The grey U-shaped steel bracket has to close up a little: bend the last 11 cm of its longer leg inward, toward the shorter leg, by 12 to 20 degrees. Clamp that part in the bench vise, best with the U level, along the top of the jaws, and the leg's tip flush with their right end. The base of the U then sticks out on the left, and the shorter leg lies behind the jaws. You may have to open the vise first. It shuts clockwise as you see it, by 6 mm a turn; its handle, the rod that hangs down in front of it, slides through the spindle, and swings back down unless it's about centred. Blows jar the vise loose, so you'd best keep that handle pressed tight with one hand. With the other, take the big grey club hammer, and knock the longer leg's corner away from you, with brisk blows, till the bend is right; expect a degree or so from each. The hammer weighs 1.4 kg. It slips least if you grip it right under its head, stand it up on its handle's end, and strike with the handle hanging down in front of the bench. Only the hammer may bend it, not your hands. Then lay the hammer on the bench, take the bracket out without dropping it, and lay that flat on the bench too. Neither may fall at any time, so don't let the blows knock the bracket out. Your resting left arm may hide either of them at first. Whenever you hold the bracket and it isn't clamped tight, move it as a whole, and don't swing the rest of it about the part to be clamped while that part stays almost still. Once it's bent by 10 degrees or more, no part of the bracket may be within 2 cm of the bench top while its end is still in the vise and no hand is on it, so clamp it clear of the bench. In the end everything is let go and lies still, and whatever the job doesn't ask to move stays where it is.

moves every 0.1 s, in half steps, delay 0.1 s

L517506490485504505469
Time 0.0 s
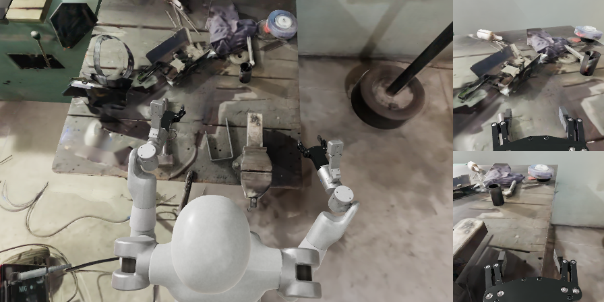C569 R576752360478527594598503522071e561777238 L446749394521526594598498479071e422775269

L534510478471508509468
L542498476469510510479
L541500479469508510495
L536512473463508519500e367404585
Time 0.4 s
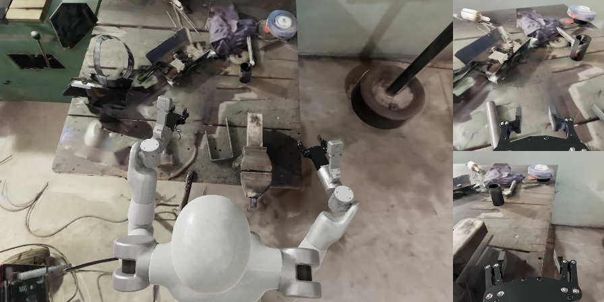C569 R576752360478527594598503522071e561777238 L454750390525544586597496474040e416770277

L541522464455510521500e386388596
L546534452449506523500e429402594
L547544443447500524500e440392596
L549552438453494522500e421362591
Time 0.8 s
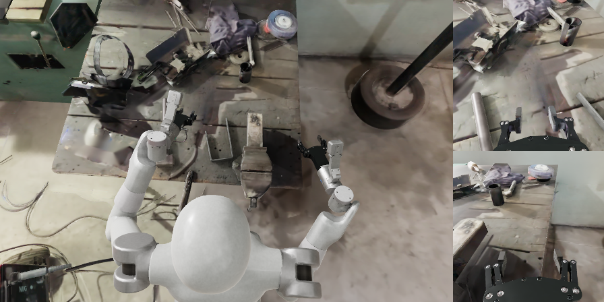C569 R576752360478527594598503522071e561777238 L462753386526560576596495471040e403756288

L545560435459486521500e415332587
L525566440472476520500e430330574
L512560450487472515500e462346561
L516544462498476510500e495374551
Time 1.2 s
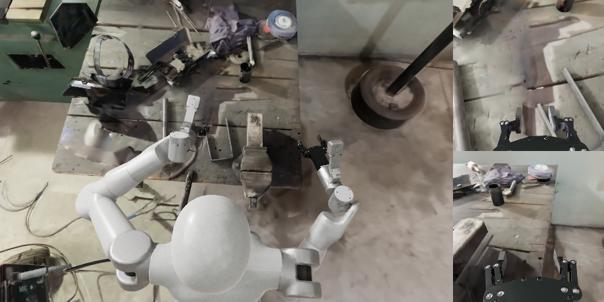C569 R576752360478527594598503522071e561777238 L472764375512575565599497485040e394733302

L517528475503482505500
L519518480503486503500
L514512487501494502500e520442524
L509506491502496504500
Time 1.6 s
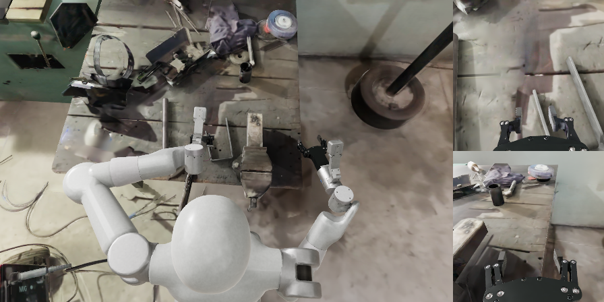C569 R576752360478527594598503522071e561777238 L475769370504575566600499495040e396716309

L509508491501492502500
L512514488500494500500
L507508492501494502500
L507510492e522466514
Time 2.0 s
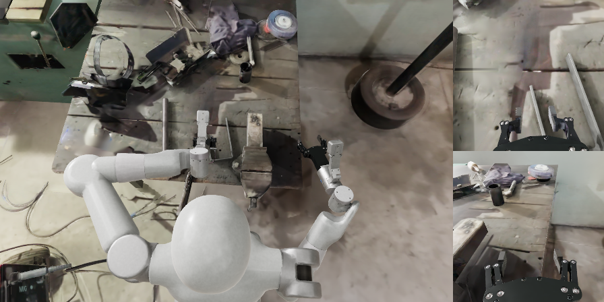C569 R576752360478527594598503522071e561777238 L477772368500575566600499501040e400710312

L509506496503496501500
L506508495503494501500
L507508492500496500500e523476512
L503502497
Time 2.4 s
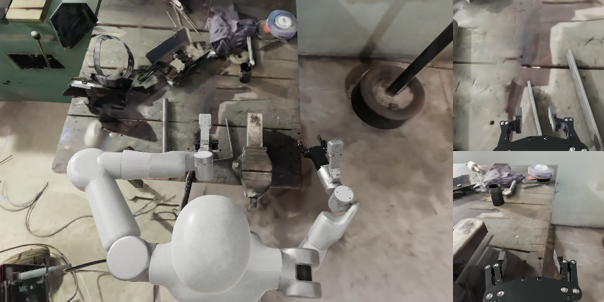C569 R576752360478527594598503522071e561777238 L479774366498575566600499504040e404706314

hold
hold
hold
L501520502500490500489
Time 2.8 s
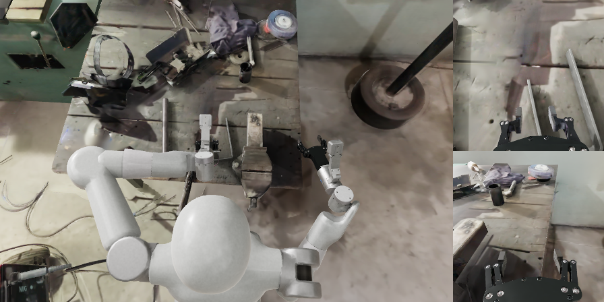C569 R576752360478527594598503522071e561777238 L479773366498575567600499504040e406704315

L501534502500482500489
L502540499499484503492e549486520
L499524503501490502500
L501516502501494502500
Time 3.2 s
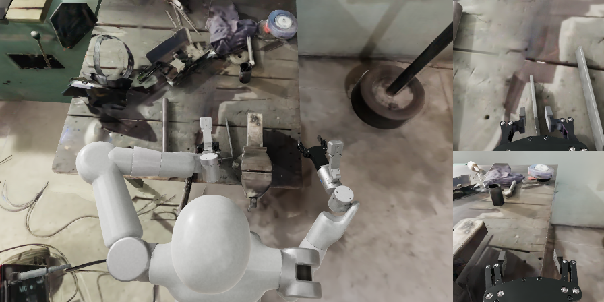C569 R576752360478527594598503522071e561777238 L479780367490575566599499515029e412704318

L500518500
L499520498498496501500
L498512501e512492503
L500510500e513488505
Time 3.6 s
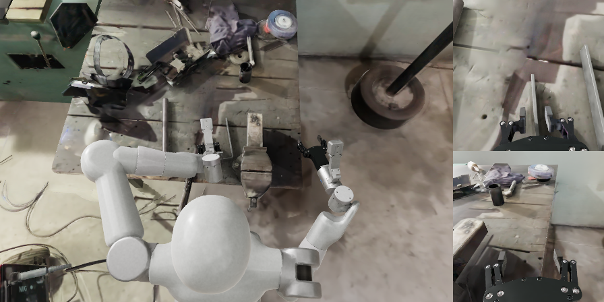C569 R576752360478527594598503522071e561777238 L479783366488575565598500518029e414704319

L501508502503498501500
L500514500
L499516498
L499510498500498500471
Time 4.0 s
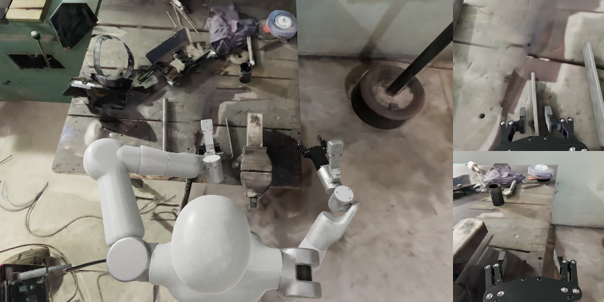C569 R576752360478527594598503522071e561777238 L479785367487574566598500519029e416703319

L500504500500498500472
L500502500500500500484
hold
hold
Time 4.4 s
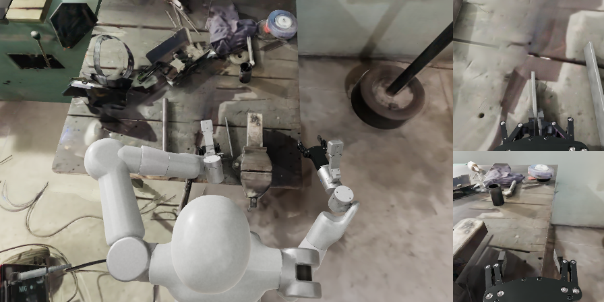C569 R576752360478527594598503522071e560777237 L479785367487574566598500520005e415703319

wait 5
R493506479509494505471 L495472504500512500496
R484512457515486509471 L491442509500524500496
R491522456510488508481 L489436514502520499496
R491524451513488509500 L493432514504522498496
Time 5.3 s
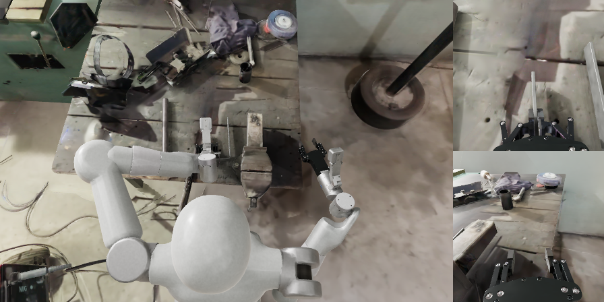C569 R574752355470518594595504530043e557777231 L477778367495575566600500508005e408698316

R483524439518484511500 L498426510502530499496
R483532433517482514500e487480424 L501422511504532498496
R483530433517482514500e503476426 L504430509504532498496e442484460
R484536432516482510500 L507436506502532499496e448494462
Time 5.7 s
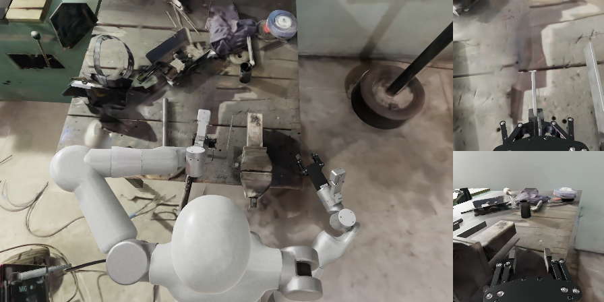C569 R569755342456499590590507544043e553774220 L478766368511575565599501483005e398692309

R483532433517482512500 L508438503501532497496
R483528435519482513500e509478456 L510438502503532497496
R483526435519482513500e522476457 L509438505505532497496
R481532434517480512500 L512440503504532498496e470500472
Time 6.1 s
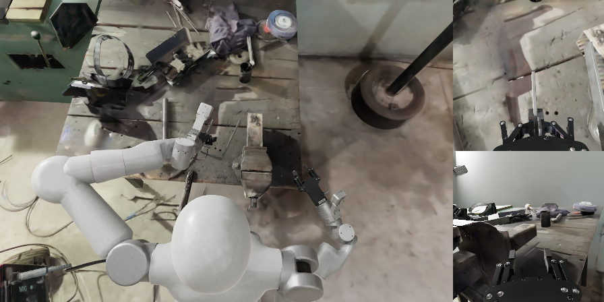C569 R565759328445481581582506557043e554770211 L480756367528576559591500458005e389691302

R482528436518480511500 L512440503504532498496e477504478
R482526438519480513500e571462459 L517444499503532497496
R480526437518480511500e631430444 L518448496502530499496
R473542436511478504500 L522446496504530498496
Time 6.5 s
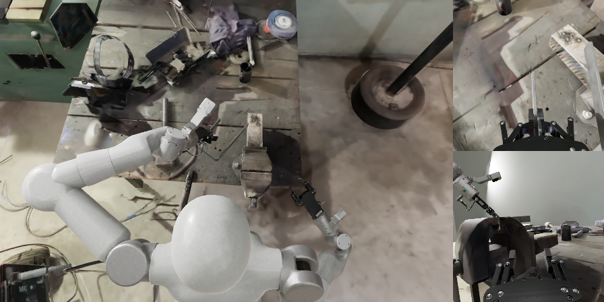C569 R562761315438460568573502568043e567763206 L484747365542576550578499437005e385690298

R468550440507476501500 L524448495504532498496
R463554449501478497500e655408535 L527450492502532499496
R459564455493478490500 L531452490502532499496
R462560469492482486500 L535456486504532498496
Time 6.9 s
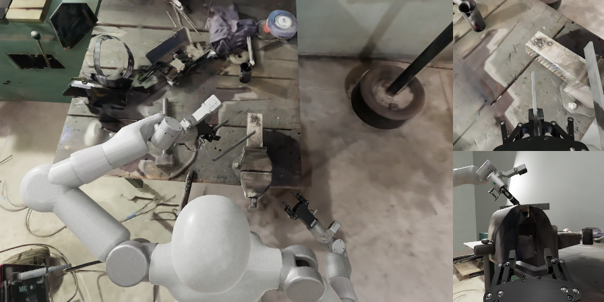C569 R555771304430458558564499577043e592748207 L490739362553576539560499420005e386688298

R460560479489484481500 L535460486503532497496
R462556489489490481500 L537466485501534497496
R464556493487492482500 L537472485502532499496
R464556493487492482500 L540480482502532499496
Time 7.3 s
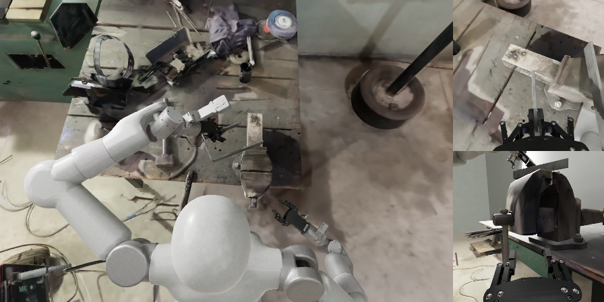C569 R547784301420474554556498583043e598745211 L496734358561575524538499407005e389687301

R464556493488492483500 L544482480502534499496
R479528497492494493500 L527488492502518499496
R482526499492496493500 L523492494502516499496
R477536497492496488500 L528494489501522497496
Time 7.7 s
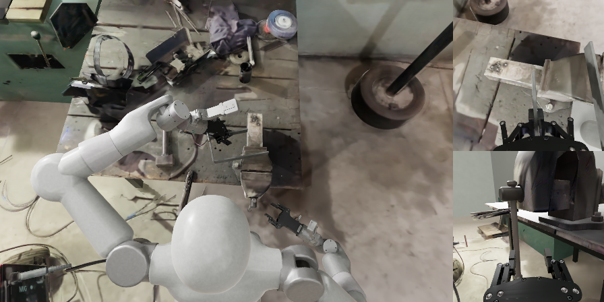C569 R541793300415486551552499586043e598745211 L503733355565575513521499402005e393685304

R476532496493496490500 L529494487501520497496
R486516498496498495500 L515494495502510499496
R488512499498498496500 L514494496502508499496
R487516500497496495500 L515494495502510499496
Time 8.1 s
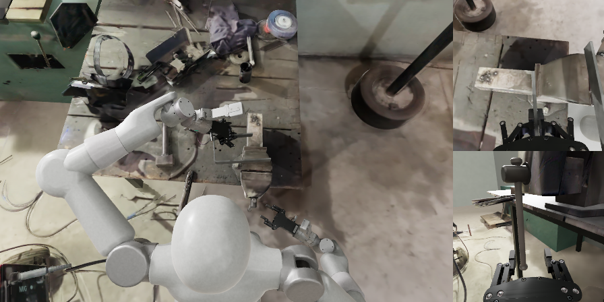C569 R537798299413493549549499587043e598746212 L506733353566575506510499401005e396684306

R488516499496498495500 L517494494502512499496
R491512500496498495500 L514492496502510499496
R490510498 L512492497501506497496
R490510498498498496500 L512492497501506497496
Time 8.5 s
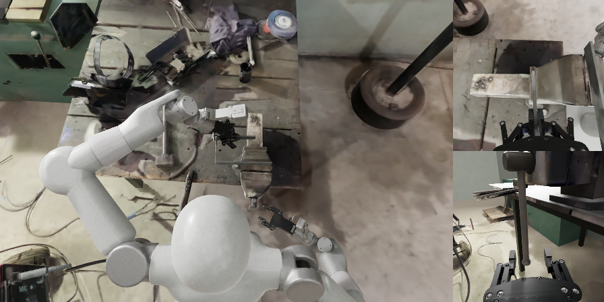C569 R535801298412497548548500588043e598746212 L509733351566575502504499400005e399684307

R491512500 L511494495500508500496
R492510502497500497500 L512496497500508500496
R494508501 L508494498
L504492500
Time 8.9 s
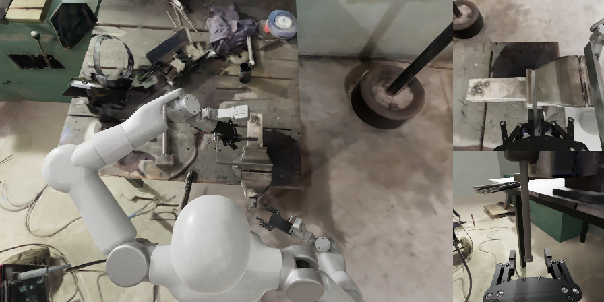C569 R534803298412500547547500588043e597747212 L510733351566575499499499400005e400683308

L504494500
L504494500
L503492501
L503492501
L503494501
L502496499
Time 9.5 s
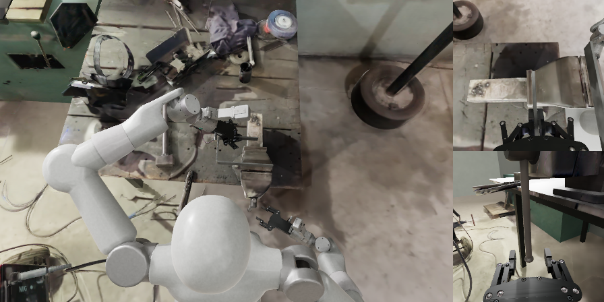C569 R534803298412500547547500588043e597747212 L510733351566575499499499400005e400683308

hold
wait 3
R485514507500498500489
R473526513500498500489
R477518517503500501493
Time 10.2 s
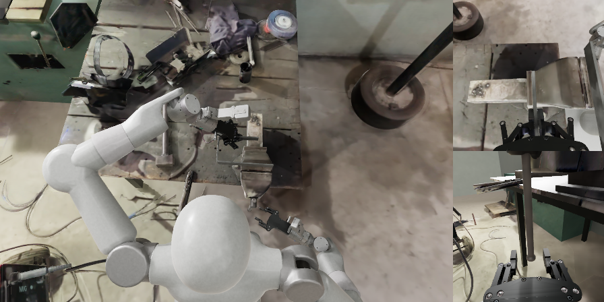C569 R531806298411500546546501589033e596749212 L511732351567575499499499400005e400683308

R481512515503502501491
R483512515500502500492
R483512512500500500495
R487508510
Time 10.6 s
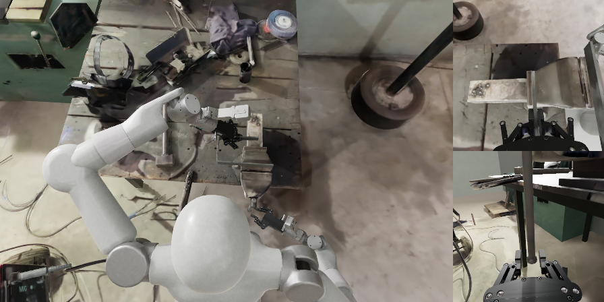C569 R527809301412500547547501588025e593753213 L511732351567575499499499400005e400683308

R493504508
R494502507
R493502508
R489500509
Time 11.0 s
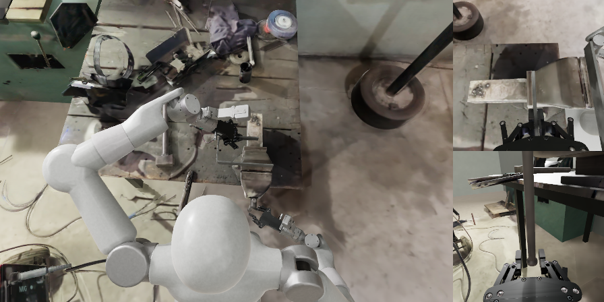C569 R525810302412500547547500588025e591755214 L511732351567575499499499400005e400683308

R489498509
R491498509
R496498506500500500475
R500498504500500500475
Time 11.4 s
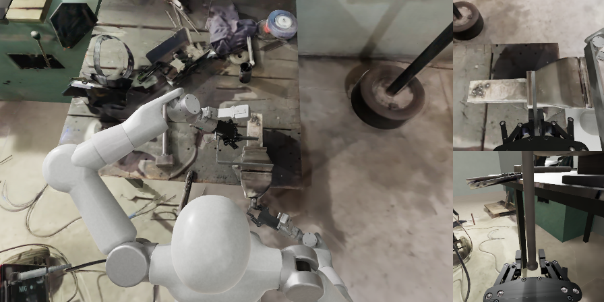C569 R523810303412500547547501588014e591756214 L511732351567575499499499400005e400683308

R499498503502500499486
R497498499502500499489
R499498498500500500489
R500498500501498502489
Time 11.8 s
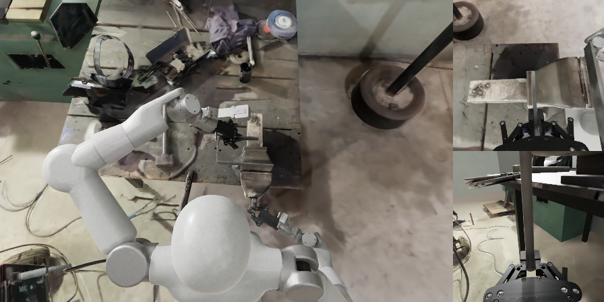C569 R523810303412500547547500588011e591756214 L511732351567575499499499400005e400683308

hold
hold
hold
hold
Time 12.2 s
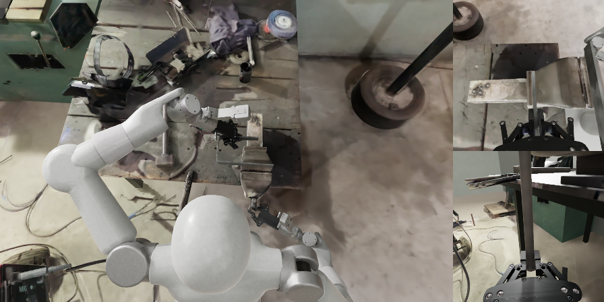C569 R523810303412500547547501588011e592753213 L511732351567575499499499400005e400683308

R513460499506504493490
R526420499509508485490
R536406497512504479490
R542414496515500475490
R540432497516498473490
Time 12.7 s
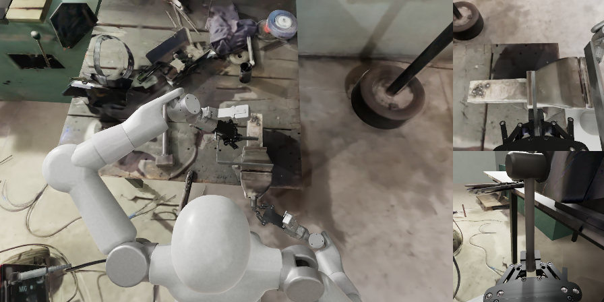C569 R529794303414509549548486587012e598742208 L511732351567575499499499400005e400683308

R536446497517496470490
R531456497518496472490
R528464498517496475490e497466475
R524468500517496479490
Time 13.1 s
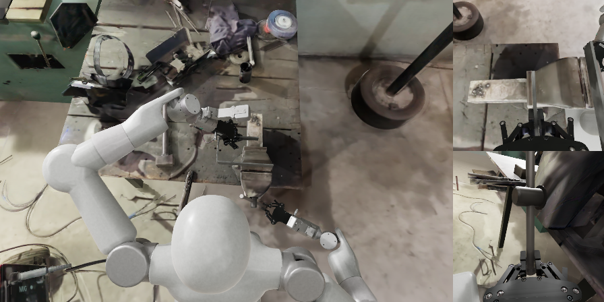C569 R536785302415521548540466585012e602730203 L511732351567575499499499400005e400683308

R522470501518496481490
R513480500511498491518
R503488503504500500518
R502496504501502502515
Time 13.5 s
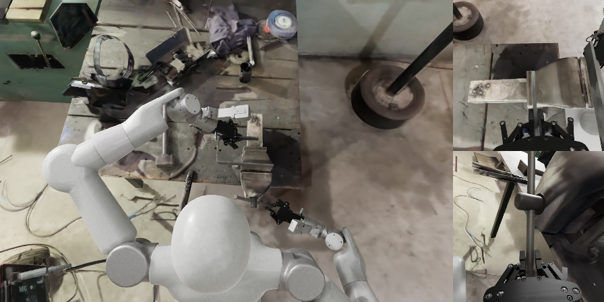C569 R539781302416524548535456583025e601728201 L511732351567575499499499400005e400683308

R503502503
R503502503
R503502503
R503502503
R524494489
R545488477
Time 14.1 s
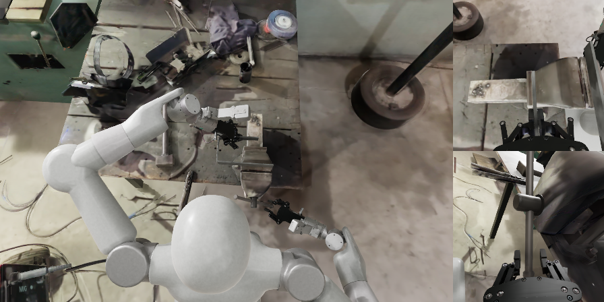C569 R540780302416523549536456582029e600726200 L511732351567575499499499400005e400683308

R552492470
R551492468
R525500478486502508471e493490490
R499508487474504521471e502502504
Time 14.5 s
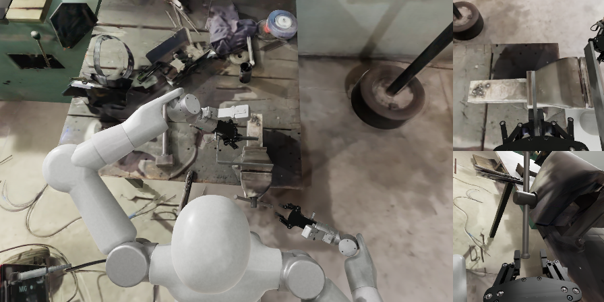C569 R549778296415523548537461584017e601722198 L511732351567575499499499400005e400683308

R487506495472504526483
R484506494472502526500
R481508493471502524500
R483508492470502525500e503510507
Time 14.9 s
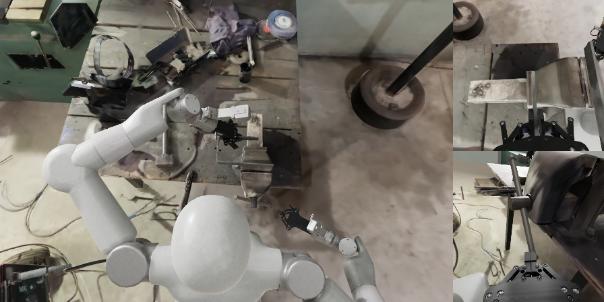C569 R546779296414515548546486588000e602722200 L511732351567575499499499400005e400683308

R482508490470502527500e497516503
R486504498472504526500
R485504496472504526500
R484506494472502526500
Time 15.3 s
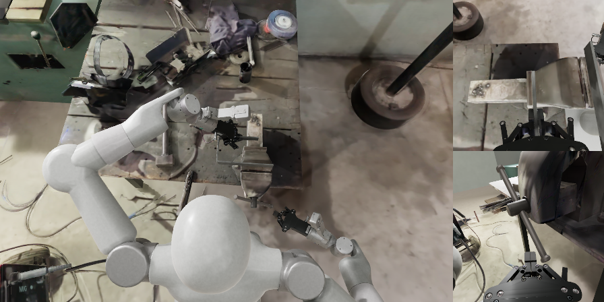C569 R543780295413508548549516586000e603723202 L511732351567575499499499400005e400683308

R484506494472502526500
R483506497474502525500
R483506497472504526500
R485504496472504526500
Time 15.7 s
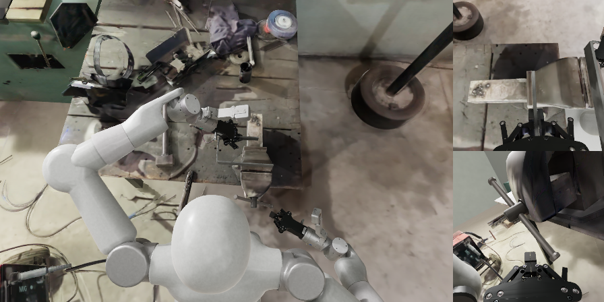C569 R540781294414501550546543578000e605724204 L511732351567575499499499400005e400683308

R484504494472502526500
R484504494472502526500
R483504497472502526500
R483504497472504526500
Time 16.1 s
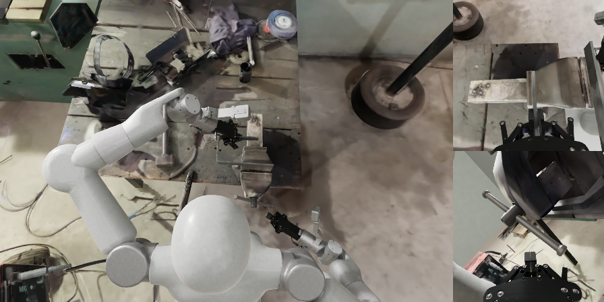C569 R537782293415495553537566565000e605726205 L511732351567575499499499400005e400683308

R485504496474504525500
R485504496472504526500
R485504496472504526500
R485504496472504526500
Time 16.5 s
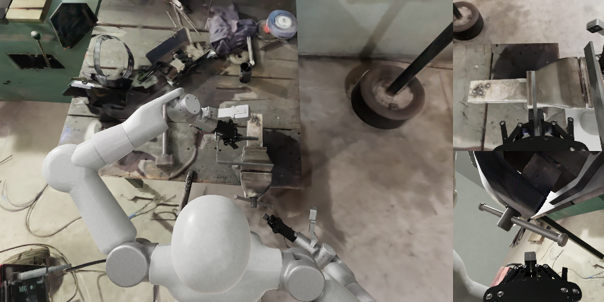C569 R534783292419490557524584548000e604728205 L511732351567575499499499400005e400683308

R486504498472504526500
R483504497472504526500
R483504497473504528500
R483502497473504528500
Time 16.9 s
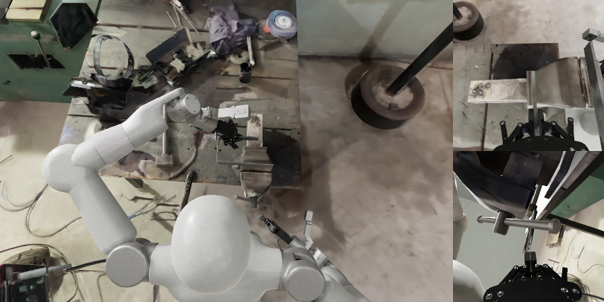C569 R531783292423487562507596528000e602730204 L511732351567575499499499400005e400683308

R480506500472506526500
R476508500472504526500
R458514510484502518500
R444520521495502509500e459556488
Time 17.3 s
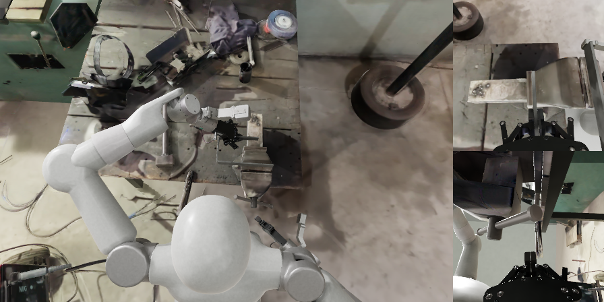C569 R525786292427486567491599510000e599734203 L511732351567575499499499400005e400683308

R467518544e465558501
R497514561
R530506552
R553498533
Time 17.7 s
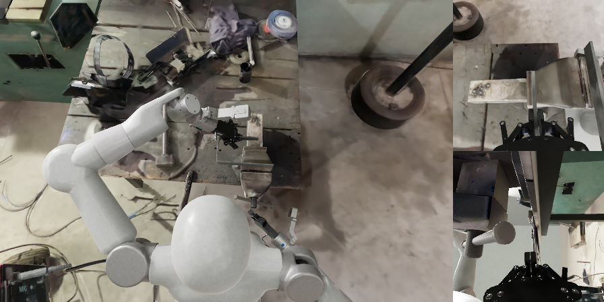C569 R523789301428485568488599510000e596741204 L511732351567575499499499400005e400683308

R565488512502496499500
R566478500502494499500
R567454493504490505500
R568430491509488509500e530454508
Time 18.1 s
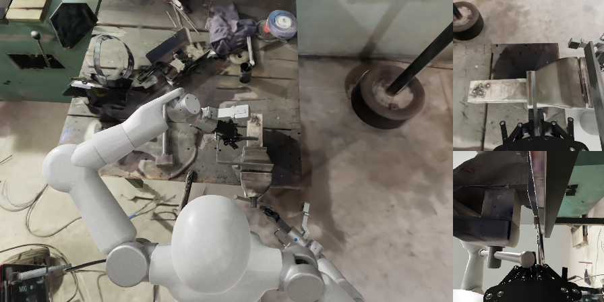C569 R536783303426481565485598512000e601737207 L511732351567575499499499400005e400683308

R546408494512488512500e522458499
R522394494511488515500
R482390495513488518500
R454398495513490518500
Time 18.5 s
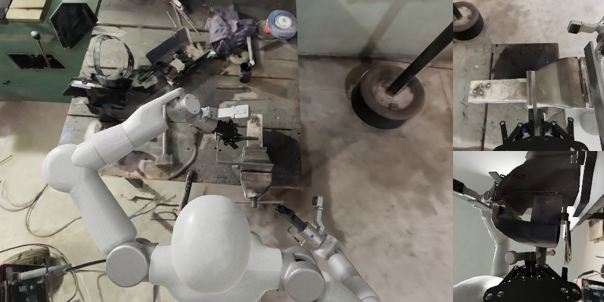C569 R541762302424467556474594519000e604731207 L511732351567575499499499400005e400683308

R439420497512494517500e473526475
R436442499511498515500e461546472
R464466503507502510500
R490484502
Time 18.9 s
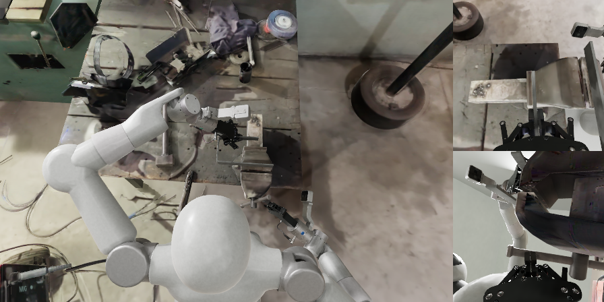C569 R530750302426457552464590524000e601733205 L511732351567575499499499400005e400683308

hold
hold
hold
R517518485497500495500
R536536473495500489500
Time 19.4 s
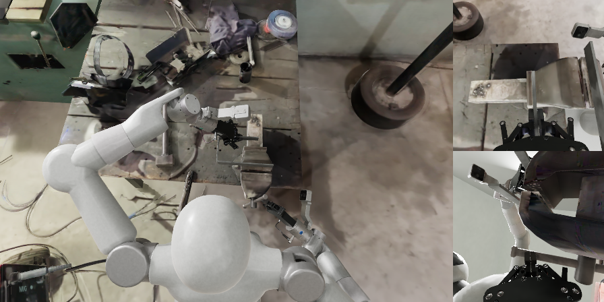C569 R532750301426457552465590525000e601733204 L511732351567575499499499400005e400683308

R530558469490502487500
R517566470487502486500e487490475
R505568473487506486500e476502471
R498568481490510487500
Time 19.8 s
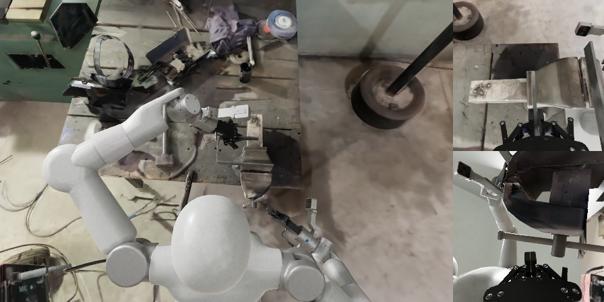C569 R536763295423469556475595519000e599730200 L511732351567575499499499400005e400683308

R484568485488510488500
R475564489487512486500
R464558493488512488500
R456552496489510490500
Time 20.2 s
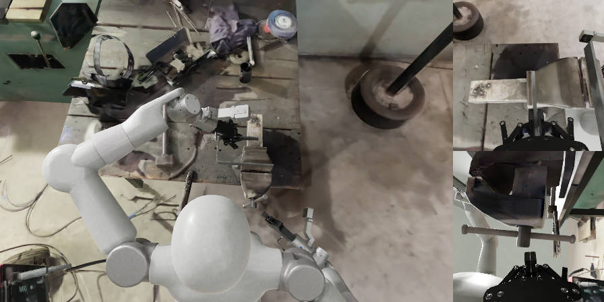C569 R531777293425482564487598512000e594733196 L511732351567575499499499400005e400683308

R447540500496506495500e456536481
R443530504501504502500e452548487
R439520515502506504500
R435510521
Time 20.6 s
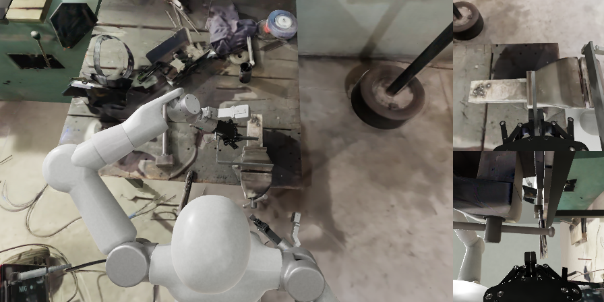C569 R519784293427485567489599510000e586740193 L511732351567575499499499400005e400683308

R443498535
R452490548503500503500
R490502546
R527518540
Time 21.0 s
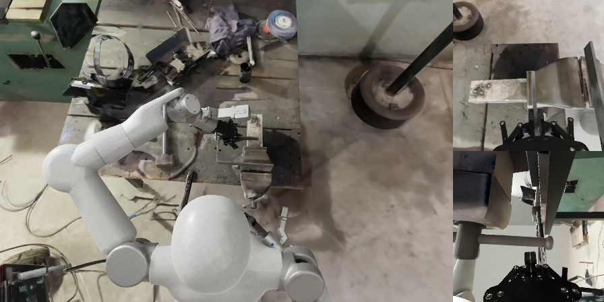C569 R511785301428483567487599511000e582747195 L511732351567575499499499400005e400683308

R553526520
R563522504498500496500
R572514498
R573504495498498496500e522480501
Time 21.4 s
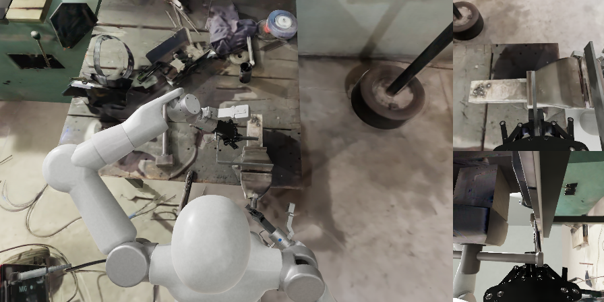C569 R523788303428484568488599511000e585748198 L511732351567575499499499400005e400683308

R570490494499496498500e524476500
R566480496502496499500
R567452493507492506500
R568428491509488511500
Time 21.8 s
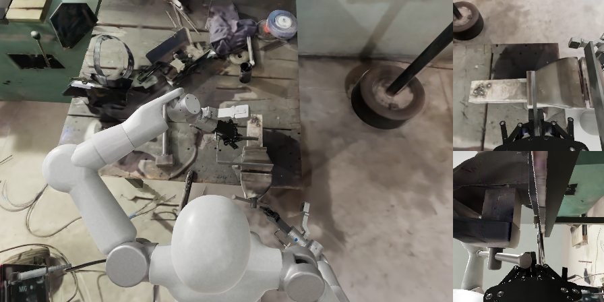C569 R536782303426481564485598512000e591742199 L511732351567575499499499400005e400683308

R545408493512488512500
R519396493512486512500
R480392496513488518500e495490489
R454398497513490518500e476512482
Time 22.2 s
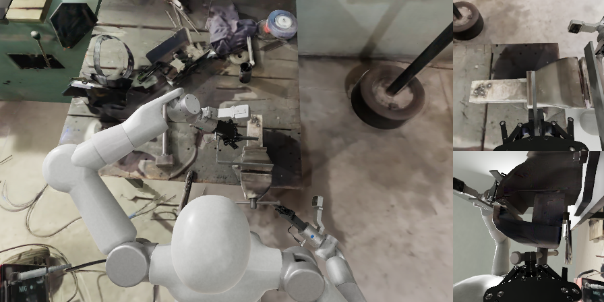C569 R541762302423468555474595519000e595737200 L511732351567575499499499400005e400683308

R443420500513496518500
R437442502511500515500
R478488486503500503500
R524524471497500495500
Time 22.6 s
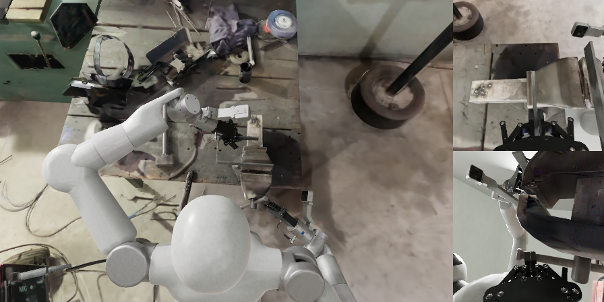C569 R531750301426457551465590525000e591739197 L511732351567575499499499400005e400683308

R532556468490502487500
R521564468487504486500e490480478
R507566473487506486500e478492477
R499568478488508488500
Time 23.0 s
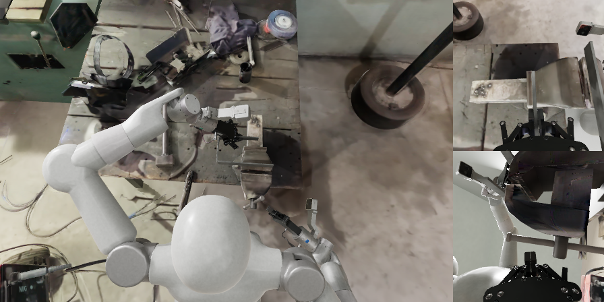C569 R536762295423468556475595519000e590736194 L511732351567575499499499400005e400683308

R484568485488510488500
R474568488487512486500
R465560492488510488500
R458554495489510490500
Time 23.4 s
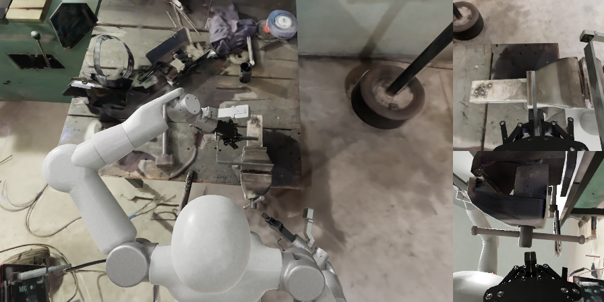C569 R531776292425482564486598512000e584737190 L511732351567575499499499400005e400683308

R447542500496508495500
R442534503500506500500
R437522511
R435510517502502504500
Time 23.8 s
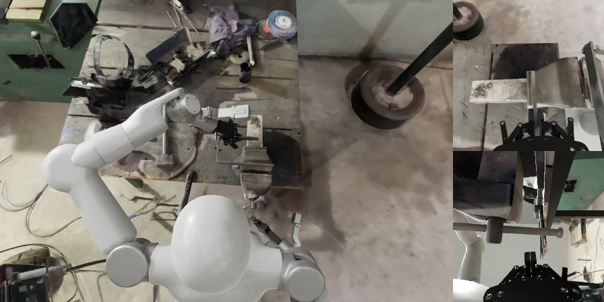C569 R519784293427486567490599510000e577742189 L511732351567575499499499400005e400683308

R443498533e457542507
R449494547e458546513
R489502549
R525516541
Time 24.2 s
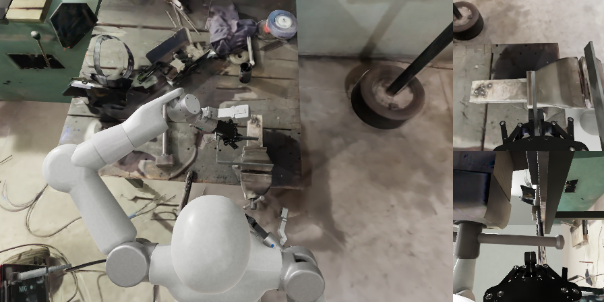C569 R510785300428484567488599511000e572748191 L511732351567575499499499400005e400683308

R552526522
R563522504500500496500
R572514498
R573504497498498496500
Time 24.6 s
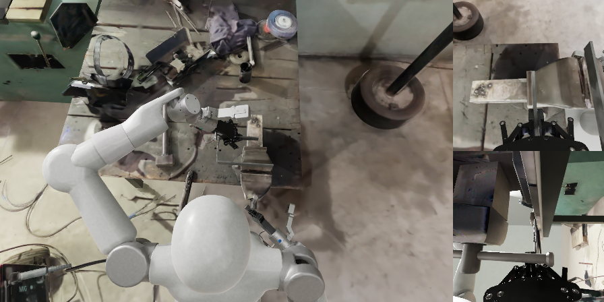C569 R522788303428484568489599511000e576750194 L511732351567575499499499400005e400683308

R568490495
R566480494500496500500
R567450492505490506500
R569428492509488511500
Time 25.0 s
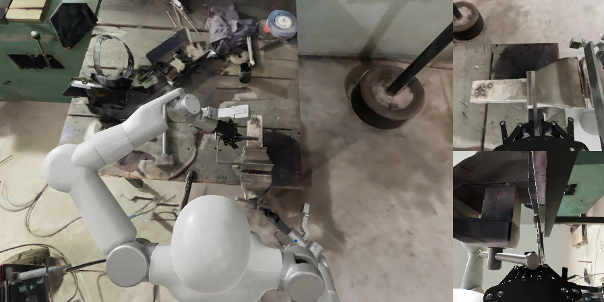C569 R536783302426482565486598512000e582746195 L511732351567575499499499400005e400683308

R546406494513488514500e528478505
R522396494513486514500e517480499
R483390497515490517500
R455396498515492517500
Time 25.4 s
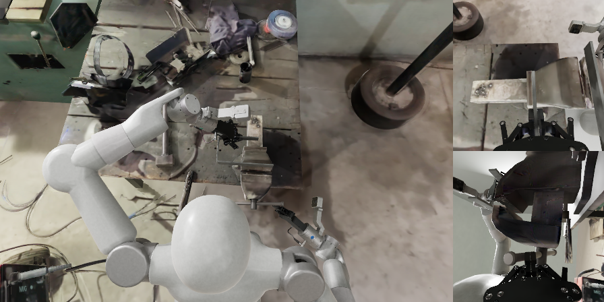C569 R541762301424467556474595519000e587743196 L511732351567575499499499400005e400683308

R439422497512494517500
R436444499511498515500
R461470500506500508500
R489488501
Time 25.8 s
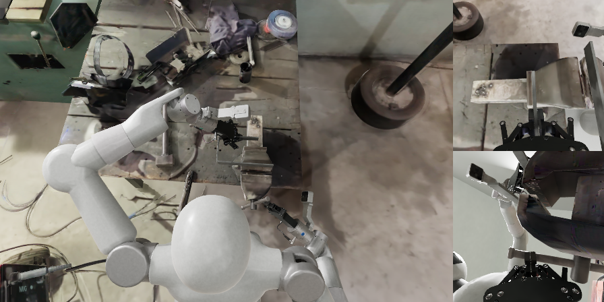C569 R530749301426457551464590525000e584744195 L511732351567575499499499400005e400683308

hold
hold
R513512490509502487500 L502504499
R526524479521506473500 L501506497
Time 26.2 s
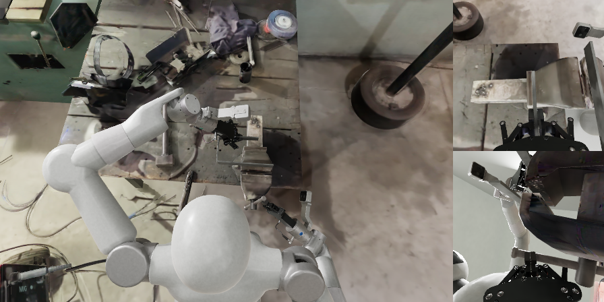C569 R531750300425457550468590528000e584744194 L511732351567575499499500400005e400683308

R529530478522506470500 L502508495
R524530480522506472500 L502510495
R515528484524506471500 L502510495
R508526488524506471500 L502510495
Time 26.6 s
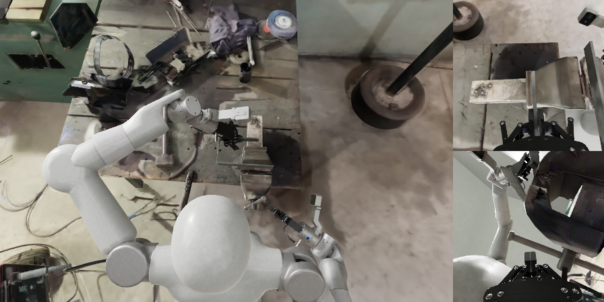C569 R536756296419466547490588546000e585742194 L511734350567575499499500400005e400684308

R504524489525506473500 L502510495
R502524490526506475500e517484503 L502512495
R502522490528506474500e521482503 L502512495
R499526487525504473500 L502510495
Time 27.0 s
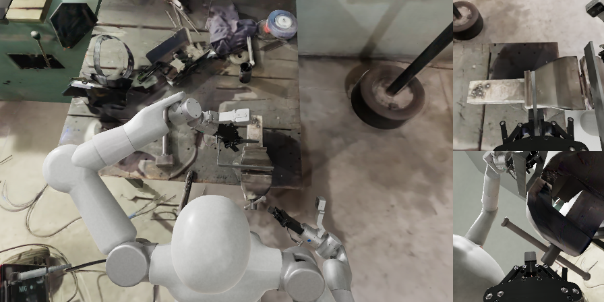C569 R536760294415473545509577563000e586740194 L511735349567575499499500400005e400684308

R498524490525504473500 L500510496498500501496
R498524492528504474500e512488503 L501512497
R497522493529506476500e520484504 L503512497
R494528492526504475500 L502512495
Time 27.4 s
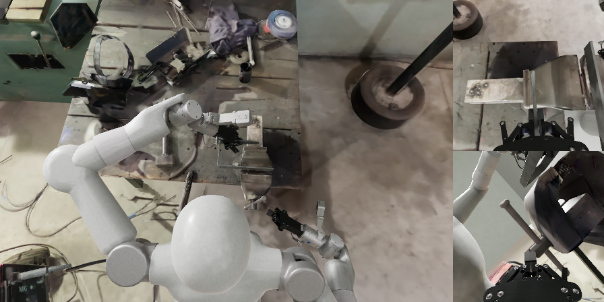C569 R536765293412481544526558577000e588739194 L511737349566575499499500400005e400685308

R494526492526502475500 L502512495
R495524494529504476500e513488505 L501512497
R496522500530504475500e521486508 L501512497
R491530495526502475500 L499512498
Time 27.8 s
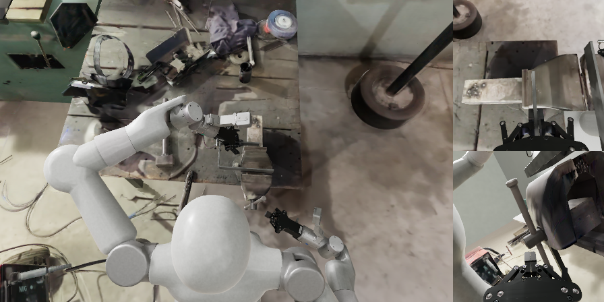C569 R534770292411488543537534586000e590738195 L512739348566575499499499400005e400686309

R494534511528502479500 L500512500
R496534524525502482500e523514531 L500510500
R498526525518502487500e534502535 L500508500
R496524515513498490500 L500508500
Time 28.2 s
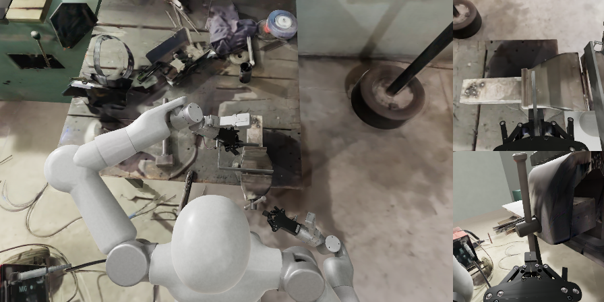C569 R533777295410493543542513590000e592740198 L512740348566575499499499400005e400686309

R499520516509498491500 L500508500
R499514518508500494500e520502524 L500506500
R500512513506500495500e524496524 L500506500
R499512507505498496500 L500506500
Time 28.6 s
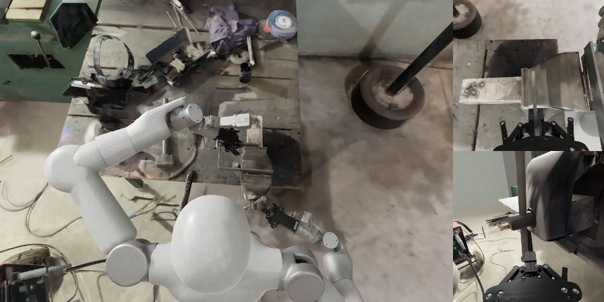C569 R533780298410494543543506590000e595741202 L512741348566575499499499400005e400686309

R499512507506498495500 L500506500
R500510509506500495500 L500504500
R499510512505500497500e515498517
R500508509e520494519
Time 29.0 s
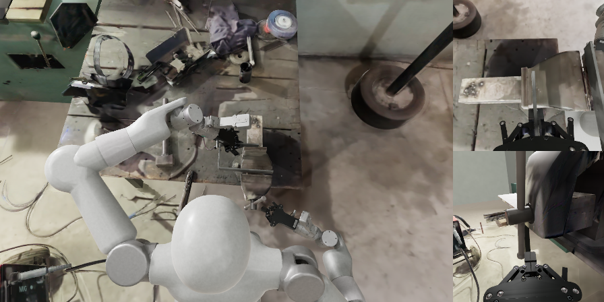C569 R532782300410494543543501590000e596742205 L512741348566575499499499400005e400687309

R501506502
hold
hold
hold
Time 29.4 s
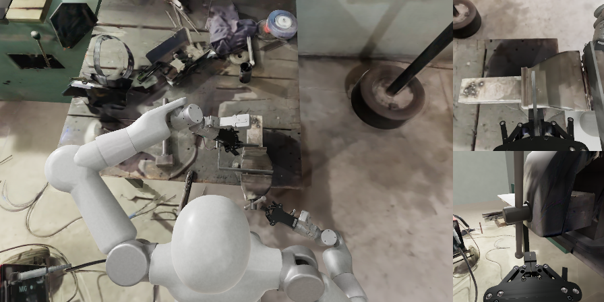C569 R533783300409495542542500591000e597742207 L512741348566575499499499400005e400687309

R478510501503502501500 L500510500
R457518502504502505500 L500518500
R447510504504502509500 L499520498
R446502507504504509500 L499518498
R447494504504504509500 L500516500
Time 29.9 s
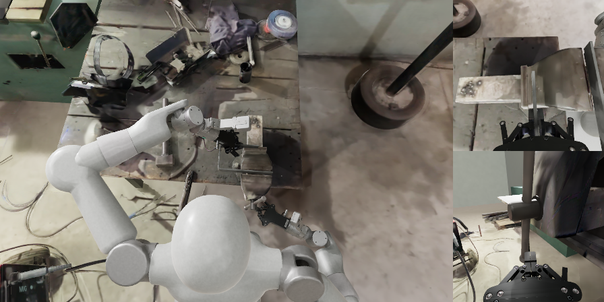C569 R523786301410491544544500590000e593747207 L512745348566575499499499400005e400688309

R453486504504502509500 L499512503
R465486505503502507500 L499508503
R473484504 L499506503
R478484501502500504500 L499504503
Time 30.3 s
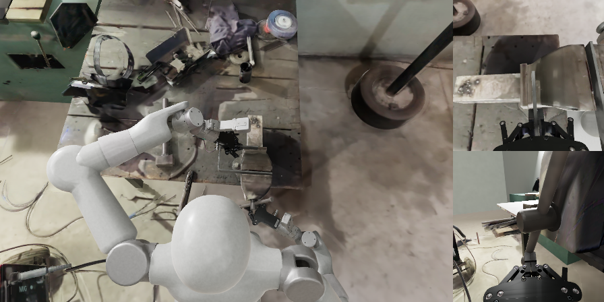C569 R515784301412486545545500589000e589751206 L512747348566575498499499400005e400689310

R480484500
R485488500502500504500 L501502502
R487488501
R487490501 L501502502
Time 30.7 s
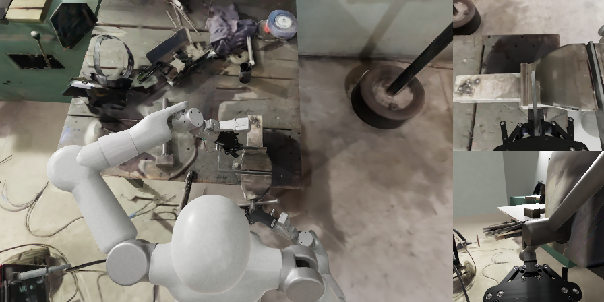C569 R513781301412484544545500589000e588752205 L512747348566575499499499400005e400689310

R487490500
R487490500501502502500 L500502500
R491494500
R495496498
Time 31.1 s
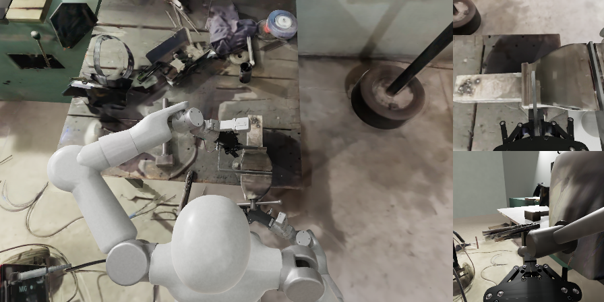C569 R511780302412483545546499589000e587752205 L512748348566575499499499400005e400689310

hold
hold
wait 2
R524510491 L498502501498498501496
R550518484 L499502503
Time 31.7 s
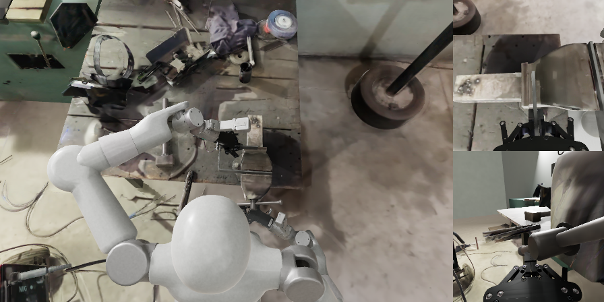C569 R512779301413482545546500589000e588751204 L512748348566575499499499400005e400689310

R565520479497498497500
R565512479496498495500
R565498479497496495500
R563488480498496496500
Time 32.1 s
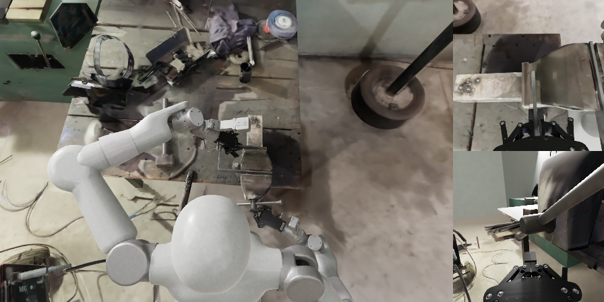C569 R525780297412483544545501589000e593745204 L512748349566575499499499400005e400689310

R562480481499494494500
R560476481497494495500
R552464483498494496500e554424517
R544454482498494496500e554414522
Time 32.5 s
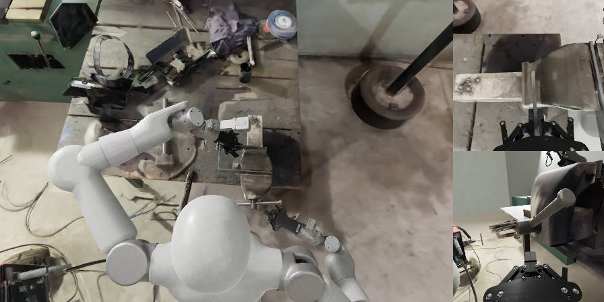C569 R538774295411484543543500590000e601734205 L512748349566575499500498400005e400689310

R541454479497490495500
R525446482496492495500
R511438491496494495500
R507434490498492496500e497454479
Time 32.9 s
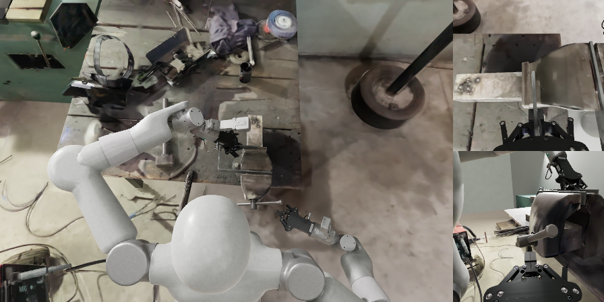C569 R543761293408488538539500592000e606721206 L512748349566575499500498400005e400689310

R506460493
R493462503
R484444514
R482432519500498500500e479508474
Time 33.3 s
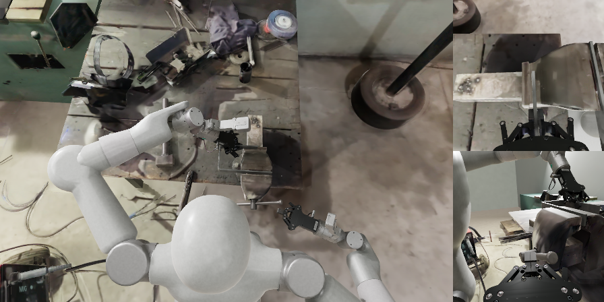C569 R542751294407489536536500593000e605717203 L512748349566575499500498400005e400689310

R490460511e478518477
R491490528502500495500
R488510545498502490500
R500530529498500490500
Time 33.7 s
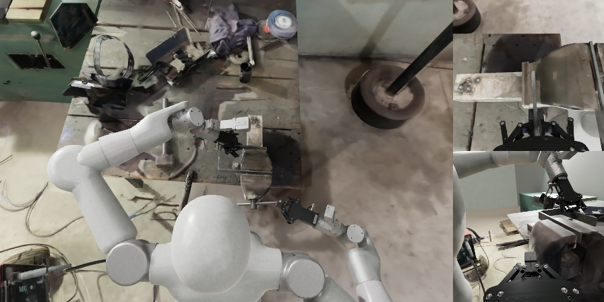C569 R540748300407493537537501593000e604719202 L512748349566575499500498400005e400689310

R519550507498498492500
R525564502497502493500e504516514
R522566501497502493500e504516514
R510562502
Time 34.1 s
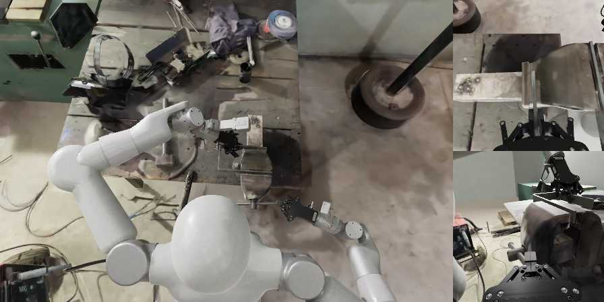C569 R544759300407498538538500593000e607721207 L512748349566575499500498400005e400689310

R496566502499502498500
R484564503500504500500
R475560503503504501500
R467554504503502503500
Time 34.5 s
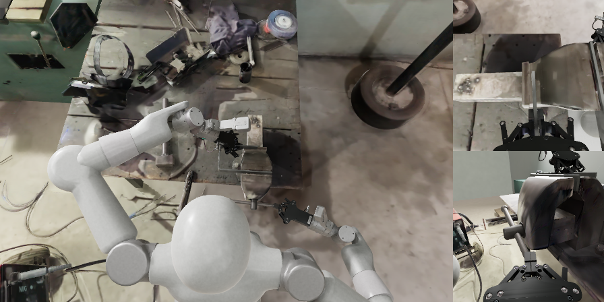C569 R541773300408499540540500592000e607726210 L512748349566575499500498400005e400689310

R461548507502504504500
R454542510504504505500
R450536510506504508500
R443524511507504510500
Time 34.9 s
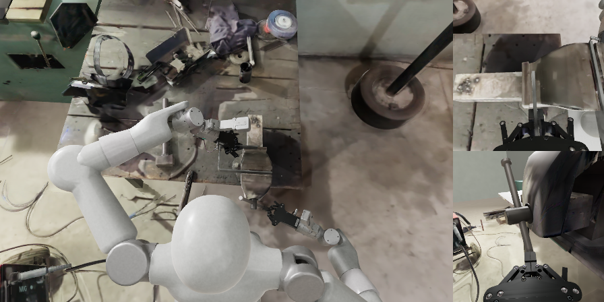C569 R531783300409495542542500591000e604736211 L512748349566575499500498400005e400689310

R440516512505504511500
R437500511505504511500
R435490512507504510500
R436470509507504510500
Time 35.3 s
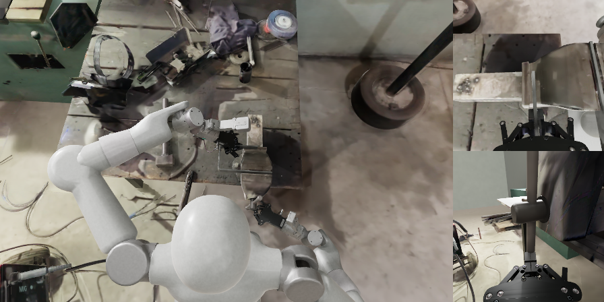C569 R518785301411488544544500590000e596747210 L512748349566575499500498400005e400689310

R438458509505504511500
R459466506504502509500
R511494495
R552516485499500498500
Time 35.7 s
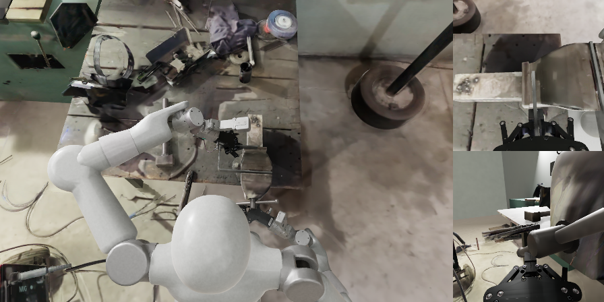C569 R512779302413481545545500589000e593749209 L512748349566575499500498400005e400689310

R567518478497500495500
R568510475497498495500
R566498476497496495500
R567488478497494495500
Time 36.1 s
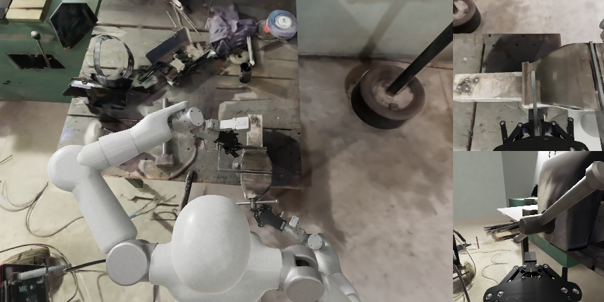C569 R526780298412483545545500589000e599742208 L512748349566575499500498400005e400689310

R563476480497494495500e534444502
R562472481497494495500e535438504
R536482483
R526474486498494496500
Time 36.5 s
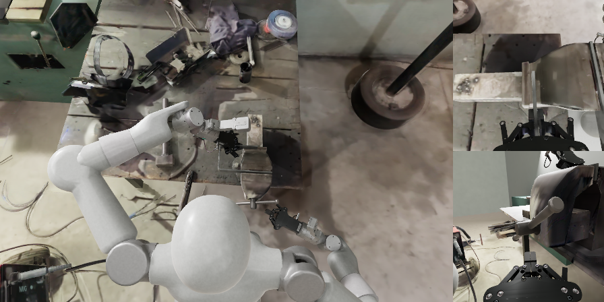C569 R537775295410486542542500591000e605731209 L512748349566575499500498400005e400689310

R534452487499494498500
R536444483498492496500
R524466485497494497500e518446505
R507462490497496497500e506456495
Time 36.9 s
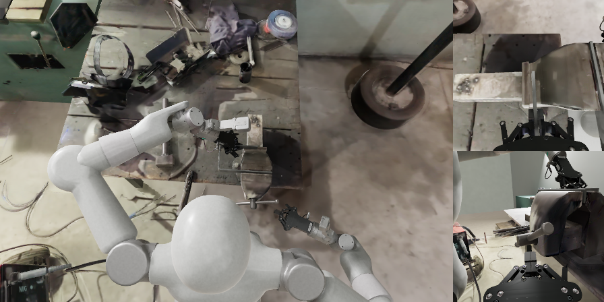C569 R544765293409487539539500592000e608721208 L512748349566575499500498400005e400689310

R500444496498494496500
R499432498498494496500
R501454497e476498463
R489458509e476514467
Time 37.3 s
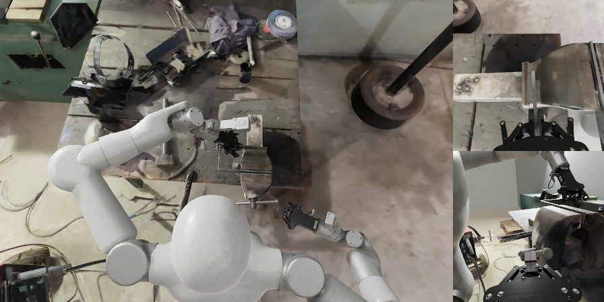C569 R543754293407490535536501593000e607715205 L512748349566575499500498400005e400689310

R482444528
R477440532
R490488531499500494500
R501532530497498488500e510526522
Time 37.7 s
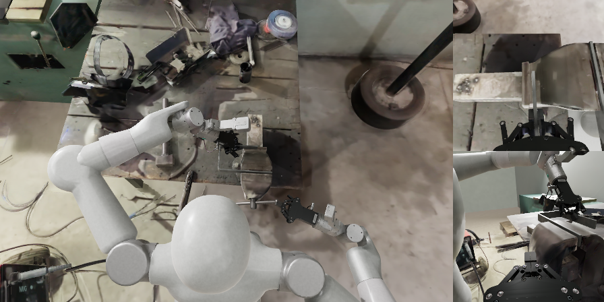C569 R540746299407491537537500593000e606717203 L512748349566575499500498400005e400689310

R515556519495500489500e507530519
R526556512498502492500
R521564503499502494500
R512570501500502496500
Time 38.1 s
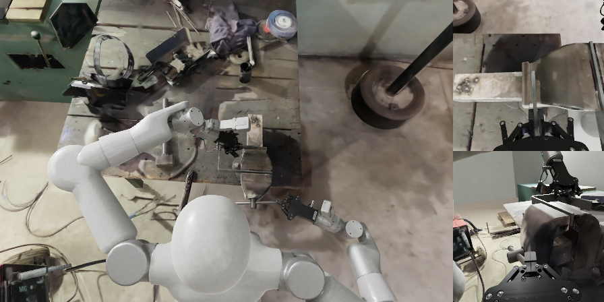C569 R544759301407498538538500593000e607721207 L512748349566575499500498400005e400689310

R496570502499504498500
R486568502
R472562502501502502500
R465558505502504504500
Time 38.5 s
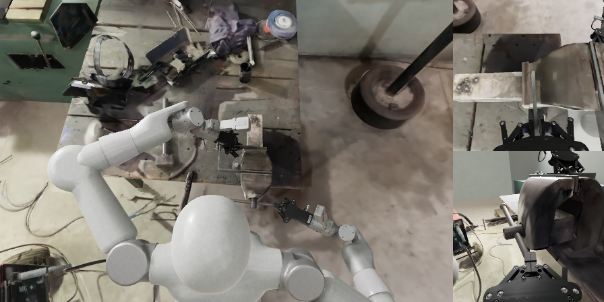C569 R541773301408499540540501592000e608726211 L512748349566575499500498400005e400689310

R457550507504504505500
R453544508504504505500
R445532510506504508500
R440526512507504510500
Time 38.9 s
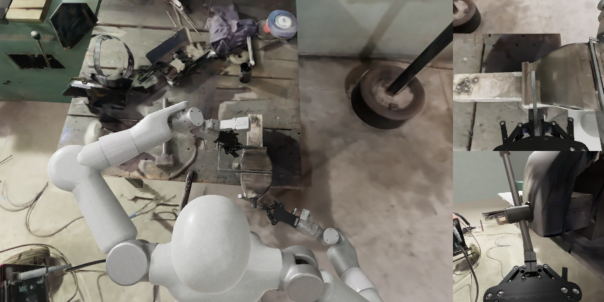C569 R531784301409495542542500591000e604737212 L512748349566575499500498400005e400689310

R433510513506506513500
R436498514506508513500
R459494508504504509500
R468486506503506512500
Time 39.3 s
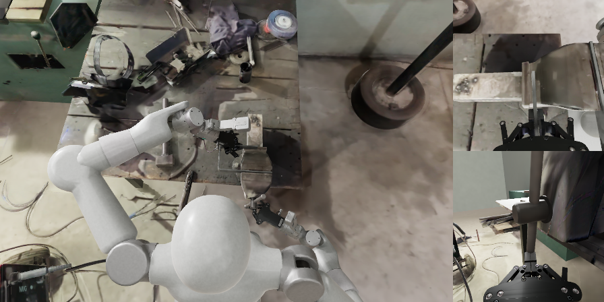C569 R519785302412487545545501589000e596747211 L512748349566575499500498400005e400689310

R466482507502508514500
R467480504501508517500
R475480503499506518500
R481482502496504520500
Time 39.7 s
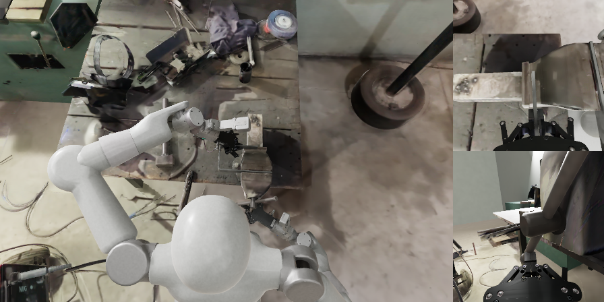C569 R513782303416478549549506587000e591752209 L512748349566575499500498400005e400689310

R486486502495502518500
R490490502497500512500
R493490503497500512500
R493490503496502515500
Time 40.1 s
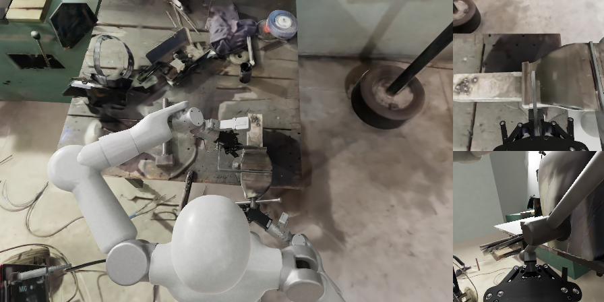C569 R511779303419470551549515586000e588754209 L512748349566575499500498400005e400689310

R490490502497502517500
R492488502497502517500
R495492503499500512500
R496496502
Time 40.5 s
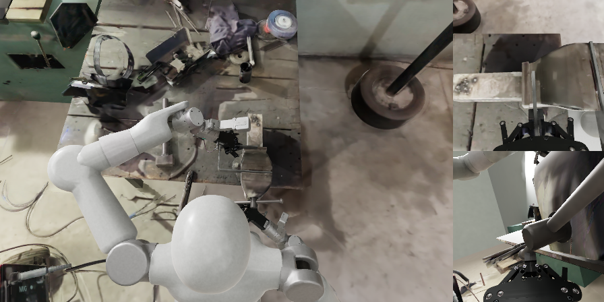C569 R509778303423463553548522585000e586756209 L512748349566575499500498400005e400689310

hold
hold
hold
R520508495504498485500
R541520488508494470500
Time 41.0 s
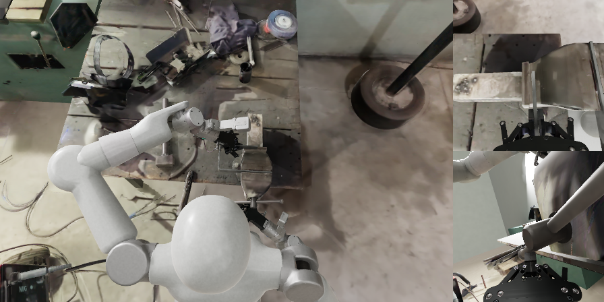C569 R510778303422465552548519586000e587755209 L512748349566575499500498400005e400689310

R556524483509492463500
R557522480509492463500
R562508478505492473500
R567496478502492481500
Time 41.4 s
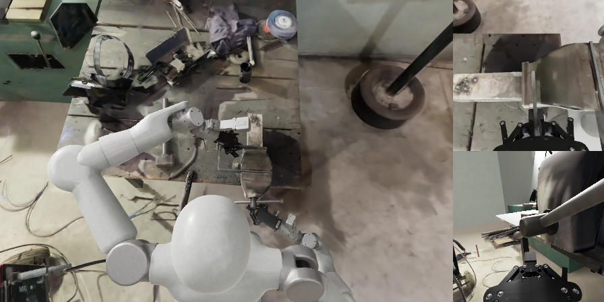C569 R522781300413480546546502589000e596746209 L512748349566575499500498400005e400689310

R564488477499494487500
R561480479497494495500
R562466476497492495500
R566454476497492495500
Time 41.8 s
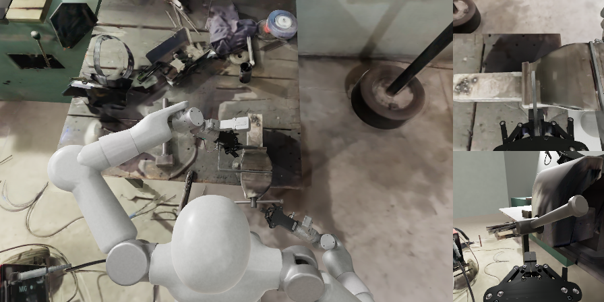C569 R536775297411485543543500590000e604732210 L512748349566575499500498400005e400689310

R553430476497490495500
R538412478495490494500
R509402487493490494500
R489402501496492495500
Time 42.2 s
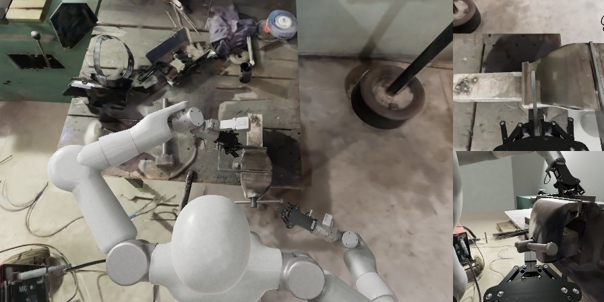C569 R544757295408488537537500593000e608718208 L512748349566575499500498400005e400689310

R478424523498496496500e477510464
R471452542497500495500e488532488
R492494541501502493500
R512538521500500491500
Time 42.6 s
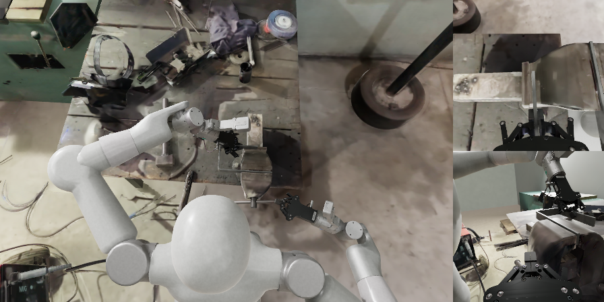C569 R540747301407493536536500593000e607718205 L512748349566575499500498400005e400689310

R523562512496502491500
R524564504496502491500e503516512
R513566500497502495500e505520515
R505566502499504498500
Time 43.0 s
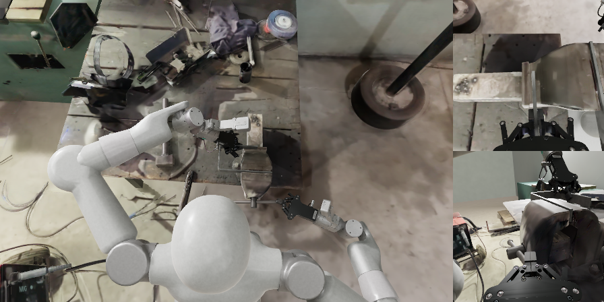C569 R544760302408498538538500592000e609720209 L512748349566575499500498400005e400689310

R490566502
R481564502500502500500
R470560503503504501500
R462556504503504503500
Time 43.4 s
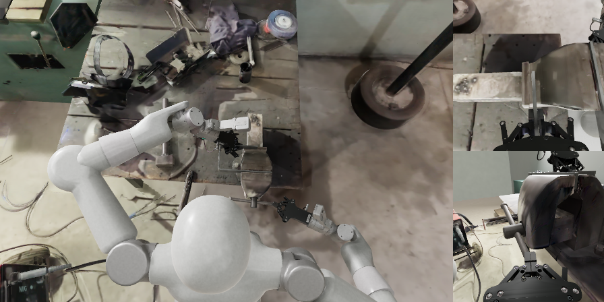C569 R540774302409499541541500591000e609726213 L512748349566575499500498400005e400689310

R455546507503504505500
R451540509503504507500
R445530510506504508500
R440522512507504510500
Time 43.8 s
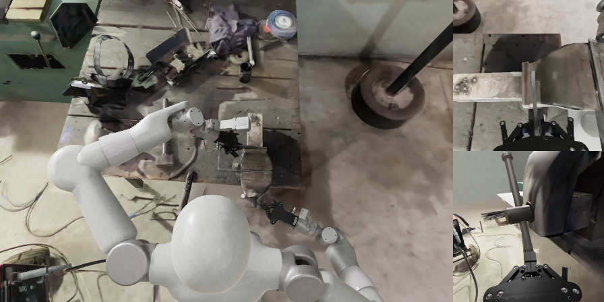C569 R530784302410495542542500591000e604738214 L512748349566575499500498400005e400689310

R435506512506506513500
R437496511506508513500
R459492508504506509500
R468484506501506513500
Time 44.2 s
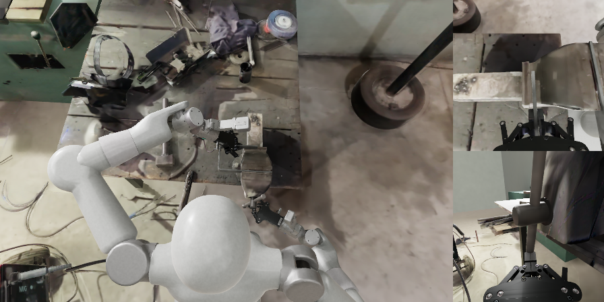C569 R518785303412487545546500589000e596748212 L512748349566575499500498400005e400689310

R467482504500508515500
R471482504500508515500
R476478505497504521500
R476474505494504529500
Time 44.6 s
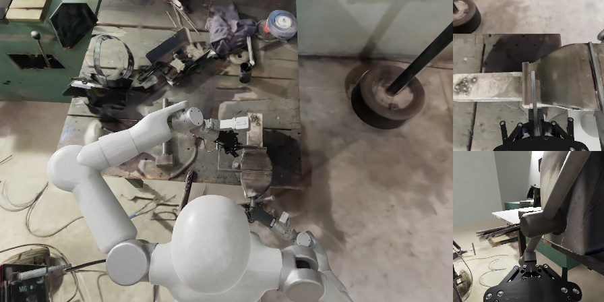C569 R513782304416477550549508587000e591752210 L512748349566575499500498400005e400689310

R476472505493504534500e461530496
R480470505493504536500
R487478506497502521500
R495488504501500506500
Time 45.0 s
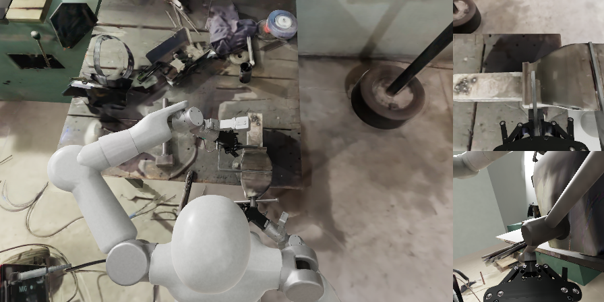C569 R509778304423464553548523585000e586756209 L512748349566575499500498400005e400689310

R499492503
R500492504
R500492504
R500492504
R500492504
R500492504
R500492504 L499502498500500500521
R502492504 L499502498500500500521
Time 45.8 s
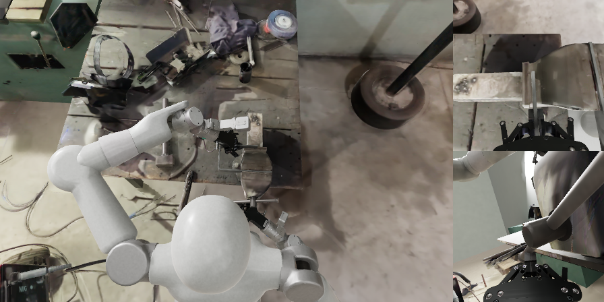C569 R509778304423463553547523585000e585757209 L512748349566575499500498400008e400689310

R502492504 L499502498500500500516
R500492504
R500492504
R500492504
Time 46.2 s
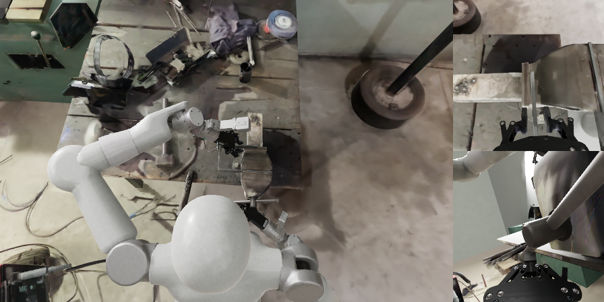C569 R509778304423463553547523585000e585757209 L512748349566575499500498400024e399689309

R502492504
R502492504 L470474503501502502529
R500492504 L442446503502506504529
R500492504 L435452512506514513519
R502492504 L440476514509522520500
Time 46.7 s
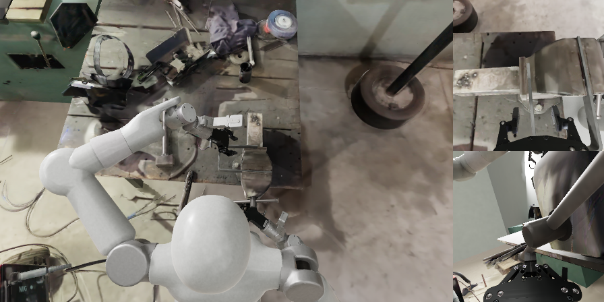C569 R509778304423463553547523585000e585757209 L502741348563578495493499400052e397685307

R502492504 L447486513508526523500
R500492504 L449490513508526523500
R500492504 L449492514510526522500e521474502
R502492504 L449494513508528523500
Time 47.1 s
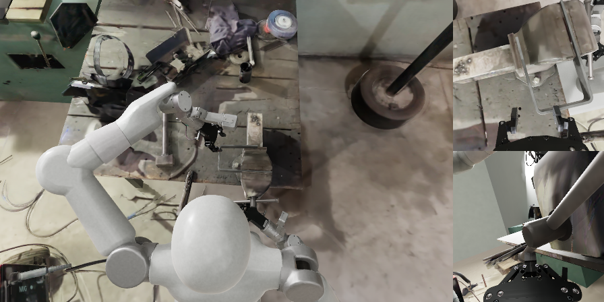C569 R509778304423463553547523585000e585757209 L491740350547587489473502404053e400678306

R502492504 L450496510507528521500
R500492504 L449500513509528520500
R500492504 L444506512508530518500
R502492504 L443512511508532516500e529450487
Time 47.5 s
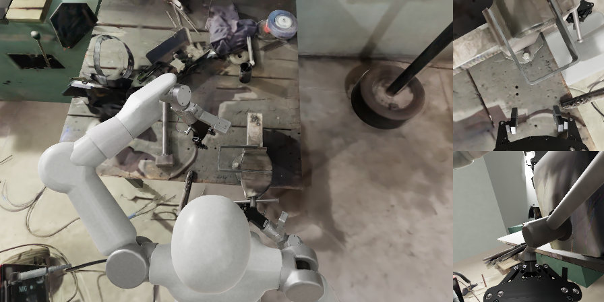C569 R509778304423463553547523585000e585757209 L480741352531594484452502412053e404674306

R502492504 L441518511508532514500
R500492504 L438520513508532512500
R500492504 L439526510506534508500e513480494
R502492504 L441528510506534508500
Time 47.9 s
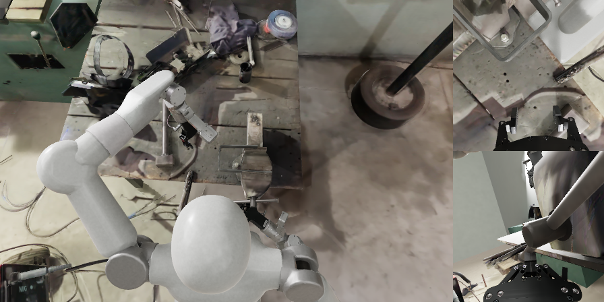C569 R509778304423463553547523585000e585757209 L468746353520596482431501428053e407668304

R502492504 L442532509505532506500
R500492504 L444536508503532503500
R500492504 L442538509503532503500
R502492504 L444538508503532503500
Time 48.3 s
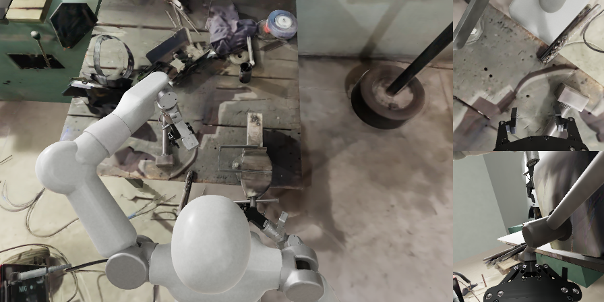C569 R509778304423463553547523585000e585757209 L456753355512598482415501448053e406670304

R502492504 L446538507503532501500
R500492504 L445538505503532501500
R500492504 L450536505502528504500
R502492504 L459530506501522502500
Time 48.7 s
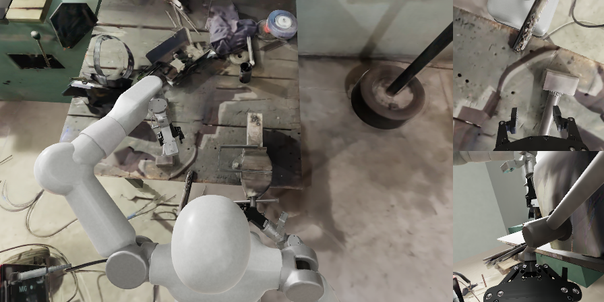C569 R509778304423463553547523585000e585757209 L445761356506598482405500470053e402674305

R502492504 L468524506503518501500
R500492504 L481512502503510501500
R500492504 L487510501500510500500
R502492504 L484512503500512500500e503500501
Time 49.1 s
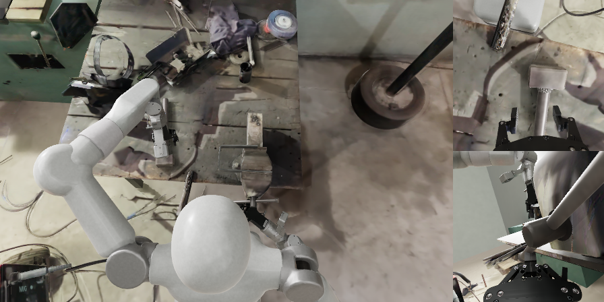C569 R509778304423463553547523585000e585757209 L440764357504598482402500481053e401676305

R502492504 L482512504501508502500e500500500
R500492504 L482506504503508503500
R500492504 L489506505502508499500
R502492504 L489508501500508500500
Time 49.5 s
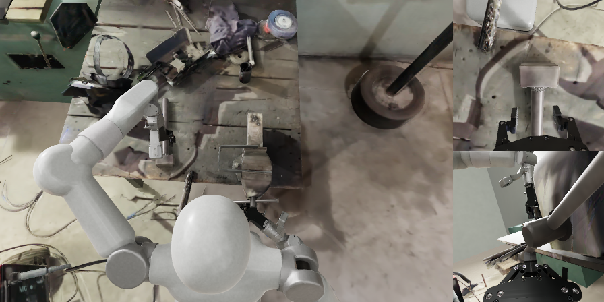C569 R509778304423463553547523585000e585757209 L436767357502598482401500487053e400677305

R502492504 L488508503501506502500
R500492504 L490506502502506499500
R500492504 L495502503
R502492504
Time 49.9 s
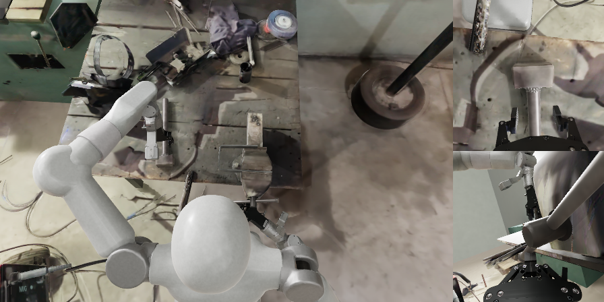C569 R509778304423463553547523585000e585757209 L434768358501599483400500491053e399678305

R502492504
R500492504
R500492504
R502492504
R502492504
R500492504
R500492504 L500522496
R502492504 L502544490500504500500
R502492504 L502554486498504501496
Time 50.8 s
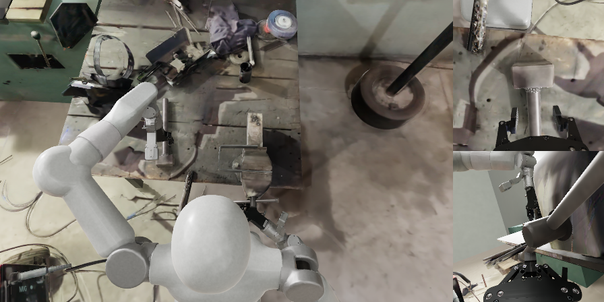C569 R509778304423463553547523585000e585757209 L434772357501599484400500493053e398680305

R500492504 L503548488
R500492504 L502534490
R502492504 L501526493
R502492504 L502524495
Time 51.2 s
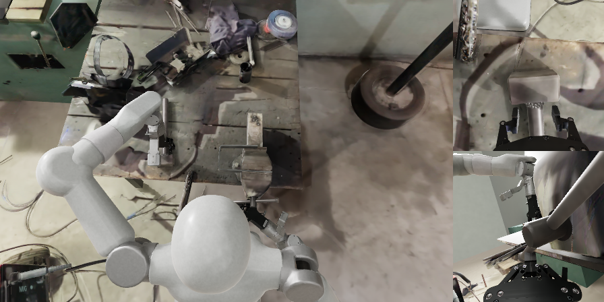C569 R509778304423463553547523585000e585757209 L435780355500599483400499494050e397684306

R502492504 L501524493
R500492504 L500514496
R500492504 L499512498
R502492504 L500512500
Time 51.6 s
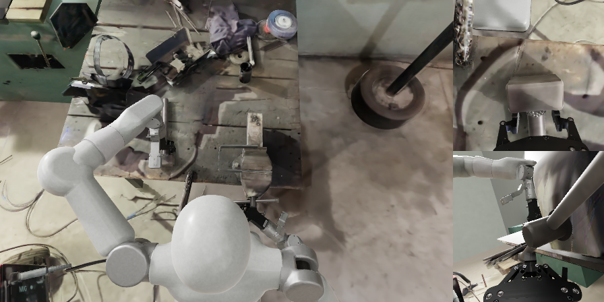C569 R509778304423463553547523585000e585757209 L435783354500599483400499494050e397686307

R502492504 L501516497
R502492504 L501516497
R502492504 L500516496
R502492504 L499510498
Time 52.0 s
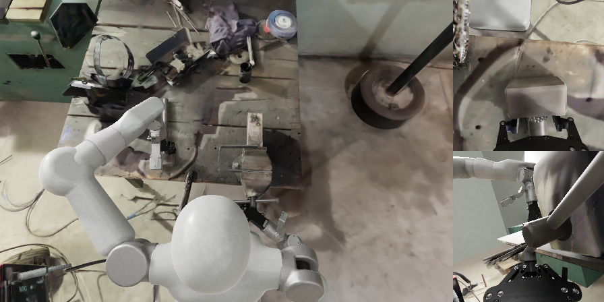C569 R509778304423463553547523585000e585757209 L435786354500599483400499494050e397687307

R500492504 L499504498500500500460
R500492504 L500500500500500500460e495508498
R502492504 L500500500500500500463
R502492504 L503500501499500498466
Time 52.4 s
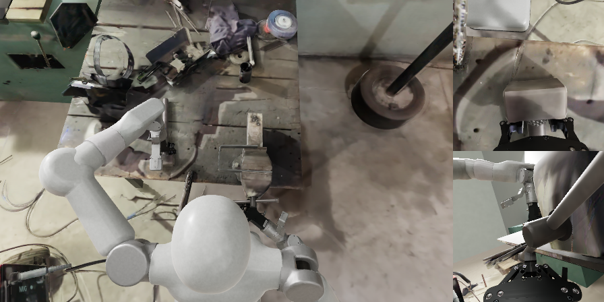C569 R509778304423463553547523585000e585757209 L435786354500599483400499494036e396688307

R502492504 L500500500499500498466
R502492504 L500500500500500500466
R500492504
R500492504
R502492504
R502492504
R502492504
R502492504
R500492504
R500492504
R502492504 L513482499494492487490
R502492504 L524466495488482475490
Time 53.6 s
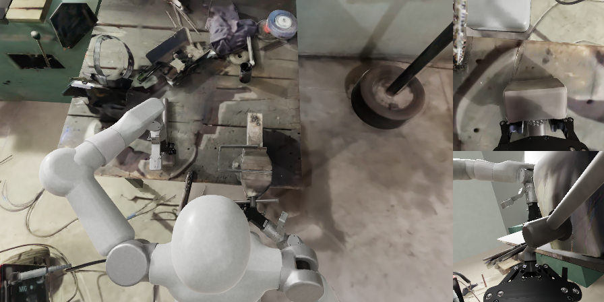C569 R509778304423463553547523585000e585757209 L436786353504598480400503491036e395689307

R502492504 L525456497488478470490
R502492504 L521454502491478471490
R500492504 L519454502492476473490
R500492504 L521454502492476473490
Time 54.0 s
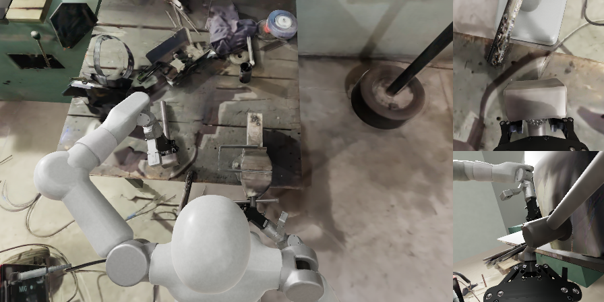C569 R509778304423463553547523585000e585757209 L442778351529592474406522474036e392688304

R502492504 L519454502494474472490
R502492504 L519454502495472474490
R502492504 L521454502495470474490
R502492504 L523452503494472472490e463516467
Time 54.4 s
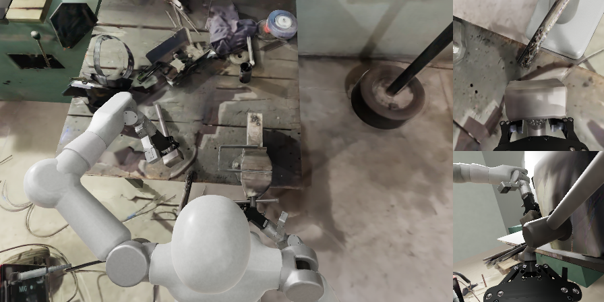C569 R509778304423463553547523585000e585757209 L447770351550583477419537455036e386689299

R502492504 L523450503492472473490e463518467
R500492504 L524448500492470473490
R502492504 L523446498490472474490
R502492504 L522440501488472475490
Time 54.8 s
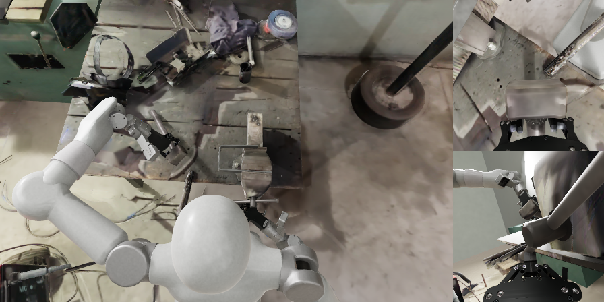C569 R509778304423463553547523585000e585757209 L451761350568571484438545436036e379692292

R500492504 L521438502488472475490
R502492504 L518436501487474473490
R502492504 L516434501486474474490
R502492504 L514434502484476474490
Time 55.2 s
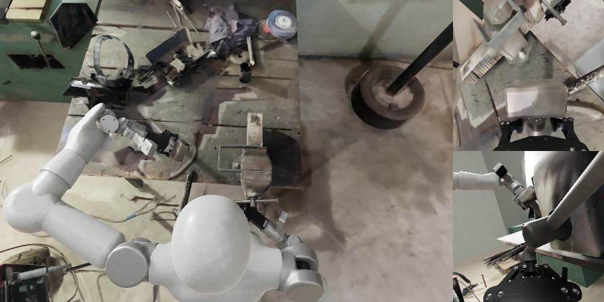C569 R509778304423463553547523585000e585757209 L454750350582557491460546421036e375693285

R502492504 L512434503481478473490
R502492504 L510434502480480472490
R502492504 L507434501480482472490
R500492504 L505434502480484472490
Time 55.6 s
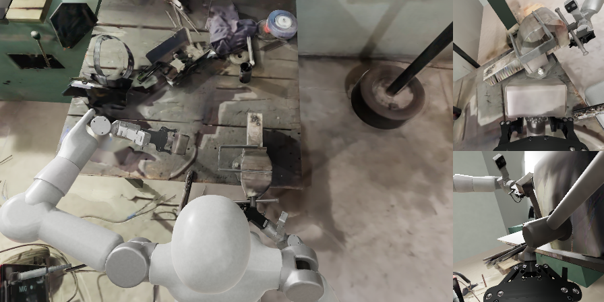C569 R509778304423463553547523585000e585757209 L456739350592540497481537409036e372695280

R502492504 L505438502480486472490
R502492504 L505440502481486469490e488520479
R502492504 L503446503481488467490e490522483
R502492504 L501448502482490464490
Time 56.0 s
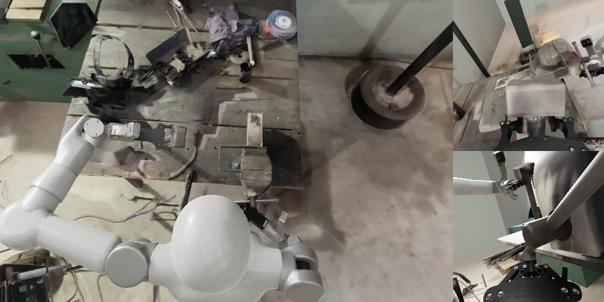C569 R509778304423463553547523585000e585757209 L457729350598520502497524403036e370698276

R500492504 L503454501482492466490
R502492504 L503460501481492467490
R502492504 L504464498482496464490
R502492504 L503468497482498464490
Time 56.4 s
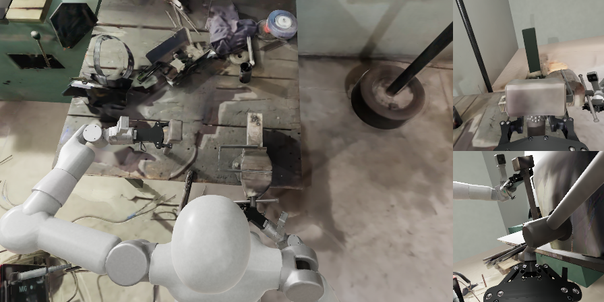C569 R509778304423463553547523585000e585757209 L457722350600497506507508401036e369700274

R502492504 L517460479486504474490
R502492504 L532448459492510482490
R502492504 L537440450499512487490
R500492504 L534438454504512494490
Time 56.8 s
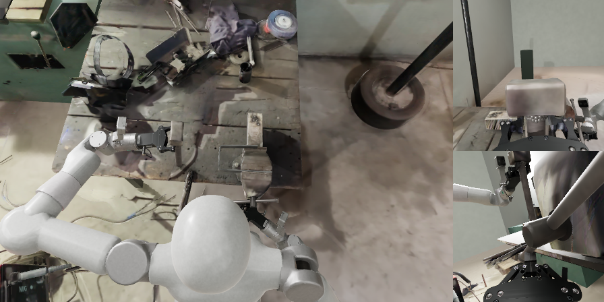C569 R509778304423463553547523585000e585757209 L462717343599485502501497400036e368701273

R500492504 L535446451505512496490
R502492504 L538454448505512496490
R502492504 L539466447505512496490e497510488
R502492504 L540474444505510496490e496512491
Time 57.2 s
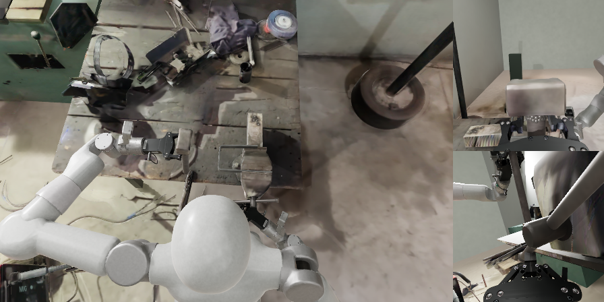C569 R509778304423463553547523585000e585757209 L470711332599485493492498400036e367701271

R502492504 L540486444503510497490
R502492504 L540492442503510497490
R502492504 L539500447503510497490
R502492504 L539508447503510497490
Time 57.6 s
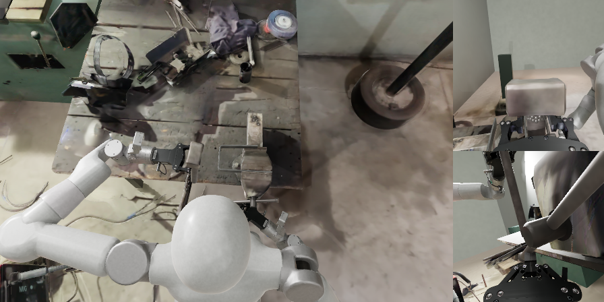C569 R509778304423463553547523585000e585757209 L478712321598485486485499401036e367703270

R500492504 L539522456502506499490
R502492504 L535532462500504500490
R502492504 L530542473501502502490
R502492504 L524550480503500501490
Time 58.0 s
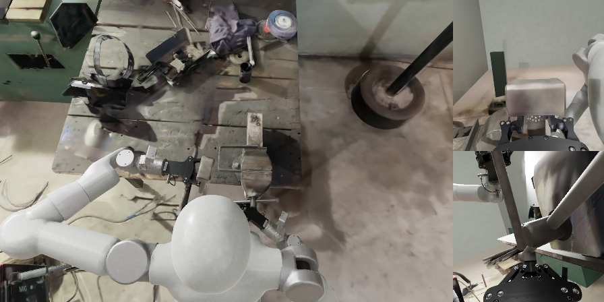C569 R509778304423463553547523585000e585757209 L486721313598488483483499402036e368703273

R502492504 L521554488501498502490
R502492504 L520554491502498504490
R500492504 L519554493502498504490e507522521
R502492504 L519554493501498502490e509526520
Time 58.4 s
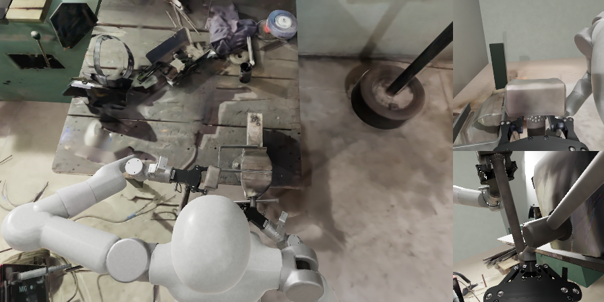C569 R509778304423463553547523585000e585757209 L489735311599493484484499401036e369706277

R502492504 L519554493501498502490
R502492504 L519552493503498501490
R502492504 L512526497
R502492504 L507522497
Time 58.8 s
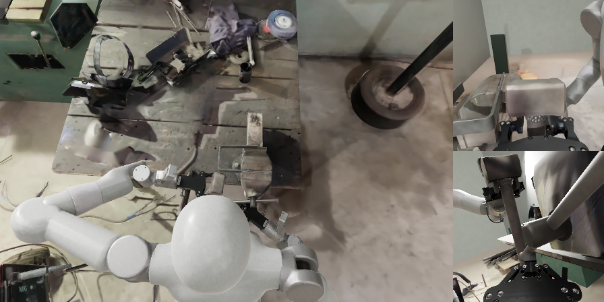C569 R509778304423463553547523585000e585757209 L492747310599497486486499401036e371710282

R500492504 L506526499
R502492504 L505532497500500500490
R502492504 L505510497
R500492504 L504504498
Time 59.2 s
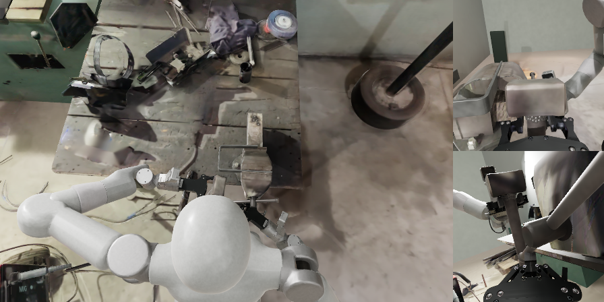C569 R509778304423463553547523585000e585757209 L493754310599498486486498401036e373712284

R502492504 L503506501502500495490
R502492504 L503508501
R502492504 L504504500
R502492504 L504500498e503514501
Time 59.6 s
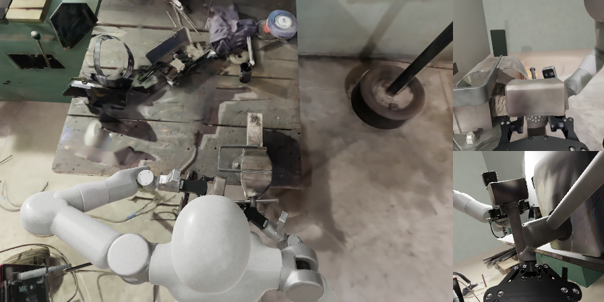C569 R509778304423463553547523585000e585757209 L493758310599498487487498401036e374714286

R500492504 L502500499e503514501
R502492504 L503498501
R502492504 L503500501502502495490
R502492504 L504492500504502494490
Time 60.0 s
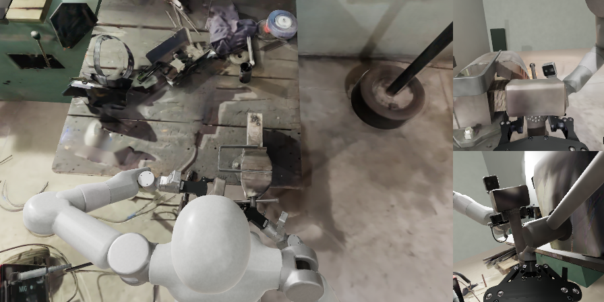C569 R509778304423463553547523585000e585757209 L493761310599498486486498401036e374715286

R502492504 L504488500
R502492504 L504484500
R502492504 L504484500
R502492504 L503484501
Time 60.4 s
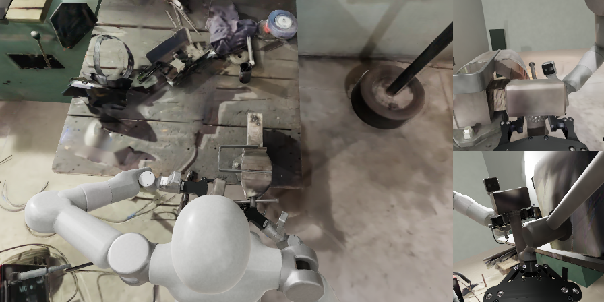C569 R509778304423463553547523585000e585757209 L493762310599498486486499401036e375716287

R500492504 L503484501
R500492504 L503486501
R502492504 L502490499
R502492504 L502492499
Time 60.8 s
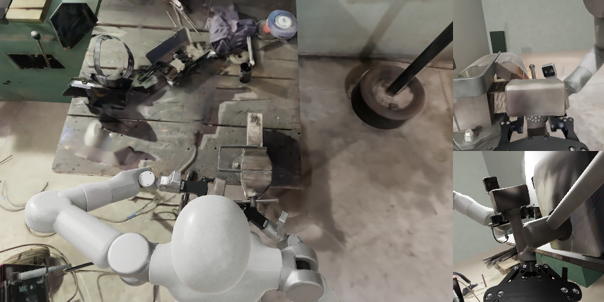C569 R509778304423463553547523585000e585757209 L493760310599496486486500401036e375716287

R502492504
R502492504
R502492504
R502492504
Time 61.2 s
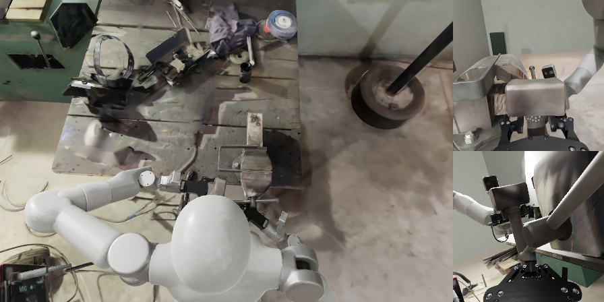C569 R509778304423463553547523585000e585757209 L493760310599496486486500401036e375715287

R502492504 L498474543483500501490
R502492504 L495448586466500502490
R500492504 L476438606477498502490
R502492504 L500500500500500500490
R502492504 L500500500500500500490
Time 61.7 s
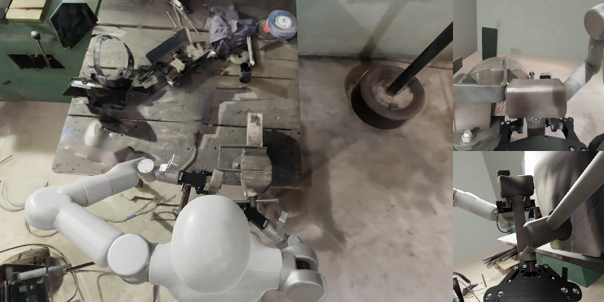C569 R509778304423463553547523585000e585757209 L492756312598495479479486403036e376714289

R502492504 L499492522494496501490
R502492504 L501496517
R500492504 L506510495
R500492504 L505510496
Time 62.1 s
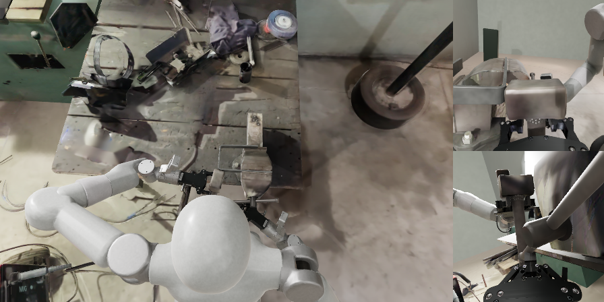C569 R509778304423463553547523585000e585757209 L492755314598495481480484403036e376714289

R502492504 L500508496
R502492504 L498506496
R502492504 L499506498
R502492504 L499506498
R502492504 L499506498
R502492504 L499504498
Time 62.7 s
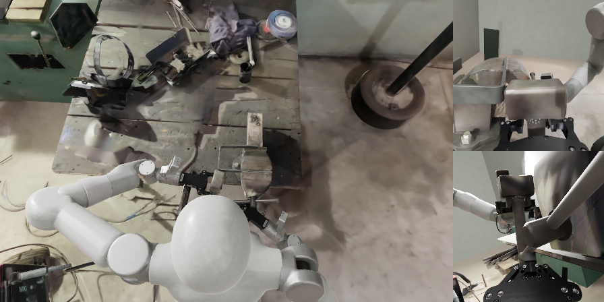C569 R509778304423463553547523585000e585757209 L493755314598495481481483403036e376714289

R502492504
R502492504
R502492504
R502492504 L506516484515494500490
R502492504 L510530469530490497490
R502492504 L503490516503494497490
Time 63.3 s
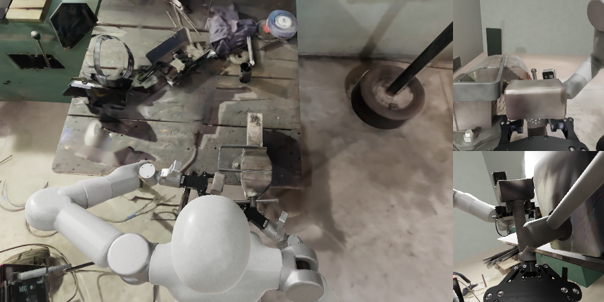C569 R509778304423463553547523585000e585757209 L494759311599497484484495401036e376714289

R502492504 L497448576473496499490
R500492504 L478430607480496500490
R500492504 L459424618488492499490
R502492504 L500500500500500500490
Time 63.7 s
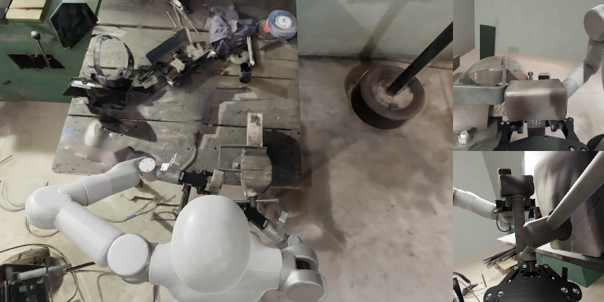C569 R509778304423463553547523585000e585757209 L492755314597497477477479405036e376713289

R502492504 L500500500500500500490
R502492504 L495486522
R502492504
R502492504
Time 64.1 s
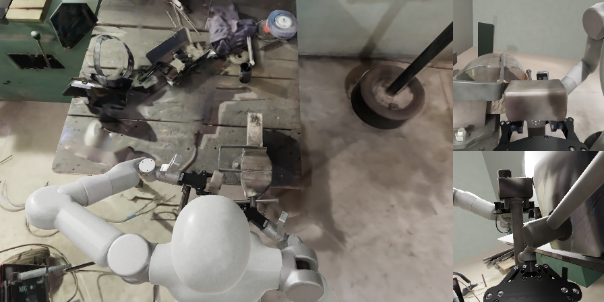C569 R509778304423463553547523585000e585757209 L492756313597497477477479405036e376713289

R502492504
R502492504
R502492504
R502492504
R502492504 L508508490515494495490
R502492504 L515518480530486493490
R502492504 L507486525506486495490
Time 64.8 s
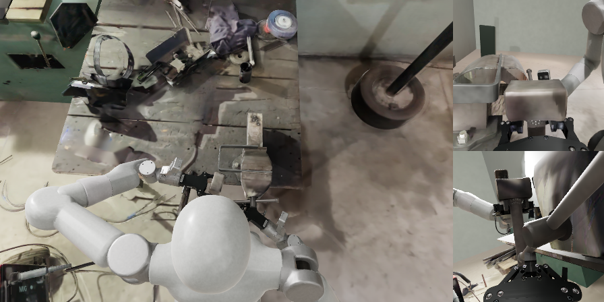C569 R509778304423463553547523585000e585757209 L493758311598497481481491402036e376713289

R502492504 L498450578483490497490
R502492504 L478434605486492498490
R502492504 L500500500500500500490
R502492504 L500500500500500500490
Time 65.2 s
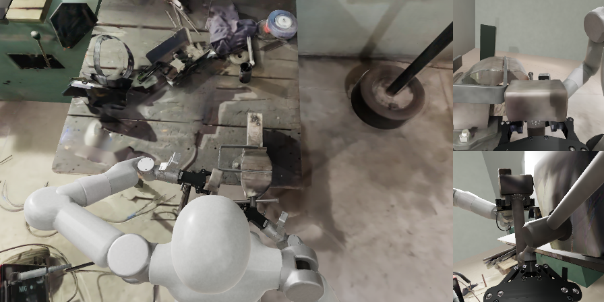C569 R509778304423463553547523585000e585757209 L491754313597496477477480405036e376713289

R502492504 L506498513499494498490
R502492504 L507498510
R502492504 L503500503
R502492504
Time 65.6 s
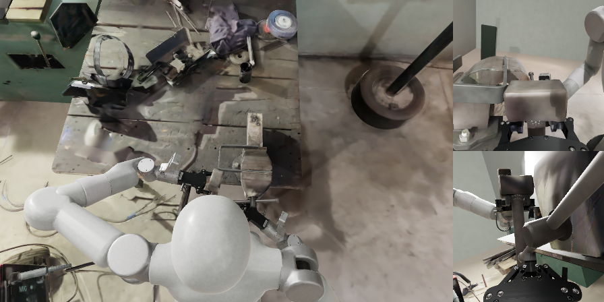C569 R509778304423463553547523585000e585757209 L492754314598496479479479404036e376713289

R502492504
R500492504 L514514487516494497490
R502492504 L524530471531486495490
R502492504 L513494514506490495490
R502492504 L498452572480494496490
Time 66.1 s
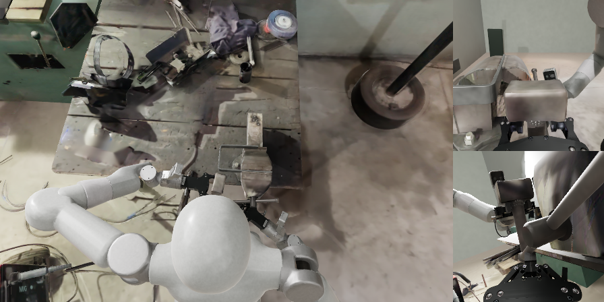C569 R509778304423463553547523585000e585757209 L494757313599495484484488402036e376714289

R502492504 L476432606487494500490
R502492504 L457424621488490499490
R502492504 L500500500500500500490
R502492504 L500500500500500500490
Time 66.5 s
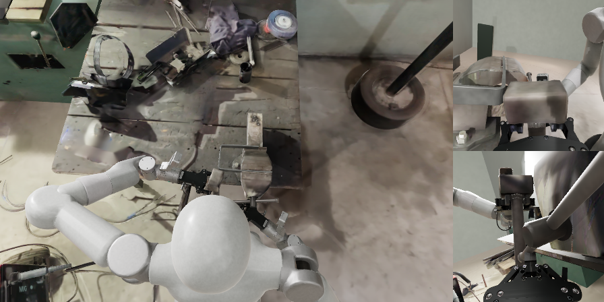C569 R509778304423463553547523585000e585757209 L494757310597497478478481404036e376713290

R500492504 L488486517489504501490
R502492504 L497502499
R502492504 L502504495
R502492504 L501502497
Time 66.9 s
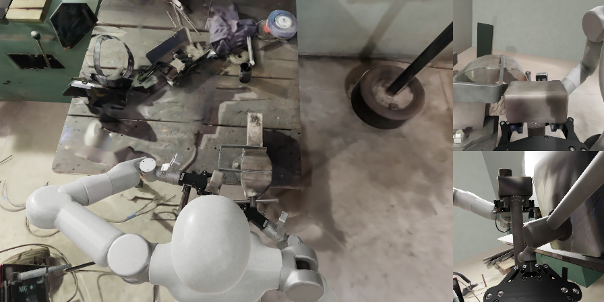C569 R509778304423463553547523585000e585757209 L492755313597496477477477406036e376713290

R502492504
R502492504
R502492504 L508514490516494497490
R500492504 L517528479532488494490
R502492504 L509490524511488495490
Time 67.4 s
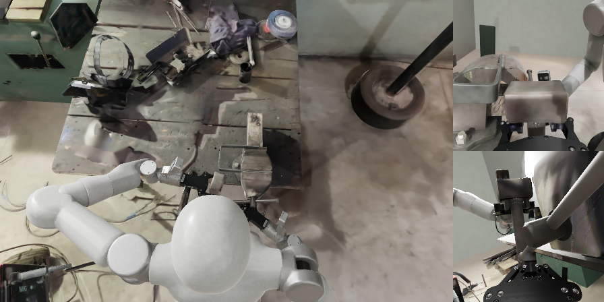C569 R509778304423463553547523585000e585757209 L494758311598497481480490402036e377714290

R502492504 L500450577486490498490
R500492504 L478432605488492499490
R502492504 L458426616488490499490
R502492504 L500500500500500500490
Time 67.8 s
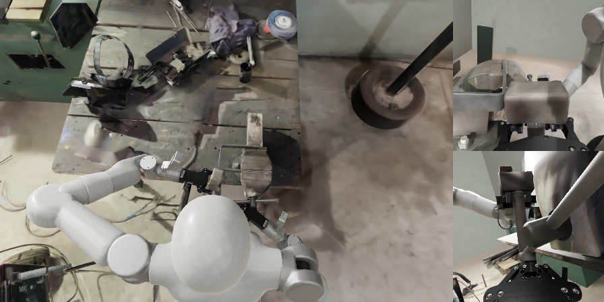C569 R509778304423463553547523585000e585757209 L492751315597495474474481405036e377713291

R502492504 L500500500500500500490
R502492504 L495486504
R502492504 L499490503
R502492504 L500498504
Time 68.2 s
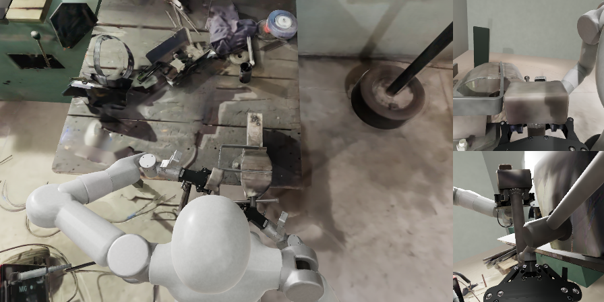C569 R509778304423463553547523585000e585757209 L492751314596495474473481405036e377713290

R502492504 L500498504
R502492504 L509522491514492498490
R502492504 L517548479529484496490
R502492504 L511540475516490497490
R502492504 L502488528490494498490
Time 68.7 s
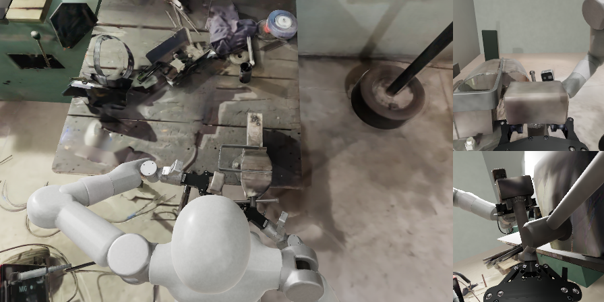C569 R509778304423463553547523585000e585757209 L494758312598497480480493402036e377714290

R502492504 L499446584479492498490
R502492504 L479432602485494500490
R502494504 L500500500500500500490
R502494504 L500500500500500500490
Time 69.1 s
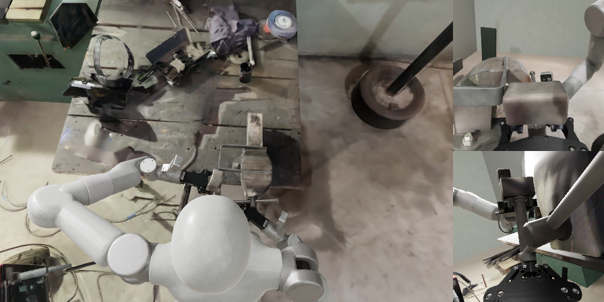C569 R509778304423463553547523585000e585757209 L494757312598496478478486403036e377714290

R502492504 L495488518
R500492504
R502494504
R502494504
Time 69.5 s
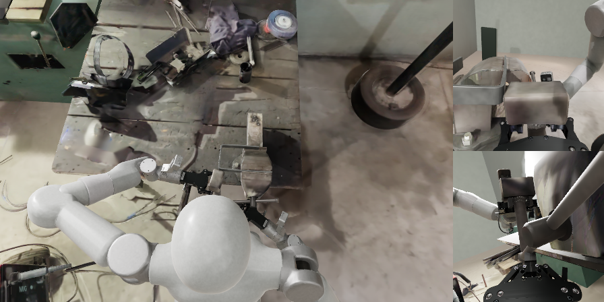C569 R509778304423463553547523585000e585757209 L493755315598496479479484404036e377714290

R502494504 L507510481516498497490
R502494504 L511518466532494494490
R502494504 L508484516503494497490
R502494504 L502450576470498501490
R502494504 L482432605476498500490
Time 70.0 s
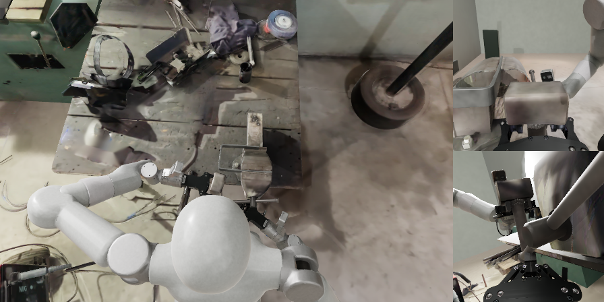C569 R509778304423463553547523585000e585757209 L494755315597496478477485404036e377714290

R502494504 L464424618486492498490e501488502
R502494504 L500500500500500500490
R502494504 L500500500500500500490
R502494504 L496486520493500499490
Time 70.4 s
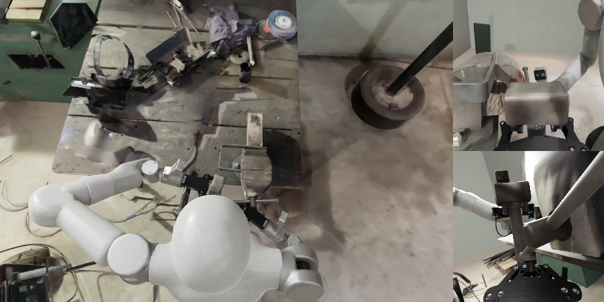C569 R509778304423463553547523585000e585757209 L493756313597497475475483405036e377714291

R502494504
R502494504 L501504493
R502494504 L500502496
R502494504
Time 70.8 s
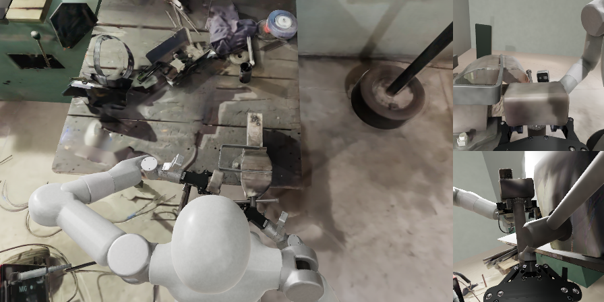C569 R509778304423463553547523585000e585757209 L493756313597497475475483405036e378714291

R502494504
R502494504
R502494504
R502494504
R502494504
R502494504
R502494504 L506508489514496498490
R502494504 L513514476530490493490
R502494504 L507482525504492494490
R502494504 L501448579475494498490
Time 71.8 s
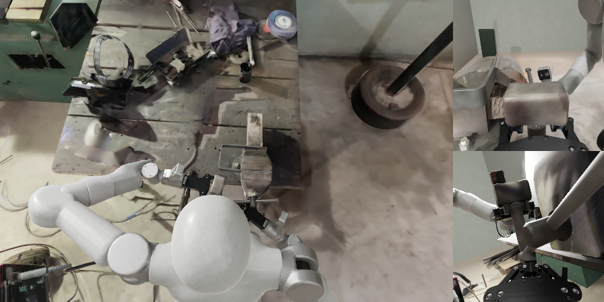C569 R509778304423463553547523585000e585757209 L495757312597496478478490403036e378714291

R502494504 L483434607480496500490
R502494504 L463428616487494500490
R502494504 L473446614497482499490e496494495
R502494504 L500500500500500500490
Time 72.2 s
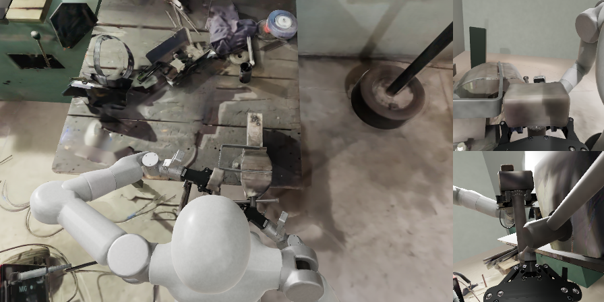C569 R509778304423463552547523585000e585757209 L492751316595495468468477408036e379713293

R502494504 L500500500500500500490
R502496504 L493504503487502506490
R502496504 L492494517
R502496504 L497496508
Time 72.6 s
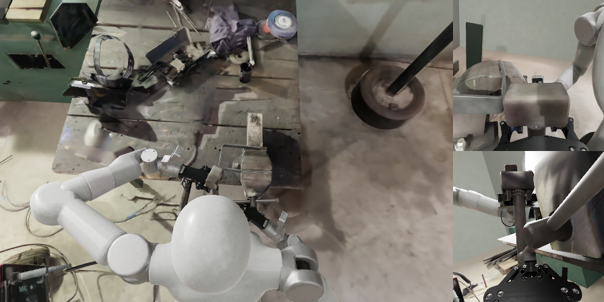C569 R509778304423463552547523585000e585757209 L492751316595495469469477408036e378714292

R502496504 L499496507
R502496504 L499496507
R502496504 L509520491514492496490
R502496504 L520542476527484492490
R502496504 L515540471516490497490
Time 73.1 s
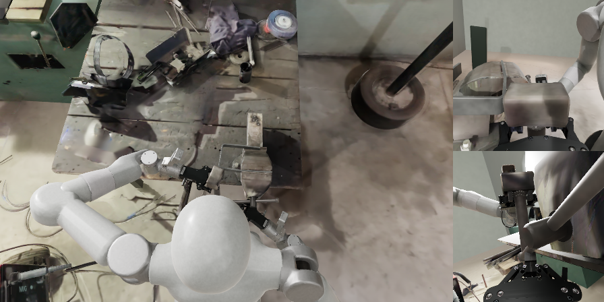C569 R509778304423463552547523585000e585757209 L494755315597496475475489404036e378714292

R502496504 L506488523497494497490
R502496504 L503448582488490497490
R502496504 L483432602488492499490
R502496504 L500500500500500500490
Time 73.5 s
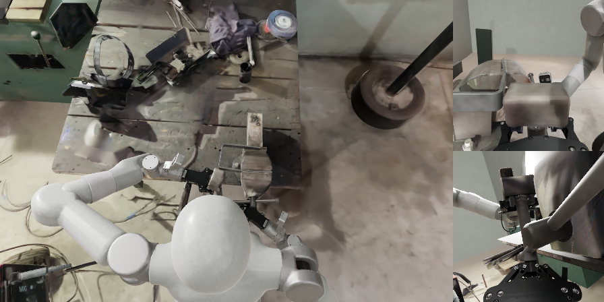C569 R509778304423463552547523585000e585757209 L493754316596496472471480406036e378715292

R502496504 L500500500500500500490
R502496504 L495492504487504501490
R502496504 L500504491
R502496504 L503504492
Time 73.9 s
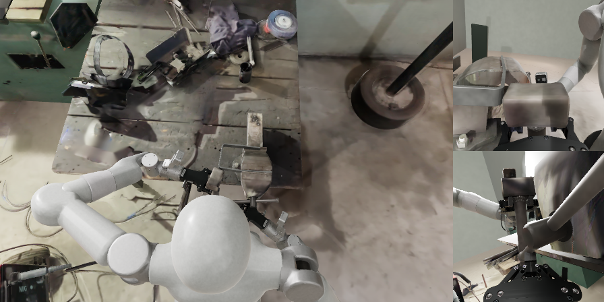C569 R509778304423463552547523585000e585757209 L493755315596496472472480406036e378715292

R502496504 L502502495
R502496504 L502502495
R502496504 L509514481516496497490
R502496504 L516524468532490494490
R502496504 L511488519506492495490
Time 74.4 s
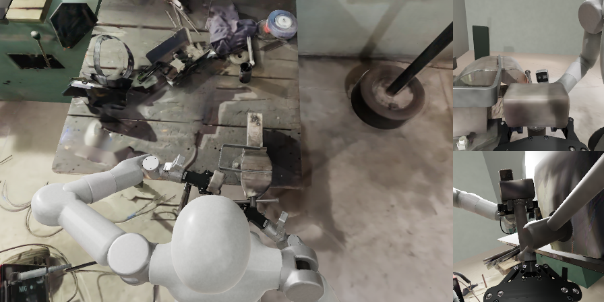C569 R509778304423463552547523585000e585757209 L495758312597497475475493403036e379716292

R502496504 L505448577479496498490
R502496504 L487432607484496499490
R502496504 L468426618488492499490e503490507
R502496504 L500500500500500500490
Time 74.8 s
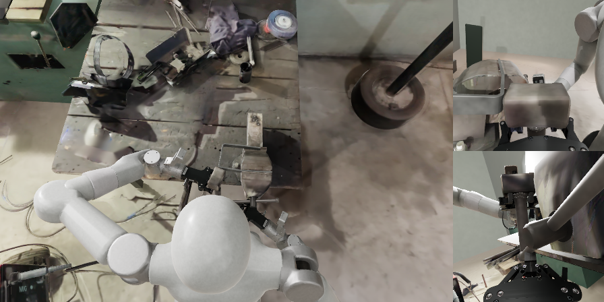C569 R509778304423463552547523585000e585757209 L492752316594496465465477409036e380715294

R501496502 L500500500500500500490
R501496502 L501486530496494500490
R502496504 L504488527504494498490
R502496504 L502500504
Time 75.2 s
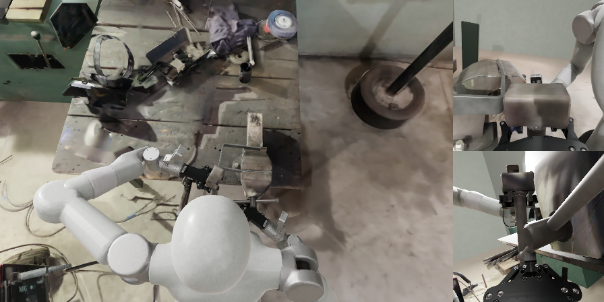C569 R509778304423463552547523585000e585757209 L493752316594495466466478409036e380715294

R502496504 L500500504
R502496504 L500500504
R502496504 L509522487514490496490
R501496502 L518544472528482494490
R501496502 L509506516507484497490
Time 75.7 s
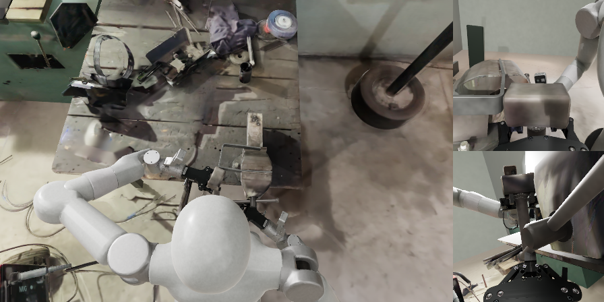C569 R509778304423463552547523585000e585757209 L495757314596497473473489404036e380716294

R502496504 L505454573487486495490
R502496504 L484430604488490497490
R501496502 L465422626488488499490
R502496504 L500500500500500500490
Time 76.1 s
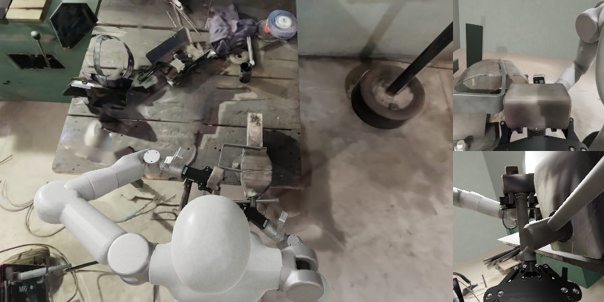C569 R509778304423463552547523585000e585757209 L493751316595494468468481407036e380716294

R502496504 L500500500500500500490
R502496504 L496490506
R502498504 L498492501
R502498504 L499496503
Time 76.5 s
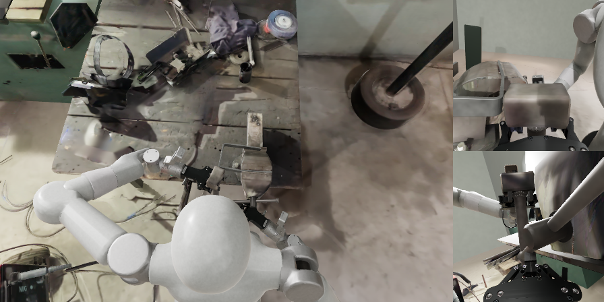C569 R509778304423463552547523585000e585757209 L493752315595495468468480407036e379716293

R502496504 L498496501
R502496504 L507518486516492497490
R502498504 L513540472531486495490
R502498504 L510504517505490496490
R502496504 L505456573479492498490
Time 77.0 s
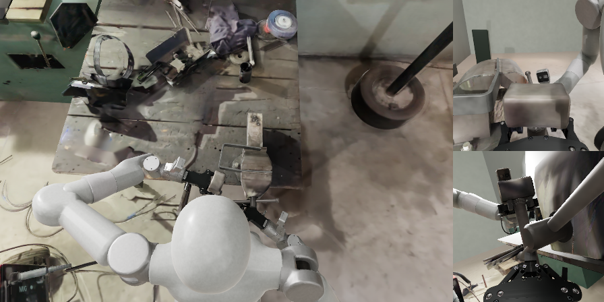C569 R509778304423463552547523585000e585757209 L495756314596495473473489404036e379716292

R502496504 L487432605484494499490
R502498504 L500500500500500500490
R502498504 L500500500500500500490
R502498504 L491500504488502503490
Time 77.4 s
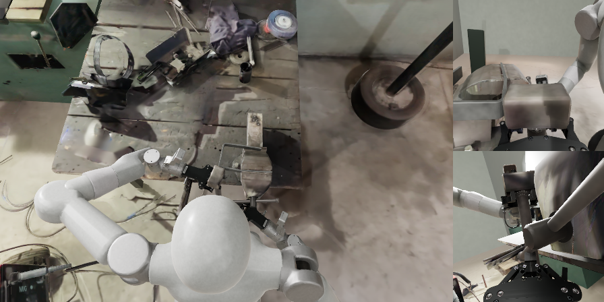C569 R509778304423463552547523585000e585757209 L494753316595494470469482407036e380716294

R502498504 L494498507
R502498504 L501500506
R502498504 L501500506
R502498504 L501500506
R502498504 L508520488516492497490
R502498504 L513540472531486495490
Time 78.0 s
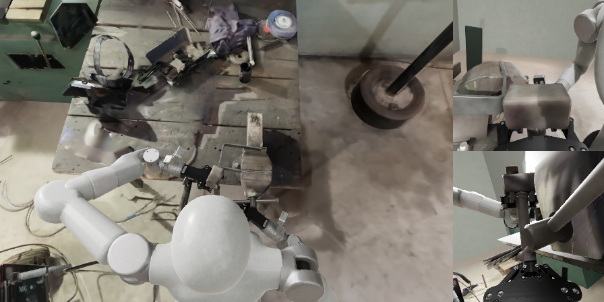C569 R509778304423463552547523585000e585757209 L494754317596495471471487405036e380716294

R502498504 L508504514505490497490
R502498504 L507456567478496499490
R502498504 L490432603482496499490
R502498504 L500500500500500500490
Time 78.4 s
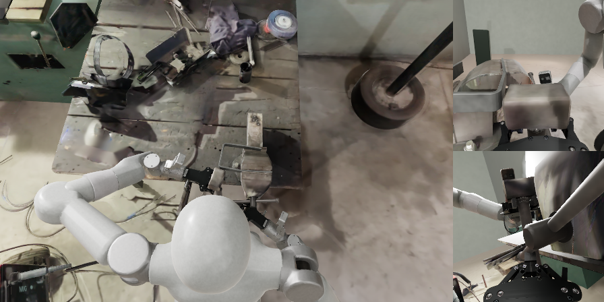C569 R509778304423463552547523585000e585757209 L493755316595496468468480407036e380716294

R502498504 L500500500500500500490
R502498504 L505484524495496498490
R502498504 L506490513
R502498504 L502500499
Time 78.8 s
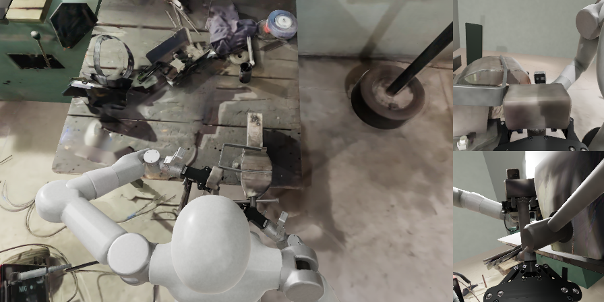C569 R509778304423463552547523585000e585757209 L493755316595495469468480407036e380716294

R502498504
R502498504
R502498504 L506508484516496497490
R502498504 L512518468532490494490
R502498504 L510486513506494495490
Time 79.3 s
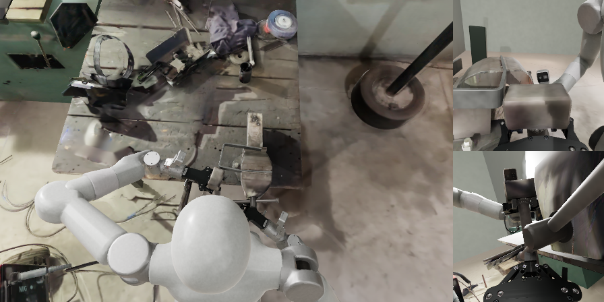C569 R509778304423463552547523585000e585757209 L495757314596497473472493404036e380716294

R502498504 L508450569479498497490
R502498504 L492432603482498499490
R502498504 L474424626486490498490
L500500500500500500490
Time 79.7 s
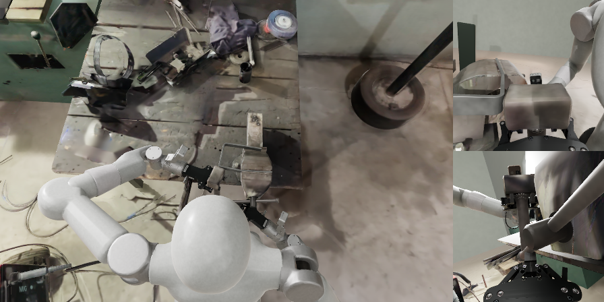C569 R509778304423463552547523585000e585757209 L494754314593496464464481409036e382716296

L500500500500500500490
L502502495
R502498504 L501502488
L498502496
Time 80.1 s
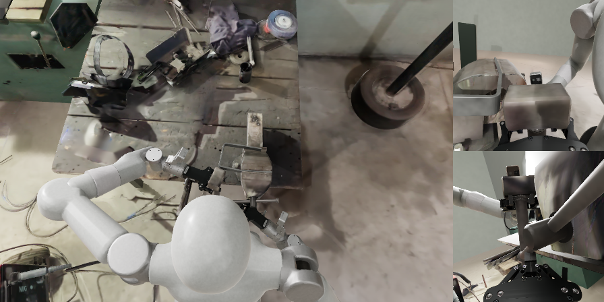C569 R509778304423463552547523585000e585757209 L495754315593496464464481408036e381716295

L498502496
L500516487514494496490
L503528477529486491490
L504494522505488496490
L506452574477494497490
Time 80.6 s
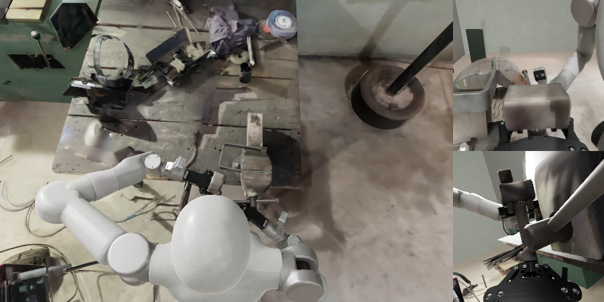C569 R509778304423463552547523585000e585757209 L495756314595496470470489405036e380717294

L490432603481496498490
L474426620487490500490
L500500500500500500490
L500500500500500500490
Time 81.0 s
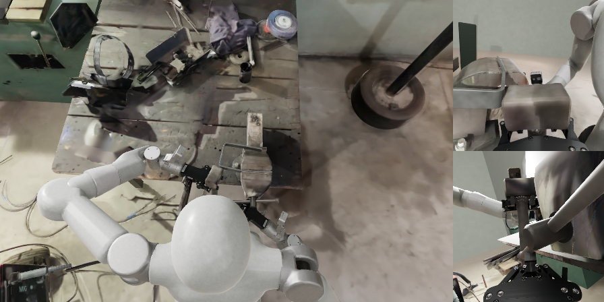C569 R509778304423463552547523585000e585757209 L494757312594496465465484408036e381716296

L491486519487504501490
hold
L503504492
L502502495
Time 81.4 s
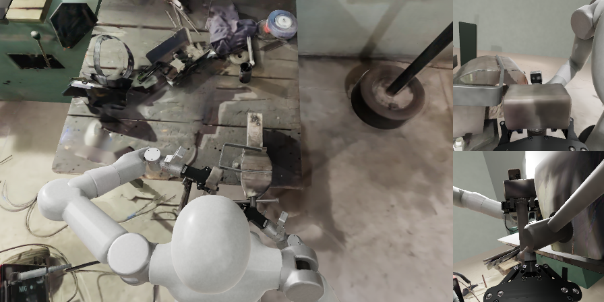C569 R509778304423463552547523585000e585757209 L493755316593495465464479409036e381717295

L502502495
L511510480516494497490
L520520467530488493490
L515484517506490495490
L510450575483492497490
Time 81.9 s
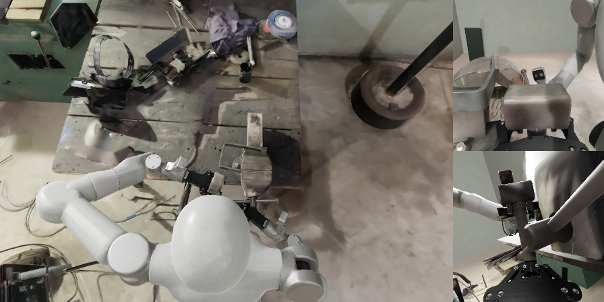C569 R509778304423463552547523585000e585757209 L495757313595496469469488406036e381717295

L489432606486494498490
L472428616487494500490
L479444613497482499490e501496502
L500500500500500500490
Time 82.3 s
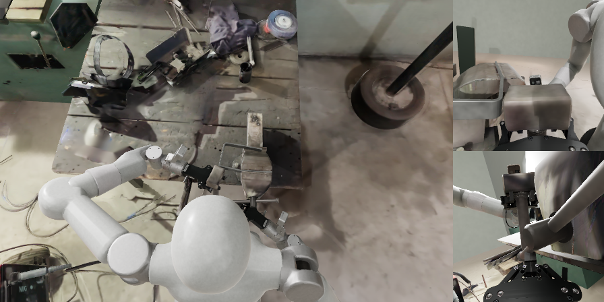C569 R509778304423463552547523585000e585757209 L493752316592494462461481410036e382716296

L500500500500500500490
L497488521
L497496503
hold
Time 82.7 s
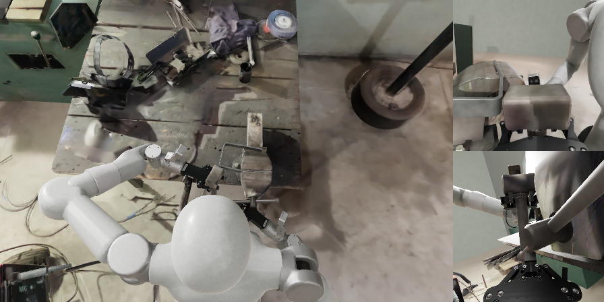C569 R509778304423463552547523585000e585757209 L493752316592495462461481410036e382716296

hold
L508518488514492498490
L514540474528484494490
L511502519505486496490
L509456573479490498490
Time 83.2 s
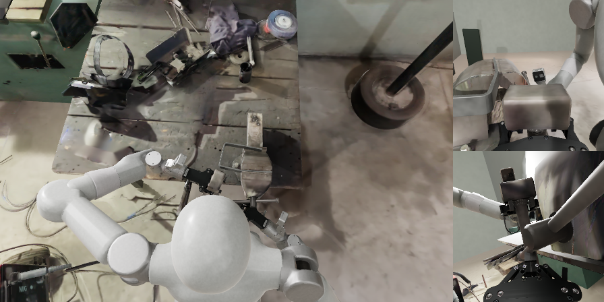C569 R509778304423463552547523585000e585757209 L495756315595496468467488406036e381717295

L493432604484492499490
L500500500500500500490
L500500500500500500490
L499488516
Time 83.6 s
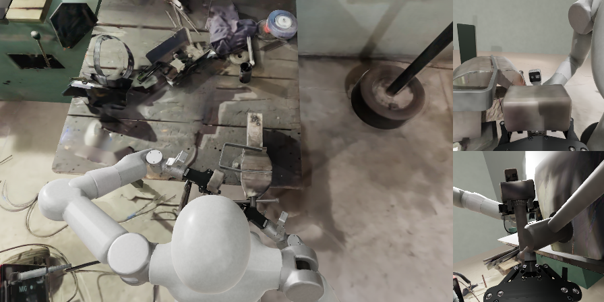C569 R509778304423463552547522585000e585757209 L495754316594495466465485407036e381717296

hold
hold
hold
L504514485514494498490
L506524471530488493490
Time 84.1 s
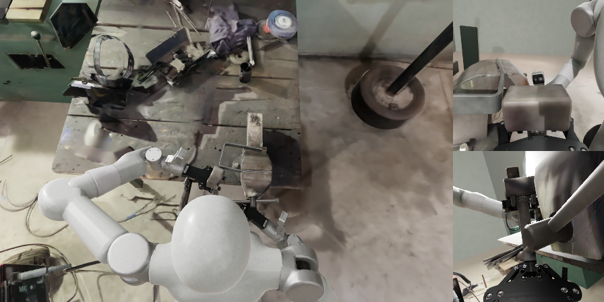C569 R509778304423463552547522585000e585757209 L495756315594497466466490406036e382717296

L506488522502490495490
L509450577471496500490
L492432607478496499490
L500500500500500500490
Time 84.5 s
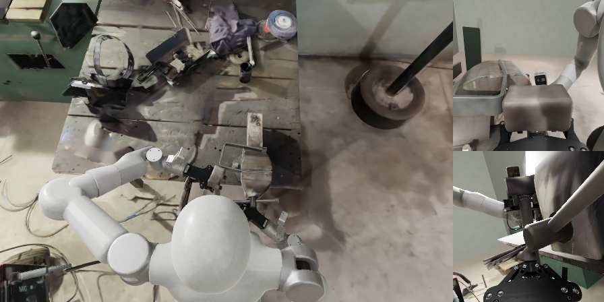C569 R509778304423463552547522585000e585757209 L494754316593495463463481409036e382717296

L500500500500500500490
L504484529495494498490
L506488517
L506504495
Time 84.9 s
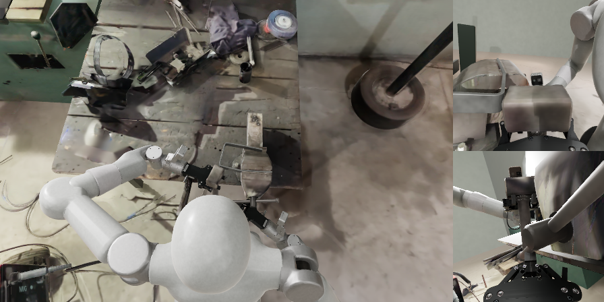C569 R509778304423463552547522585000e585757209 L494754316593495464464481409036e382717297

L504504494
L501504497
hold
hold
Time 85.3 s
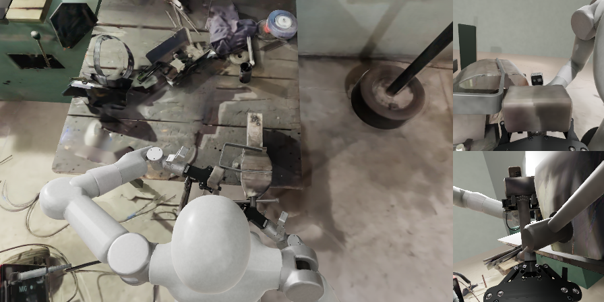C569 R509778304423463552547522585000e585757209 L495754316593494464464481409036e382717296

hold
L503514483515494495490
L506528469530488493490
L506492517505490496490
L509450577479494498490
L494430606482496499490
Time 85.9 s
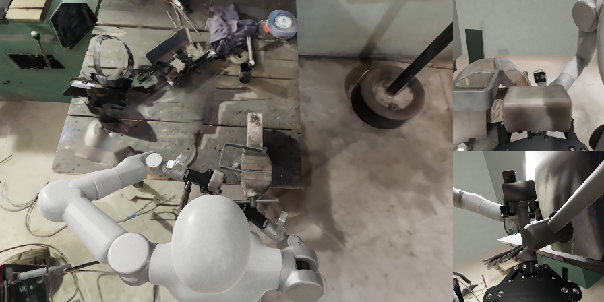C569 R509778304423463552547522585000e585757209 L496755317594494467466485407036e381718295

L474424620487492500490
L500500500500500500490
L500500500500500500490
L493484527
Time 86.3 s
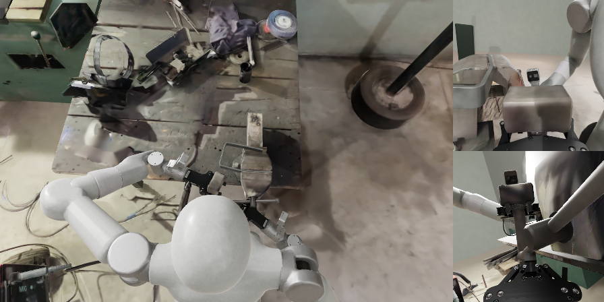C569 R509778304423463552547522585000e585757209 L495756314593494464464483409036e382718296

L495496509
hold
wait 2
L503506488516496497490
L504512476532490494490
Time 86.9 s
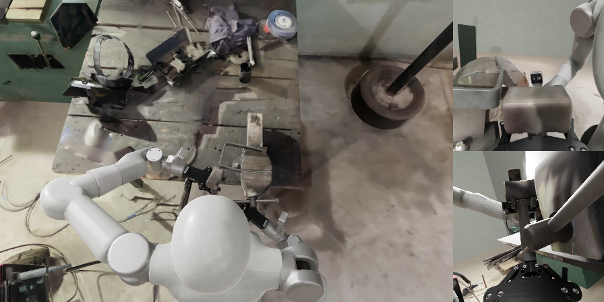C569 R509778304423463552547522585000e585757209 L495756314593496465464487407036e382717297

L507480525505492496490
L512448578475496498490
L496432605479496498490
L474424622487490500490
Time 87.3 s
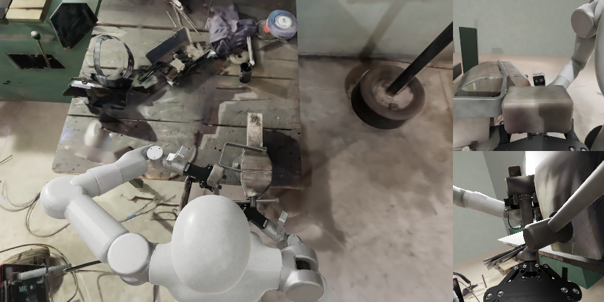C569 R509778304423463552547522585000e585757209 L494752317591493460459480411036e383717297

L500500500500500500490
L500500500500500500490
hold
L500502491
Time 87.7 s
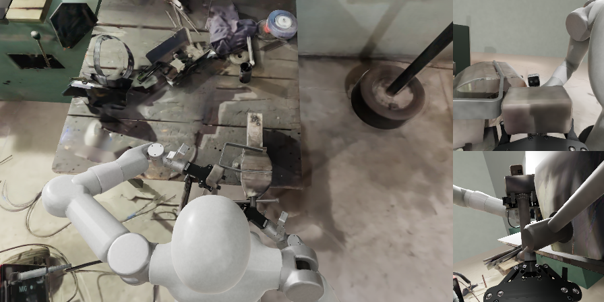C569 R509778304423463552547522585000e585757209 L495753315591494459458482411036e383717298

hold
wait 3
L501516493514492498490
L500534485528484494490
L504496529505486496490
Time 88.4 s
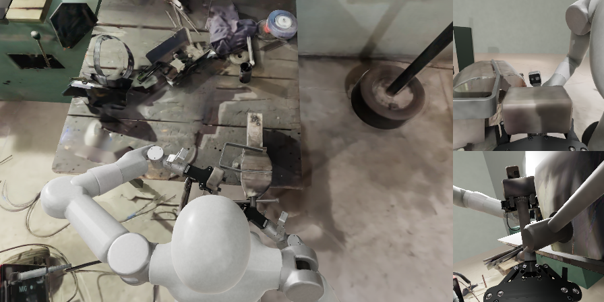C569 R509778304423463552547522585000e585757209 L495757314593497464464493407036e383717297

L512452578479492498490
L497430605481494498490
L500500500500500500490
L500500500500500500490
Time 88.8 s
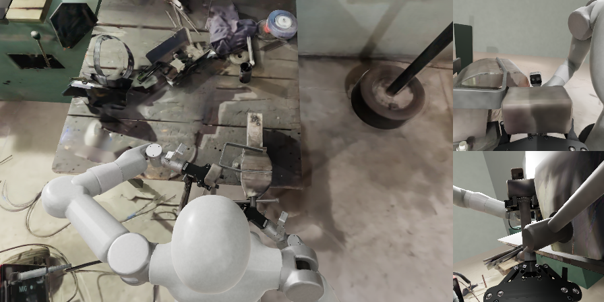C569 R509778304423463552547522585000e585757209 L494757315593496462462485409036e383717297

L497490508487504501490
L501502493
L505502496
hold
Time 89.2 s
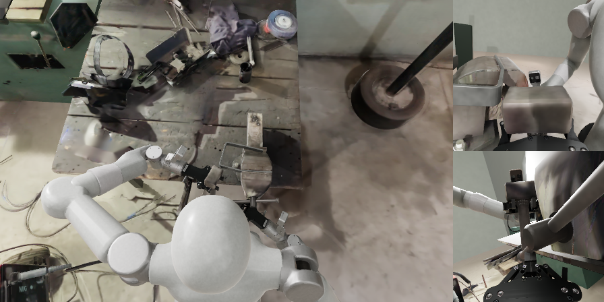C569 R509778304423463552547522585000e585757209 L493756316592494462461481410036e383718297

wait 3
L509506485516494497490
L513514472532490492490
L513478518506494495490
L515446577479496498490
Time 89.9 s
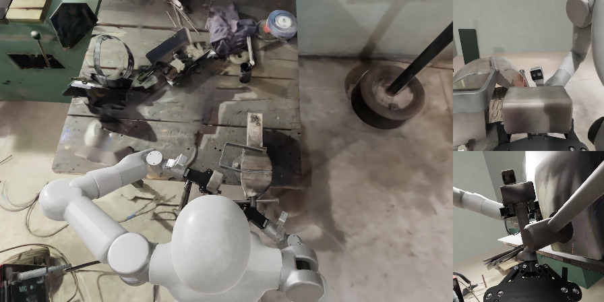C569 R509778304423463552547522585000e585757209 L495757314593496464464489407036e383718297

L498430606484496499490
L479424622488490497490
L500500500500500500490
L500500500500500500490
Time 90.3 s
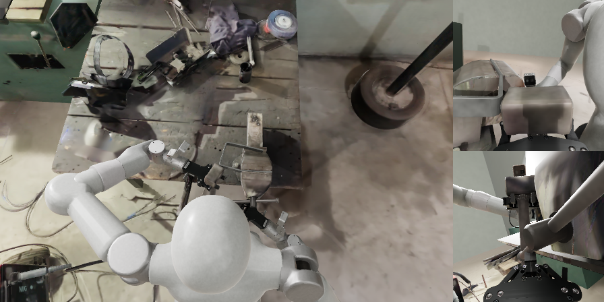C569 R509778304423463552547522585000e585757209 L494756312589495454454479414036e385717300

L494482525
L497496499
hold
hold
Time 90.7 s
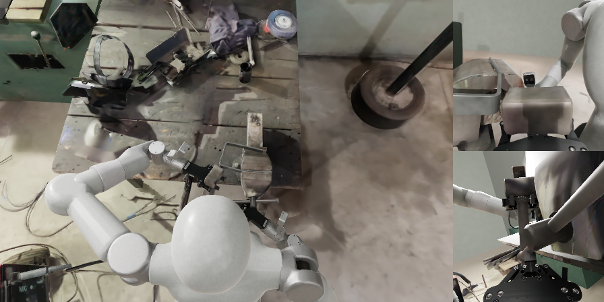C569 R509778304423463552547522585000e585757209 L493754316589494455455478413036e384718299

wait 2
L504512489514492496490
L508526479527484492490
L509492524508484494490
L513452577488486497490
L498430606488490497490
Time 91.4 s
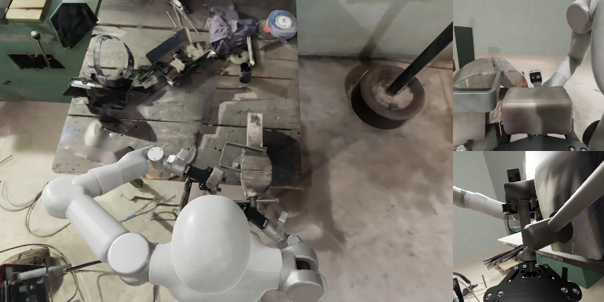C569 R509778304423463552547522585000e585757209 L495754317592495461460484410036e384718298

L481420627488488497490
L500500500500500500490
L500500500500500500490
L503502497
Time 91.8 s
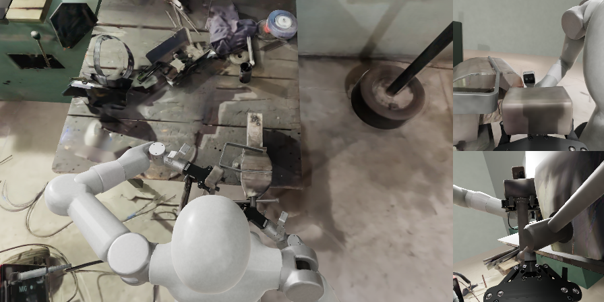C569 R509778304423463552547522585000e585757209 L494754316590495457457480412036e385718299

L499502489
hold
hold
L499510494514490496490
L499520489526482490490
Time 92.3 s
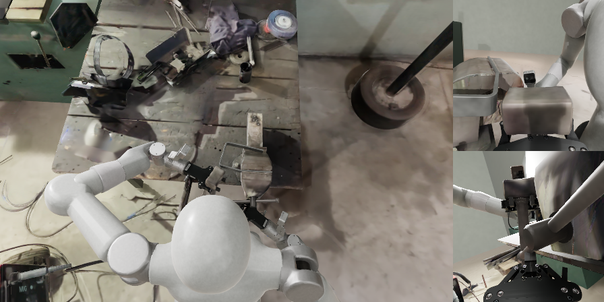C569 R509778304423463552547522585000e585757209 L495755315591497458458486410036e384718299

L506488532506484493490
L514450579483488497490
L497430605483492497490
L500500500500500500490
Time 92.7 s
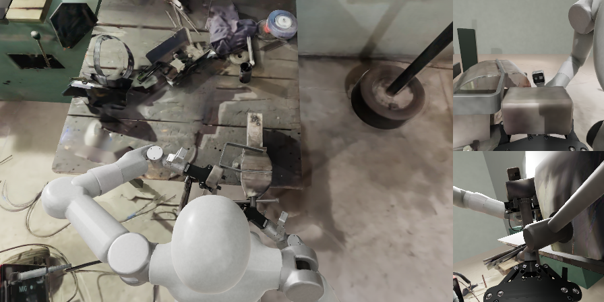C569 R509778304423463552547522585000e585757209 L493754318591494460460481411035e383718297

L500500500500500500490
L494488511487504501490
hold
L503502497
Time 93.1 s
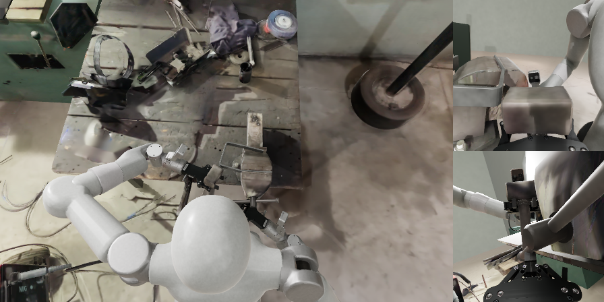C569 R509778304423463552547522585000e585757209 L493756316591495460460481411036e383718298

hold
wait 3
L507508486514494496490
L512514473529488491490
L512482521506490495490
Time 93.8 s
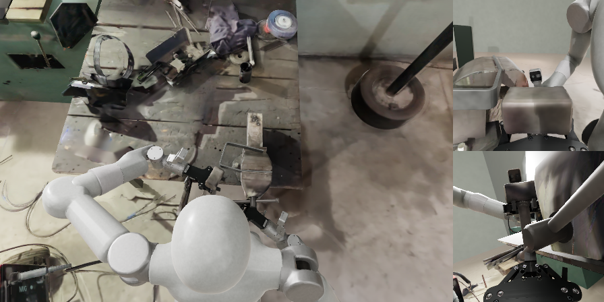C569 R509778304423463552547522585000e585757209 L495757314593497463463493407036e384718298

L514448579479494498490
L500430610482494499490
L483424627486490498490
L500500500500500500490
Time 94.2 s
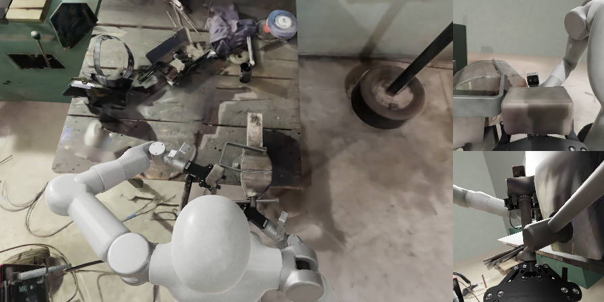C569 R509778304423463552547522585000e585757209 L495755314590495457457484411036e385718299

L500500500500500500490
L504494518510492498490
L497502488
hold
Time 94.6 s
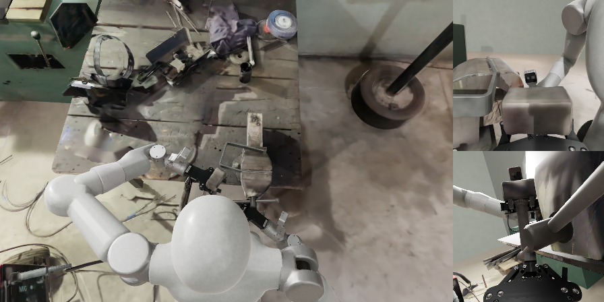C569 R509778304423463552547522585000e585757209 L495756313590495457457484411036e384718298

L500500504
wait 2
L485480505507486497490
L470462507516472492490
L459436508521470493490
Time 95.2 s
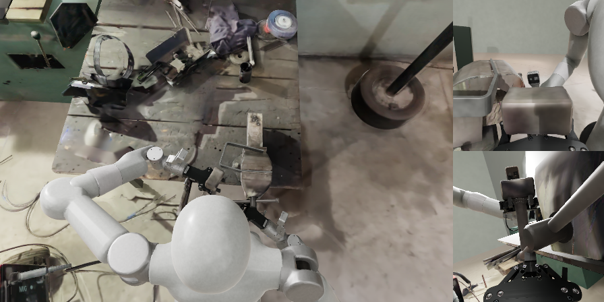C569 R509778304423463552547522585000e585757209 L492752315594495466466490406036e379716292

L459420506519472493490
L465398505514480496490
L471388504506488499490
L476380505504492500490
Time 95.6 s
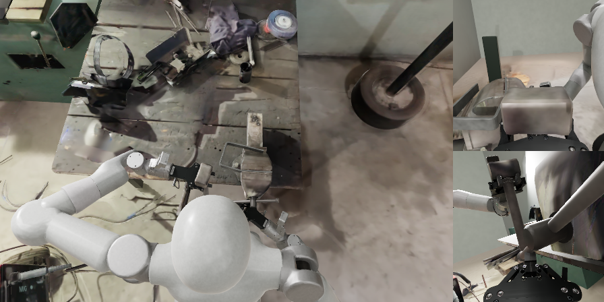C569 R509778304423463552547522585000e585757209 L485734315598496480480498402036e369709276

L474380505503492501490
L465392520503488503490
L455406536505484506490
L453440550504482509490
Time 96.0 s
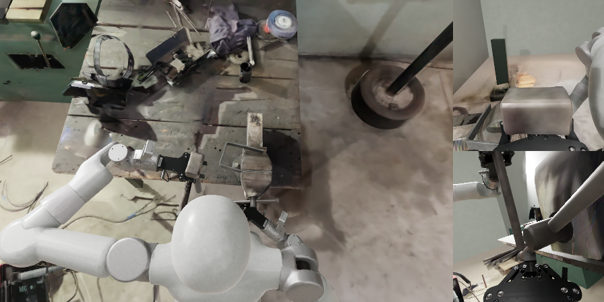C569 R509778304423463552547522585000e585757209 L478713319599499488488497401036e366705266

L453464557503484507490
L453484561502484508490
L451488562502482508490
L451494562501482511490
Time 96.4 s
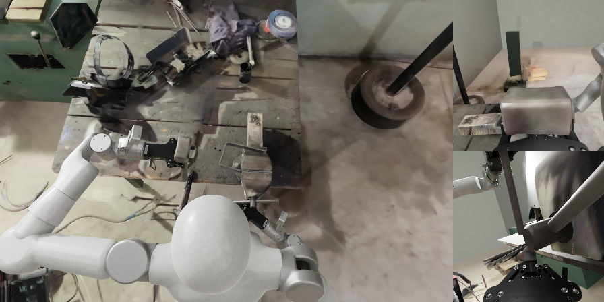C569 R509778304423463552547522585000e585757209 L470708330600506498499498400036e365704262

L451496562500482513490
L451500562500482513490
L451504560500482515490
L452512557498480519490
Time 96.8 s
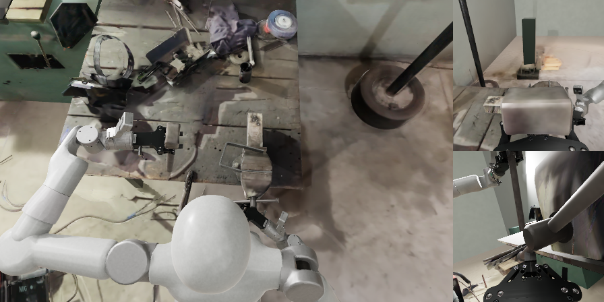C569 R509778304423463552547522585000e585757209 L460710342598517510511497401036e365704262

L453514555497480517490
L453520555496480520490
L452524553495478522490
L453526550494478520490e500506504
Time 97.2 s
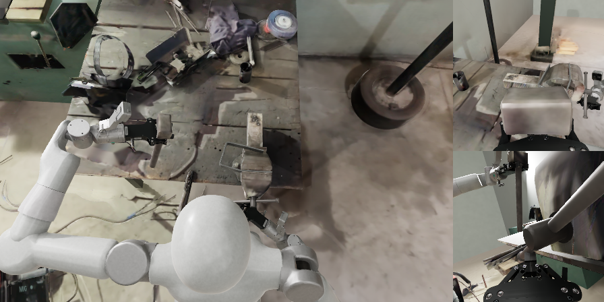C569 R509778304423463552547522585000e585757209 L451716352592532523526495404036e365704262

L454528548494478520490
L454536548493478523490
L453536546493480523490
L454530548493480523490
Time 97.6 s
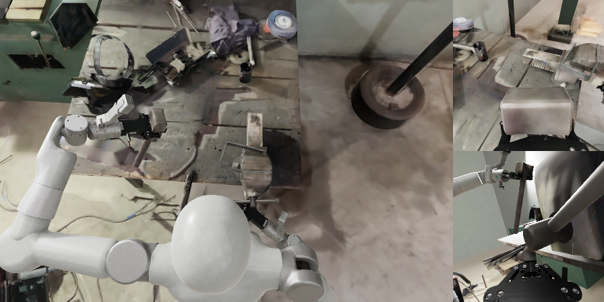C569 R509778304423463552547522585000e585757209 L442725361581548533540494409036e365704264

L452530548493478523490
L458534548493480523490
L460538547493480523490
L473546543491484524490
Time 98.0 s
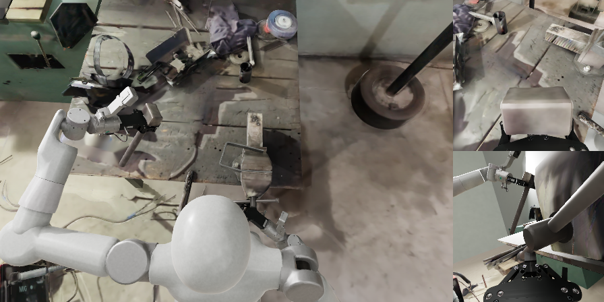C569 R509778304423463552547522585000e585757209 L434733370566563540554497416036e367702269

L487554539488488523490
L507556534489494520490
L515560528489498520490
L520564524487498519490e523510555
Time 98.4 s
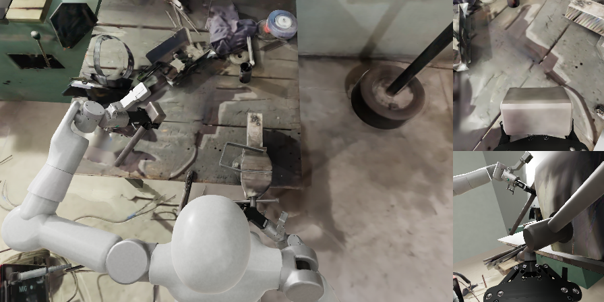C569 R509778304423463552547522585000e585757209 L435745376554576537558498418036e370702278

L520562524487498519490e528512556
L522560525489498518490
L520560524488500521490
L516566521486500522490
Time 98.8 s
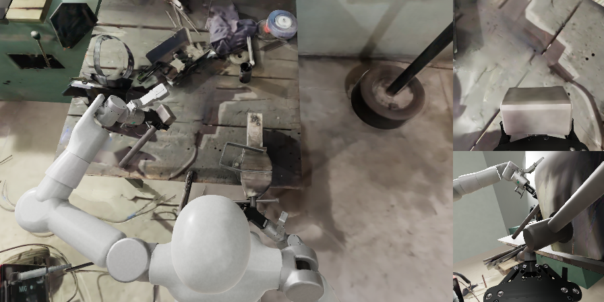C569 R509778304423463552547522585000e585757209 L440758380543585529558498419036e377703290

L514568520486498522490
L508572518485498525490
L506572517485498525490
L499544512491498515490
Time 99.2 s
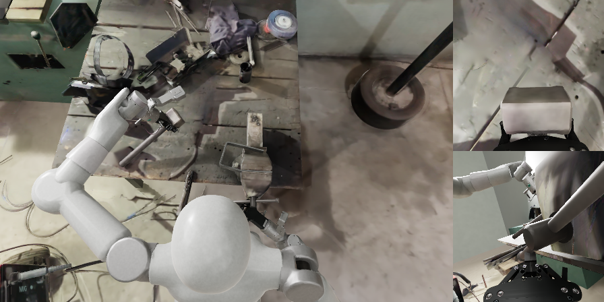C569 R509778304423463552547522585000e585757209 L444772382530594518558497419036e385703301

L495538509493498514490
L493542510492498517490
L496540506491500515490e535488528
L494532505492498512490e530486522
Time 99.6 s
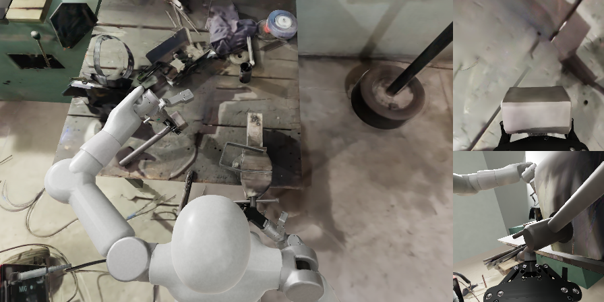C569 R509778304423463552547522585000e585757209 L446780383522597512558497419036e392703307

L486524508495498513490
L486520508496498511490
L486510508499498507490
L487510506501498506490
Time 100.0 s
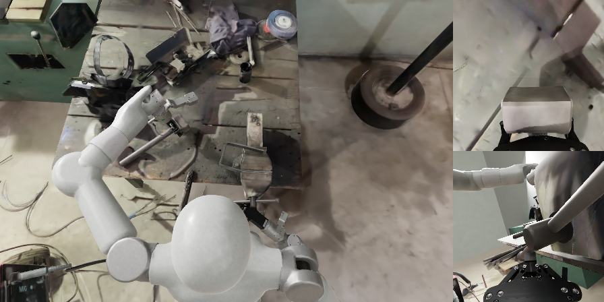C569 R509778304423463552547522585000e585757209 L446784383518598509558497419036e397702310

L487514506500498509490
L487518506498498510490e520488511
L486516504497498508490e520484511
L485510507497498508490
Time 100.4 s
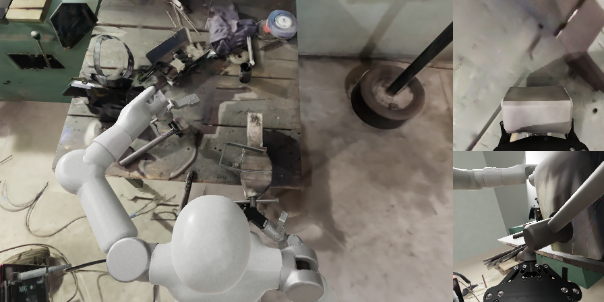C569 R509778304423463552547522585000e585757209 L446787383515599507558497419036e399701312

L486508508499498507490
L485506507501500506490
L486506502
L486506502
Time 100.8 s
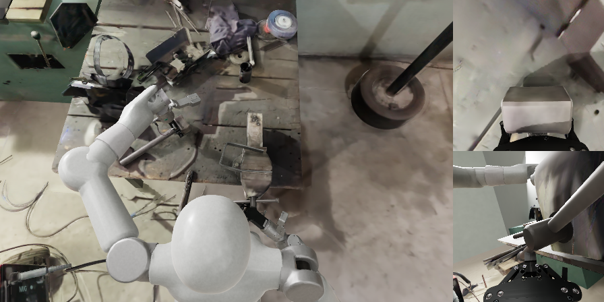C569 R509778304423463552547522585000e585757209 L446787383514599506558497419036e401700313

L484506503
L484506503
L486506502
L487506501
L490504502
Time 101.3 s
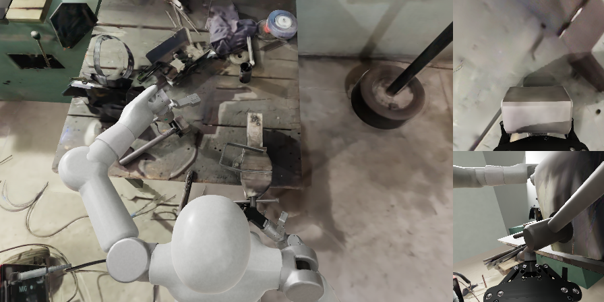C569 R509778304423463552547522585000e585757209 L446787384513599506558498419036e401700313

L492504502
L493504499
L495504498
L495504498
L495504498501498502522
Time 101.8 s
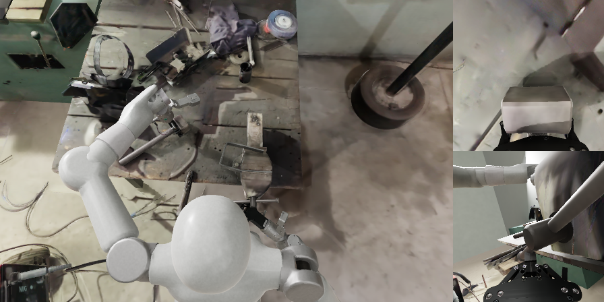C569 R509778304423463552547522585000e585757209 L445787384512599507558498419036e401700313

L495504498501498502522
L497504497497498499519
L503504497497500499505
L503504497
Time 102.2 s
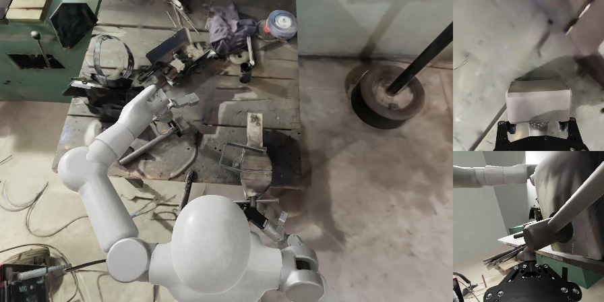C569 R509778304423463552547522585000e585757209 L444787384512599507559499420056e401700312

L503504497
L503504497
L503474492
L501444488499504498500
L501422493
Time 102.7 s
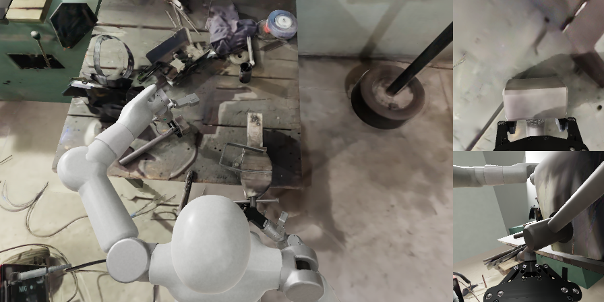C569 R509778304423463552547522585000e585757209 L444783382512599506558498419056e400698312

L499448498
L517456485503508497480
L532452470501516493480
L540442468501518493487e492454484
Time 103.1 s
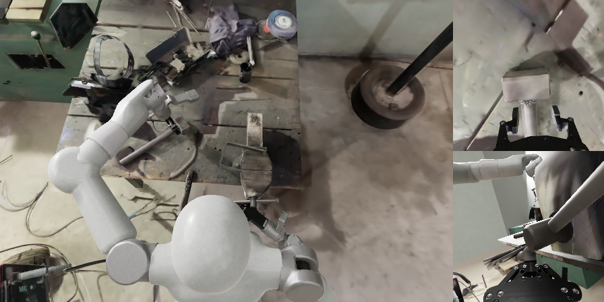C569 R509778304423463552547522585000e585757209 L447772379515599506553497415039e398691309

L542444467503518492500e497454484
L544446467503520492500
L541450466503520492500
L541452466503520492500
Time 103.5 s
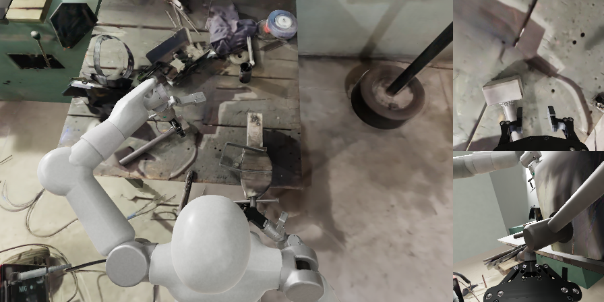C569 R509778304423463552547522585000e585757209 L455763372520598505541496409037e397684306

L543450465502520490500
L544450467500520491500
R505504502504500489500 L544450467501520493500e505468487
R512510501506500480500 L546448466503520492500
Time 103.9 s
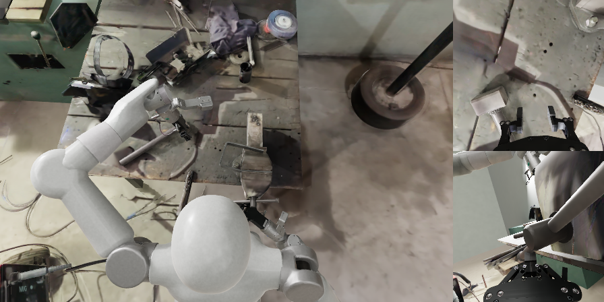C569 R509778304422464551547520586000e586756209 L463753365527596502528494404037e396680304

R516514501505500478500 L543450465503520492500
R516516501505498478500 L545452464503520492500
R518516501506498475500 L546450461502520490500
R516516501505500478500 L543454465500518491500
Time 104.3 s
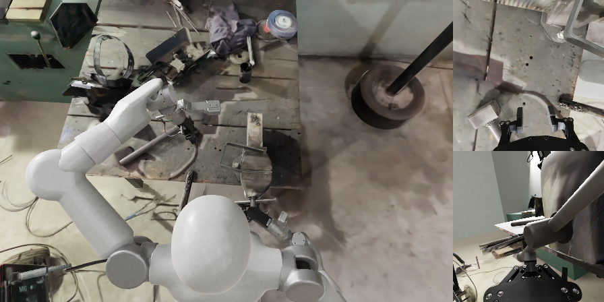C569 R512780304416475549549507587000e590753210 L472744358532595499513495401037e397675301

R522518499503500483500 L542460463501518493500e509474491
R525522493502498486500 L546462457503522492500e509474491
R532524492500498491500 L547468454503522492495
R533526489497498495500 L549476449500522491495
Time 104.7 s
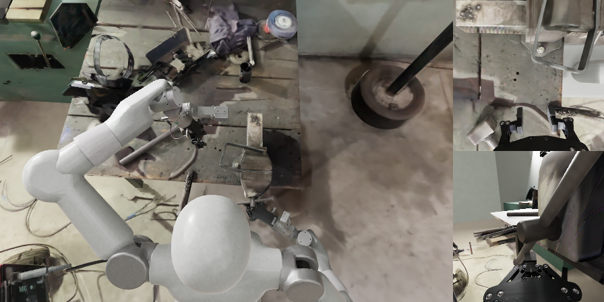C569 R517782305415480548549500587000e593750210 L480737350537593496499496400035e398672300

R536528483 L549484444500522491500
R539524475 L550490442503522492500
R531522472489498501532 L547498448503520492500
R520520476482496504532 L536502455499516494500
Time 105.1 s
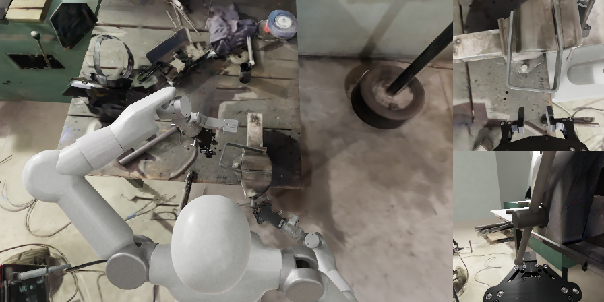C569 R524784302415480549550502587007e595748210 L490735340541591492484498401033e398671300

R510520478482496504524 L529504463498514496500
R505518482489496501507e499494494 L518500476501508497500
R500514487487496501500 L517500479500506496500
R500512491486498504500 L517500479498506496500
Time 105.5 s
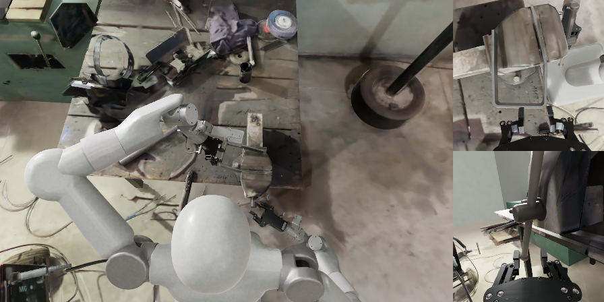C569 R525785300415481549548511587031e597746210 L494736335543590489478499402033e399672301

R499510487488498503500 L515500480499506498500
R499512487488498503500 L514500483501506497500
R497512488490496502500 L514500483501506497500
R497512488489496501500 L512500483499506498500
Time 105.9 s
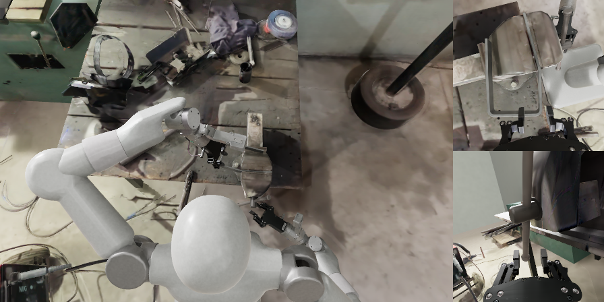C569 R525785300415481550547518587031e597745209 L496736332543589488475499403033e399672301

R500512491491498500500 L512498483499506498500
R499512489492498502500 L512500483
R499512489492498502500 L509500487499504498500
R498512492495498498500 L505500491
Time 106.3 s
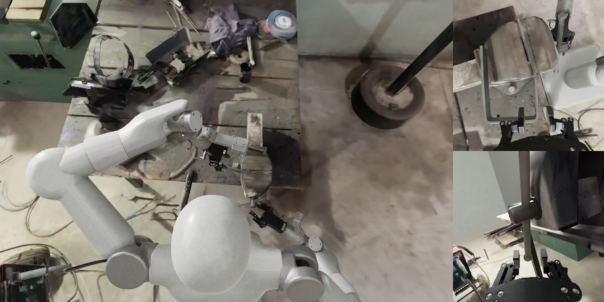C569 R525785300416481550546522586031e597745209 L498737330544589487472500404033e399672302

R500512491 L504498494
R500512491 L503498497
R500512491 L503498497
R499508494 L503498497
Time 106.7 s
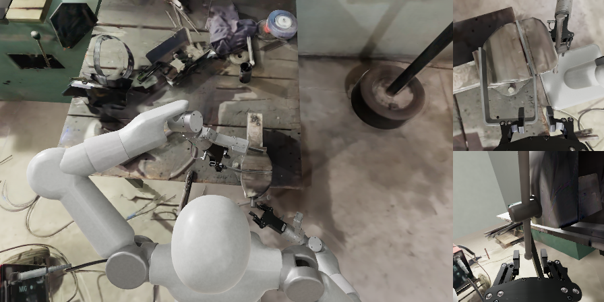C569 R525785299415482550546523586031e597744209 L498736330544589487472500404033e399672302

R500504496
hold
hold
hold
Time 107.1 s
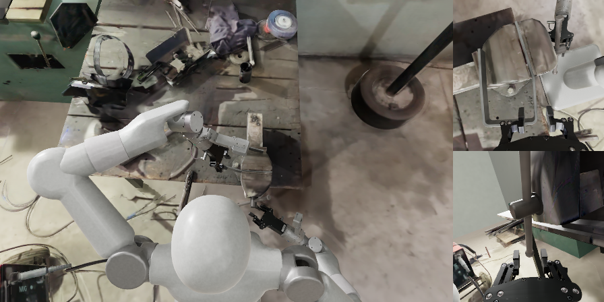C569 R524786298415483550546523586031e597744209 L498736329544589486471499404033e400673302

hold
R483496510 L509520496
R472492520 L517536494
R473486519503500501500 L514532492
R481488515502500499495 L510526493499500498491
R482490513502500499495 L509524496499498498491
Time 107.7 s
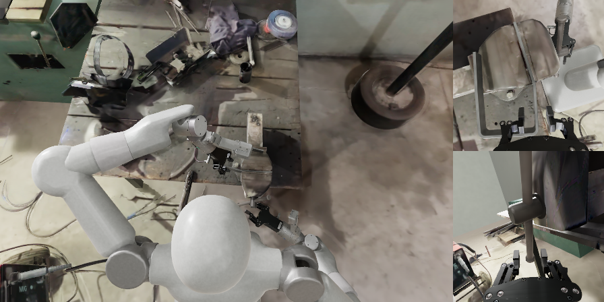C569 R520785301415484549546523586030e597746210 L501742328545588487472500404030e401675304

R483490512 L508522494498500501494
R487492510 L507518497
R493494508 L504512498
R492494506 L502512499
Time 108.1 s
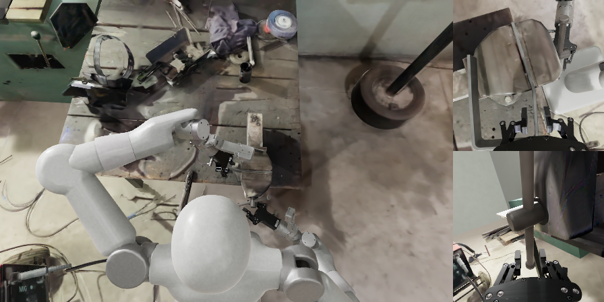C569 R517784302414484549545522586027e596747210 L503745327545588486471499404024e402676306

R490494507 L504512498
R488494508 L505514497
R489494509 L505514497
R491494509 L504514498e498514505
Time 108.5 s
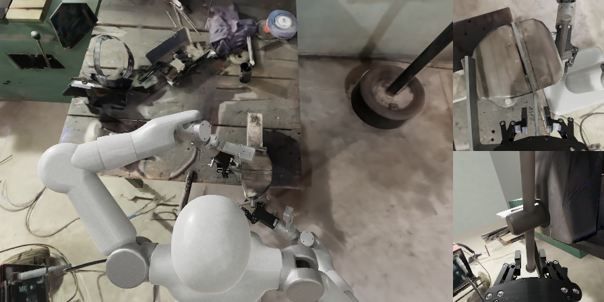C569 R516784303414484549545522586027e596748210 L504747327545588486471499404024e402677306

R494494505501502502473 L500508500500498500476e497512503
R497496503501502502473 L500502500500498500476
R498496501500500500485 L498500501500500500488
R499496503500500500489
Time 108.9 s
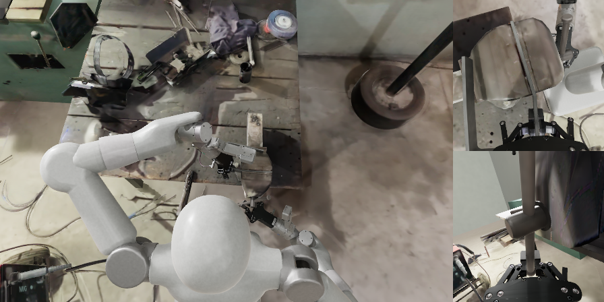C569 R515784304415484549546522586011e595748211 L504748327545588486472499404005e402678307

R499498503501500502489
R498498501501500502489
hold
hold
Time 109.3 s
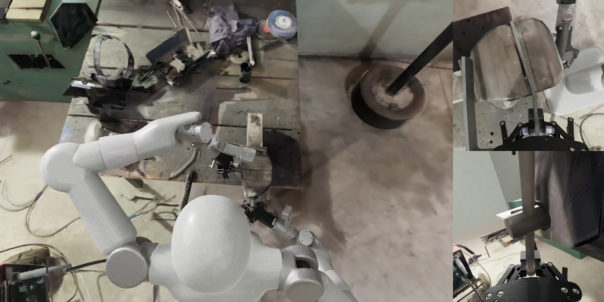C569 R515784304415484549545522586011e596747210 L504748327545588486471499404005e402678307

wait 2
R513502500507502486490 L498500501500498500496
R529508500513504472490
R540506497515502467490
R543502498515502467490
R541498499516502468490
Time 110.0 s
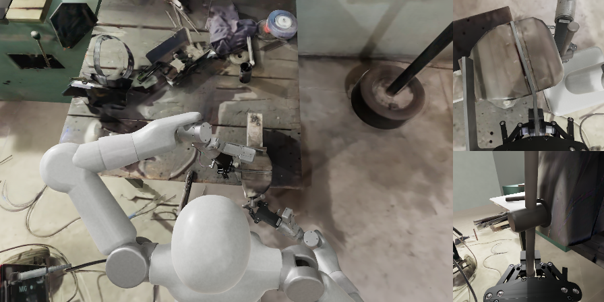C569 R521786303413499549549502587012e599741209 L504749327545588486472499404005e402678307

R541494499517500470490
R539488498517498470490
R537482499517498470490
R535478499519498469490
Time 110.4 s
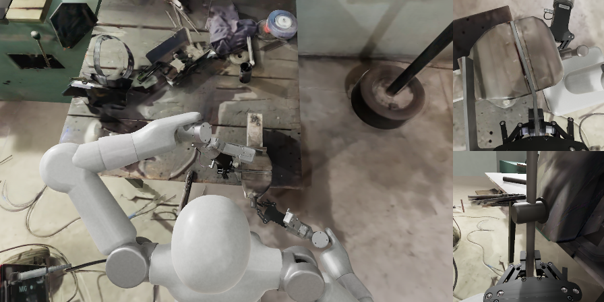C569 R529785303414513549546480586012e603732206 L504749327545588486472499404005e402678307

R532474498520496471490e495468474
R526470499521494473490 L472496502
R524468500523494474490 L444494503
R514476502514498487518 L432492505
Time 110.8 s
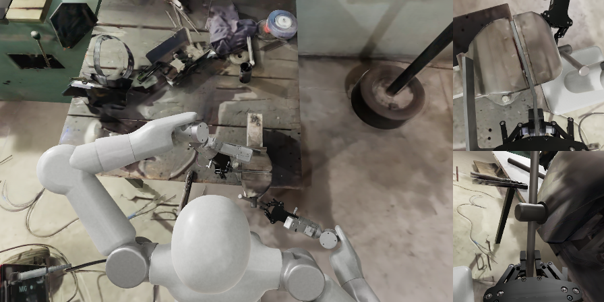C569 R534780302416525547535458584012e602727202 L498748327545588486472498404005e398679304

R504486505504502500518 L432492505
R517490494501502502514 L429492504
R535492480 L429492504e449518460
R543496474 L431492503e452518458
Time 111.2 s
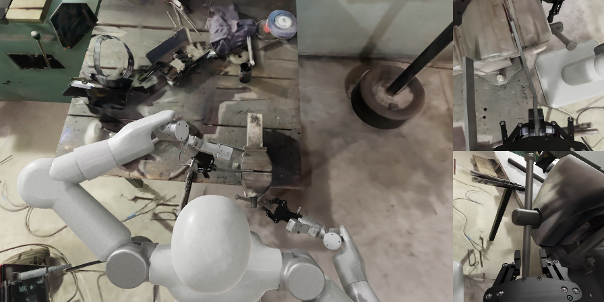C569 R538776301416523549535456582028e601724199 L483747328544589486472499404005e388680296

R545498473 L434490504
R545496473e476496471 L442500513502490499496
R545496473e471502471 L450510521502482499496
R530496488 L479526527500472500496
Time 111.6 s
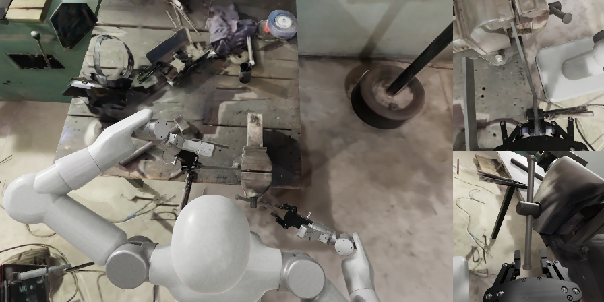C569 R546775296416523548535456583028e598722195 L471748330546588490479499402005e380684290

R512502497 L509536538500464500496
R502504499e486518493 L521544532498464501496
Re482522490 L524544533498466501496
R503498503 L521542532498466501496
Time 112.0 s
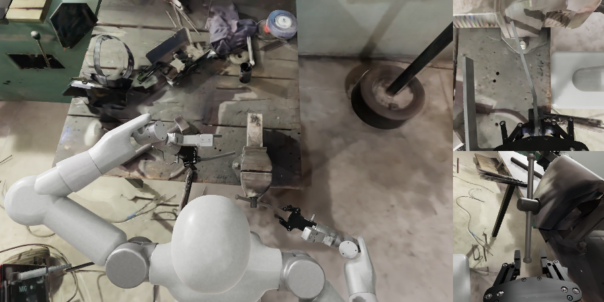C569 R547775295416524549535456583028e596723193 L474756340547588504508500400005e380688291

L522542534498464501496
L524542533498466501496
Re484520494 L524542533497466499496
Re483524492 L524544537499464498496
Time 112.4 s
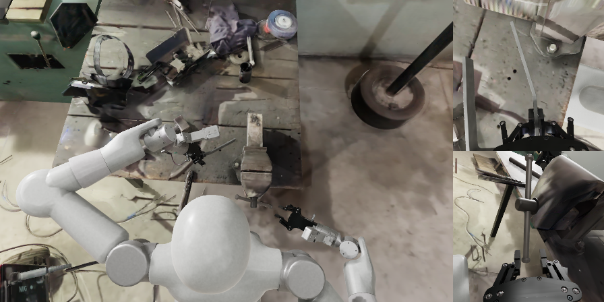C569 R547775295416524548535457583028e594724192 L478764348544588516536499407005e383693297

R502498504 L526546537500464500496
L527546536498470501496
L530546537499474498496
L522528523500486500496
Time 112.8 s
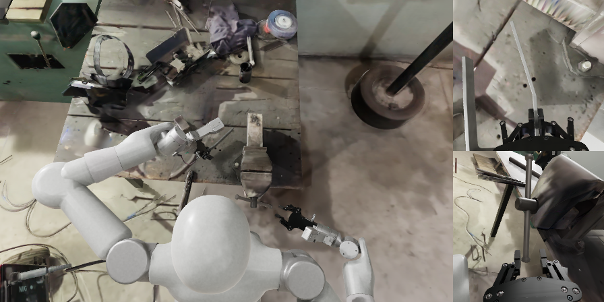C569 R548775295416524549536456583028e593726192 L482774357538588527558500419005e388698303

L520526515500490500496
Re489516496 L520528524500488500496
Re488516497 L520532519499490498496
L514518511
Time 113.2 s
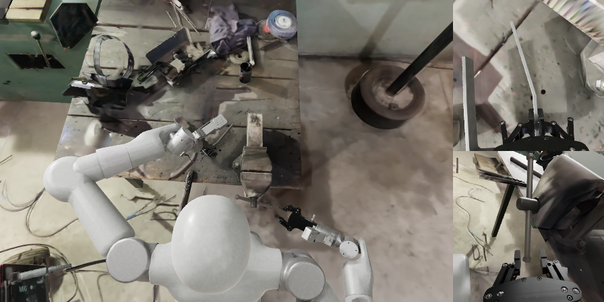C569 R548775295416524549536456583028e592727191 L485779362536589530565500424005e392701307

L511516506500496500496
L510518508
L511518504499498498496
L508510503
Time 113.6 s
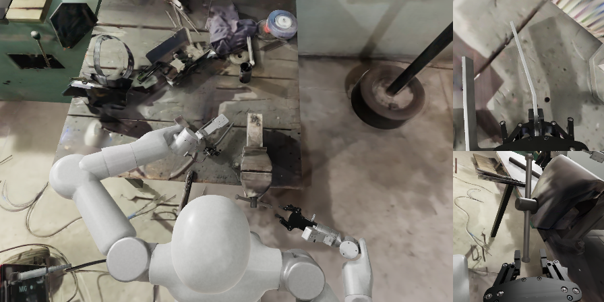C569 R548775295416524549535456583028e591728191 L486783363535589531567499426005e394703309

L507508501
L506510499
L505512497
L506512499
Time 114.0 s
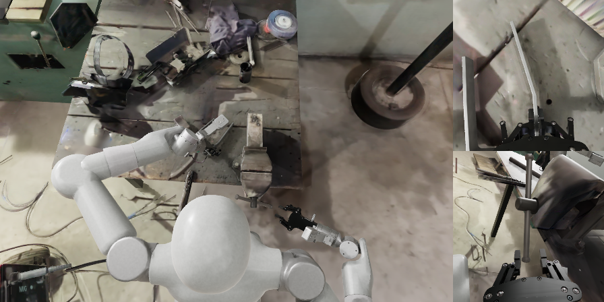C569 R548775295416524549535456583028e591728191 L486785363535589531568499426005e395704309

L506512499
L505510496
L504506494
L504506494
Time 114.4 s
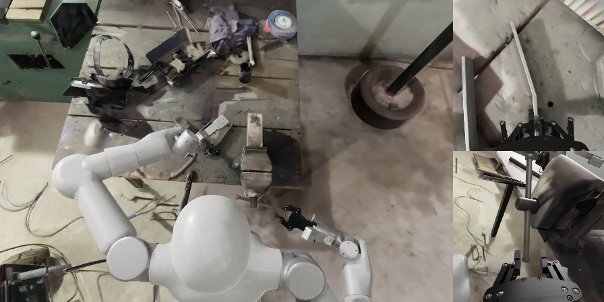C569 R548775295416524549535456583028e591728191 L486786364535588532567500426005e395705309

L504506494
L504506494
L504506494
L504506494
L504506494
L504506494498502501521
L504506494498502501521
L502504495500500500516
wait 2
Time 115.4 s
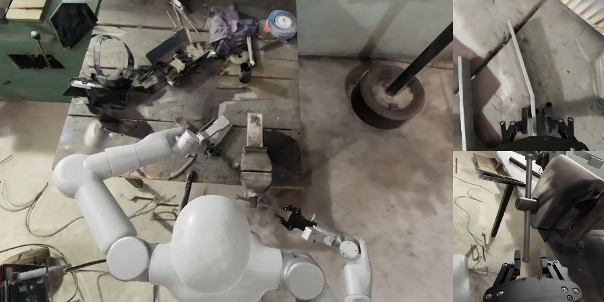C569 R548775295416524549535456583028e591728191 L487787364535588531567500426024e395704309

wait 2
L487466486498500501508
L472430473498500501508
L468404482504500498505
L468404482
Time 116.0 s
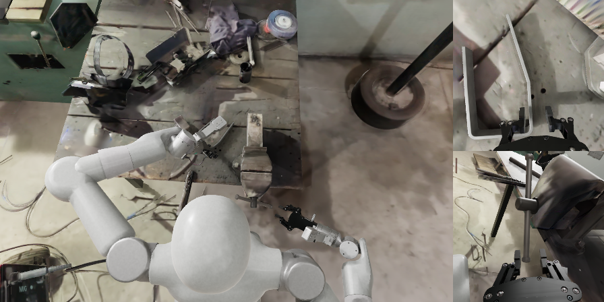C569 R548775295416524549535456583028e591728191 L482777358535589529567498426031e391701306

L481440491
L497474503
L502494504
L502494504
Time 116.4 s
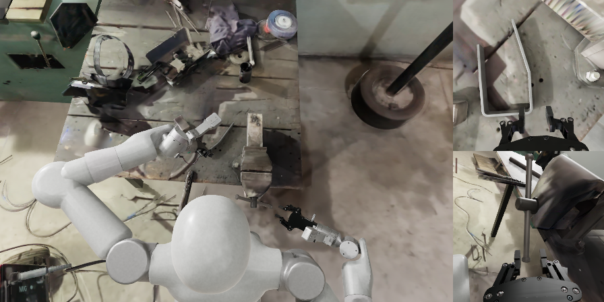C569 R548775295416524549535456583028e591728191 L479770357535589530567498426031e387697302

L502494504
L502494504
L501494502
L501496502
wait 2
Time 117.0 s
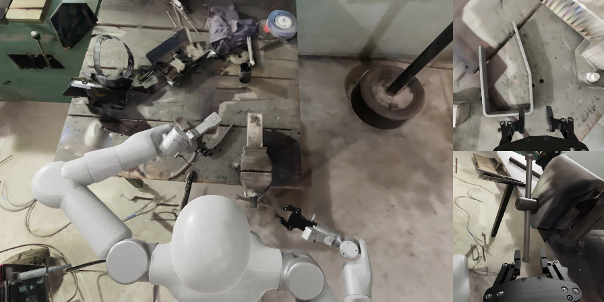C569 R548775295416524549535456583028e591728191 L479769357535589530567499426031e387697302

hold
hold
hold
hold
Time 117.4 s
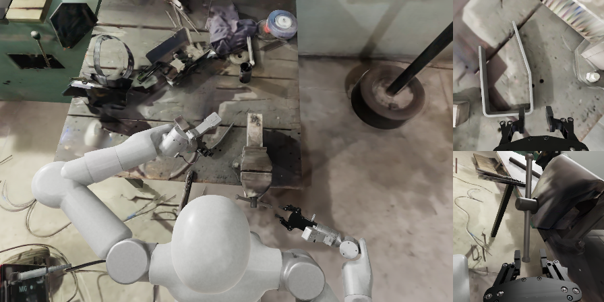C569 R548775295416524549535456583028e591728191 L480769357535589530567499426031e387697302

hold
hold
hold
hold
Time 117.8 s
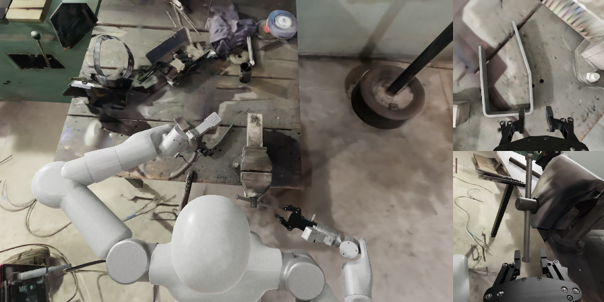C569 R548775295416524549535456583028e591728191 L480769357535589530567499426031e387697302

hold
hold
hold
hold
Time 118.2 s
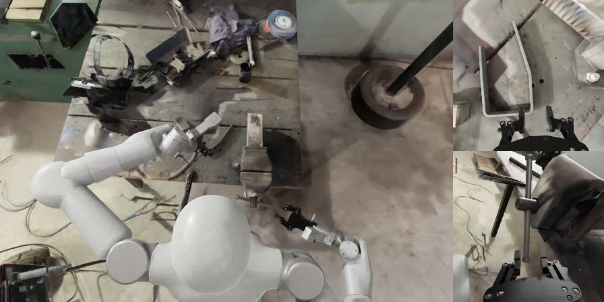C569 R548775295416524549535456583028e591728191 L480769357535589530567499426031e387697302

done
